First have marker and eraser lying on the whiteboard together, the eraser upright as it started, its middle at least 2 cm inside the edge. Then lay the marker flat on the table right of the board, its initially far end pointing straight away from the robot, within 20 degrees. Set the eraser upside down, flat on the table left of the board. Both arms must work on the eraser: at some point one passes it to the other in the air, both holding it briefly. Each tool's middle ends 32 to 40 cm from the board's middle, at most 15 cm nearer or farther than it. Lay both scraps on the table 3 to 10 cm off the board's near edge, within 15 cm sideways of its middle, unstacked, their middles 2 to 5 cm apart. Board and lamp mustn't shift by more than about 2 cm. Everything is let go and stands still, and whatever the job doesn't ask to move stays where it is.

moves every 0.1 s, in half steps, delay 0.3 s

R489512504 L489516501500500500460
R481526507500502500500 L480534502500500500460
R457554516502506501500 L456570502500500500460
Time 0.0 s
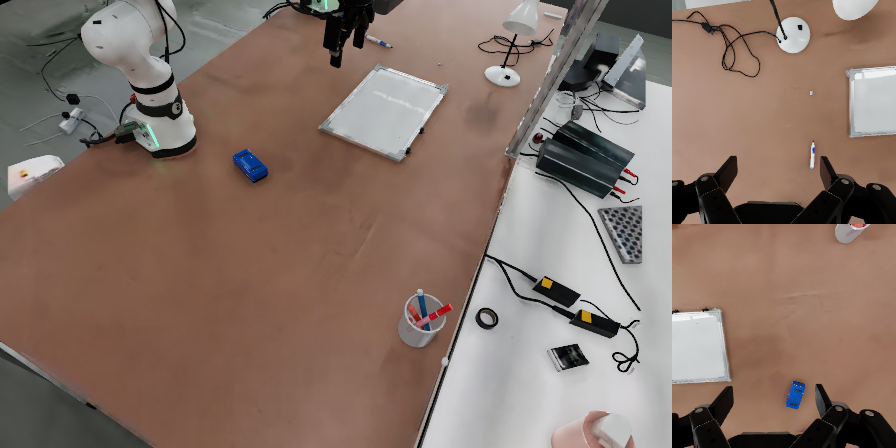C553 R509608430496600501448499415089e400542474 L619592645501600500444501417090e519541708

R437576522502510501500 L434600504498500499471
R410598532503514500500 L406626509498500499485
R391610539503516500500 L386640514
R377616546504516498500 L377646519
R374618550504518498500 L374646522
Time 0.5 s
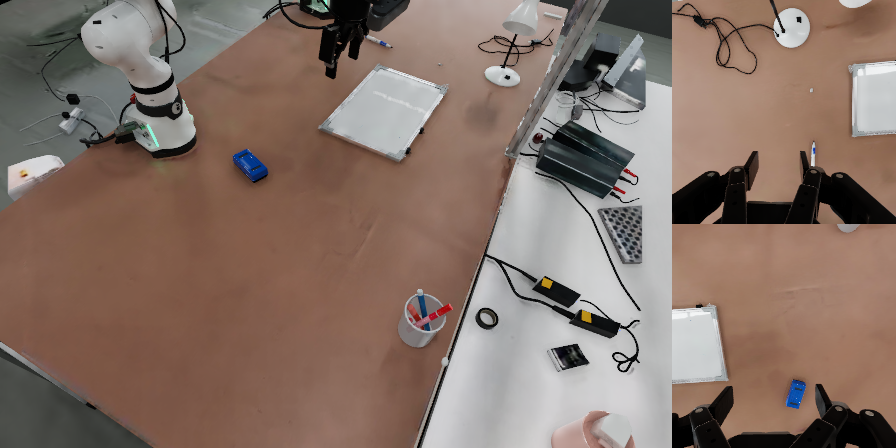C553 R506616431494600502446498416089e399541475 L616603644500600501444501417048e516540709

R375618551504518498500 L377646522495498496500
R378616551505518497500 L378646520
R381616551505518497500 L382646518495500496500
R383616548504520495500 L384644517
R385616546504520495500 L386642516
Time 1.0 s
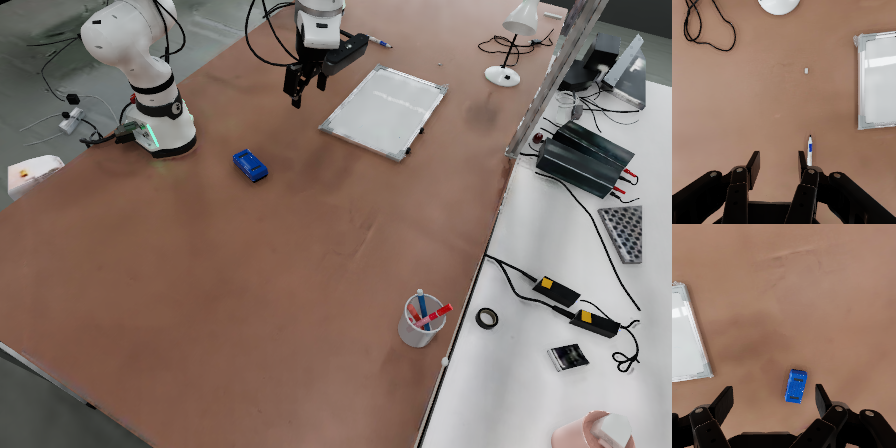C553 R487640437491599504440497420089e387540479 L598632645499600502443501418046e505539714

R386614548504520495500 L389640516
R386614548505518497500 L392640516
R389612548503518497500 L393640515496498499500
R399604542503518497500 L402634511
R407594539503518497500 L408632506
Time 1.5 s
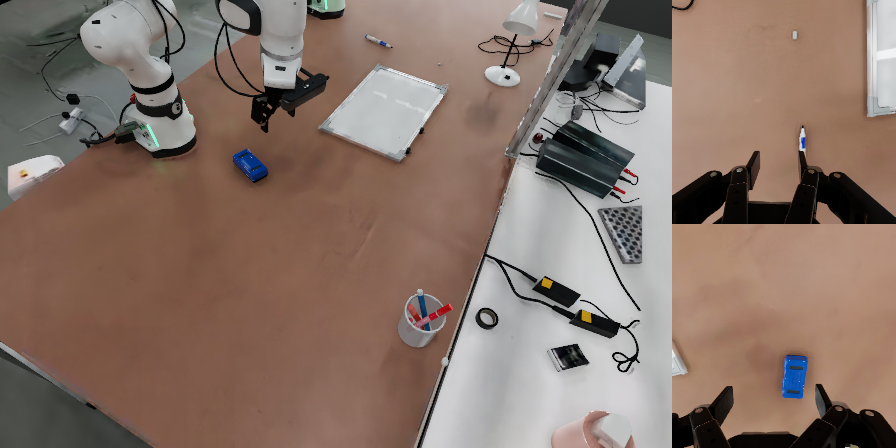C553 R468664445489599507432498427089e380539483 L579662647500600502442501419046e500539715

R426570532504516495500 L428608502
R445550524501512496500 L443586496
R469524515501510496500 L465552494
R485508508501506496500 L484526491
R496498505501506496500 L494508492
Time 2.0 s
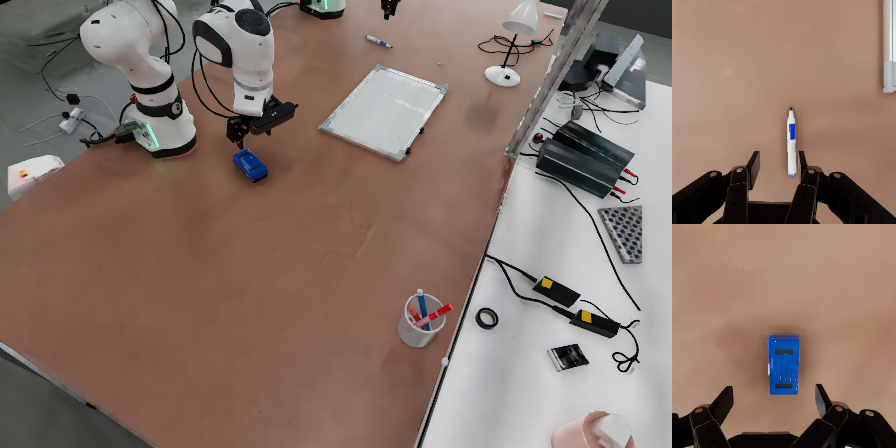C553 R450684451488599510427498432089e378539483 L562686650501600501441501419046e503539712

R500494503500506494500 L498500493
R500494503500504494500 L498496493
R500494503501504496500 L498496493
R497494503 L497498495
R497494503 L497498495
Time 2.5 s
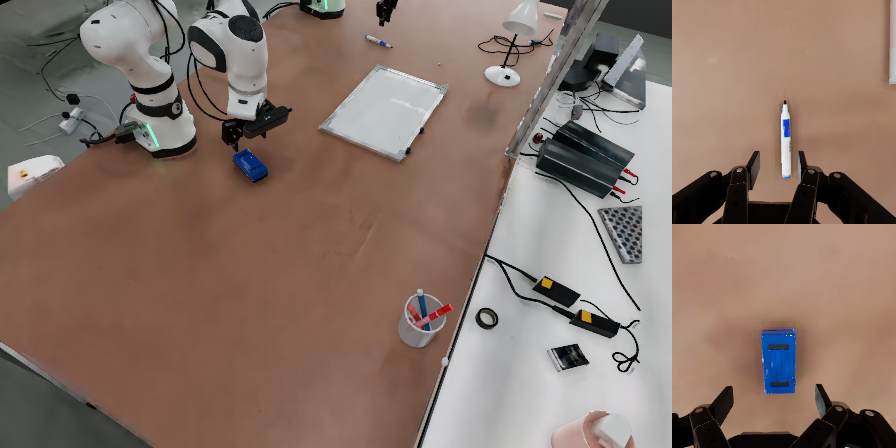C553 R448687452489599510425498433089e378539483 L559691650499600501441500419046e507540708

R497494503 L497498497
R497494503
R499496502
hold
hold
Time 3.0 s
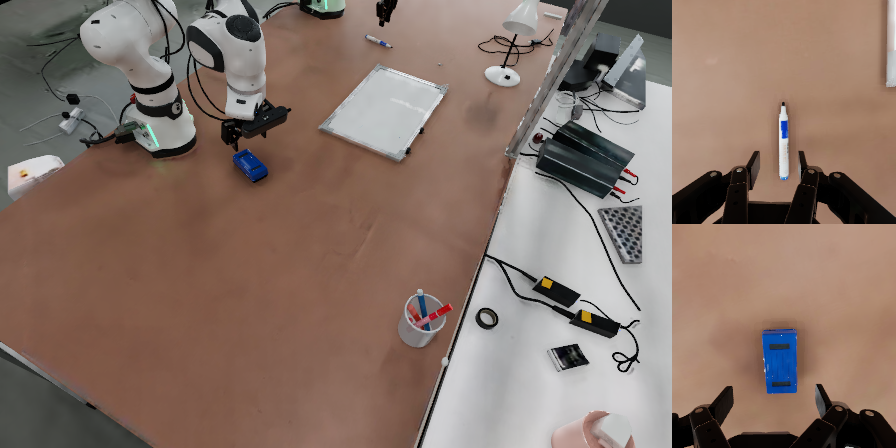C553 R448687452490599511424500435089e377539483 L559691650500600500442500418046e507540708

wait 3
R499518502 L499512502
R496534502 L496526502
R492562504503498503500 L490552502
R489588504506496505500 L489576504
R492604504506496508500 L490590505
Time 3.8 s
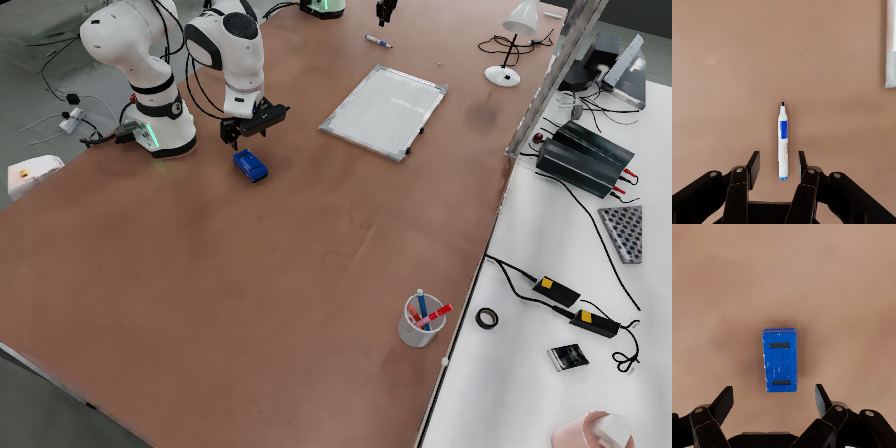C553 R447686453491599511424500435089e377539483 L559691649500600500442500418046e508540708

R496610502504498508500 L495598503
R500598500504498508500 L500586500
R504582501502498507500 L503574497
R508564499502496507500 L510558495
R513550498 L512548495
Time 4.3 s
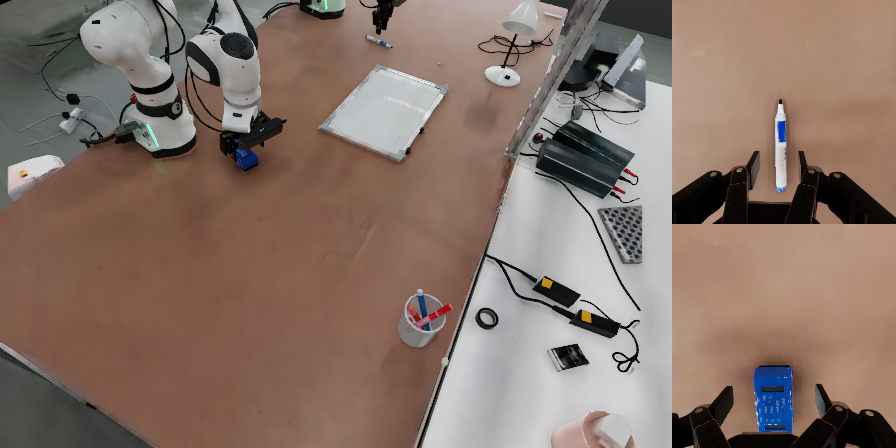C553 R445698453492599512424502435089e387540478 L556701650502600500443501418046e517541703

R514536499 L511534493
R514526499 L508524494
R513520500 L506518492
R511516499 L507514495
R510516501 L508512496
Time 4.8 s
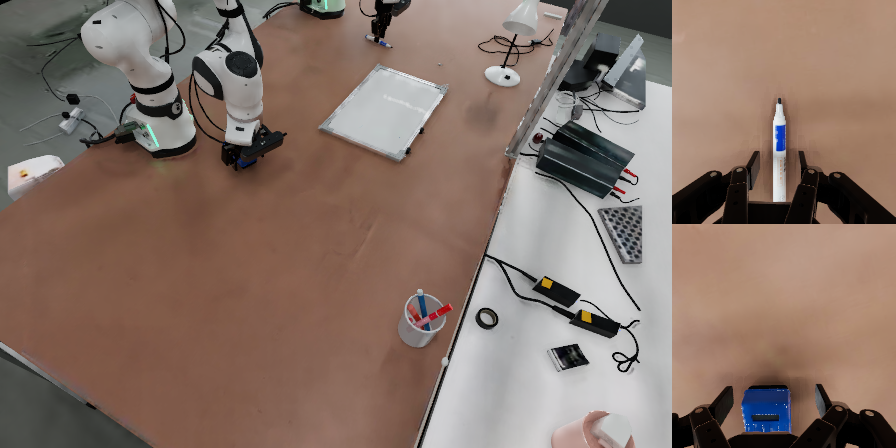C553 R444706453490599512424500435089e400542473 L556709650500600500443500418046e528545697

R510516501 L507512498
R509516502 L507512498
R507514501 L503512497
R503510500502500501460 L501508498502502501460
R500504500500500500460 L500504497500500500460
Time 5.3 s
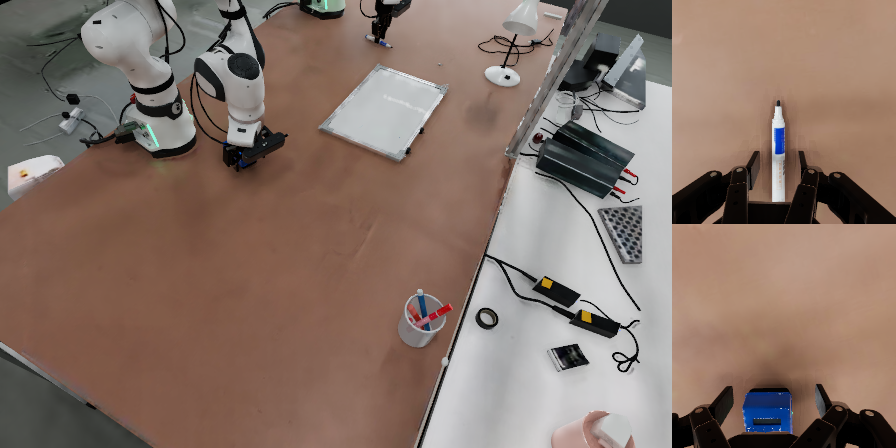C553 R445707453490599512425500434089e401542473 L557709650500600500443500418046e529545697

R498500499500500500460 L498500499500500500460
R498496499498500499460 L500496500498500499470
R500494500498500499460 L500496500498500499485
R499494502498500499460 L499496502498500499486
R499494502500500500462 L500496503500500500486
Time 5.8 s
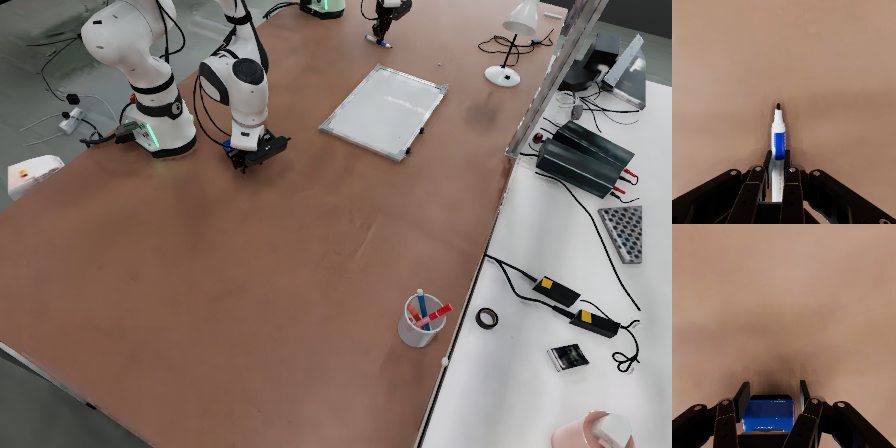C553 R446710453488598513425500434053e405544471 L557712650499600500443500418015e532547695

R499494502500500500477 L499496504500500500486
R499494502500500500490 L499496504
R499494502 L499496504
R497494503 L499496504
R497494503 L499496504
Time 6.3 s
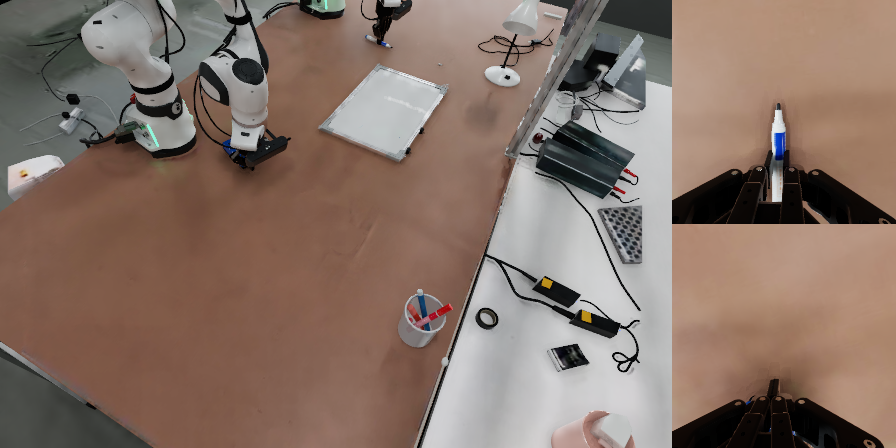C553 R446709453488599513425500434000e405544471 L557711649500600500442500418014e532547695

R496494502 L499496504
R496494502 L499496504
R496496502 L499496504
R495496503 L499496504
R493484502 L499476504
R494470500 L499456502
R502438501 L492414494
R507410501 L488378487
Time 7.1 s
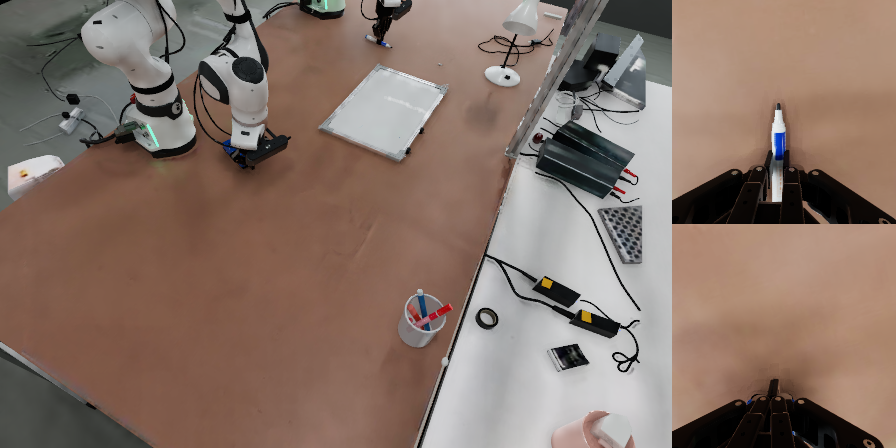C553 R446709453489599513425500434000e403543472 L557711649499600500443499418014e530546696

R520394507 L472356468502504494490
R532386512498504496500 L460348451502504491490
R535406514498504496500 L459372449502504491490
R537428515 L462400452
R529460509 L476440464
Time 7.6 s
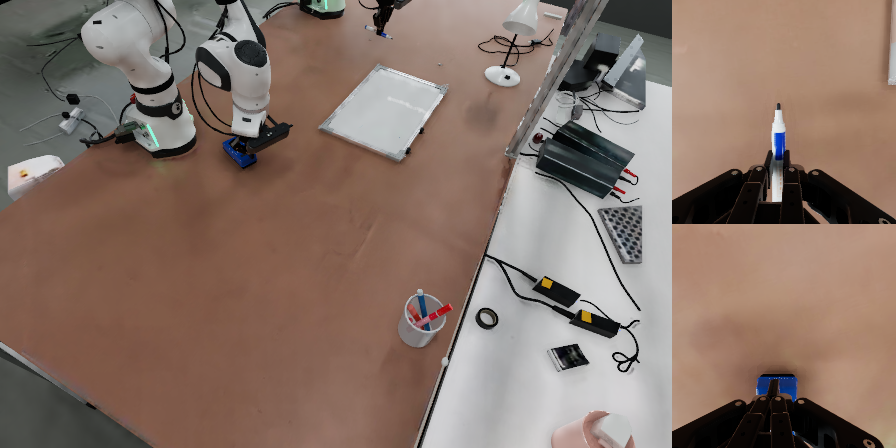C553 R447697455487598513426499433000e391540477 L554697645497600499444498417014e515541702

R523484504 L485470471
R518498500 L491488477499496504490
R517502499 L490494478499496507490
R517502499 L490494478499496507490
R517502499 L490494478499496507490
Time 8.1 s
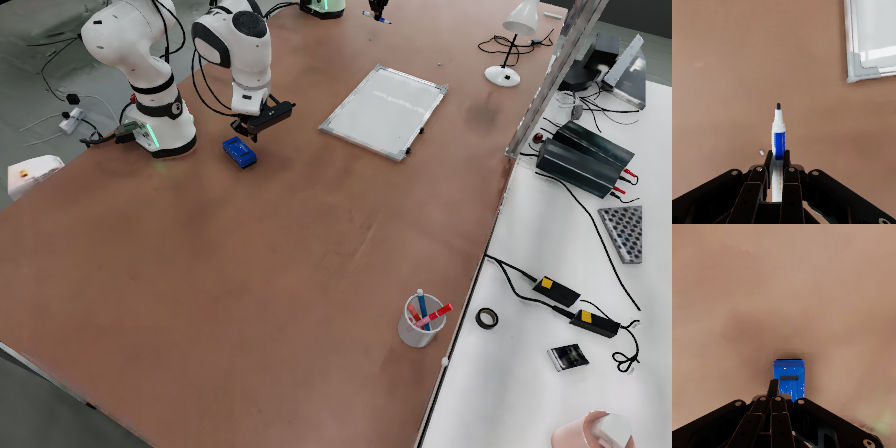C553 R450686458490599513425501434000e377539483 L550683641503600500441502419014e495540712

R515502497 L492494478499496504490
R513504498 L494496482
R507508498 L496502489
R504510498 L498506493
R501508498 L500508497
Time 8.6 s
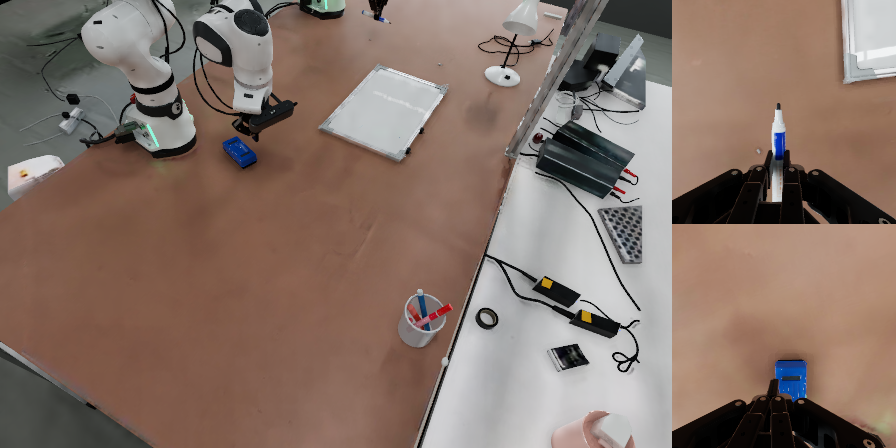C553 R451685458490599513425500434000e377539483 L550682640502600500442501419014e495540712

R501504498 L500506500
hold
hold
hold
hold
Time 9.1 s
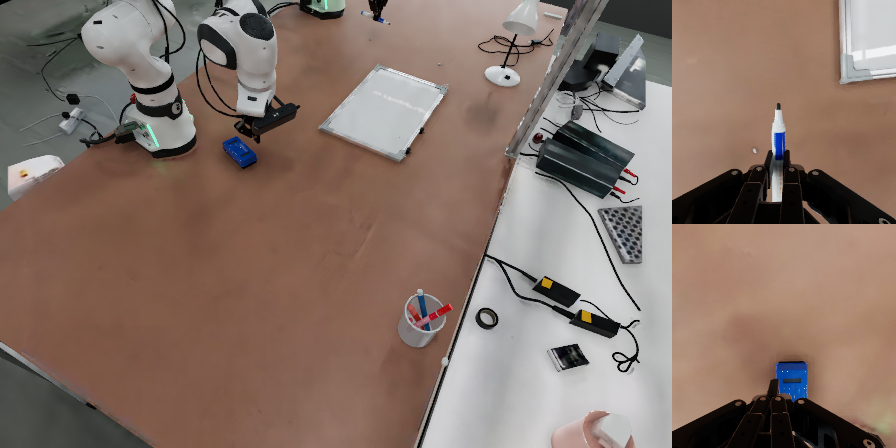C553 R452686457488598513425499434000e381539482 L549682639500600500443500418014e497540711

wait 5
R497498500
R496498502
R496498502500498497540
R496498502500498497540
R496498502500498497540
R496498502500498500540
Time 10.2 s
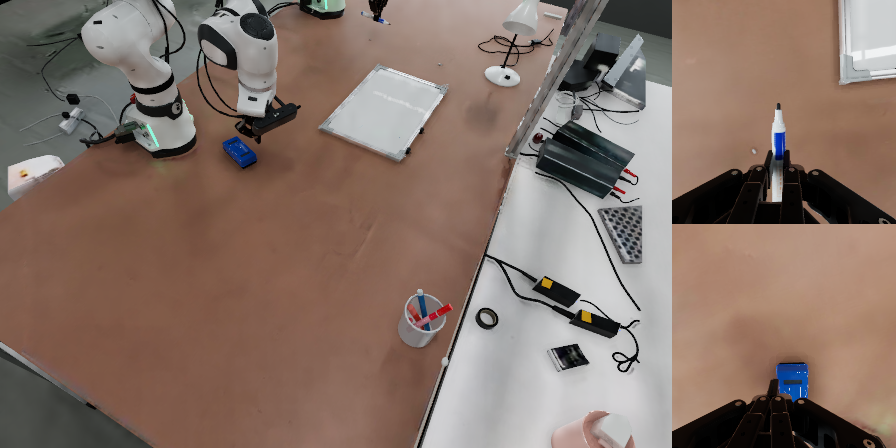C553 R453686457488598513425500434000e381539482 L549682638500600500443500418014e497540711

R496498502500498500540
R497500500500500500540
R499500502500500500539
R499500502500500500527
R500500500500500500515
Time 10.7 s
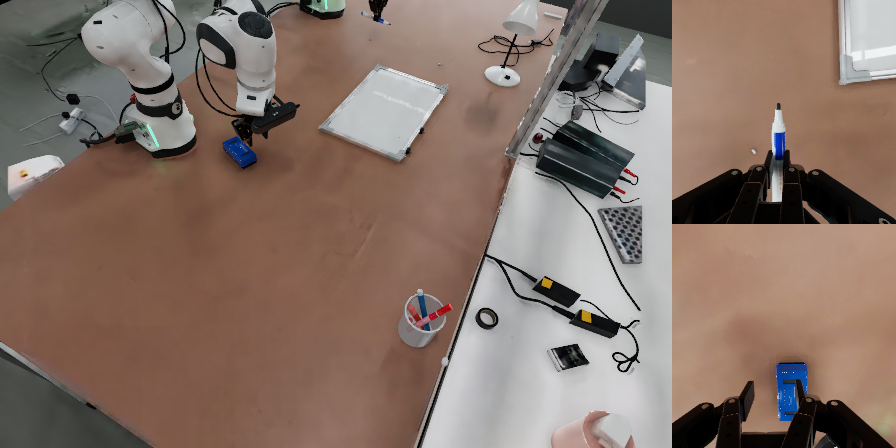C553 R452686457489599512425500434056e380539482 L549682638500600500443500418014e497540711

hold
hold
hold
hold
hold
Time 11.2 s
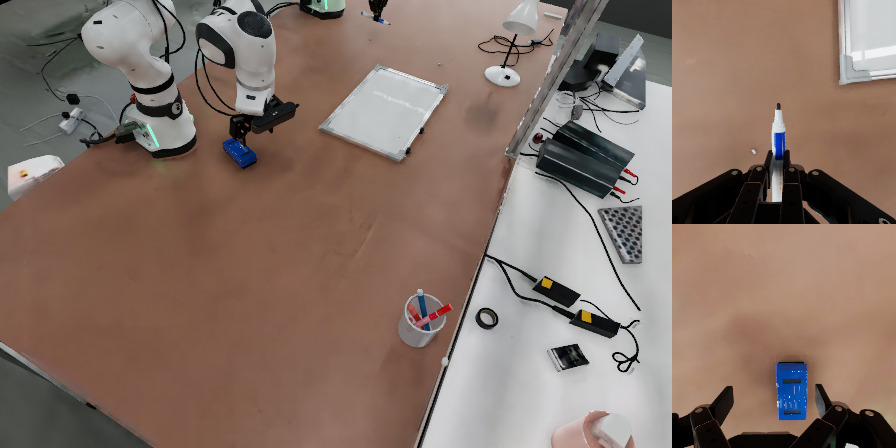C553 R452686457489599512425500434089e380539482 L549682638500600500443500418014e497540711

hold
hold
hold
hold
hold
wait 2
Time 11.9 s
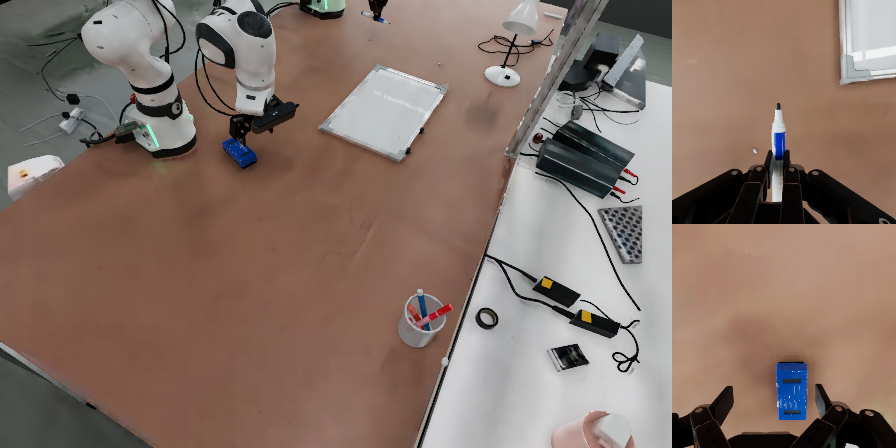C553 R452686457489599512425500434089e379539482 L549682639500600500443500418014e496540711

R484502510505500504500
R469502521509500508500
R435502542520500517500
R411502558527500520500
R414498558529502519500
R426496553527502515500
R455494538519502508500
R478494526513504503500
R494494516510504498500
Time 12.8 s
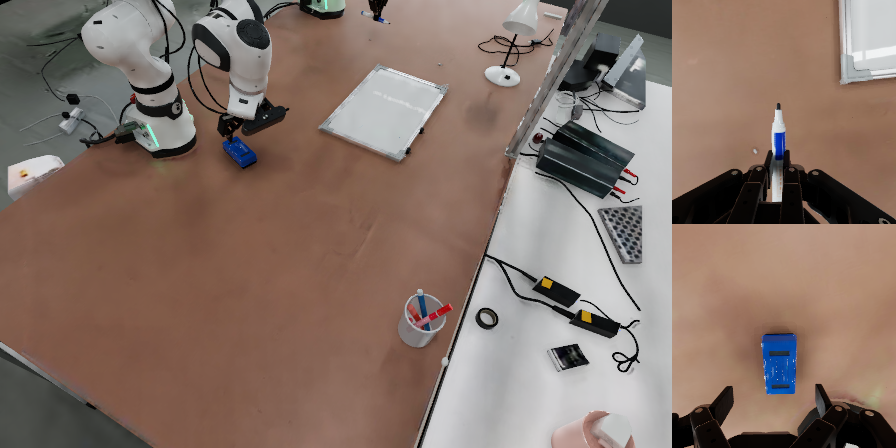C553 R440687464477595521426497433089e378539483 L549682639500600500443500418014e496540711

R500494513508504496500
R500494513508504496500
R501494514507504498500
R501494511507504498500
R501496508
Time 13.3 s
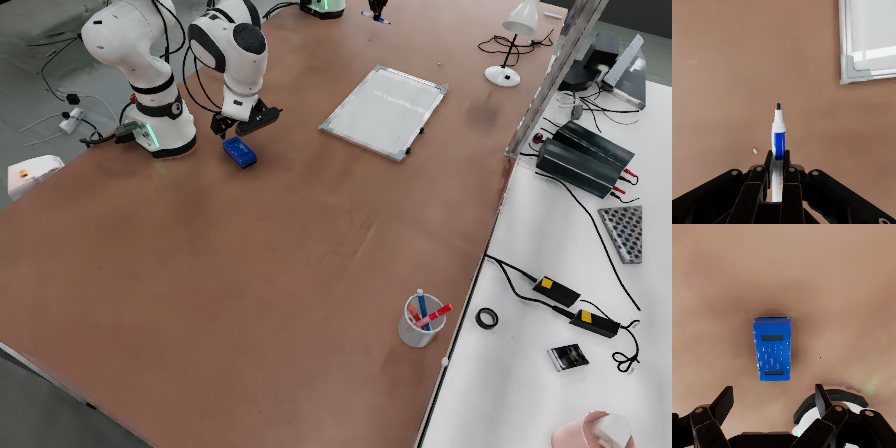C553 R435687466474593525426497433089e376539483 L549682639500600500443500418014e496540711

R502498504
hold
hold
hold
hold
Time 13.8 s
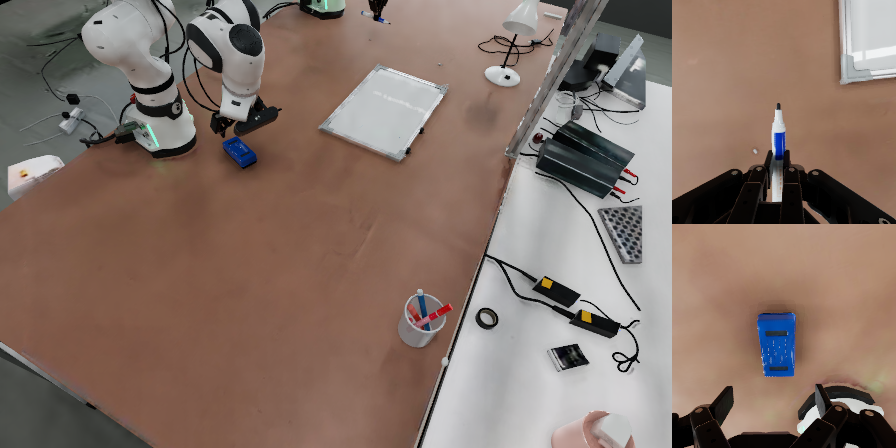C553 R436687468476593529425500434089e375539483 L549682639500600500443500418014e496540711

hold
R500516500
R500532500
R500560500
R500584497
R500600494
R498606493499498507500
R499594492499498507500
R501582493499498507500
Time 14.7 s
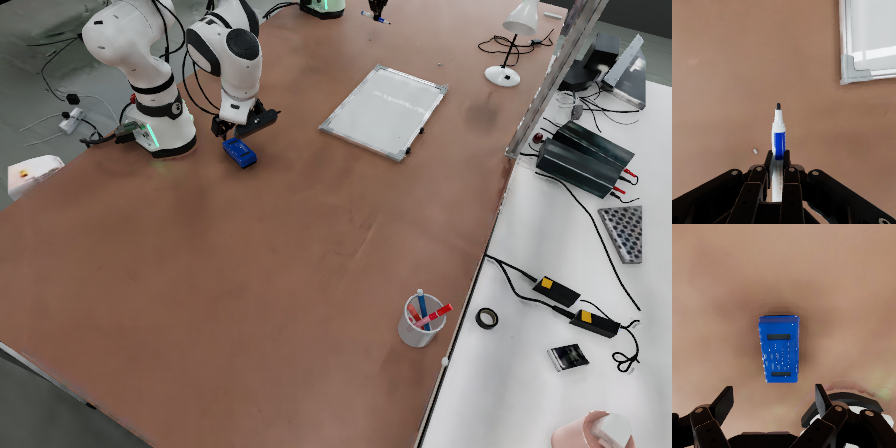C553 R436692469478593529424502435089e379539481 L549682639500600500443500418014e496540711

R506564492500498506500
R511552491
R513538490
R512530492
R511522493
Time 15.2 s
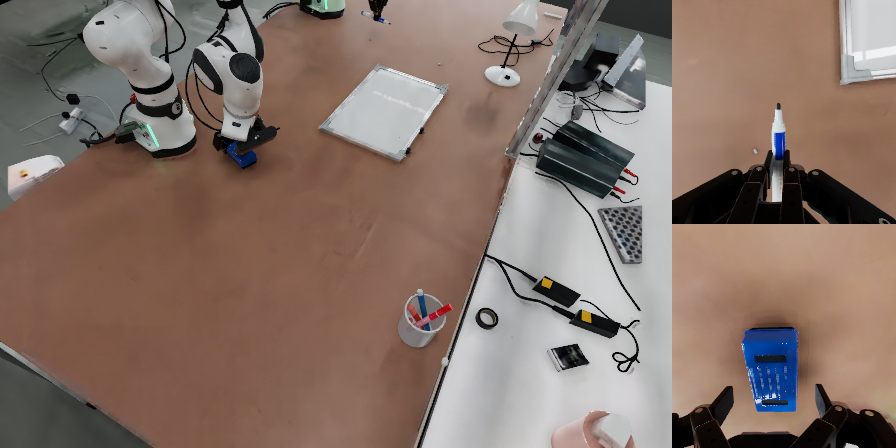C553 R434704469477593529424501435089e395541476 L549682639500600500443500418014e496540711

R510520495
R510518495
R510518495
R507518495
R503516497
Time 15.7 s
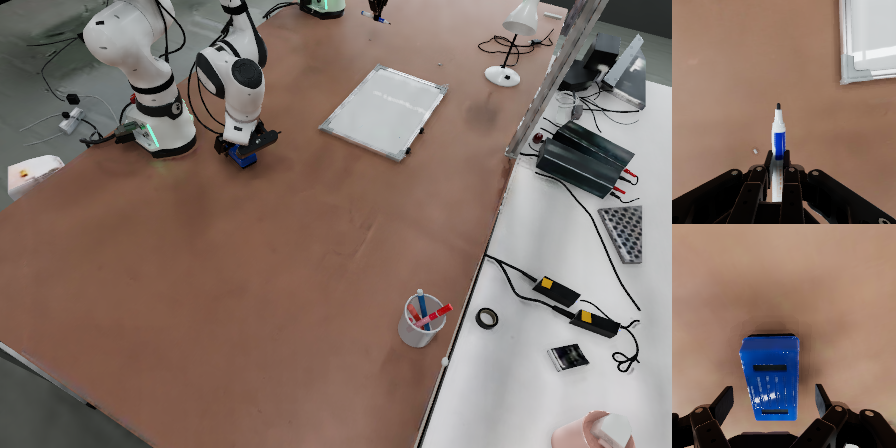C553 R435706468477593529424501435089e400542474 L549682639500600500443500418014e496540711

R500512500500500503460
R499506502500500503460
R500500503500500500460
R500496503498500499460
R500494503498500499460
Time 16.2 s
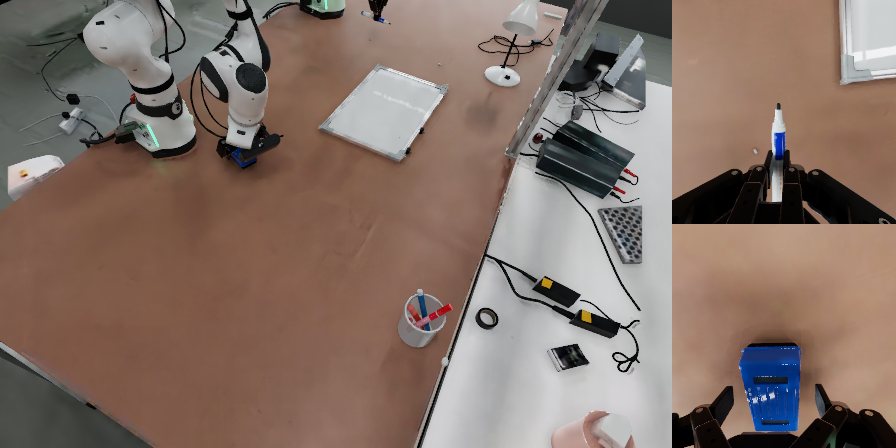C553 R435709467475593528425500434081e404543473 L549682639500600500443500418014e496540711

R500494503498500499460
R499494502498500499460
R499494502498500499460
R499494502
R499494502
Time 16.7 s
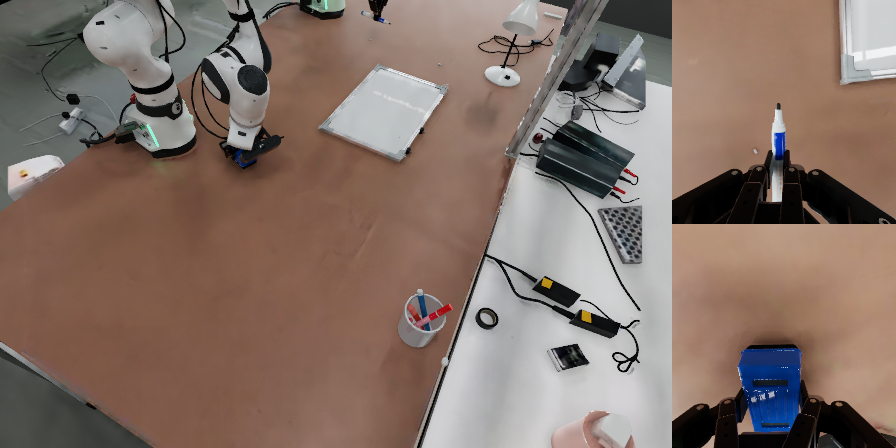C553 R436709467475592529425500434056e405543473 L549682639500600500443500418014e496540711

R499494502
R499494502
R499480502
R497464500
R502432501
R502400504
R515380507
R529372509
R529390506
R525414505
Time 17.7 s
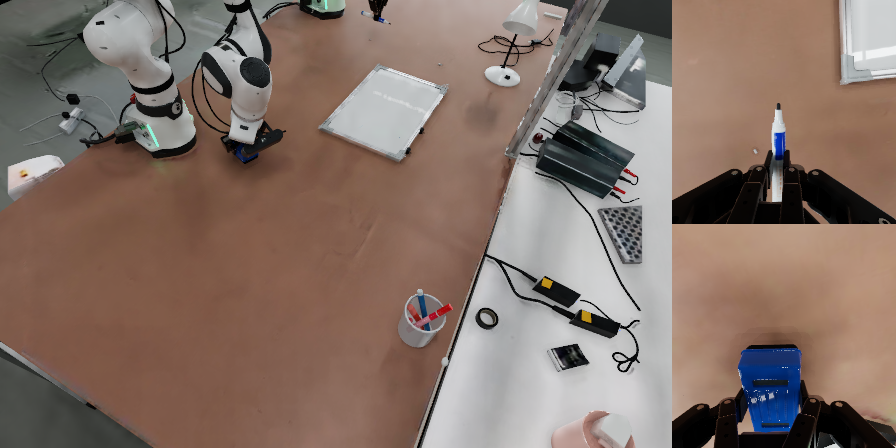C553 R437703469474592529425500434056e398542475 L549682639500600500443500418014e496540711

R510448498
R498474493
R492488491498500506490
R491492489498500506490
R491492489498500506490
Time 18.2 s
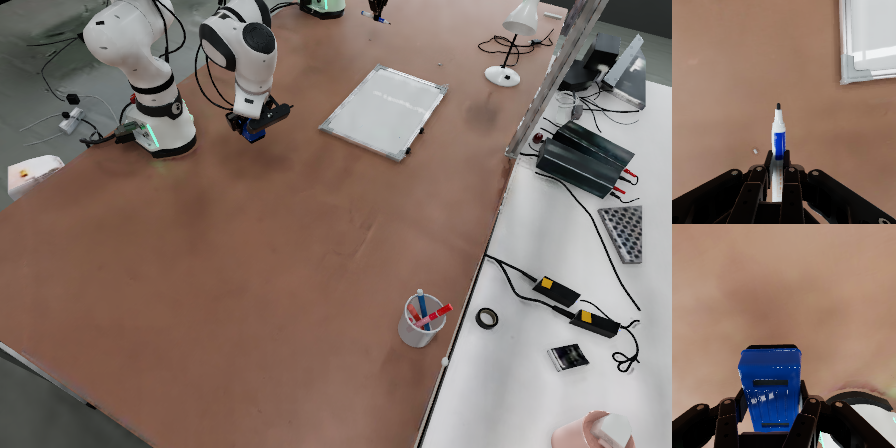C553 R444687472478593529425503434056e381539481 L549682639500600500443500418014e496540711

R491492489498500506490
R493492489
R496492492
R498494493
R498496493
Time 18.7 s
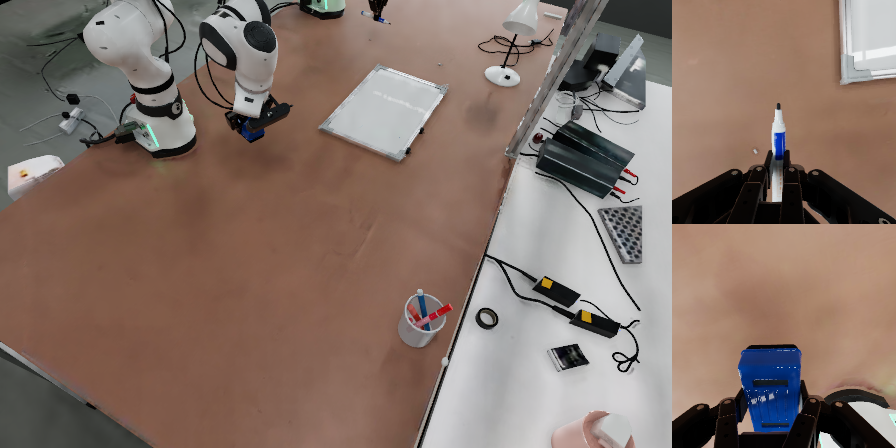C553 R443687472476593528425501434056e380539481 L549682639500600500443500418014e496540711

R498498496
hold
hold
hold
hold
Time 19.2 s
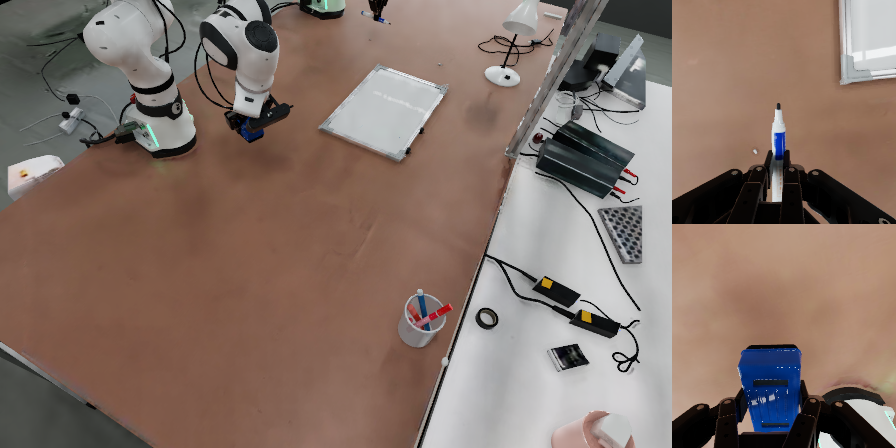C553 R443686470475593528425500434056e380539481 L549682639500600500443500418014e497540711

R516498509500498500490 L501500483
R532498514500496500490 L503502466
R572496532500490500490 L507502427500496500490
R606498548500486500490 L507506396500494503490
R640502566500482503490 L510510362500490503490
R663512580503482505490 L511514339500490506490
R676520586506482508490 L508516326499488507490
R682528589508482509490 L508518323501488508490
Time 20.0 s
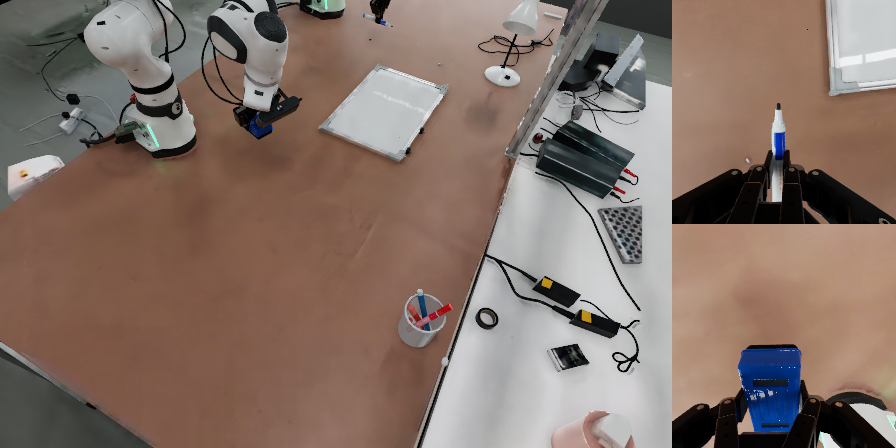C553 R451683472477594525428500431056e383540481 L551681630503600500442502418014e502540706

R682532589508482509490 L508518326502488510490
R682532589508482509490 L508516326504488508490
R680532587506482508490 L506514326505488507490
R680532584505482507490 L506514326506488505490
R679532583502480507490 L506516326506488502490
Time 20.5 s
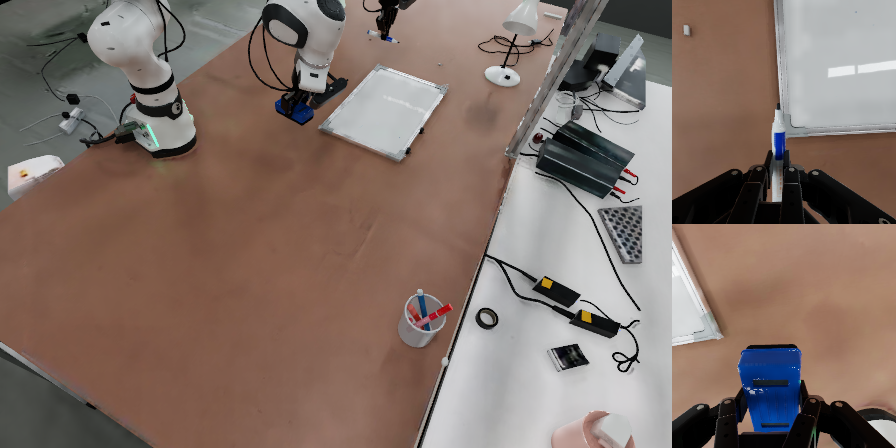C553 R480679484474594521437500422056e404543480 L554682599502600498446499416014e525546691

R679534583502480507490 L506516326506488502490
R670546581502478507490 L505528339507490501490
R663560580505478507490 L503536354506490500490
R633588568505484507490 L500558385506494500490
R610612559505490507490 L497574414506496500490
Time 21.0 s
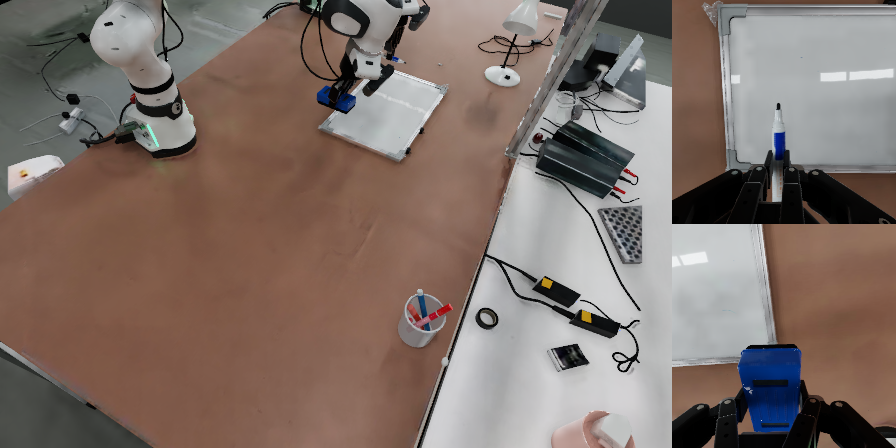C553 R511677496471594518448500415056e427553480 L557684568500600498452498412014e539562673

R570634544503496505490 L494586448
R540646534503498505490 L491590471
R519630527503500505490 L489568482
R513608524 L487546484
R511584525 L487524484
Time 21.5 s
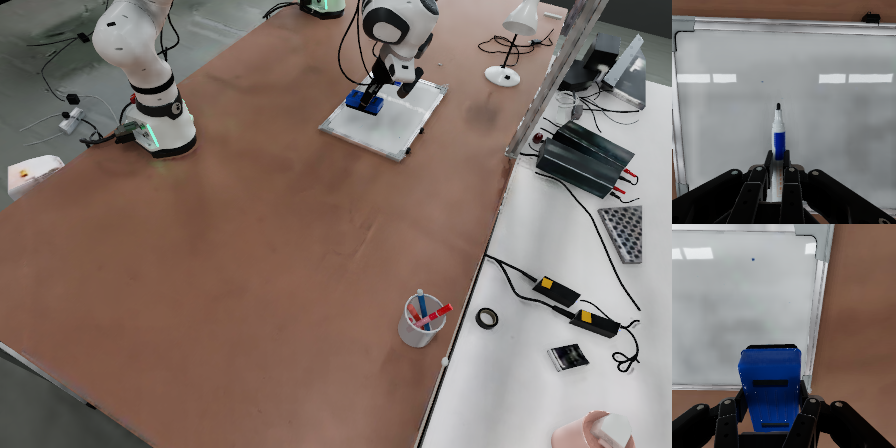C553 R531687504468593516455500411056e445570482 L559698551499600499455499411014e543579659

R511570525 L487512484
R509558523 L486502486
R506550524 L485496487
R506548524 L485494487
R503546524 L485494487
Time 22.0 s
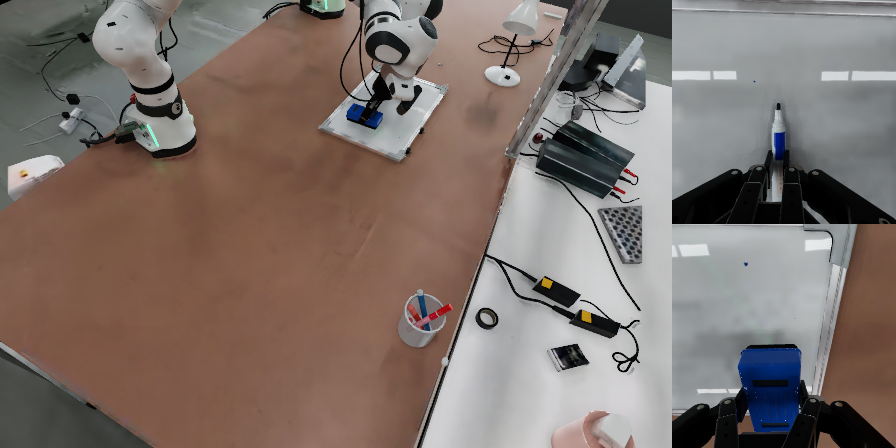C553 R532699504467593516454499411056e450577482 L559708551498600501455500411014e545586655

R503546524 L485494487
R503546524 L485494487
R502544523 L485494490
R503532518 L488494492
R504516511502500501534 L497496497498500499526
R505500504502500501534 L503496503500500500526
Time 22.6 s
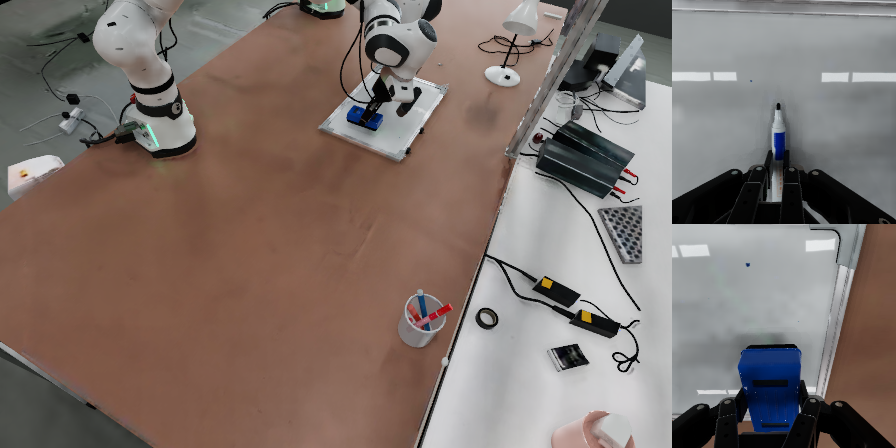C553 R532702505467593516455499411056e451579482 L558708550499600501455500411014e544586654

R503490500500500500534 L506498505500500500526
R496492499500500500527 L506498505500500500518
R493494499502500501515 L502496504500500500506
R491496498 L497496503
R491496498 L497496503
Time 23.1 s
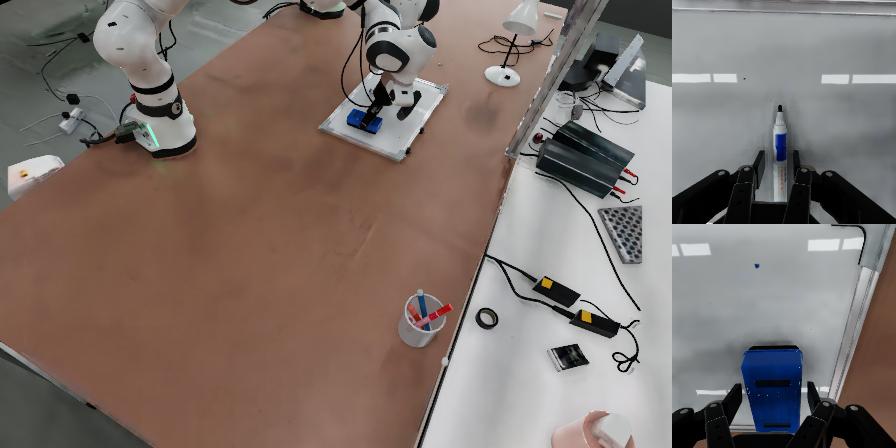C553 R534705507467593517455500411080e453582483 L557708549500600500455500411037e542587653

R491496498 L497496503
R493496499 L497496503
R493496499 L497496503
R494496500 L497496503
R494496500 L497496503
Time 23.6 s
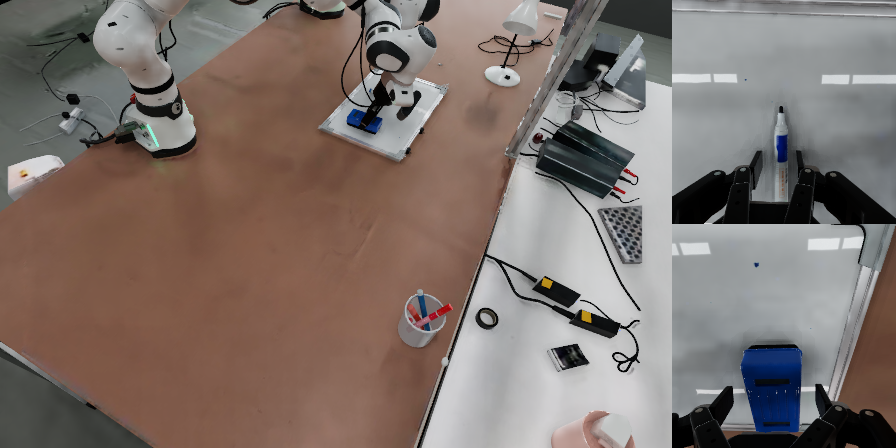C553 R534705507466593517455500411089e453582482 L558708549500600500455500411040e543587653

R494498500 L497496503
R496498499 L499498504
R496498499 L499498504
R497496500 L498500506
R498498499 L498500506
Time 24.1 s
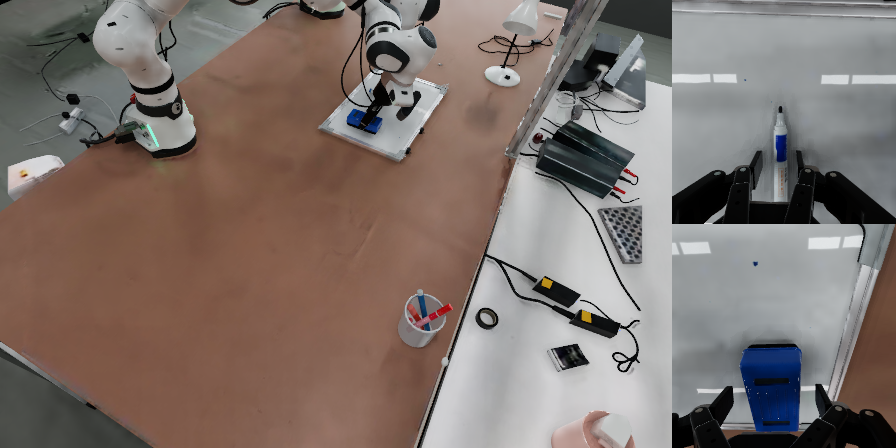C553 R533705507466593517455500411089e453582482 L557708549500600500455500411040e543586653

L498500506
L499500504
hold
R503502500
R504502501
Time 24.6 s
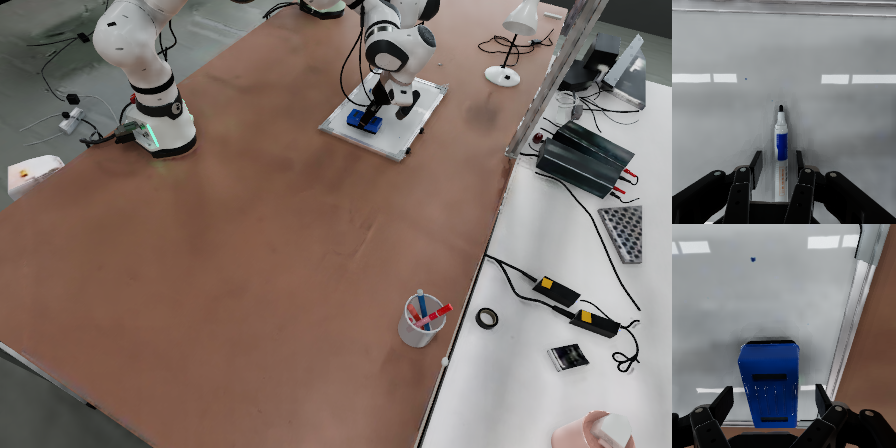C553 R532704507466592517455500411089e453581482 L557708549500600500455500411040e543586654

R504502501
R504502501
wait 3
R502490501 L500484500
R502478501 L500466500
R502452504 L497434519499498502480
R504426508 L495406543500498503480
R514412533497500495460 L488418597503492505480
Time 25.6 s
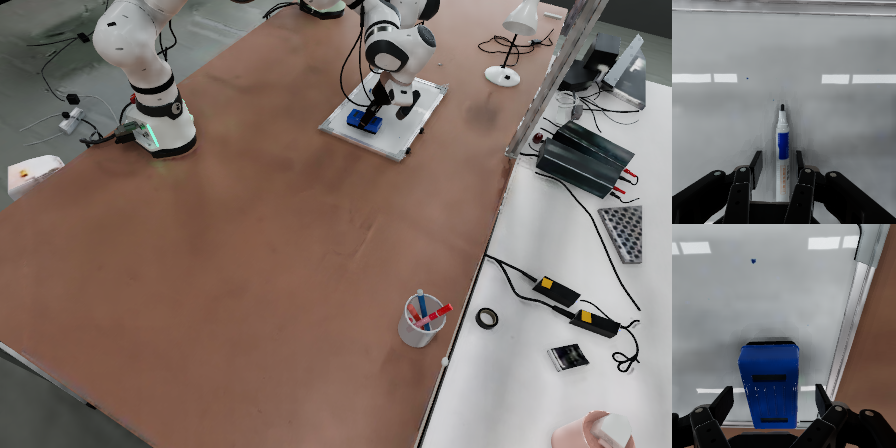C553 R533704507466593517455500411089e452581482 L557707549500600500455500411040e543585655

R528406560493500489460 L483440643506486508494
R543432592489502482460 L475470678507482511500
R552460612484504479472 L471490693504480511500
R564486620481504476487 L469498694502480513500
R569504616479502475500 L468498693501478511500
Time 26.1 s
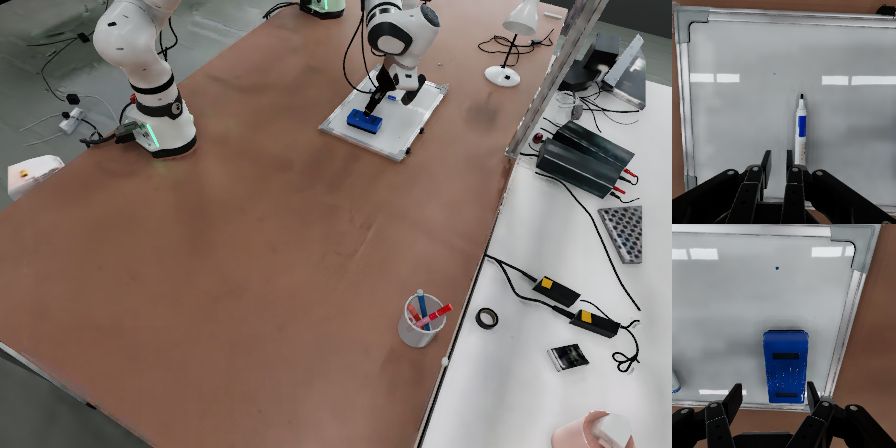C553 R536694509470594517456502410073e450576483 L558696556501600500456500410020e542575661

R576510609479502475500 L469494686501480508500
R584514602478504473500 L471490680501482508500
R583516588481504476500 L473486674499482507500
R579516577483504477500 L477484669498484509500
R567516557484504481500 L481482668498484506500
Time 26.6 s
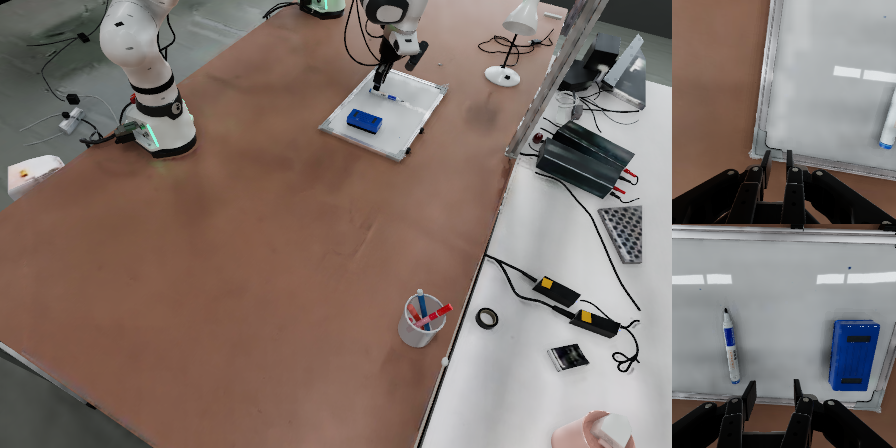C553 R545687535486599510457503410045e448575494 L554697594495600503467501406020e538556680

R559514539486504486500 L485482666496484505500
R546512520488504490500 L487482664496484502500
R537510505490504494500 L489482661496484502500
R529510496491506495500 L492492645497484500500
R524508494493506496500 L498502626496484499500
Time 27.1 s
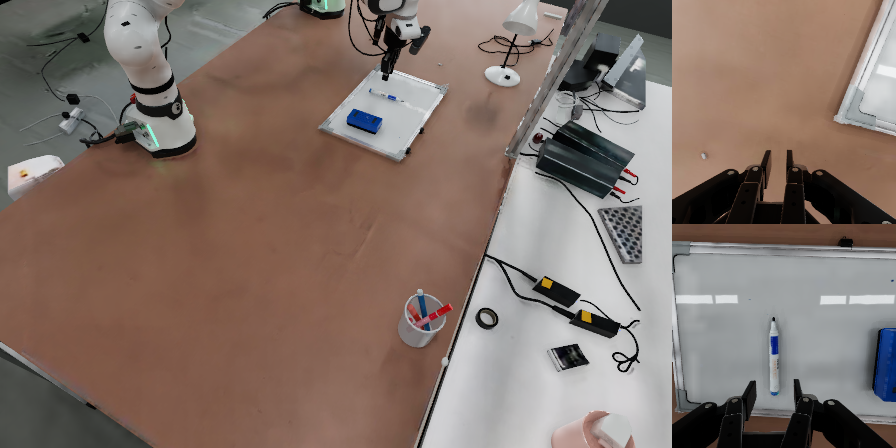C553 R553688548497600504457502410045e450581503 L549699624488599505476502403020e527546694

R519508493491504498500 L503522586494490498500
R518508497491504498500 L506540555493494499500
R515508497493504499500 L506550518493496499500
R512506502 L506556492493498502500
R507500501 L507544477493500505500
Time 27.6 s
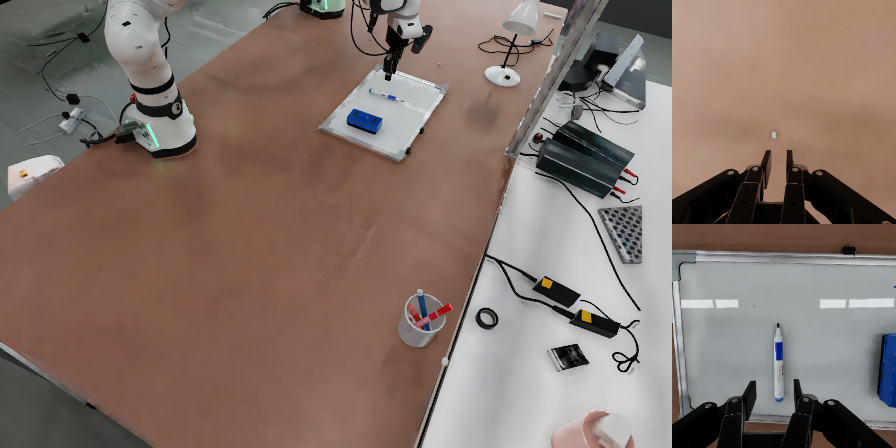C553 R556689549499600502456502410045e451584504 L545702656486599505486503401020e513541702

R504496498 L507532470495498506500
R501494498 L509520468495498506500
R498494496 L514508465495496503500
R497498497 L517504465495496503500
R496500499 L518502466496496502500
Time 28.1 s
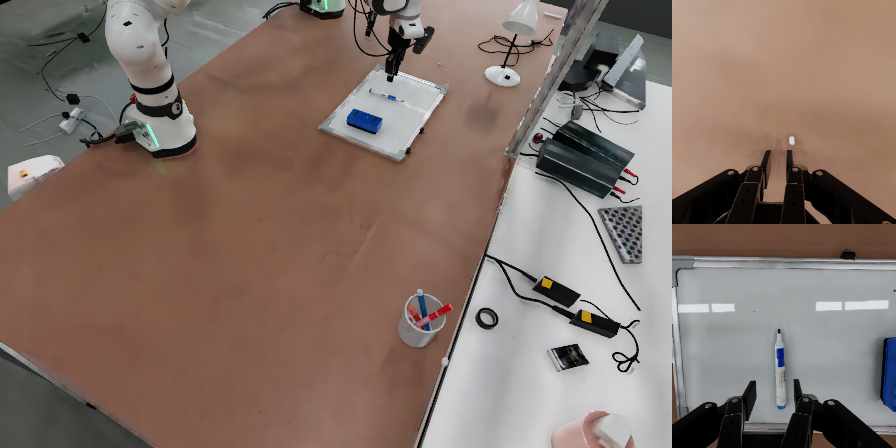C553 R558690549500600500455499411045e452587506 L544709661487599504485503401020e520542700

R496500499 L515504470
R496500499 L507506480
R496500499 L499506489
R496500499 L495504496
R496500499 L494500500
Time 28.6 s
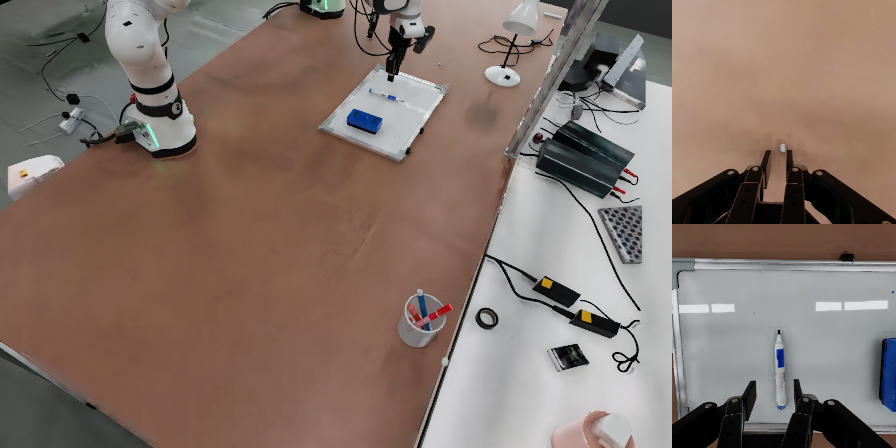C553 R558690549500600499455499411045e452587506 L546709658487599502487501401020e523543699

R496500499 L497496503
R496500499 L499494502
R496500499 L500494503
R496500499 L502494504
L502494504
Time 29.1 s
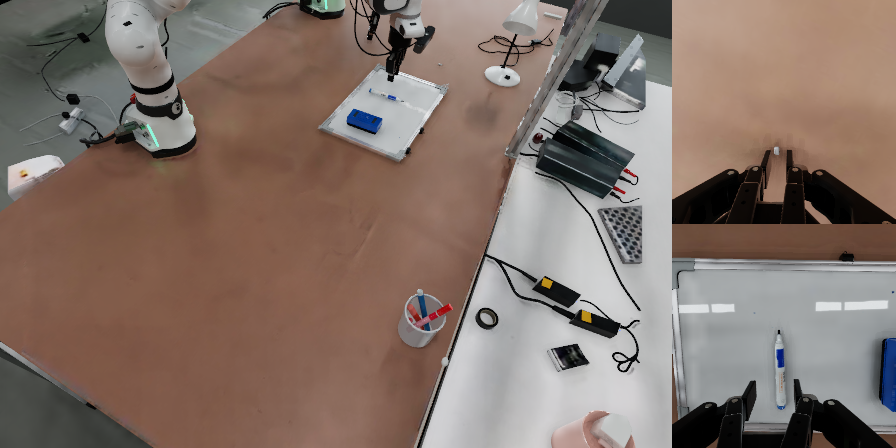C553 R558690549500600499455499411045e452587506 L546710657485599502488500401020e526544698

L503494505
R497496500 L503494505
R499496502 L503494505
R499496502 L502494504
R497514500 L502494507498502499500
R497534500 L501496508500504500500
R497556500 L498500509
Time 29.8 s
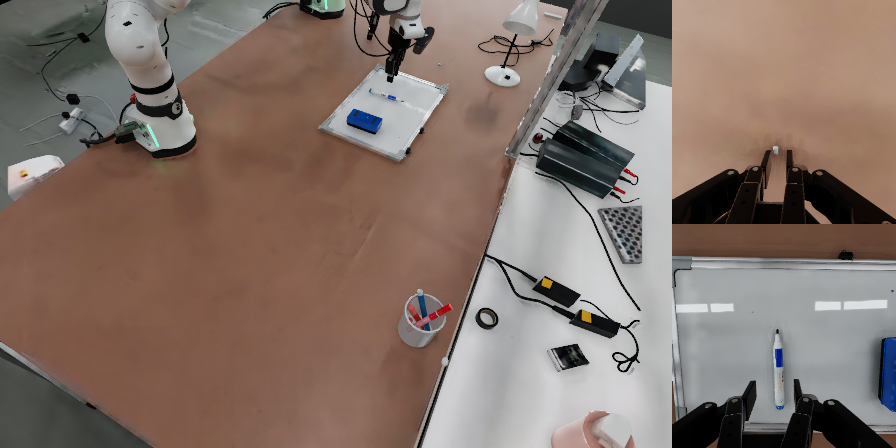C553 R558690549499600499455499411045e452587506 L546710657485599502487500401020e526544698

R499568502 L498504509
R503570503 L498506509
R507554504 L498506509
R512548505 L496508507
R515540504 L495510506
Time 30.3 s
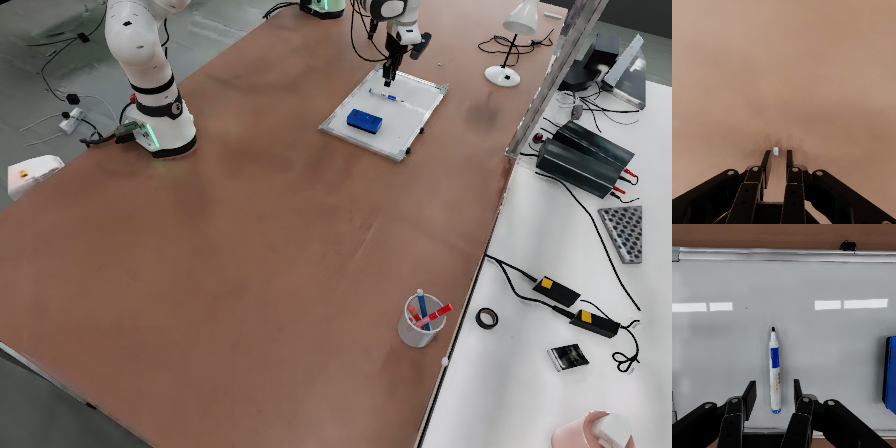C553 R556695548499600499455499411045e452587506 L547710656486599502487500401020e525544698

R515538504 L495512506
R516536503 L493512505
R516534503 L492514504
R516534503 L490516502
R517534504 L490518502
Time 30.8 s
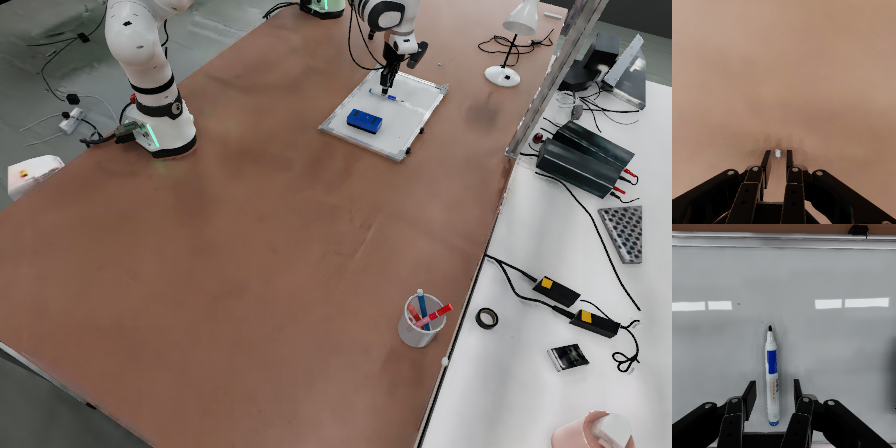C553 R555702548498600500455499411045e453590506 L547710657486599502486500401020e525544699

R517528504 L490518502
R517524504 L490522499
R519518503 L490524499
R519514503 L488524498
R519514503 L490524497
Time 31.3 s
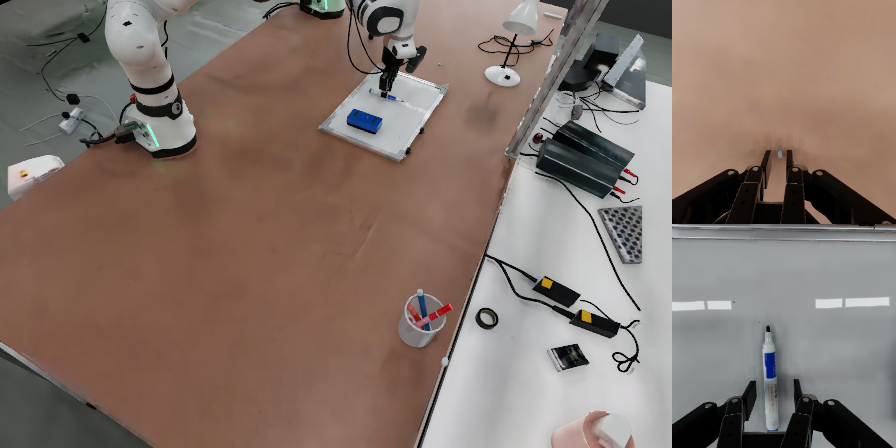C553 R554706548498600500455499411045e454591506 L548710658487599503485501401020e525544699

R519514503 L488524495
R517512504 L488522495
R516510503 L490522494
R513506503 L490520494
R509502502 L490520497
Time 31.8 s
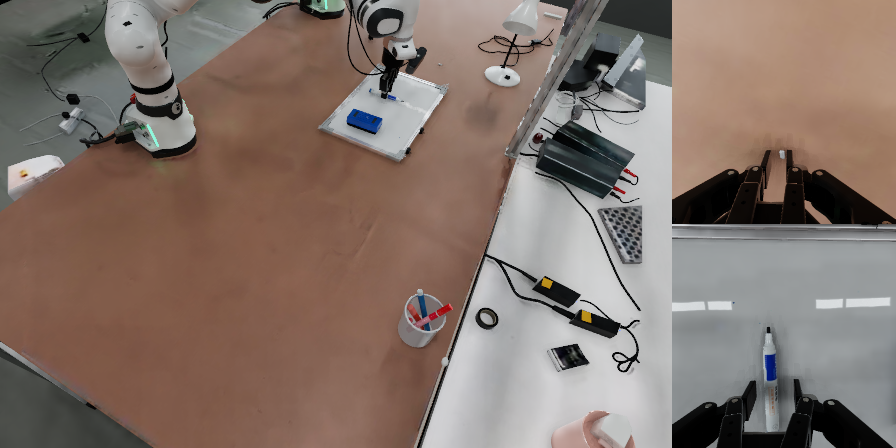C553 R555706548499600500455499411045e454592506 L548710658487599504485502401020e526544698

R502500501 L491516498
L496510499
R494496500 L498506499
R494496500 L498506499
R494496500 L498506499
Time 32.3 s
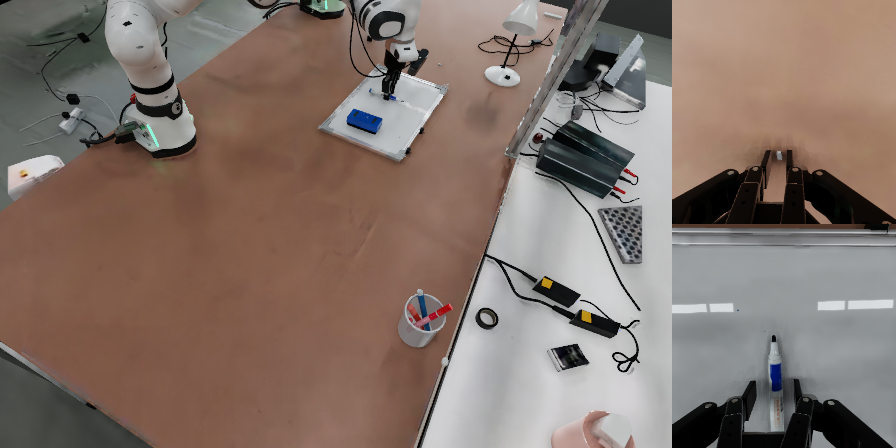C553 R557708549500600500454500411045e455595506 L547712658486599502486500401020e528545697

R494496498 L498506499
R494496498 L498506499
R495496496 L498506499
R495496496 L498506499
R497496497 L498506499
R497496497 L498506499
R497496497 L498506499
R497496497 L498498499
L498492499
R497500500500500500460 L498492499499500502482
R496500499500500500460 L498492499499500502482
R496502499500500500460 L498492499499500502482
R496502499500500500470 L497488500
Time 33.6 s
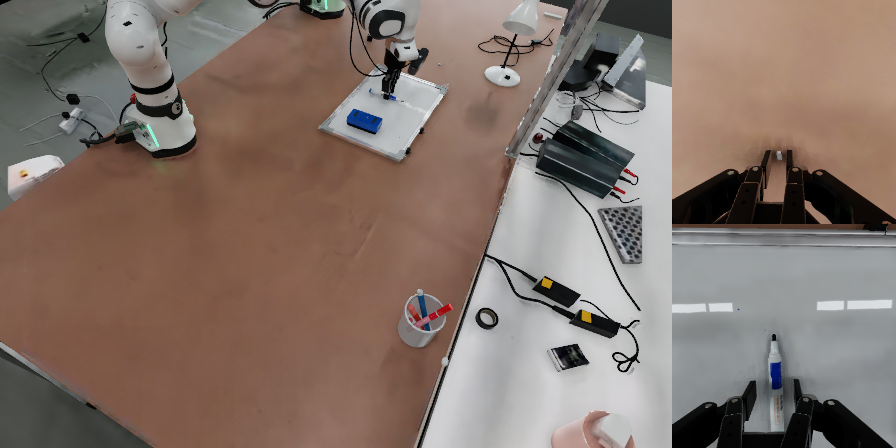C553 R557707549500600500455500411045e455595507 L547712658486599502486500401020e528545697

R497502500500500500485 L497488500
R498502499500500500486 L499488502
R498502499501500498486 L500490503
L502490504
L503490505
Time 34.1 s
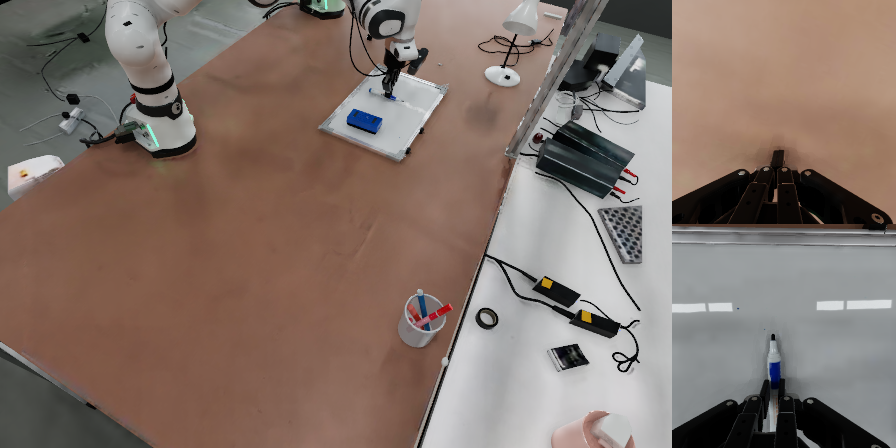C553 R557707549499600500455499411014e455595507 L546712657486599502486500401003e528545697

L503490505
L503490505
R502486501 L503478505
R502472501 L503466503
R500438497 L503448497
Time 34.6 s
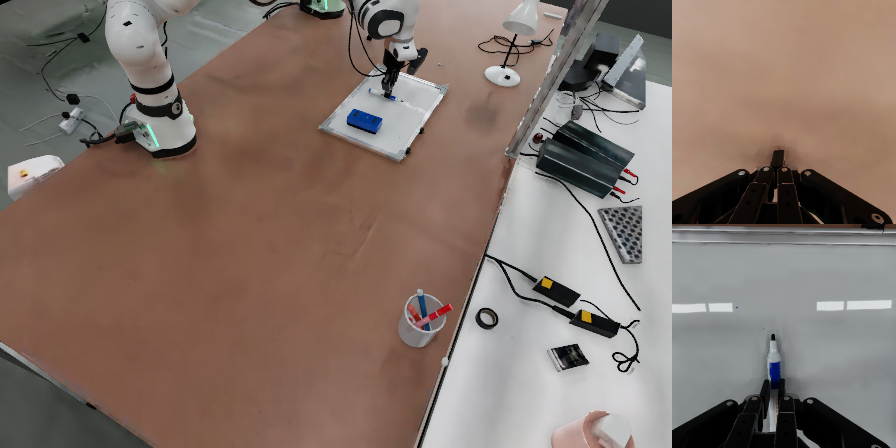C553 R557707549500600500455500411014e455594507 L546712657485599501486499401003e528545697

R498408493 L504434493
R485390477 L504432480
R476384464 L503432466501500493498
R470406459 L501446459
R467430462 L498458453
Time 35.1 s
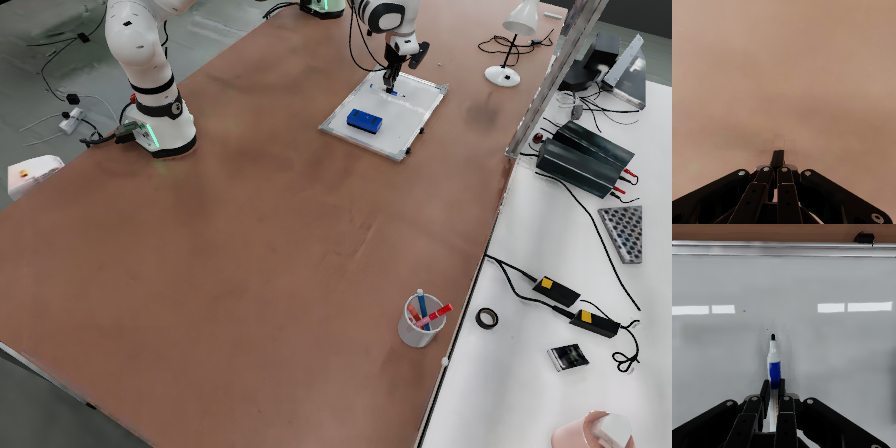C553 R557700548501600500455500411014e453590506 L545706657483599502486499401003e519542700

R473462477 L495474462
R481484492 L496486471
R487496502 L497494479
R495500509 L497496482
R499498510 L497496482
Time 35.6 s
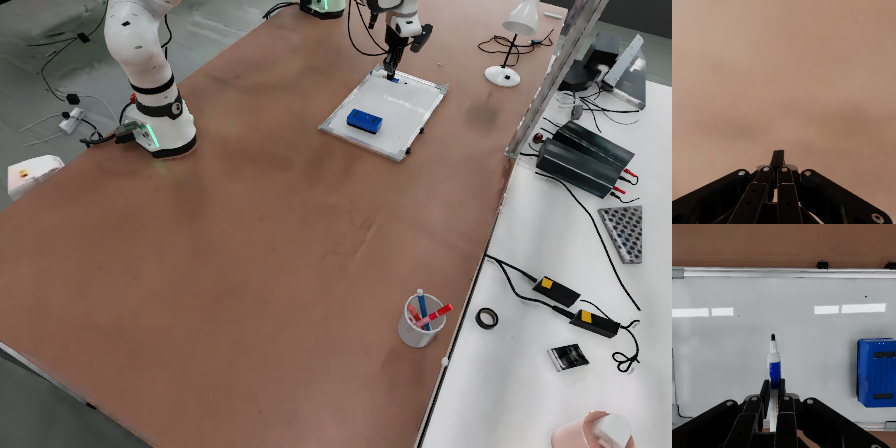C553 R555685542502600499454500411014e448578502 L546698653487599502484500401003e507540704

R502496510 L497496482
R502496510 L497496482
R502496510 L498498487
R502496510 L501500493
R502496507
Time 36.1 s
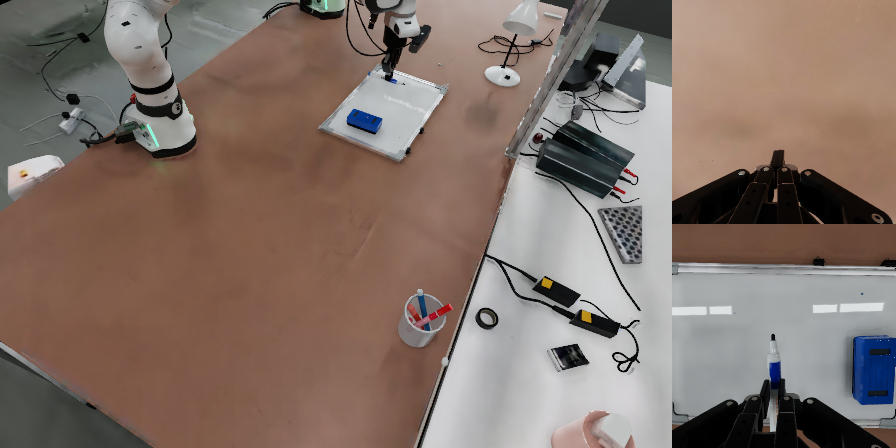C553 R553686541501600498455499411014e447577502 L545697651487599502485500401003e507540704

R503496503 L502504501
L502504501
L499504502
L497504500
R502504501 L497504500
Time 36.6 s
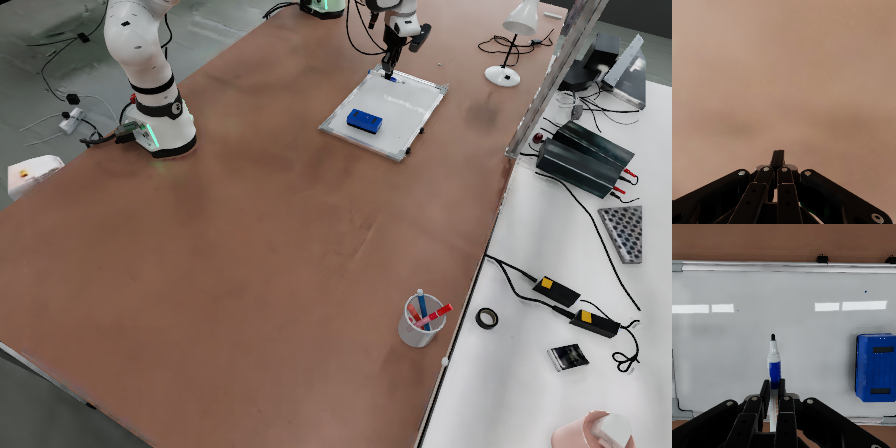C553 R553685542500600500455500411014e447577502 L545696650487599502487500401003e507540704

R500504503 L498504499
R502504501 L500504500
R502504501
R502504501
R502504501
R502504501
R502504501 L504500498
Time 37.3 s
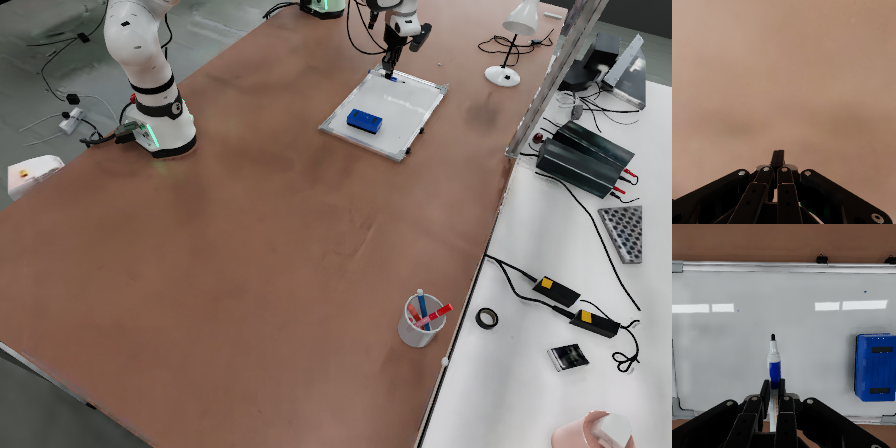C553 R553684542500600500455500411014e447577501 L545697650486599502487500401003e507540704

R503502503 L504500498
R494502485 L499500489
R486500470 L492500478
R466502435 L482502453
R445502401 L472502431
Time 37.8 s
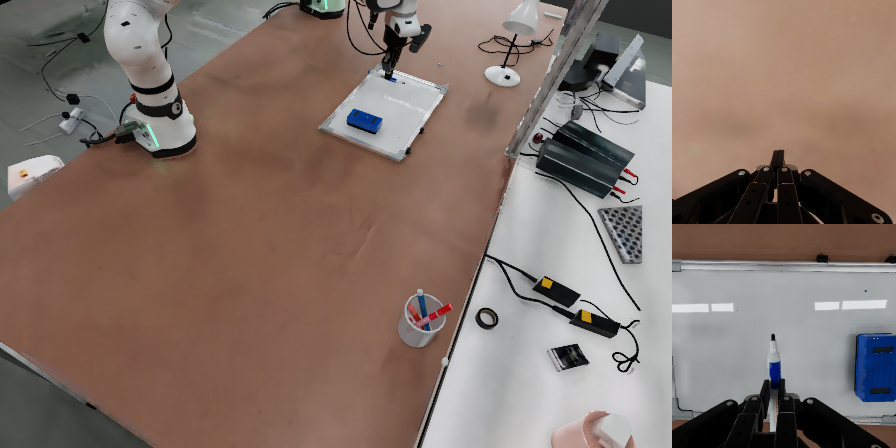C553 R553685542500600500455500411014e447577501 L545697650486599502487500401003e507540704

R419500366 L456504403
R401492345 L448504382
R386486335 L441506369
R378482334 L439506362
R373484337 L440508360
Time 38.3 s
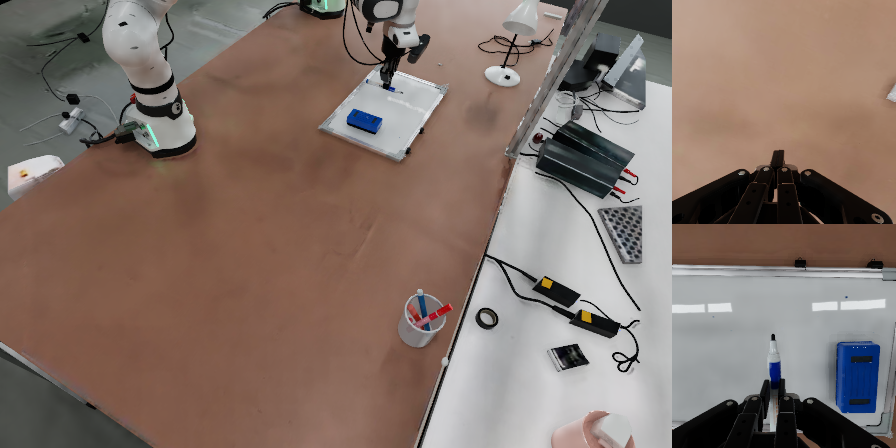C553 R550688530499600500455500411014e445573496 L542696641487599502486500401003e511541701

R373486340 L439508359
R376488343 L439508362
R379490345 L440508363
R381492347 L441506366
R382494348 L441504366
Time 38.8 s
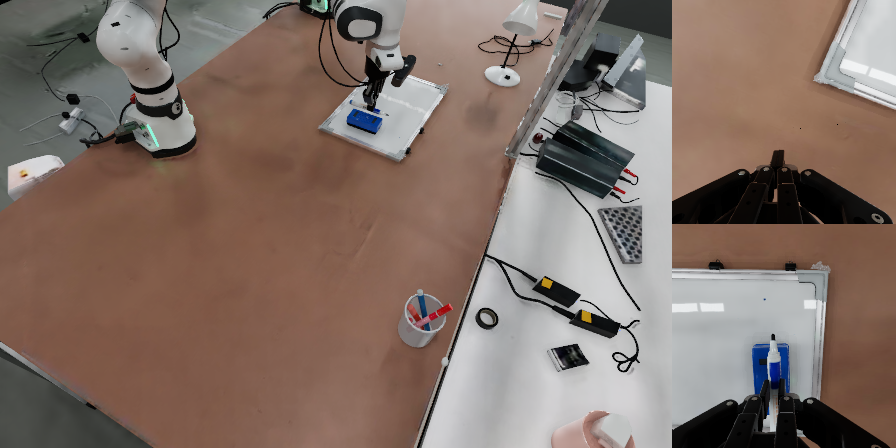C553 R536688503499600501455500411014e436560486 L533696619488599502485500401003e521544693

R389504362 L442504367
R397512374 L444504368
R414534406 L449510384
R430554431 L456516397
R450574466 L467534425
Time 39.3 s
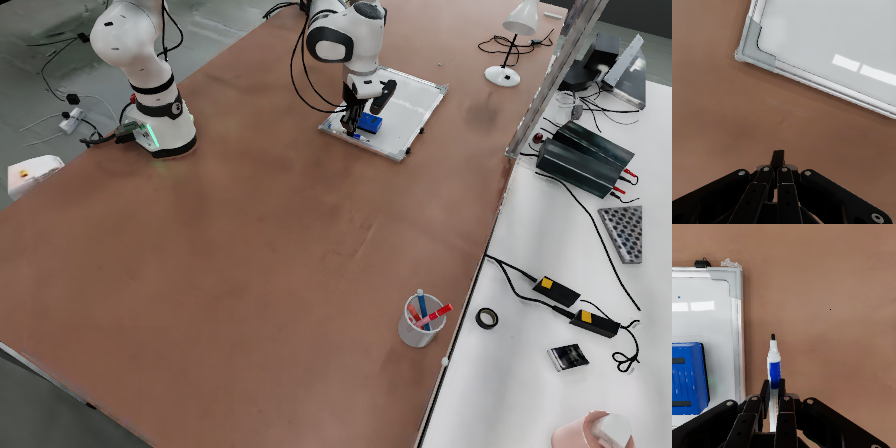C553 R518690470498600501455500411014e426553477 L521697592486599501486499401003e530553679

R469590487 L477548447
R480584499 L485552469
R487572500 L490548481
R490552499 L490536484
R496534499 L490522484
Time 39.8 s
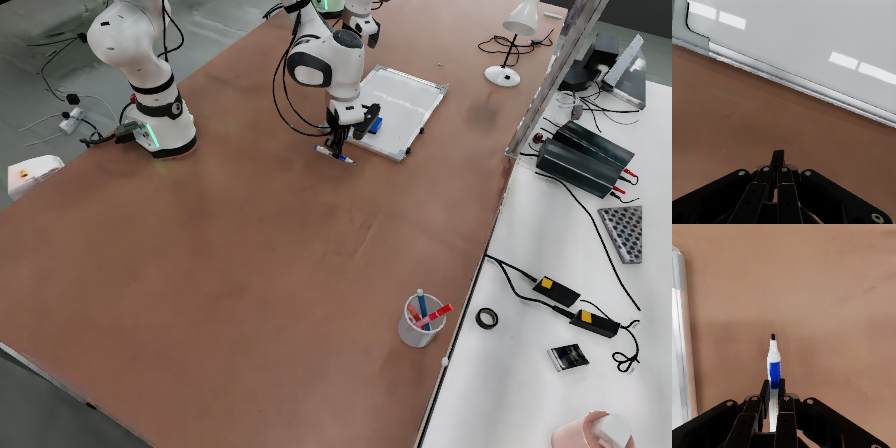C553 R510699459499600500455500411014e426553473 L516702578486599502486500401003e532562668

R498514499 L489506482
R498504499 L489494482
L487488484
R498498499 L487486484
R496498499 L489486485
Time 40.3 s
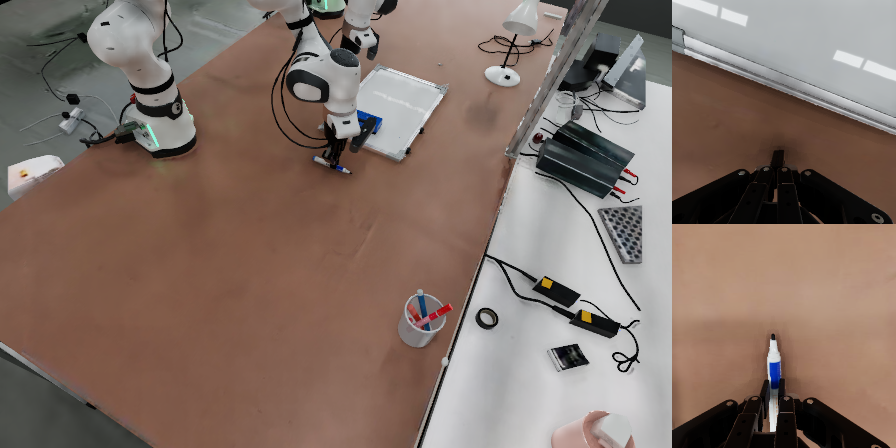C553 R508710460499600501455500411014e432558472 L516712577485599504486502401003e534568662

R496498499 L489488488
R496498499 L492490494
R493498499 L496492499
R490500499497500500526 L499494502500500500514
R490500499499500502526 L502494504500500500514
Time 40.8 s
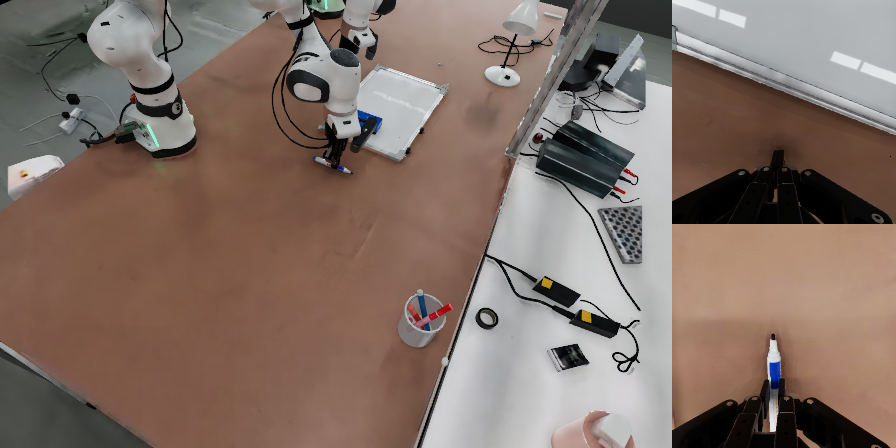C553 R509710459500600501455500411014e433558472 L515711575486599502486500401003e534568662

R492498501499500502526 L502494504500500500514
R496496499500500500517 L502494504
R498496499500500500505 L502494504
R498494499 L502496504
R498494499 L502496504
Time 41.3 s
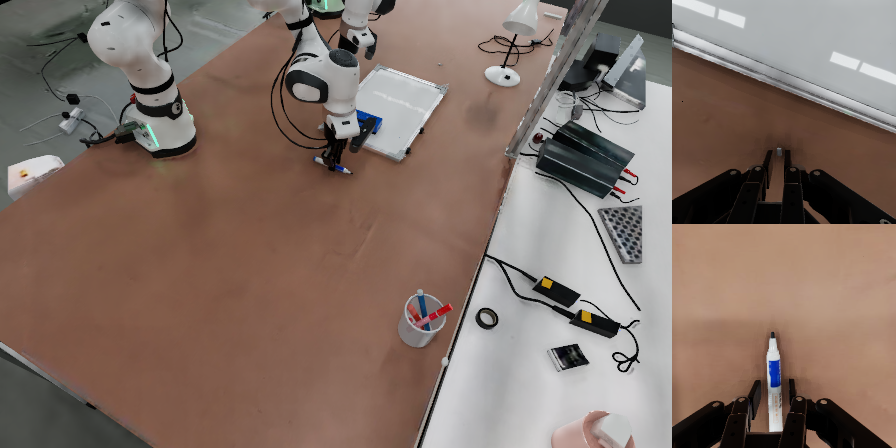C553 R508711460500600500455500411037e433558473 L514711575486599502486500401016e533568662

R497494500 L502498507
R497494500 L499500507
R497496500 L499500507
R497496500 L499500507
L499500507
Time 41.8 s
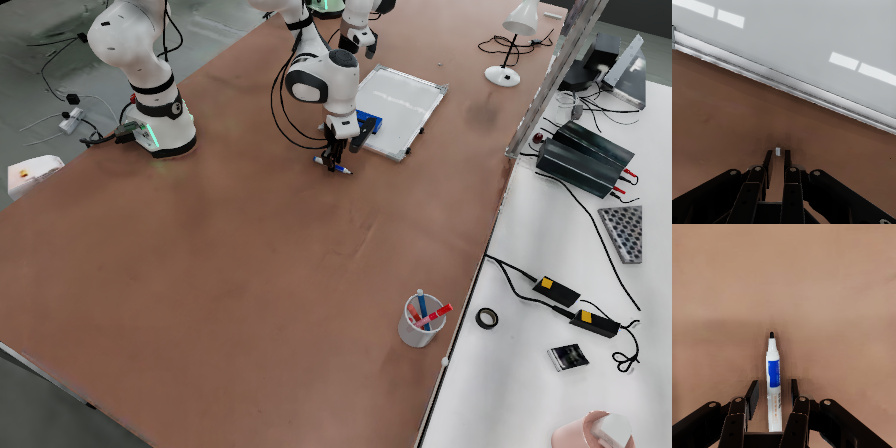C553 R508711459500600500455500411040e433558473 L514710574486599502487500401016e533568662

L499500507
L499500504
hold
hold
hold
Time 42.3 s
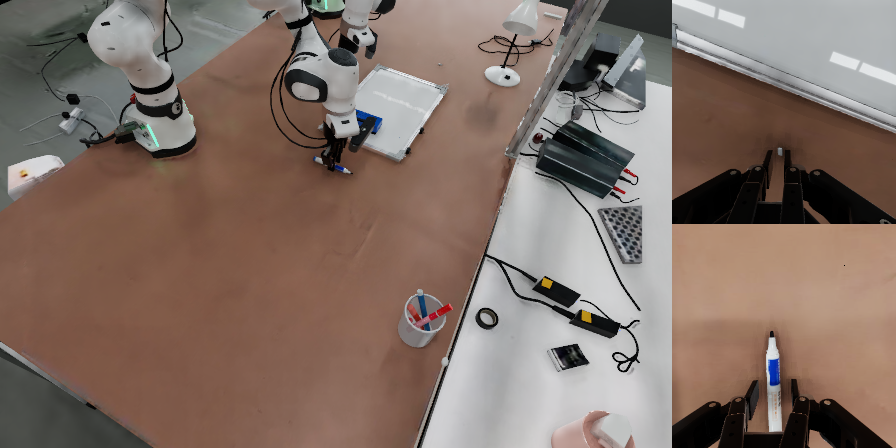C553 R508710459500600500455500411040e432558473 L514710575486599502486500401016e533568662

hold
R500488500 L500482500
R500474500 L500464500
R500444500 L515426504502502501519
R500418500 L527394512502502501519
R502388504 L574404531500510500518
R501366508 L613426549498518499507
R515378541498500499540 L643462563498524499500
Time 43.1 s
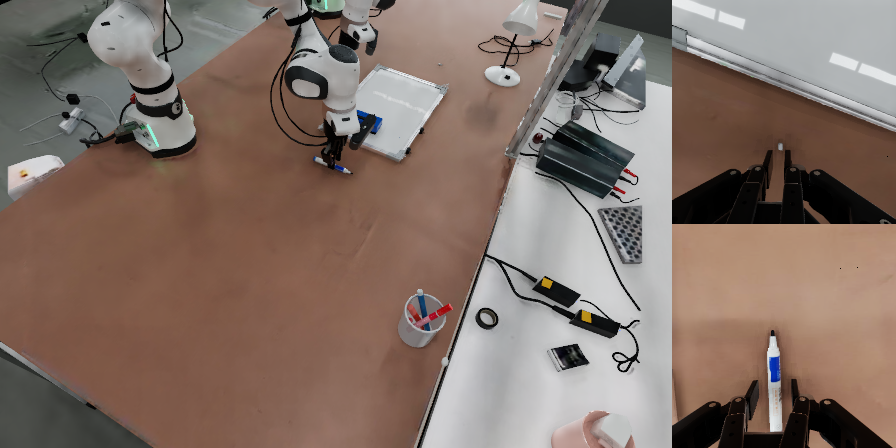C553 R508707459500600500455500411040e429556473 L515705575487599502486500401022e533565665

R526396574498500499540 L652490568499524502500
R542438609498502499540 L652506566497524503500
R555474630499502502537 L648510560497524503500
R567500635499502502525 L648508554497526500500
R575510631497504503512 L650506549496526499500
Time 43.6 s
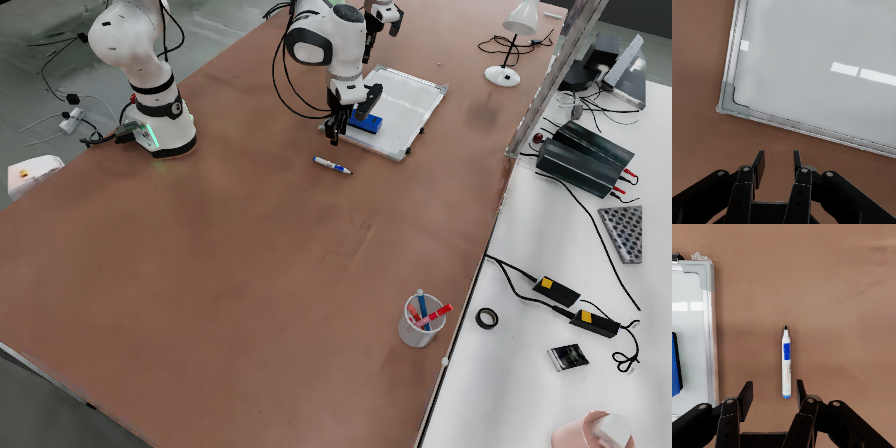C553 R510687462500600501456501410052e417548476 L536694582492600503476501403035e535557676

R580516625 L653504548495528496500
R585520622496504502500 L658502545494528495500
R583522610496502502500 L664502542494528492500
R578524597496502502500 L668502537492528494500
R567522573495504503500 L670506534492530494500
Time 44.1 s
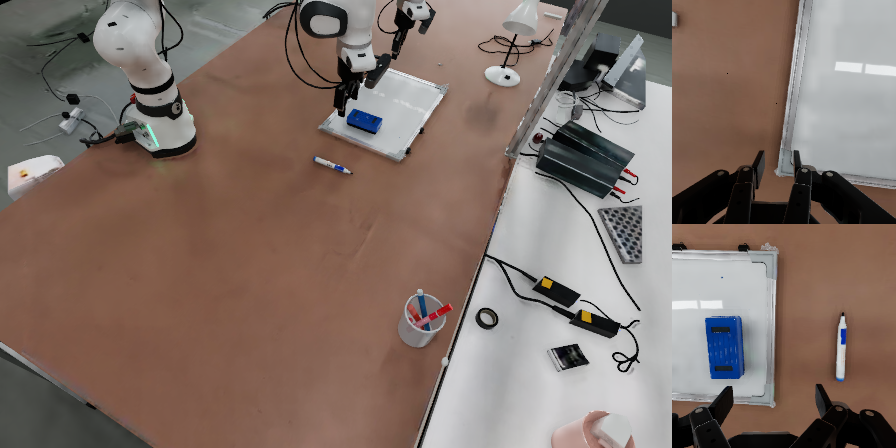C553 R517681488501600502456502410089e418548482 L566696596492600504462500407035e542557682

R558520552493504502500 L671510530494530495500
R546518529494504500500 L662524525494530495500
R537518513494504500500 L652540519495530496500
R527516502494504500500 L620566507496522499500
R524516499494504500500 L593586495496516502500
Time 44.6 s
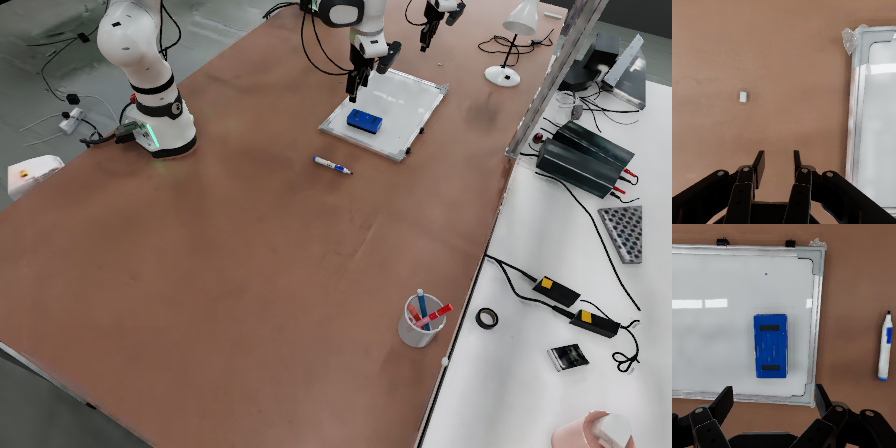C553 R526681508500600502457502410089e426552487 L599694610499600502447501415035e549558689

R524514499494504500500 L560594482496510502500
R524514499494504500500 L539594473496508502500
R521514502 L526572469496506502500
R516514503 L522548471496506499500
R509510502 L520530473497506497500
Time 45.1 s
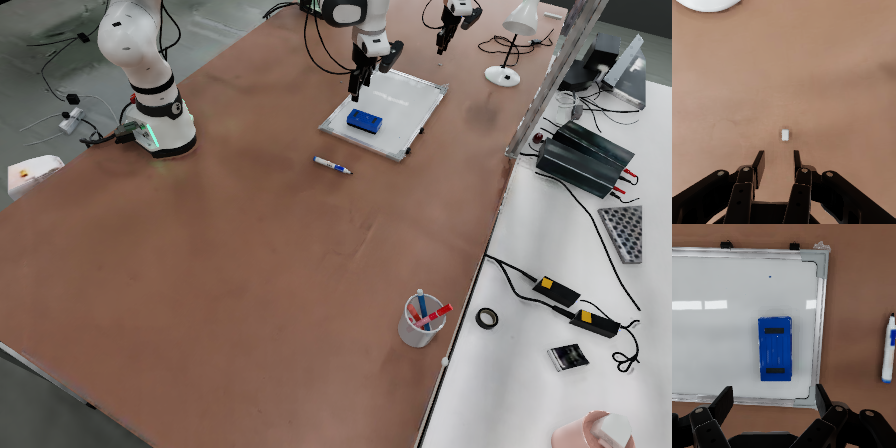C553 R527682508500600501456501410089e427554487 L616702617500600502439502420035e557564690

R503504500 L521518476497506497500
L519516477
R497492497 L521518478
R496492499 L518518481
R494494498 L512520486
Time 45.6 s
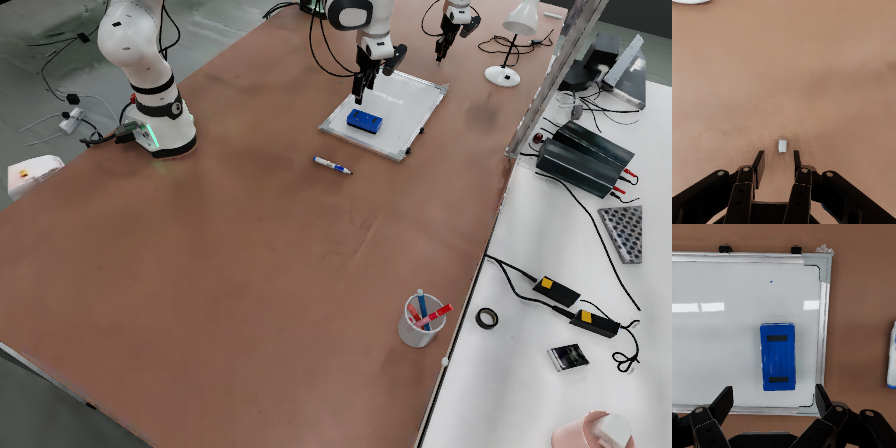C553 R530684509500600500455500411089e431556488 L617707615499600501439500421035e561568689

R494494498 L505516491
R494494498 L503508497
R494494498
R494494498 L500494503
R493496499 L500490503
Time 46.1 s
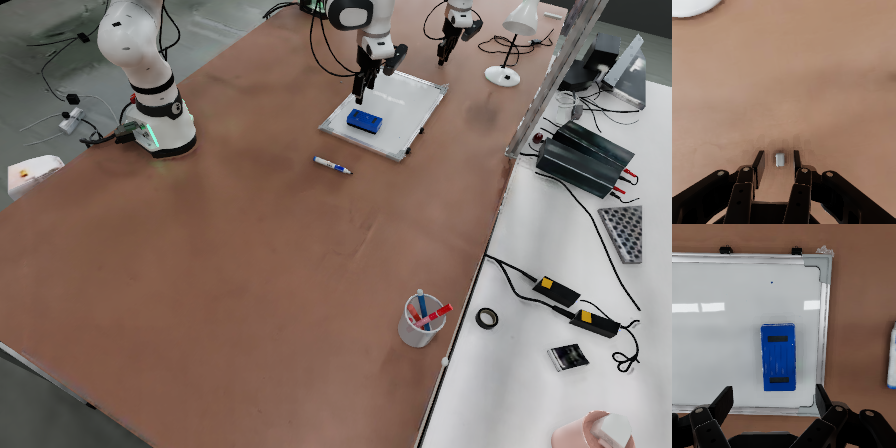C553 R531684509500600500455500411089e431556487 L619709613500600500437500422035e562571687

R493498499 L497492503
R493500499 L496492505
R493502499 L496494505
R496502499 L496494505
L496494505
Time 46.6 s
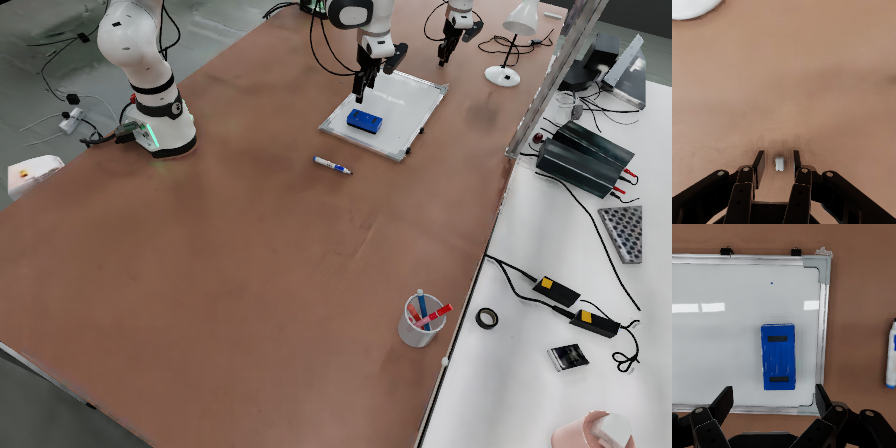C553 R531683509500600500455500411089e430556487 L620710612500600500437500422035e562572686

L496494505
L496494505
L495494506
L493496505
L487498510502502501500
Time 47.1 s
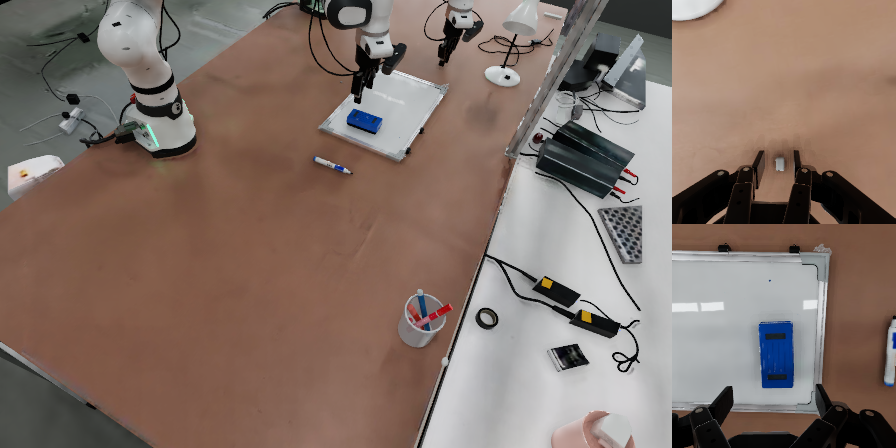C553 R529684508499600500455499411089e430555487 L620710612500600500437500422035e562572686

L480500514502506501500
L481500513
L487500510
L493498505
hold
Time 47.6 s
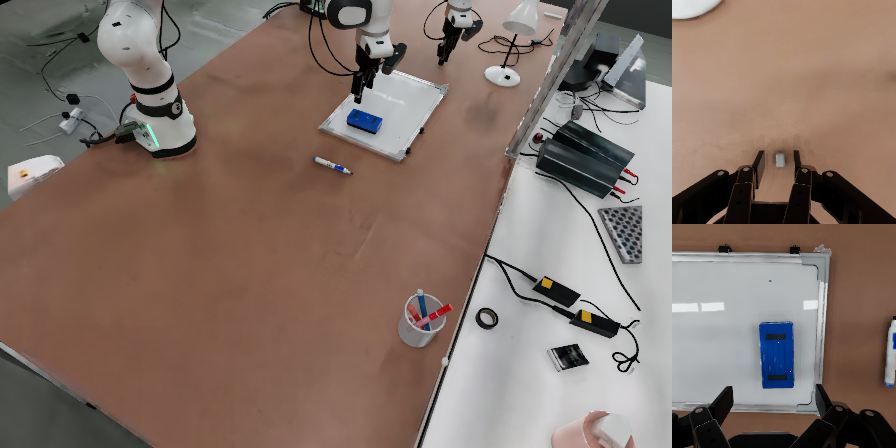C553 R530683508500600500455500411089e430555487 L619709613500600500436500423035e562571687

hold
hold
hold
hold
hold
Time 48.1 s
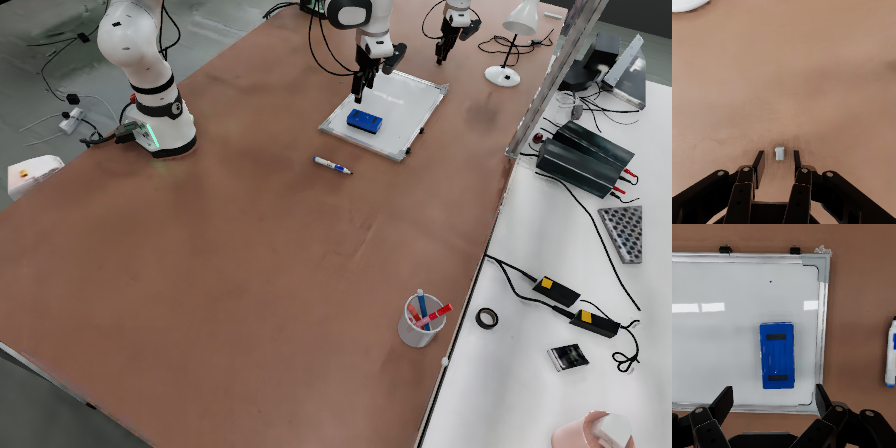C553 R530683508500600500455500411089e430555487 L617709614500600501435500424035e561570687

hold
hold
hold
R500516500 L501500498
R500530500 L503502497
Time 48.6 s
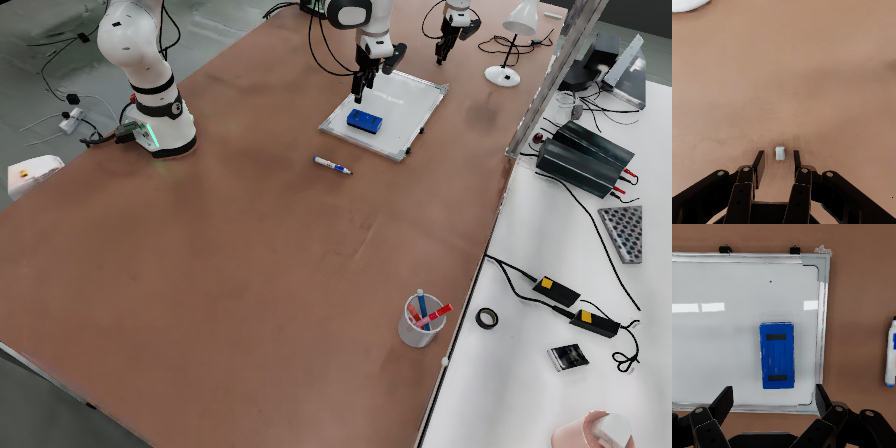C553 R530684508500600500455500411089e430556487 L617709614500600500435500424035e561570688

R502558501 L503502497
R503578503 L504502498
R506572502 L504502498
R509574502 L503502497
R510566501 L503502497
R511558499 L503502497
R511542499 L504502498
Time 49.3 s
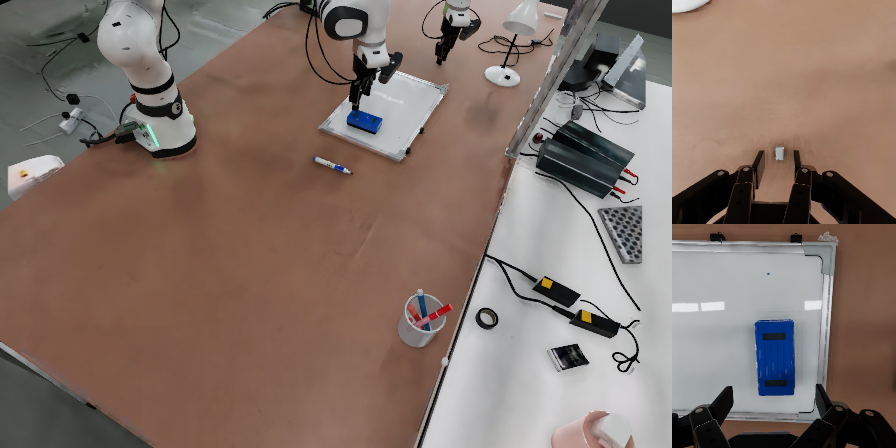C553 R528690509500600500455500411089e432557488 L617709614500600500435500424035e561570688

R513536498 L503504497
R513532498 L503508497
R513530498 L503510497
R513532498 L503512497
R514532499 L503516497
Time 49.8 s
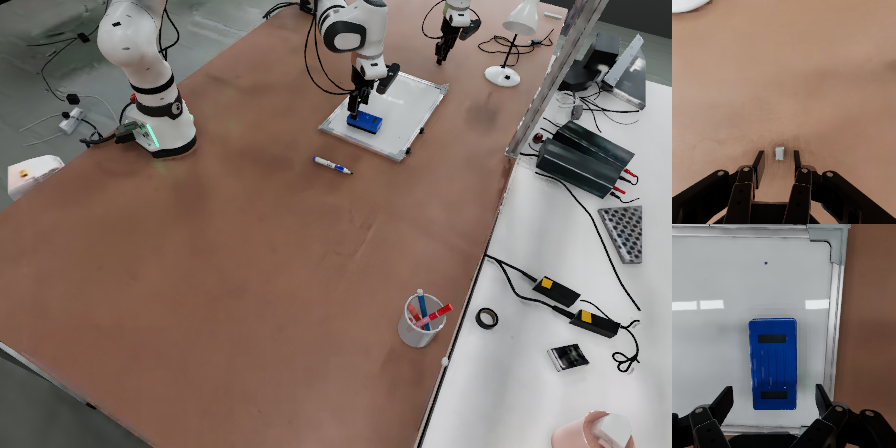C553 R528700509500600501456501410089e437561488 L617709614500600500435500424035e561570688

R515532497 L503518497
R515526497 L503522497
R515520497 L503526497
R515516497 L503526497
R517512499 L503522497
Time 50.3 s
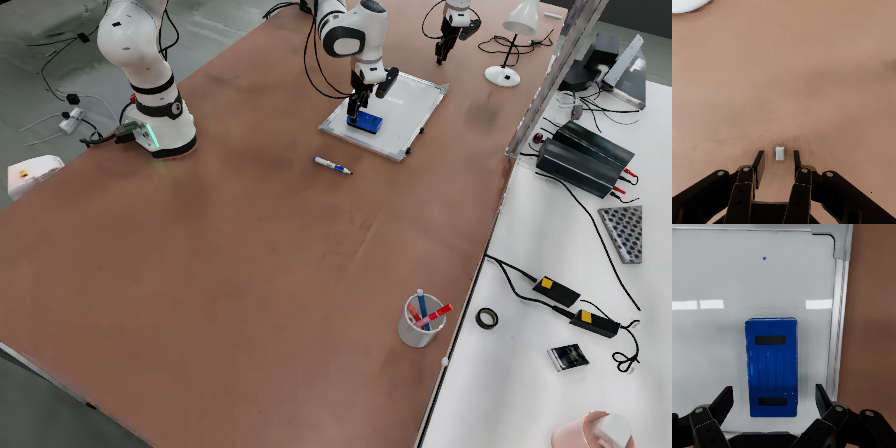C553 R528703509500600501456501410089e438563488 L617709614500600500435500424035e561570687

R516512500 L503520497
R512510502 L503516497
R506506502 L504514495
L504510495
L504506495
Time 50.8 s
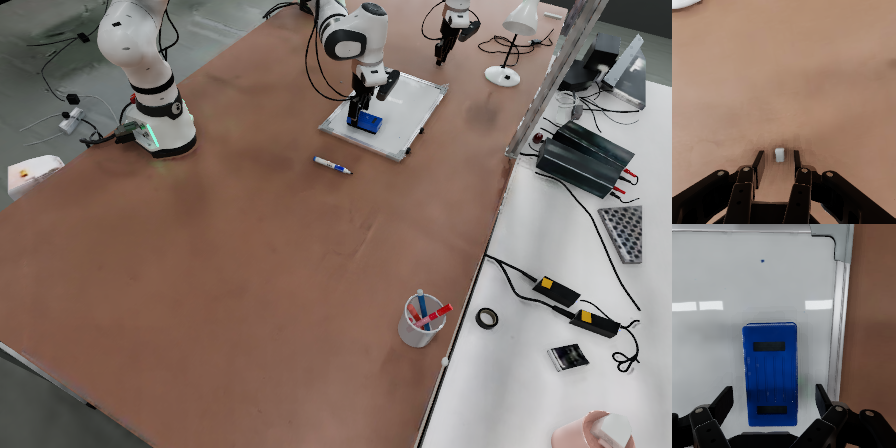C553 R529705508500600500455500411089e440564488 L617711614500600500435500424035e562571687

R497496500 L505500494
R496496499 L504500495
R494496498 L503500497
R494496498
R494496498
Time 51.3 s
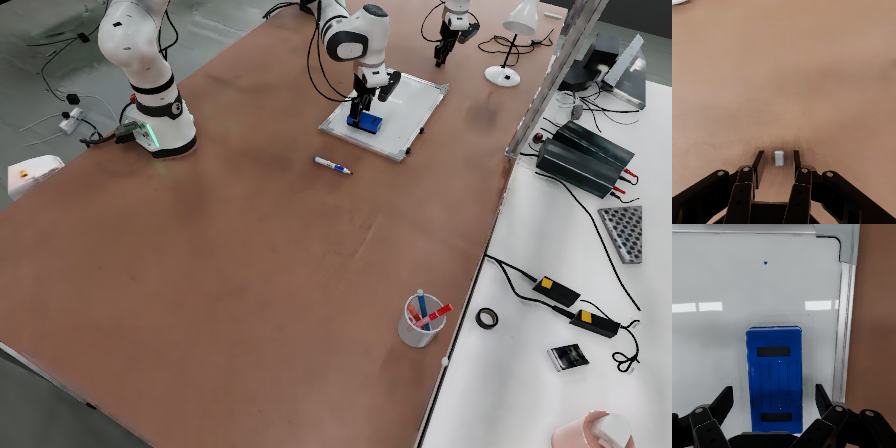C553 R530706509500600500455500411089e441565489 L617713614500600500435500424035e562572687

R496496499
R496496499
R497496500
R498496499500502500460 L499500502500500500472
R498496499500502500460 L499500502500500500472
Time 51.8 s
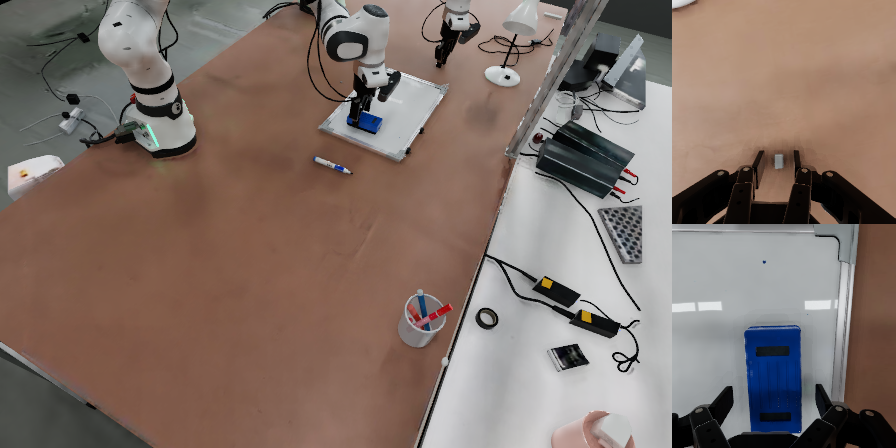C553 R530706509500600500455500411089e441565489 L618713613500600500435500424035e563572686

R498496499500502500460 L499500502502500501473
R498496499500500500460 L495502503502500501487
R497496500500500500460 L495502503
R497498500500500500460 L495500503
R497500500500500500460 L495500503
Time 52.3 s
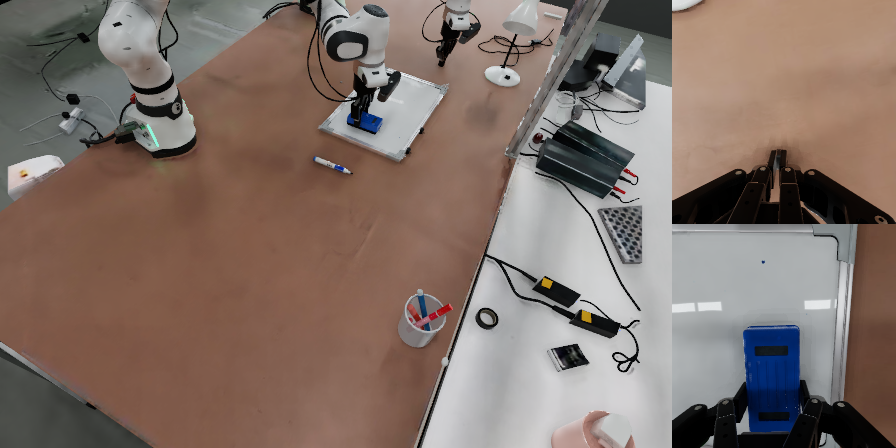C553 R530706509500600500454500411057e441565489 L618712613500600500435500424008e563572686

R497500500500500500460 L495500503
L496500502
L496500502
L496500502
hold
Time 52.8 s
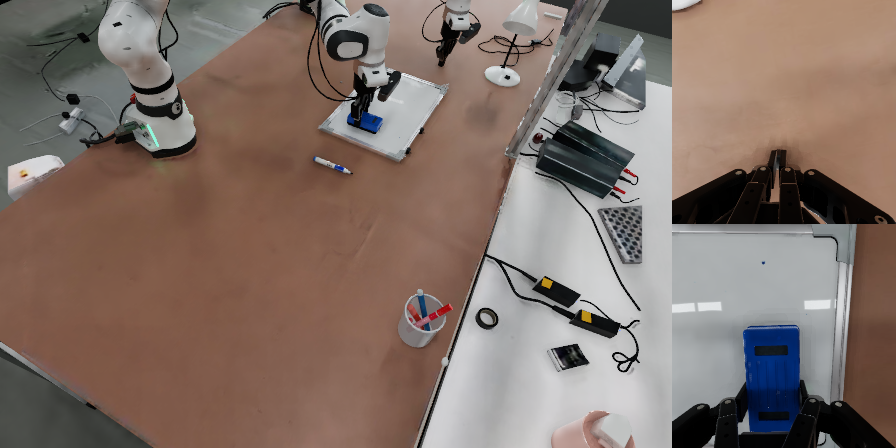C553 R530705509500600500454500411055e441565489 L618712613500600500435500424008e563572686

R497486500 L496488502
R497472500 L496476502
R497442500 L494456498
R497416500 L494434495
R496398502 L487420481
R495390503 L481412470
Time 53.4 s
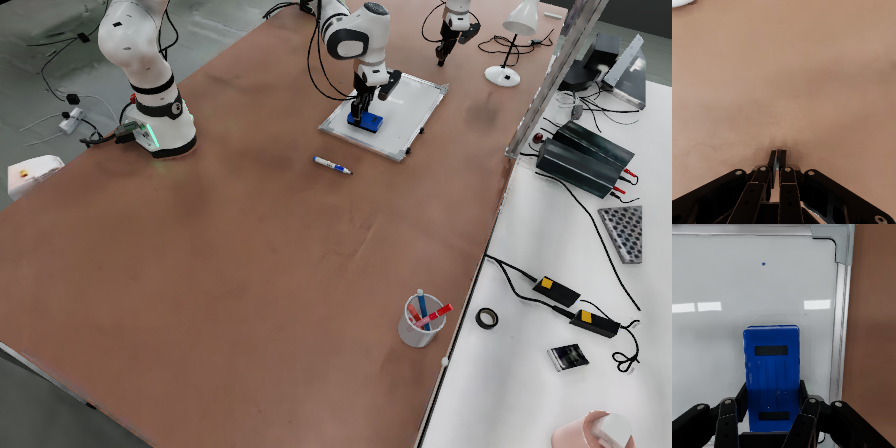C553 R530704509500600499454499411055e439564489 L618712614500600501435500424008e562572686

R493408505 L475422468
R492430509 L473436470
R492464512 L480456480
R494490513506500502490 L485470490
R497504513506500502490 L490476497495498503500
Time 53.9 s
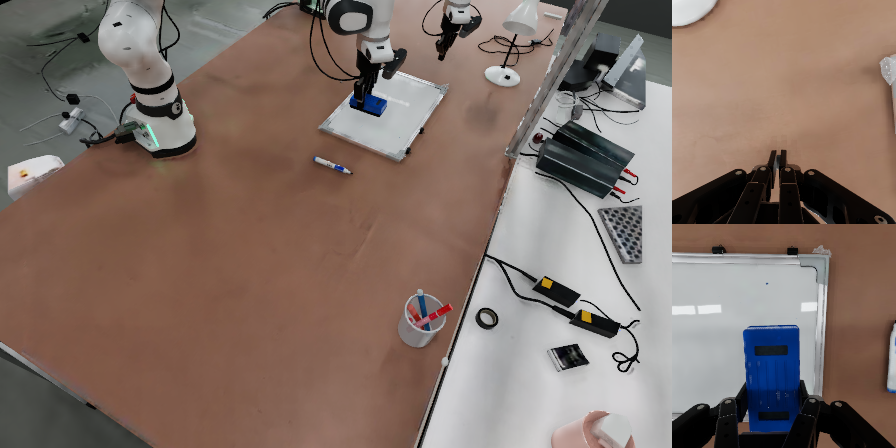C553 R531687507500600498454498411055e432557488 L615704610500600502434502425008e559568687

R498508514507500501490 L493478499495498503500
R501508514507500501490 L494478500496498502500
R503506515507500501490 L496478499
R504504514506500500490 L496478499
R505504510 L496482502
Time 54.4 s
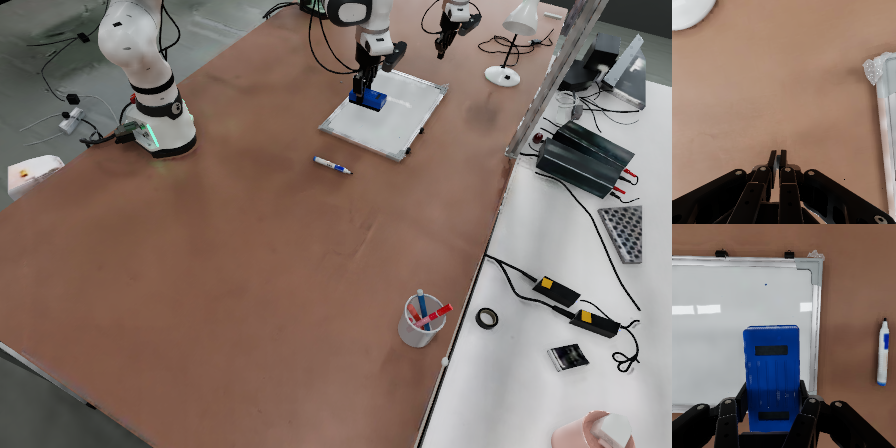C553 R529682507500600497454497411055e429555488 L613701608500600502434502425008e558567686

R507504504 L496488505
R507504501 L496496505
R507504498 L497502503
R506506500 L502506501
R504506501 L503506500
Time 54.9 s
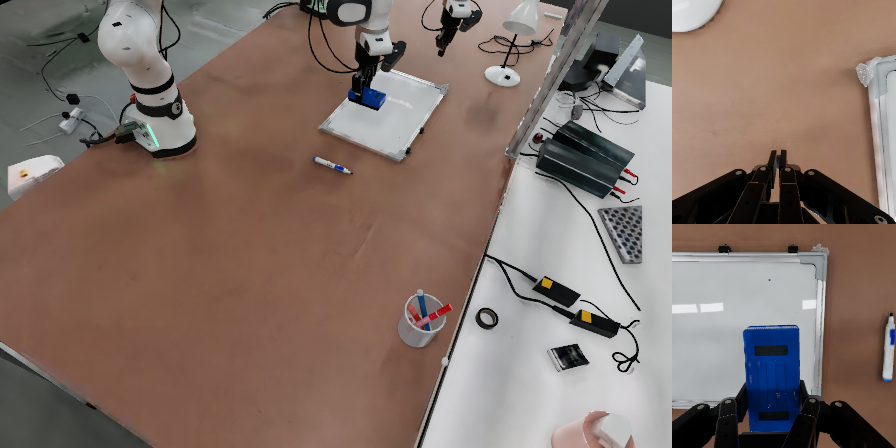C553 R529682509500600499454499411055e429555488 L613698608500600501435501424008e556565687

R503504503 L505504497
L505504497
L505504497
L504504495
L504504495
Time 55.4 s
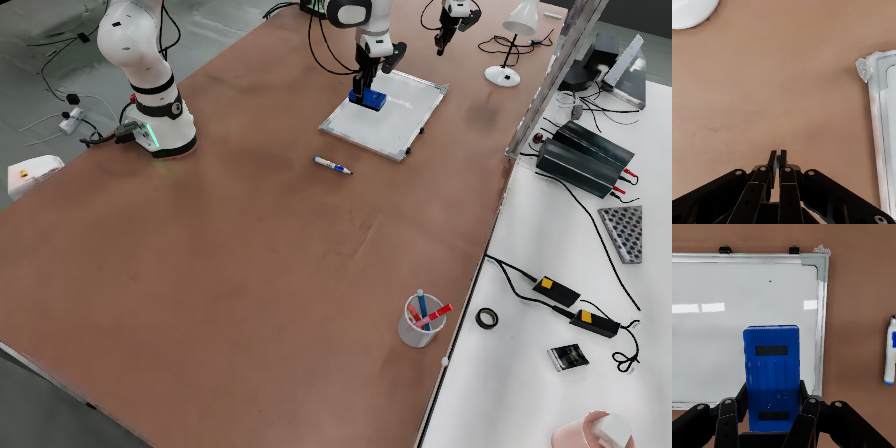C553 R529683509500600500454500411055e429555487 L612698608500600501435501424008e556564687

L504504495
L502504494
L501504496
L501504496
L501504496
L501504496
R500494503507500498490 L485504493
R500488506514500493490 L472502490
R502474513530500486490 L439502480
R498462514542500478490 L408500472
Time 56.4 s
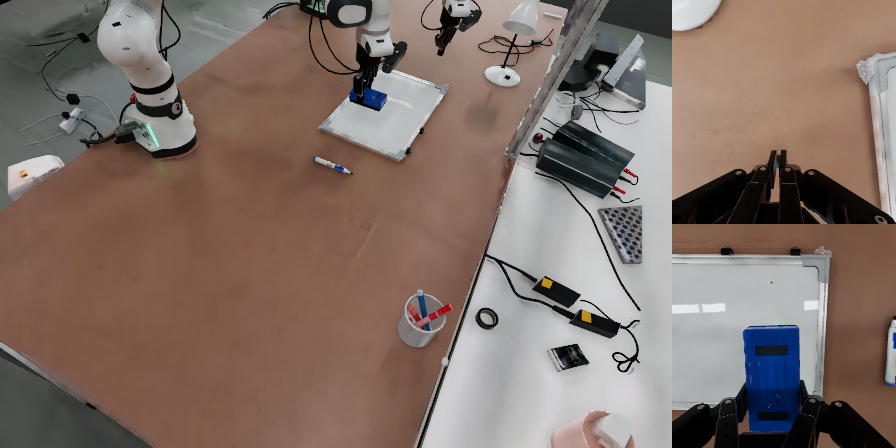C553 R530683509500600500454500411055e429555487 L613698608500600501435501424008e556564687

R491448514553500471490 L374496466
R482436509557502467490 L351490466
R477428509558502465490 L341482471
R475426511558502465490 L339476476501496496500
R477428512557502464490 L342474482502496494500
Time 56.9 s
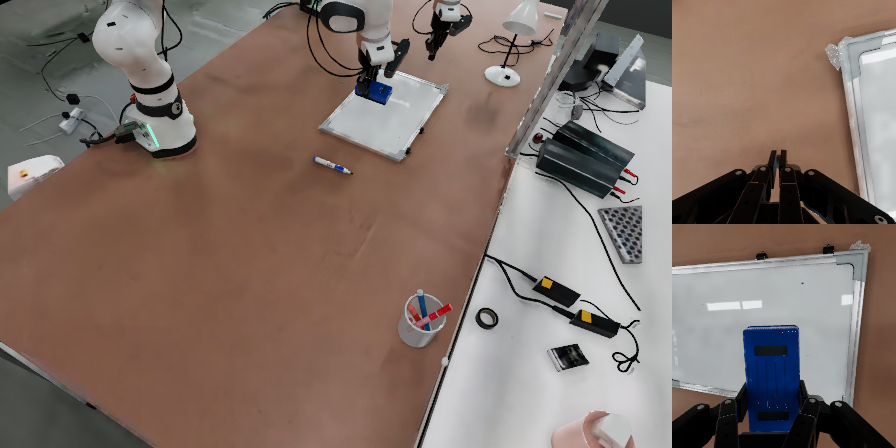C553 R535678515511596527456529415055e428554483 L601701602498600499433498425008e554564685

R478432513558502465490 L345474484502494494500
R477434517558500468490 L348476484502494494500
R479434519561500468490 L350478483502494494500
R480434520561500468490 L351480481502496494500
R482436521561500468490 L352480480502496494500
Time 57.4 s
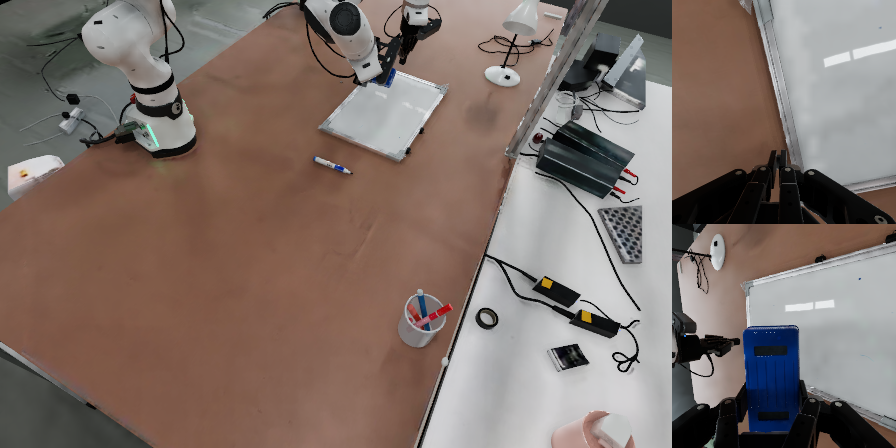C553 R536665519532570564467572438055e421550476 L571701594497600499433498426008e545560680

R485440524561500468490 L355480479501496493500
R488444527564500468490 L356480478501496493500
R492450528566500469490 L369486481501496493500
R494452529568498469490 L382492481501496493500
R495454527568498469490 L413512489501498493500
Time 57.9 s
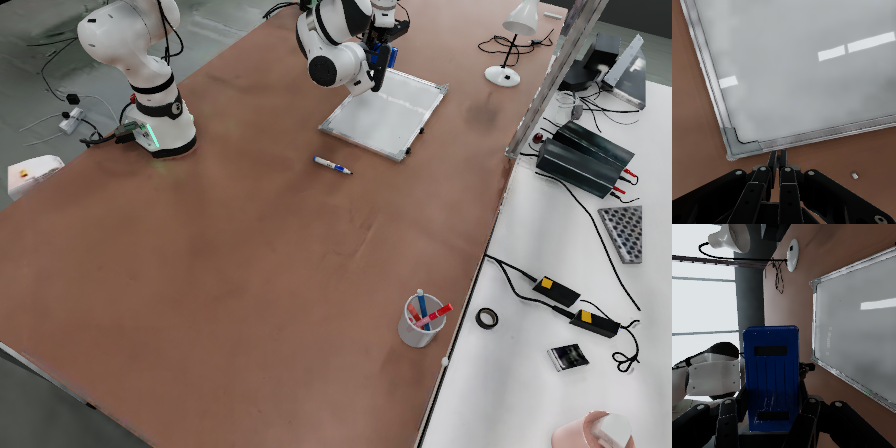C553 R535651523544528585488596475055e420551469 L541701586497600500434498425008e536558675

R501452527571500469490 L440530494501498493500
R505452525567500470490 L473550498501498493500
R509454523563500472490 L497564500501498493500
R509464521551500477490 L508562499501498493500
R507472516540500484490 L511552496500498494500
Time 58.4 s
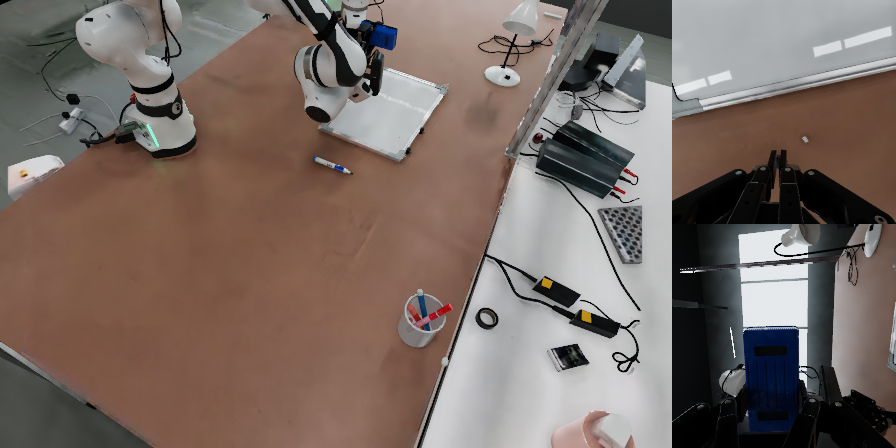C553 R534639528544480588510598517055e430559459 L520702582497600500434498425008e529559670

R504482511525498492490 L508530491498498493500
R501488508514498496490 L506514487498498493500
R498492506506498500490 L505502488499498492500
R495494506 L505498488499498492500
R491494508 L506498490499500492500
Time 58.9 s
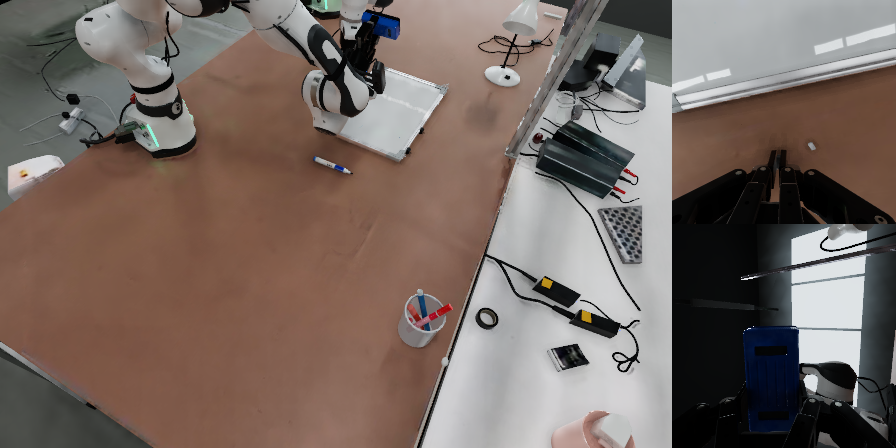C553 R535634530540452578523588542055e439572452 L519711584496600501434498425008e531563666

R489496509 L508498494499500492500
R489498509 L507500495501500493521
R490502505 L504500498501498496520
R490504502 L503500500501498498520
R493506499 L503502503501500498509
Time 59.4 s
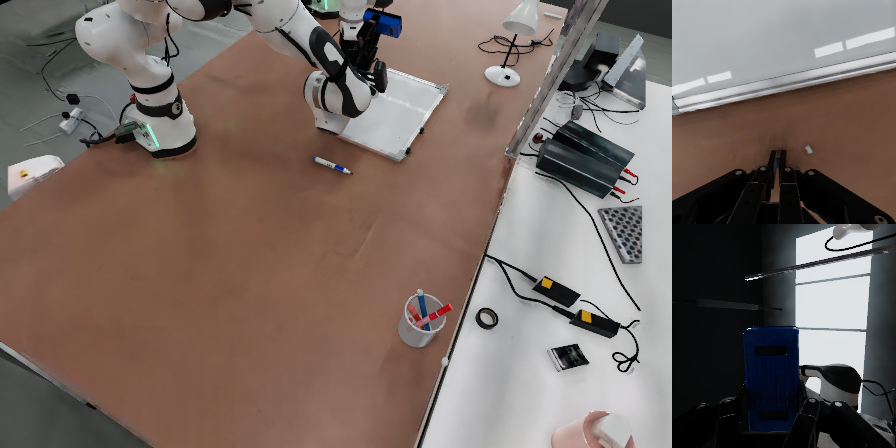C553 R536632531539450577524586544055e440574451 L519711582498600500434499424008e531563665

R494504498 L503502503
hold
hold
hold
R499498504
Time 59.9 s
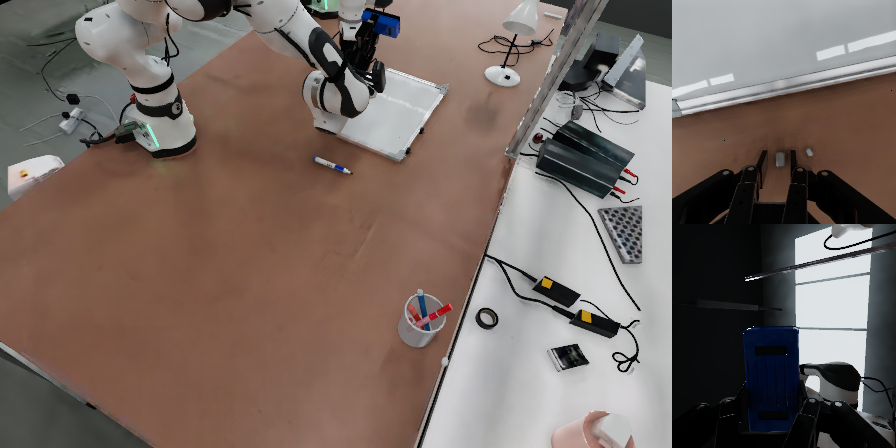C553 R535633531540450577523586545055e440574451 L520711582500600500435500424028e530563665

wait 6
L500482500
L500464500
L514428493500494500500
L527392489500486500500
L554358483500476500500
L572336480499470502500
L577328474497466503500
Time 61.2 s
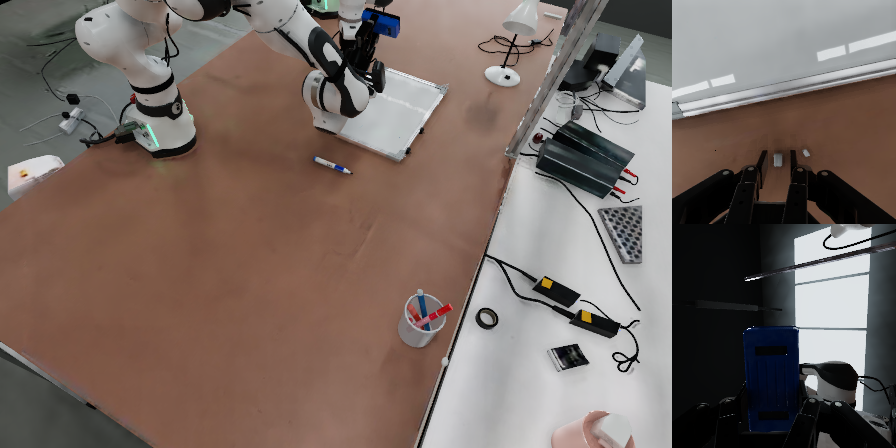C553 R535633531540450577523586545055e440573451 L520708581501600500435500424028e530562666

L574330468496466507500
L559340458476478519500
L545348449457490529500
L538356446442498535500
L541360446433500535500
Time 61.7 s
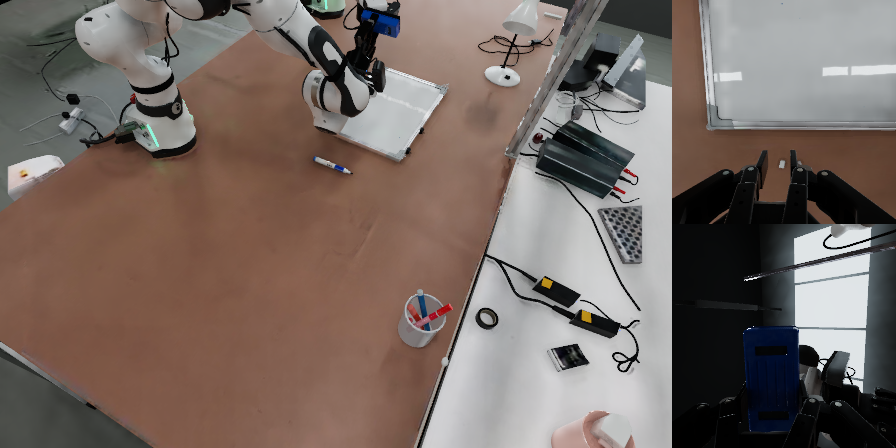C553 R535632531539450577523587545055e440573451 L535681572502600498452499412028e528554676

L543364450432500531540
L541366451431500528540
L540368450431498528540
L541366448431498528540
L542372447435496524538
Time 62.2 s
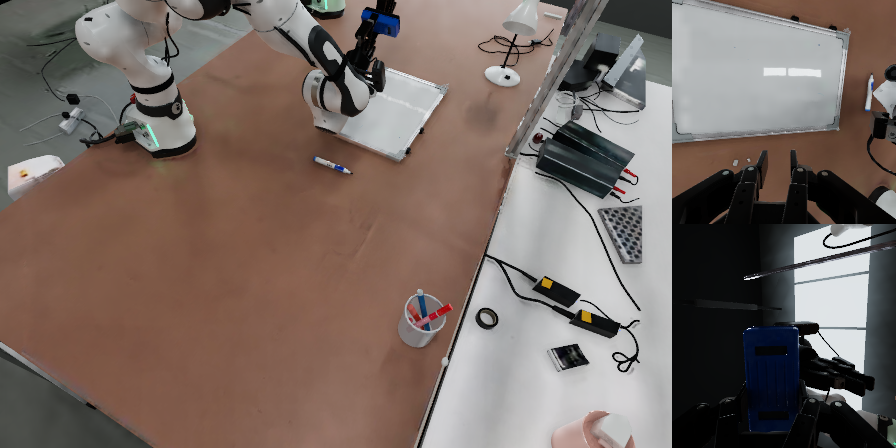C553 R535632531539450577523587545055e440573451 L541656559480592467459461417028e527549686

L544376445438496524526
L537400456450496518514
L527422465460498516500
L519454477475498511500
L514476486484498507500
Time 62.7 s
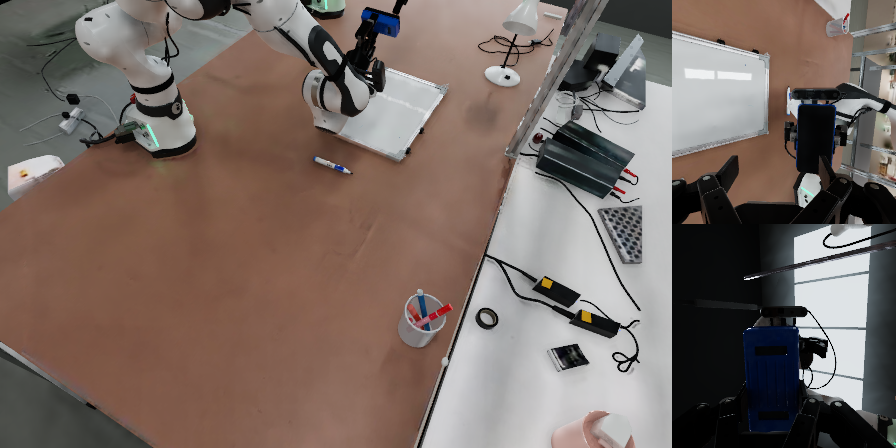C553 R535632531539450577523587545055e440573451 L548630546463562431472422444089e529547692

L512490492489498504500
L510494495490498502500
L511496496492496504500
L511496496492496504500
L511498499493498502500
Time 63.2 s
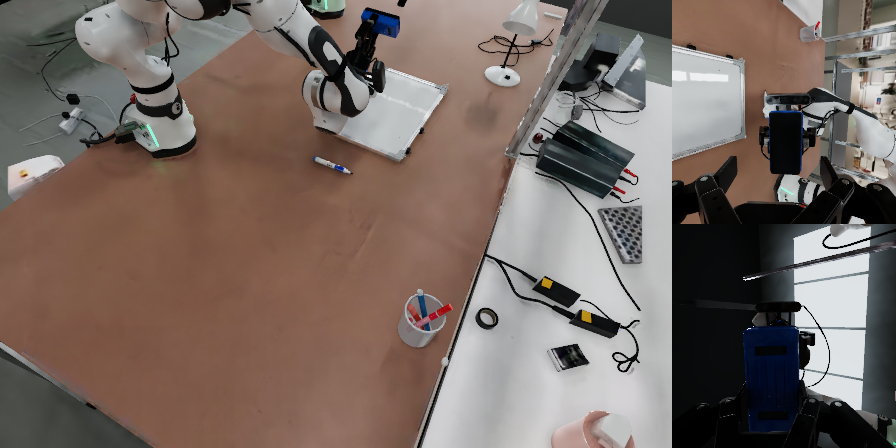C553 R535633531539450577523587544055e440573451 L550623543461553425476415452090e530547693

L508500499
L504502501
hold
hold
hold
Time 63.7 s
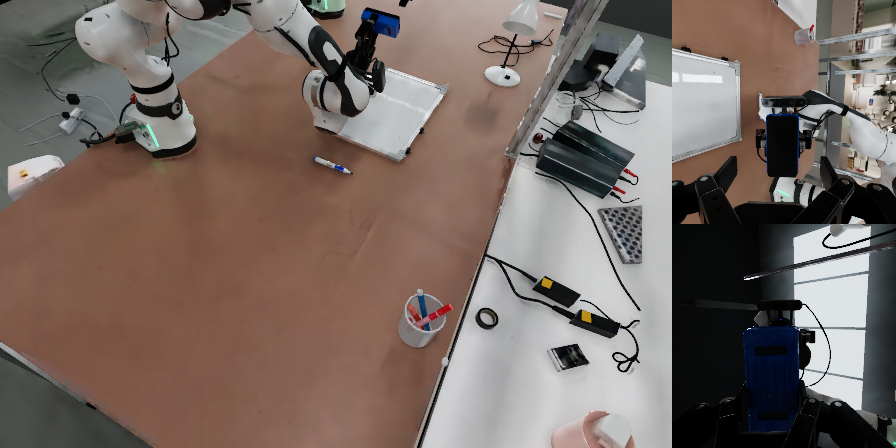C553 R535633531539450577523587544055e440573451 L551622543460550423478413455090e531547693

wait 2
L493508489
L488516477
L475530455
L466542435
L464546425
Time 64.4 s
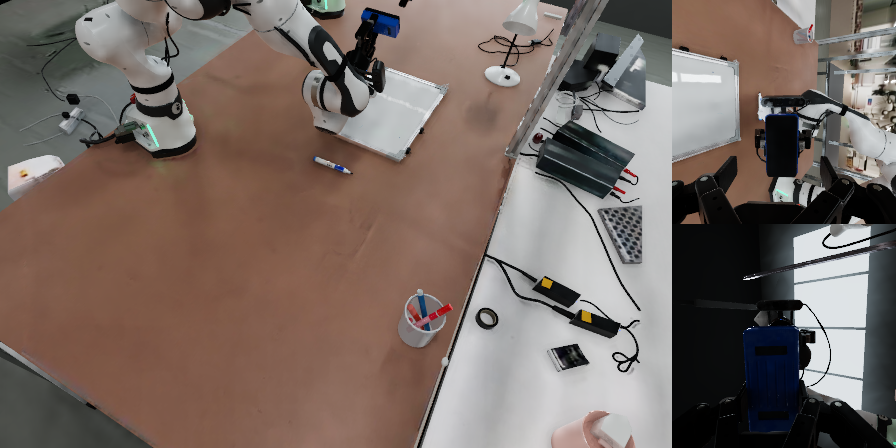C553 R535633531539450577523587544055e440573451 L551623542460549423478413456090e532548692

L468548420
L479544429
L488540437
L494532448
L496526455
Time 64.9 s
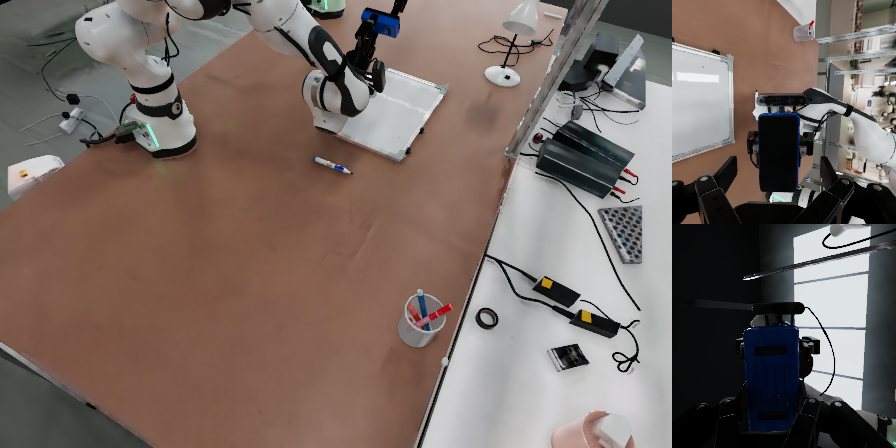C553 R535633531539450577522587544055e440573451 L543629533461549422479413456090e536552686

L499518467
L501512477
L503506487504500495500
L505504491504500495500
L504504493504500495500
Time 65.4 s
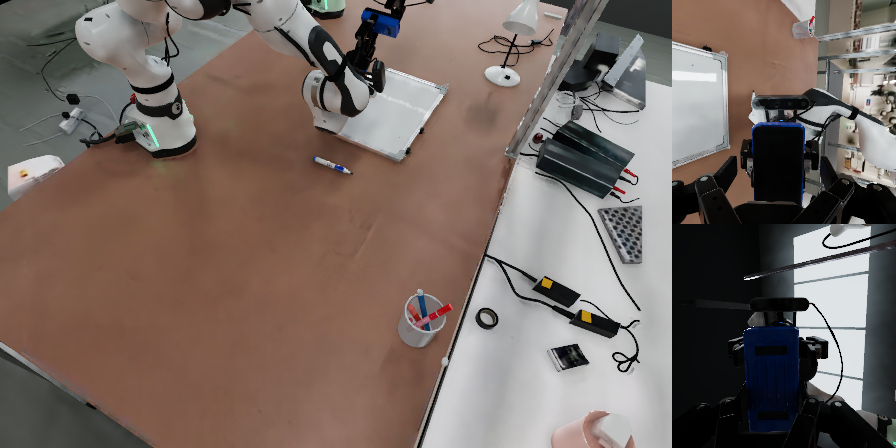C553 R535633531539450577523587544055e440573451 L541633526460548422479412457090e541558680

L502506494
L500504494503498497460
L500504497501498498460
L500502497501500498460
L500502500500500500460
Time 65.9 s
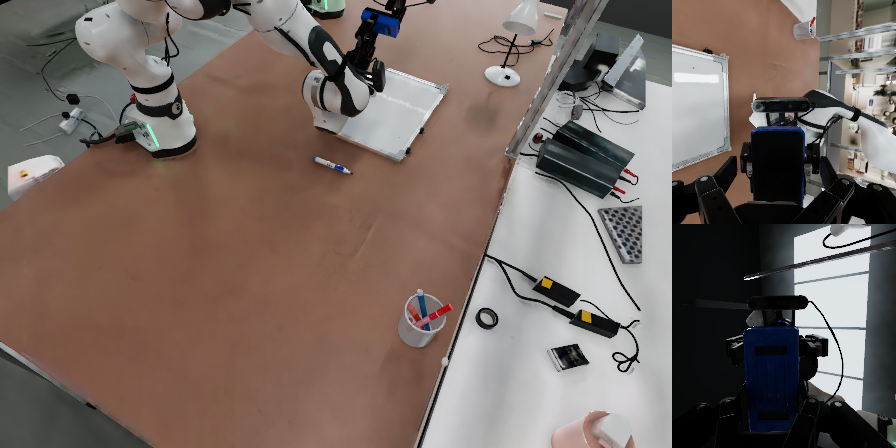C553 R535633531539450577523587544055e440573451 L541634525461549422478413456090e541558679

L502500501500500500460
L502500501500500500460
L502500501500500500460
L502500501500500500460
hold
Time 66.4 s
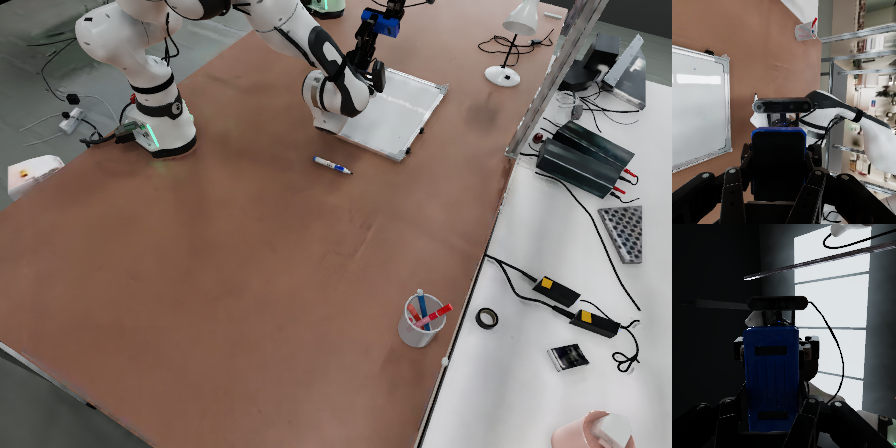C553 R535633531539450577523587545055e440573451 L541634524461550423477414455056e541559678

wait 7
R500500500500500500535
R500500500500500500535
R500500500500500500535
R500500500500500500528
R501500498500500500516 L497498500
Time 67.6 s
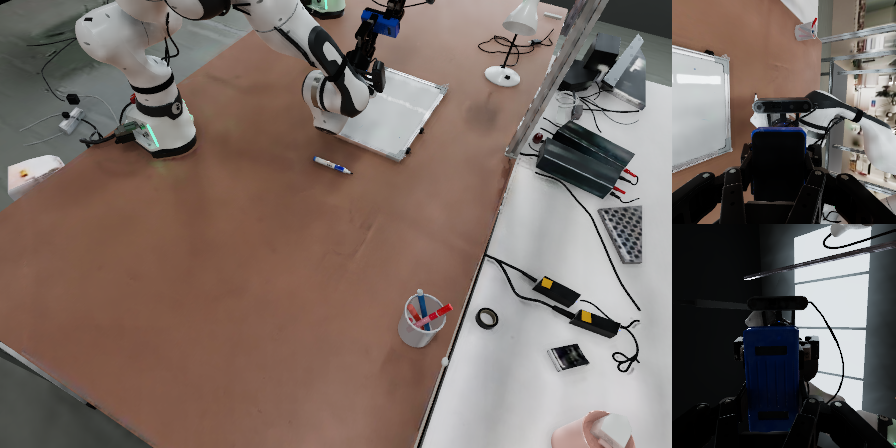C553 R535633531539450577523587545058e440573451 L541634525461550423477414455056e541559678

L494496500
L494496500
L494496500
L494496500
L494496500
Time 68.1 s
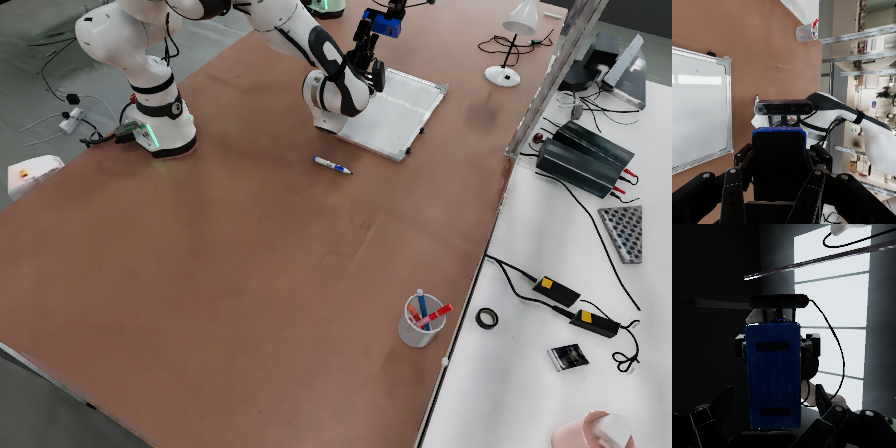C553 R535633531539450577523587545089e440573451 L542635525462550423477414455055e541559678

L497498500
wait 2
R496508486 L507490516
R489516475 L515480531
R479522456 L532470567
R469524440 L547462603504500498490
R461514428 L561498638519500490490
R457502424 L569536660534500482490
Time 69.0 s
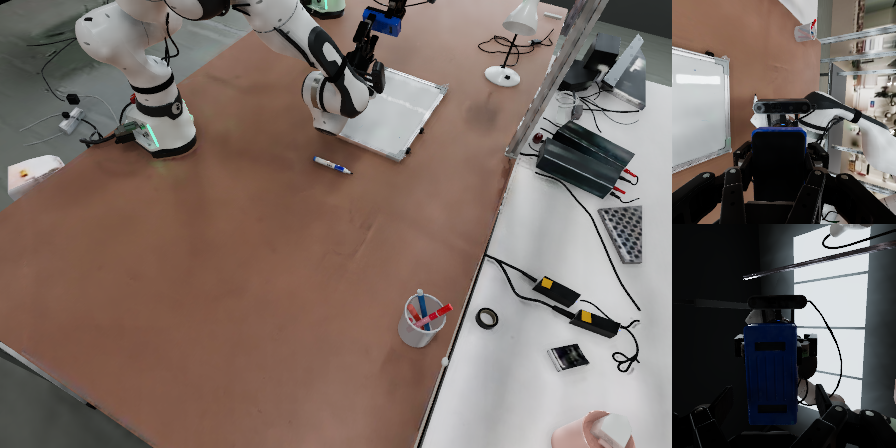C553 R535633530539451578523587544089e439573450 L543633525461549422478413456055e541558680

R456490426 L568574668543498477490
R453482429 L568596668550498475490
R455478441 L568602665550498475490
R458478454 L569600660550498475490
R468482476 L570596659548496475490
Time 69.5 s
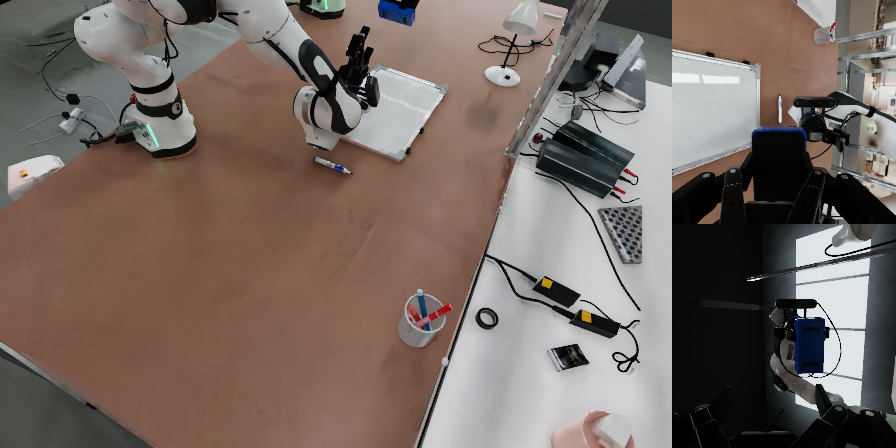C553 R530636516539450577524586544089e436573445 L556636545463561430472421446055e536551689

R475488492 L571592657548496475490
R482492503 L571590657548496475490
R485494506 L570588656548496475490
R488496505 L569586653548496475490
R488496505 L569584650546498476490
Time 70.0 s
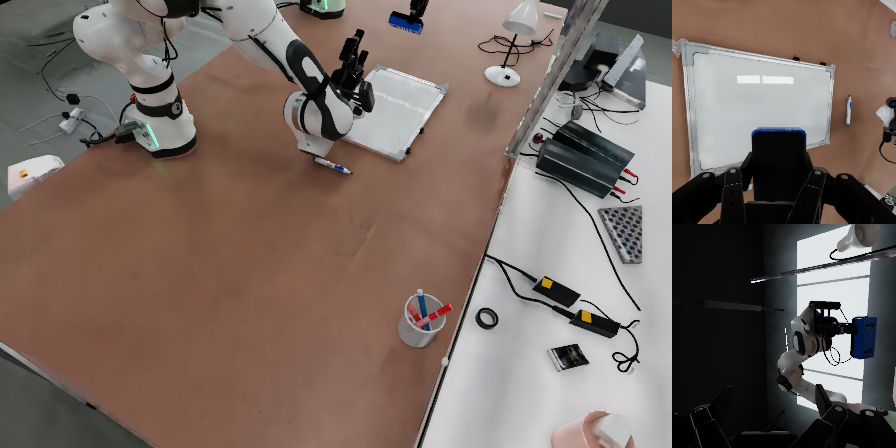C553 R526633508540450577524586544089e432570443 L569654568473582449462442427055e533548693

R489496504 L567584646548498475490
R492496504 L567586643548498475490
R496498502 L559590626543498477490
L550594608541498480490
L536600578527498486490
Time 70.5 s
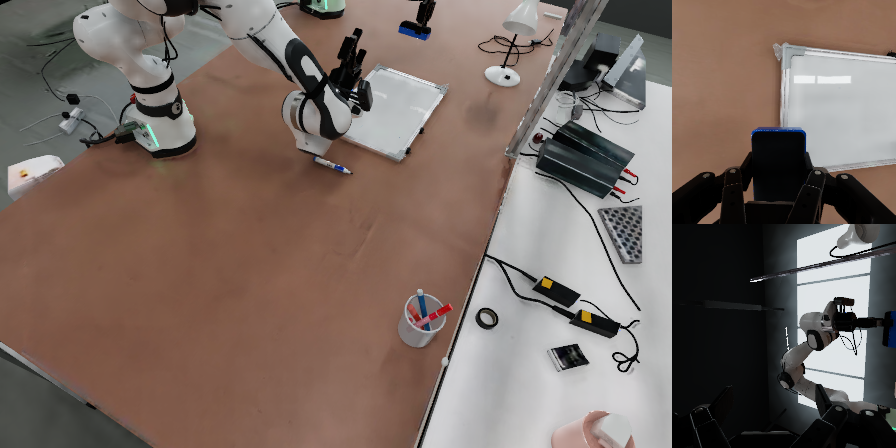C553 R524633509539450577523586545089e432570444 L585674598489597479455477414055e535548694

L527604557515498494490
L515608531505498497490
L510612516
L505594507
L500574500
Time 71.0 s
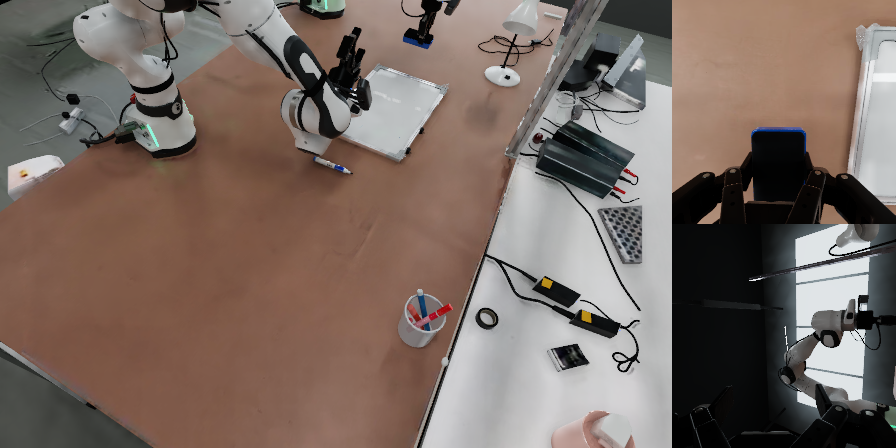C553 R524632509539450577522587544089e431569444 L594690615499600500454499411055e540552692

L503550497
L508532496
L512516495
L512506495
L512502495
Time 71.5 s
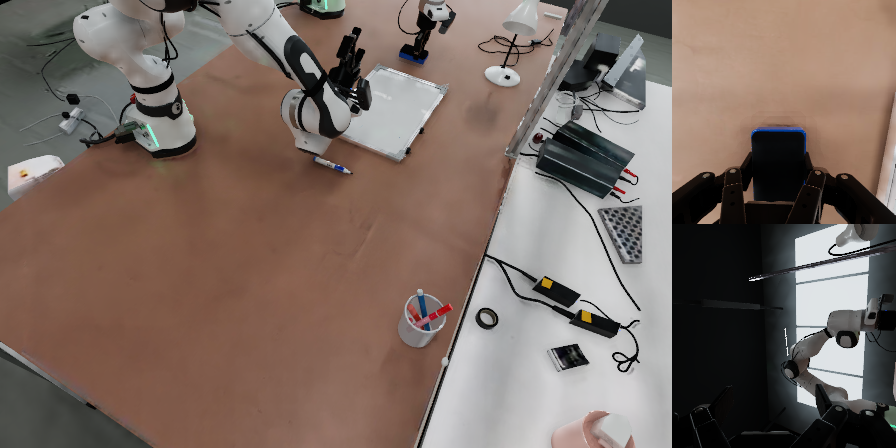C553 R524633509539450578522587544089e431569444 L593708618498600500455499411055e549559687

L511500496
L511502496
L511502499
L510502498
L504502498
L503502497500500500535
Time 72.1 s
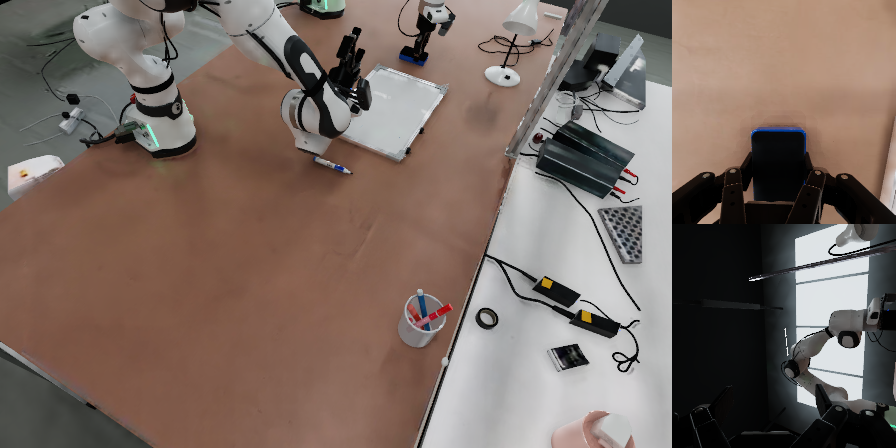C553 R524633509539450578522587544089e431569444 L594709618499600500455500411055e549560686

L501502498500500500535
L500500500500500500535
L502500501500500500528
L499500502500500500516
hold
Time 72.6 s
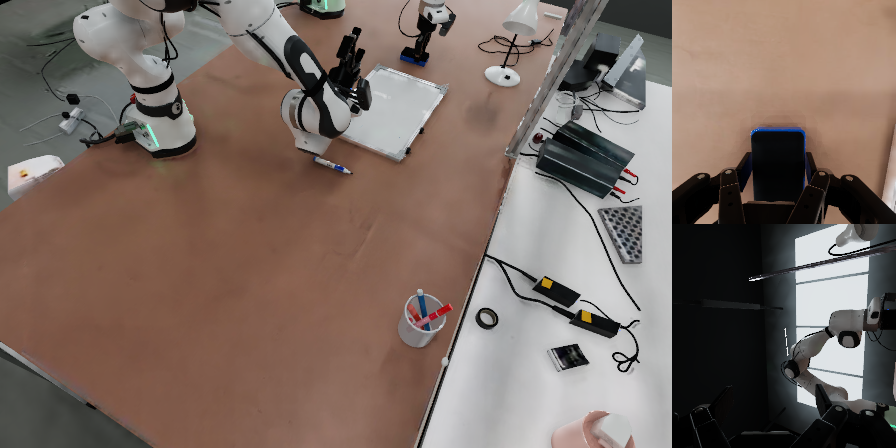C553 R524633509539450578522587544089e431569444 L595709617500600500455500411067e549560685

hold
hold
hold
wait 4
L499486502
L499470502
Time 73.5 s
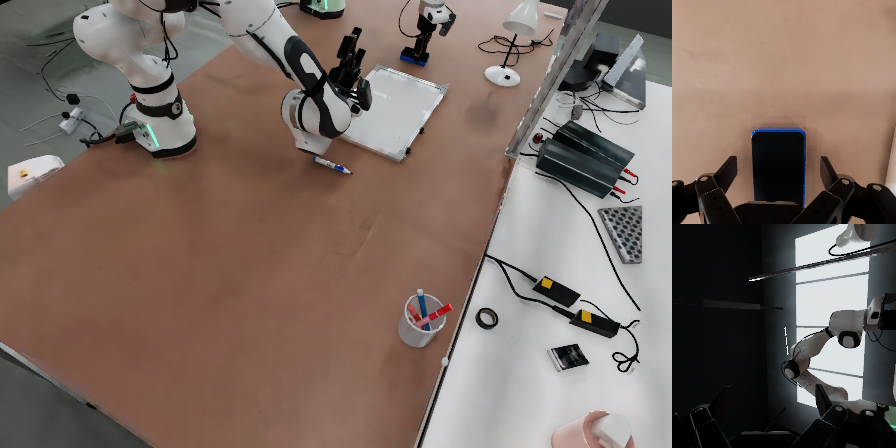C553 R524633509539450577522587544089e432569444 L595709617500600500455500411090e549560685

L499436502
L499400502
L496370505
L492354509
L488370514
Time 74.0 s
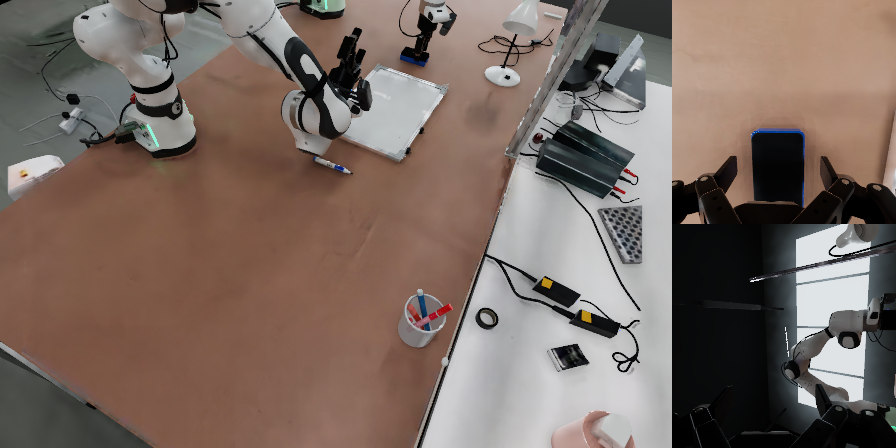C553 R524633509539450577522587545089e432569444 L596707616501600500455500411090e548559686

L484394515500502506500
L479434516501502508500
L477466515501502508500
L476484513499502510500
L476490513499502510500
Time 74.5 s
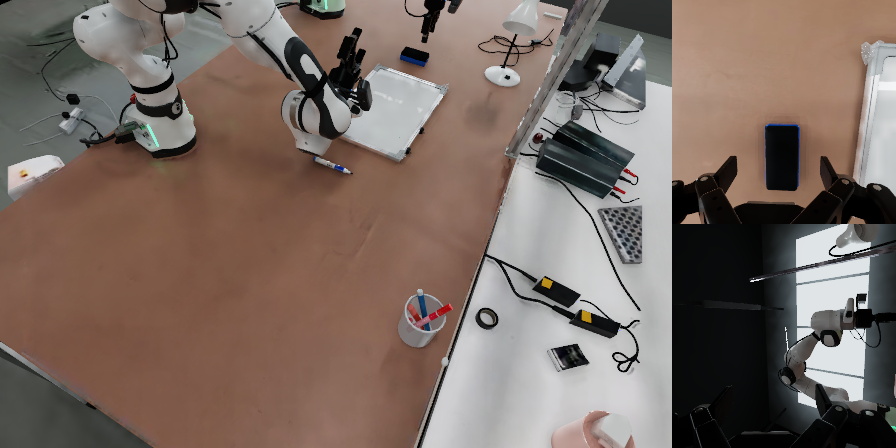C553 R524633509539450577522587545089e432569444 L598687615504600500456502410090e539551691

L477490512499502510500
L477490512498504509500
L481488510499502507500
L487488510
L494488508
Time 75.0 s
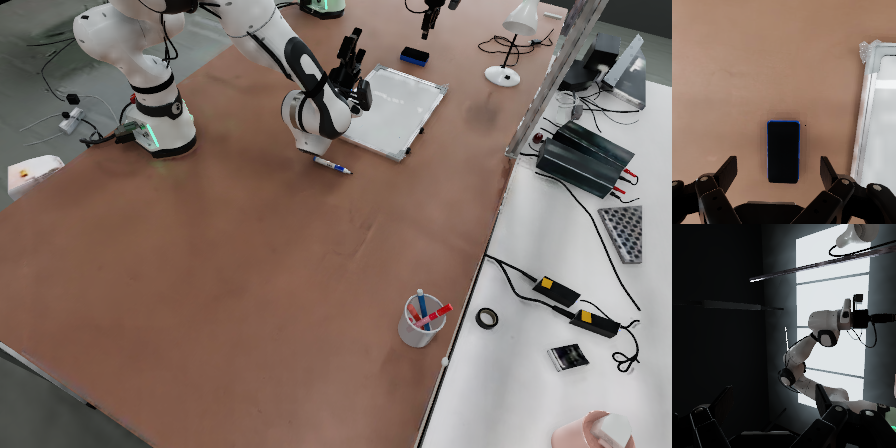C553 R524633509539450577522587545089e432569444 L597686616502600501456502410090e537550692

L496490505
L499496502
hold
hold
L501504498
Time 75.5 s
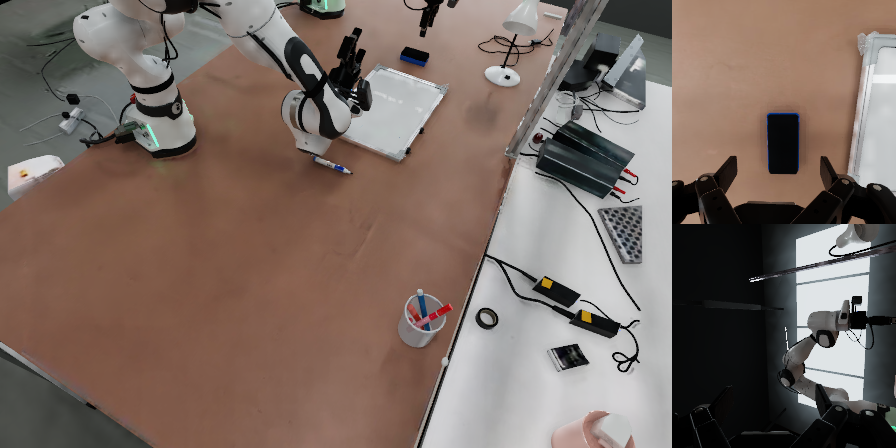C553 R524633509539450577523587545089e432569444 L595684617500600500455500411090e536549694

L503504497
L503504497
L503504497
L503504497
L503504497
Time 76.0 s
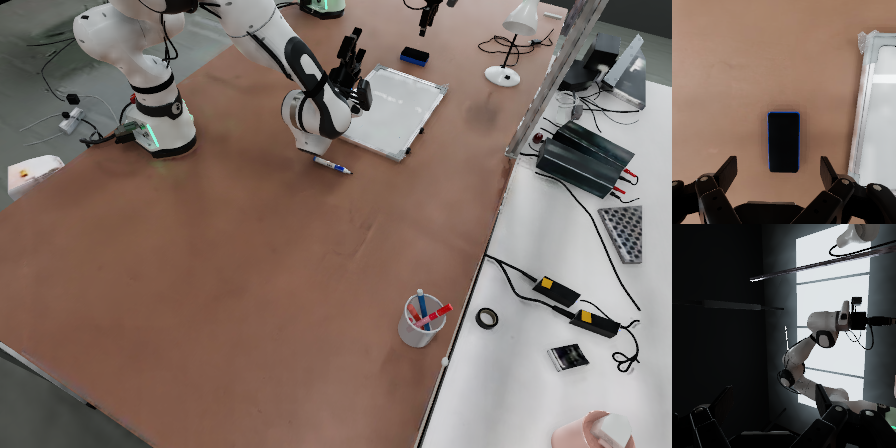C553 R524633509539450577523587545089e432569444 L595684618500600501455500411090e536549694

L503504497
L503504497
L503504497
L503504497
L503504497
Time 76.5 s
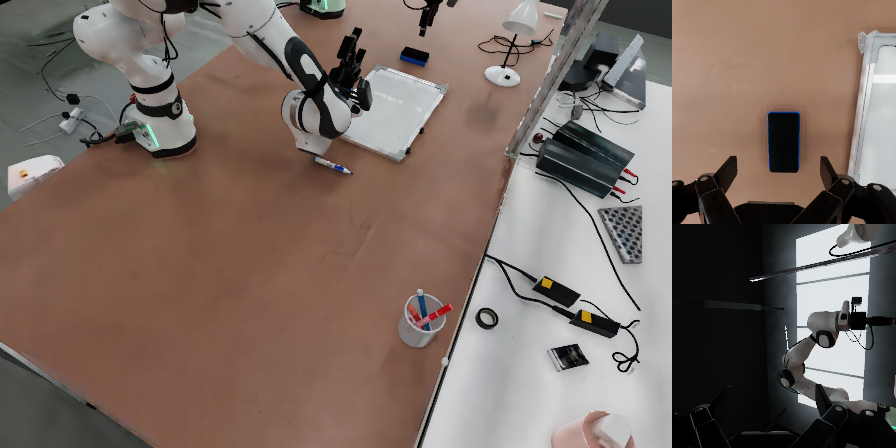C553 R524633509539450577523587545089e432569444 L595684618500600501455500411090e536549694

L503504497
L503502497
L503502497
L503502497
L504500495
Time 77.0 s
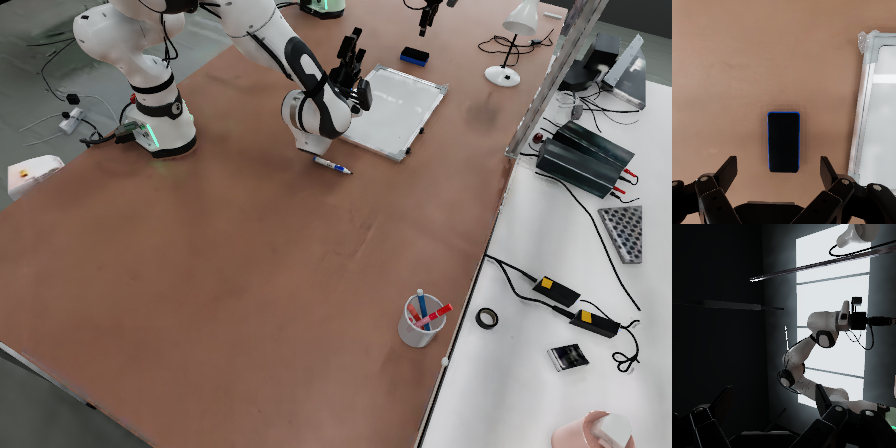C553 R524633509539450577523587545089e432569444 L595684618500600501455500411090e536549694

L504500495
done
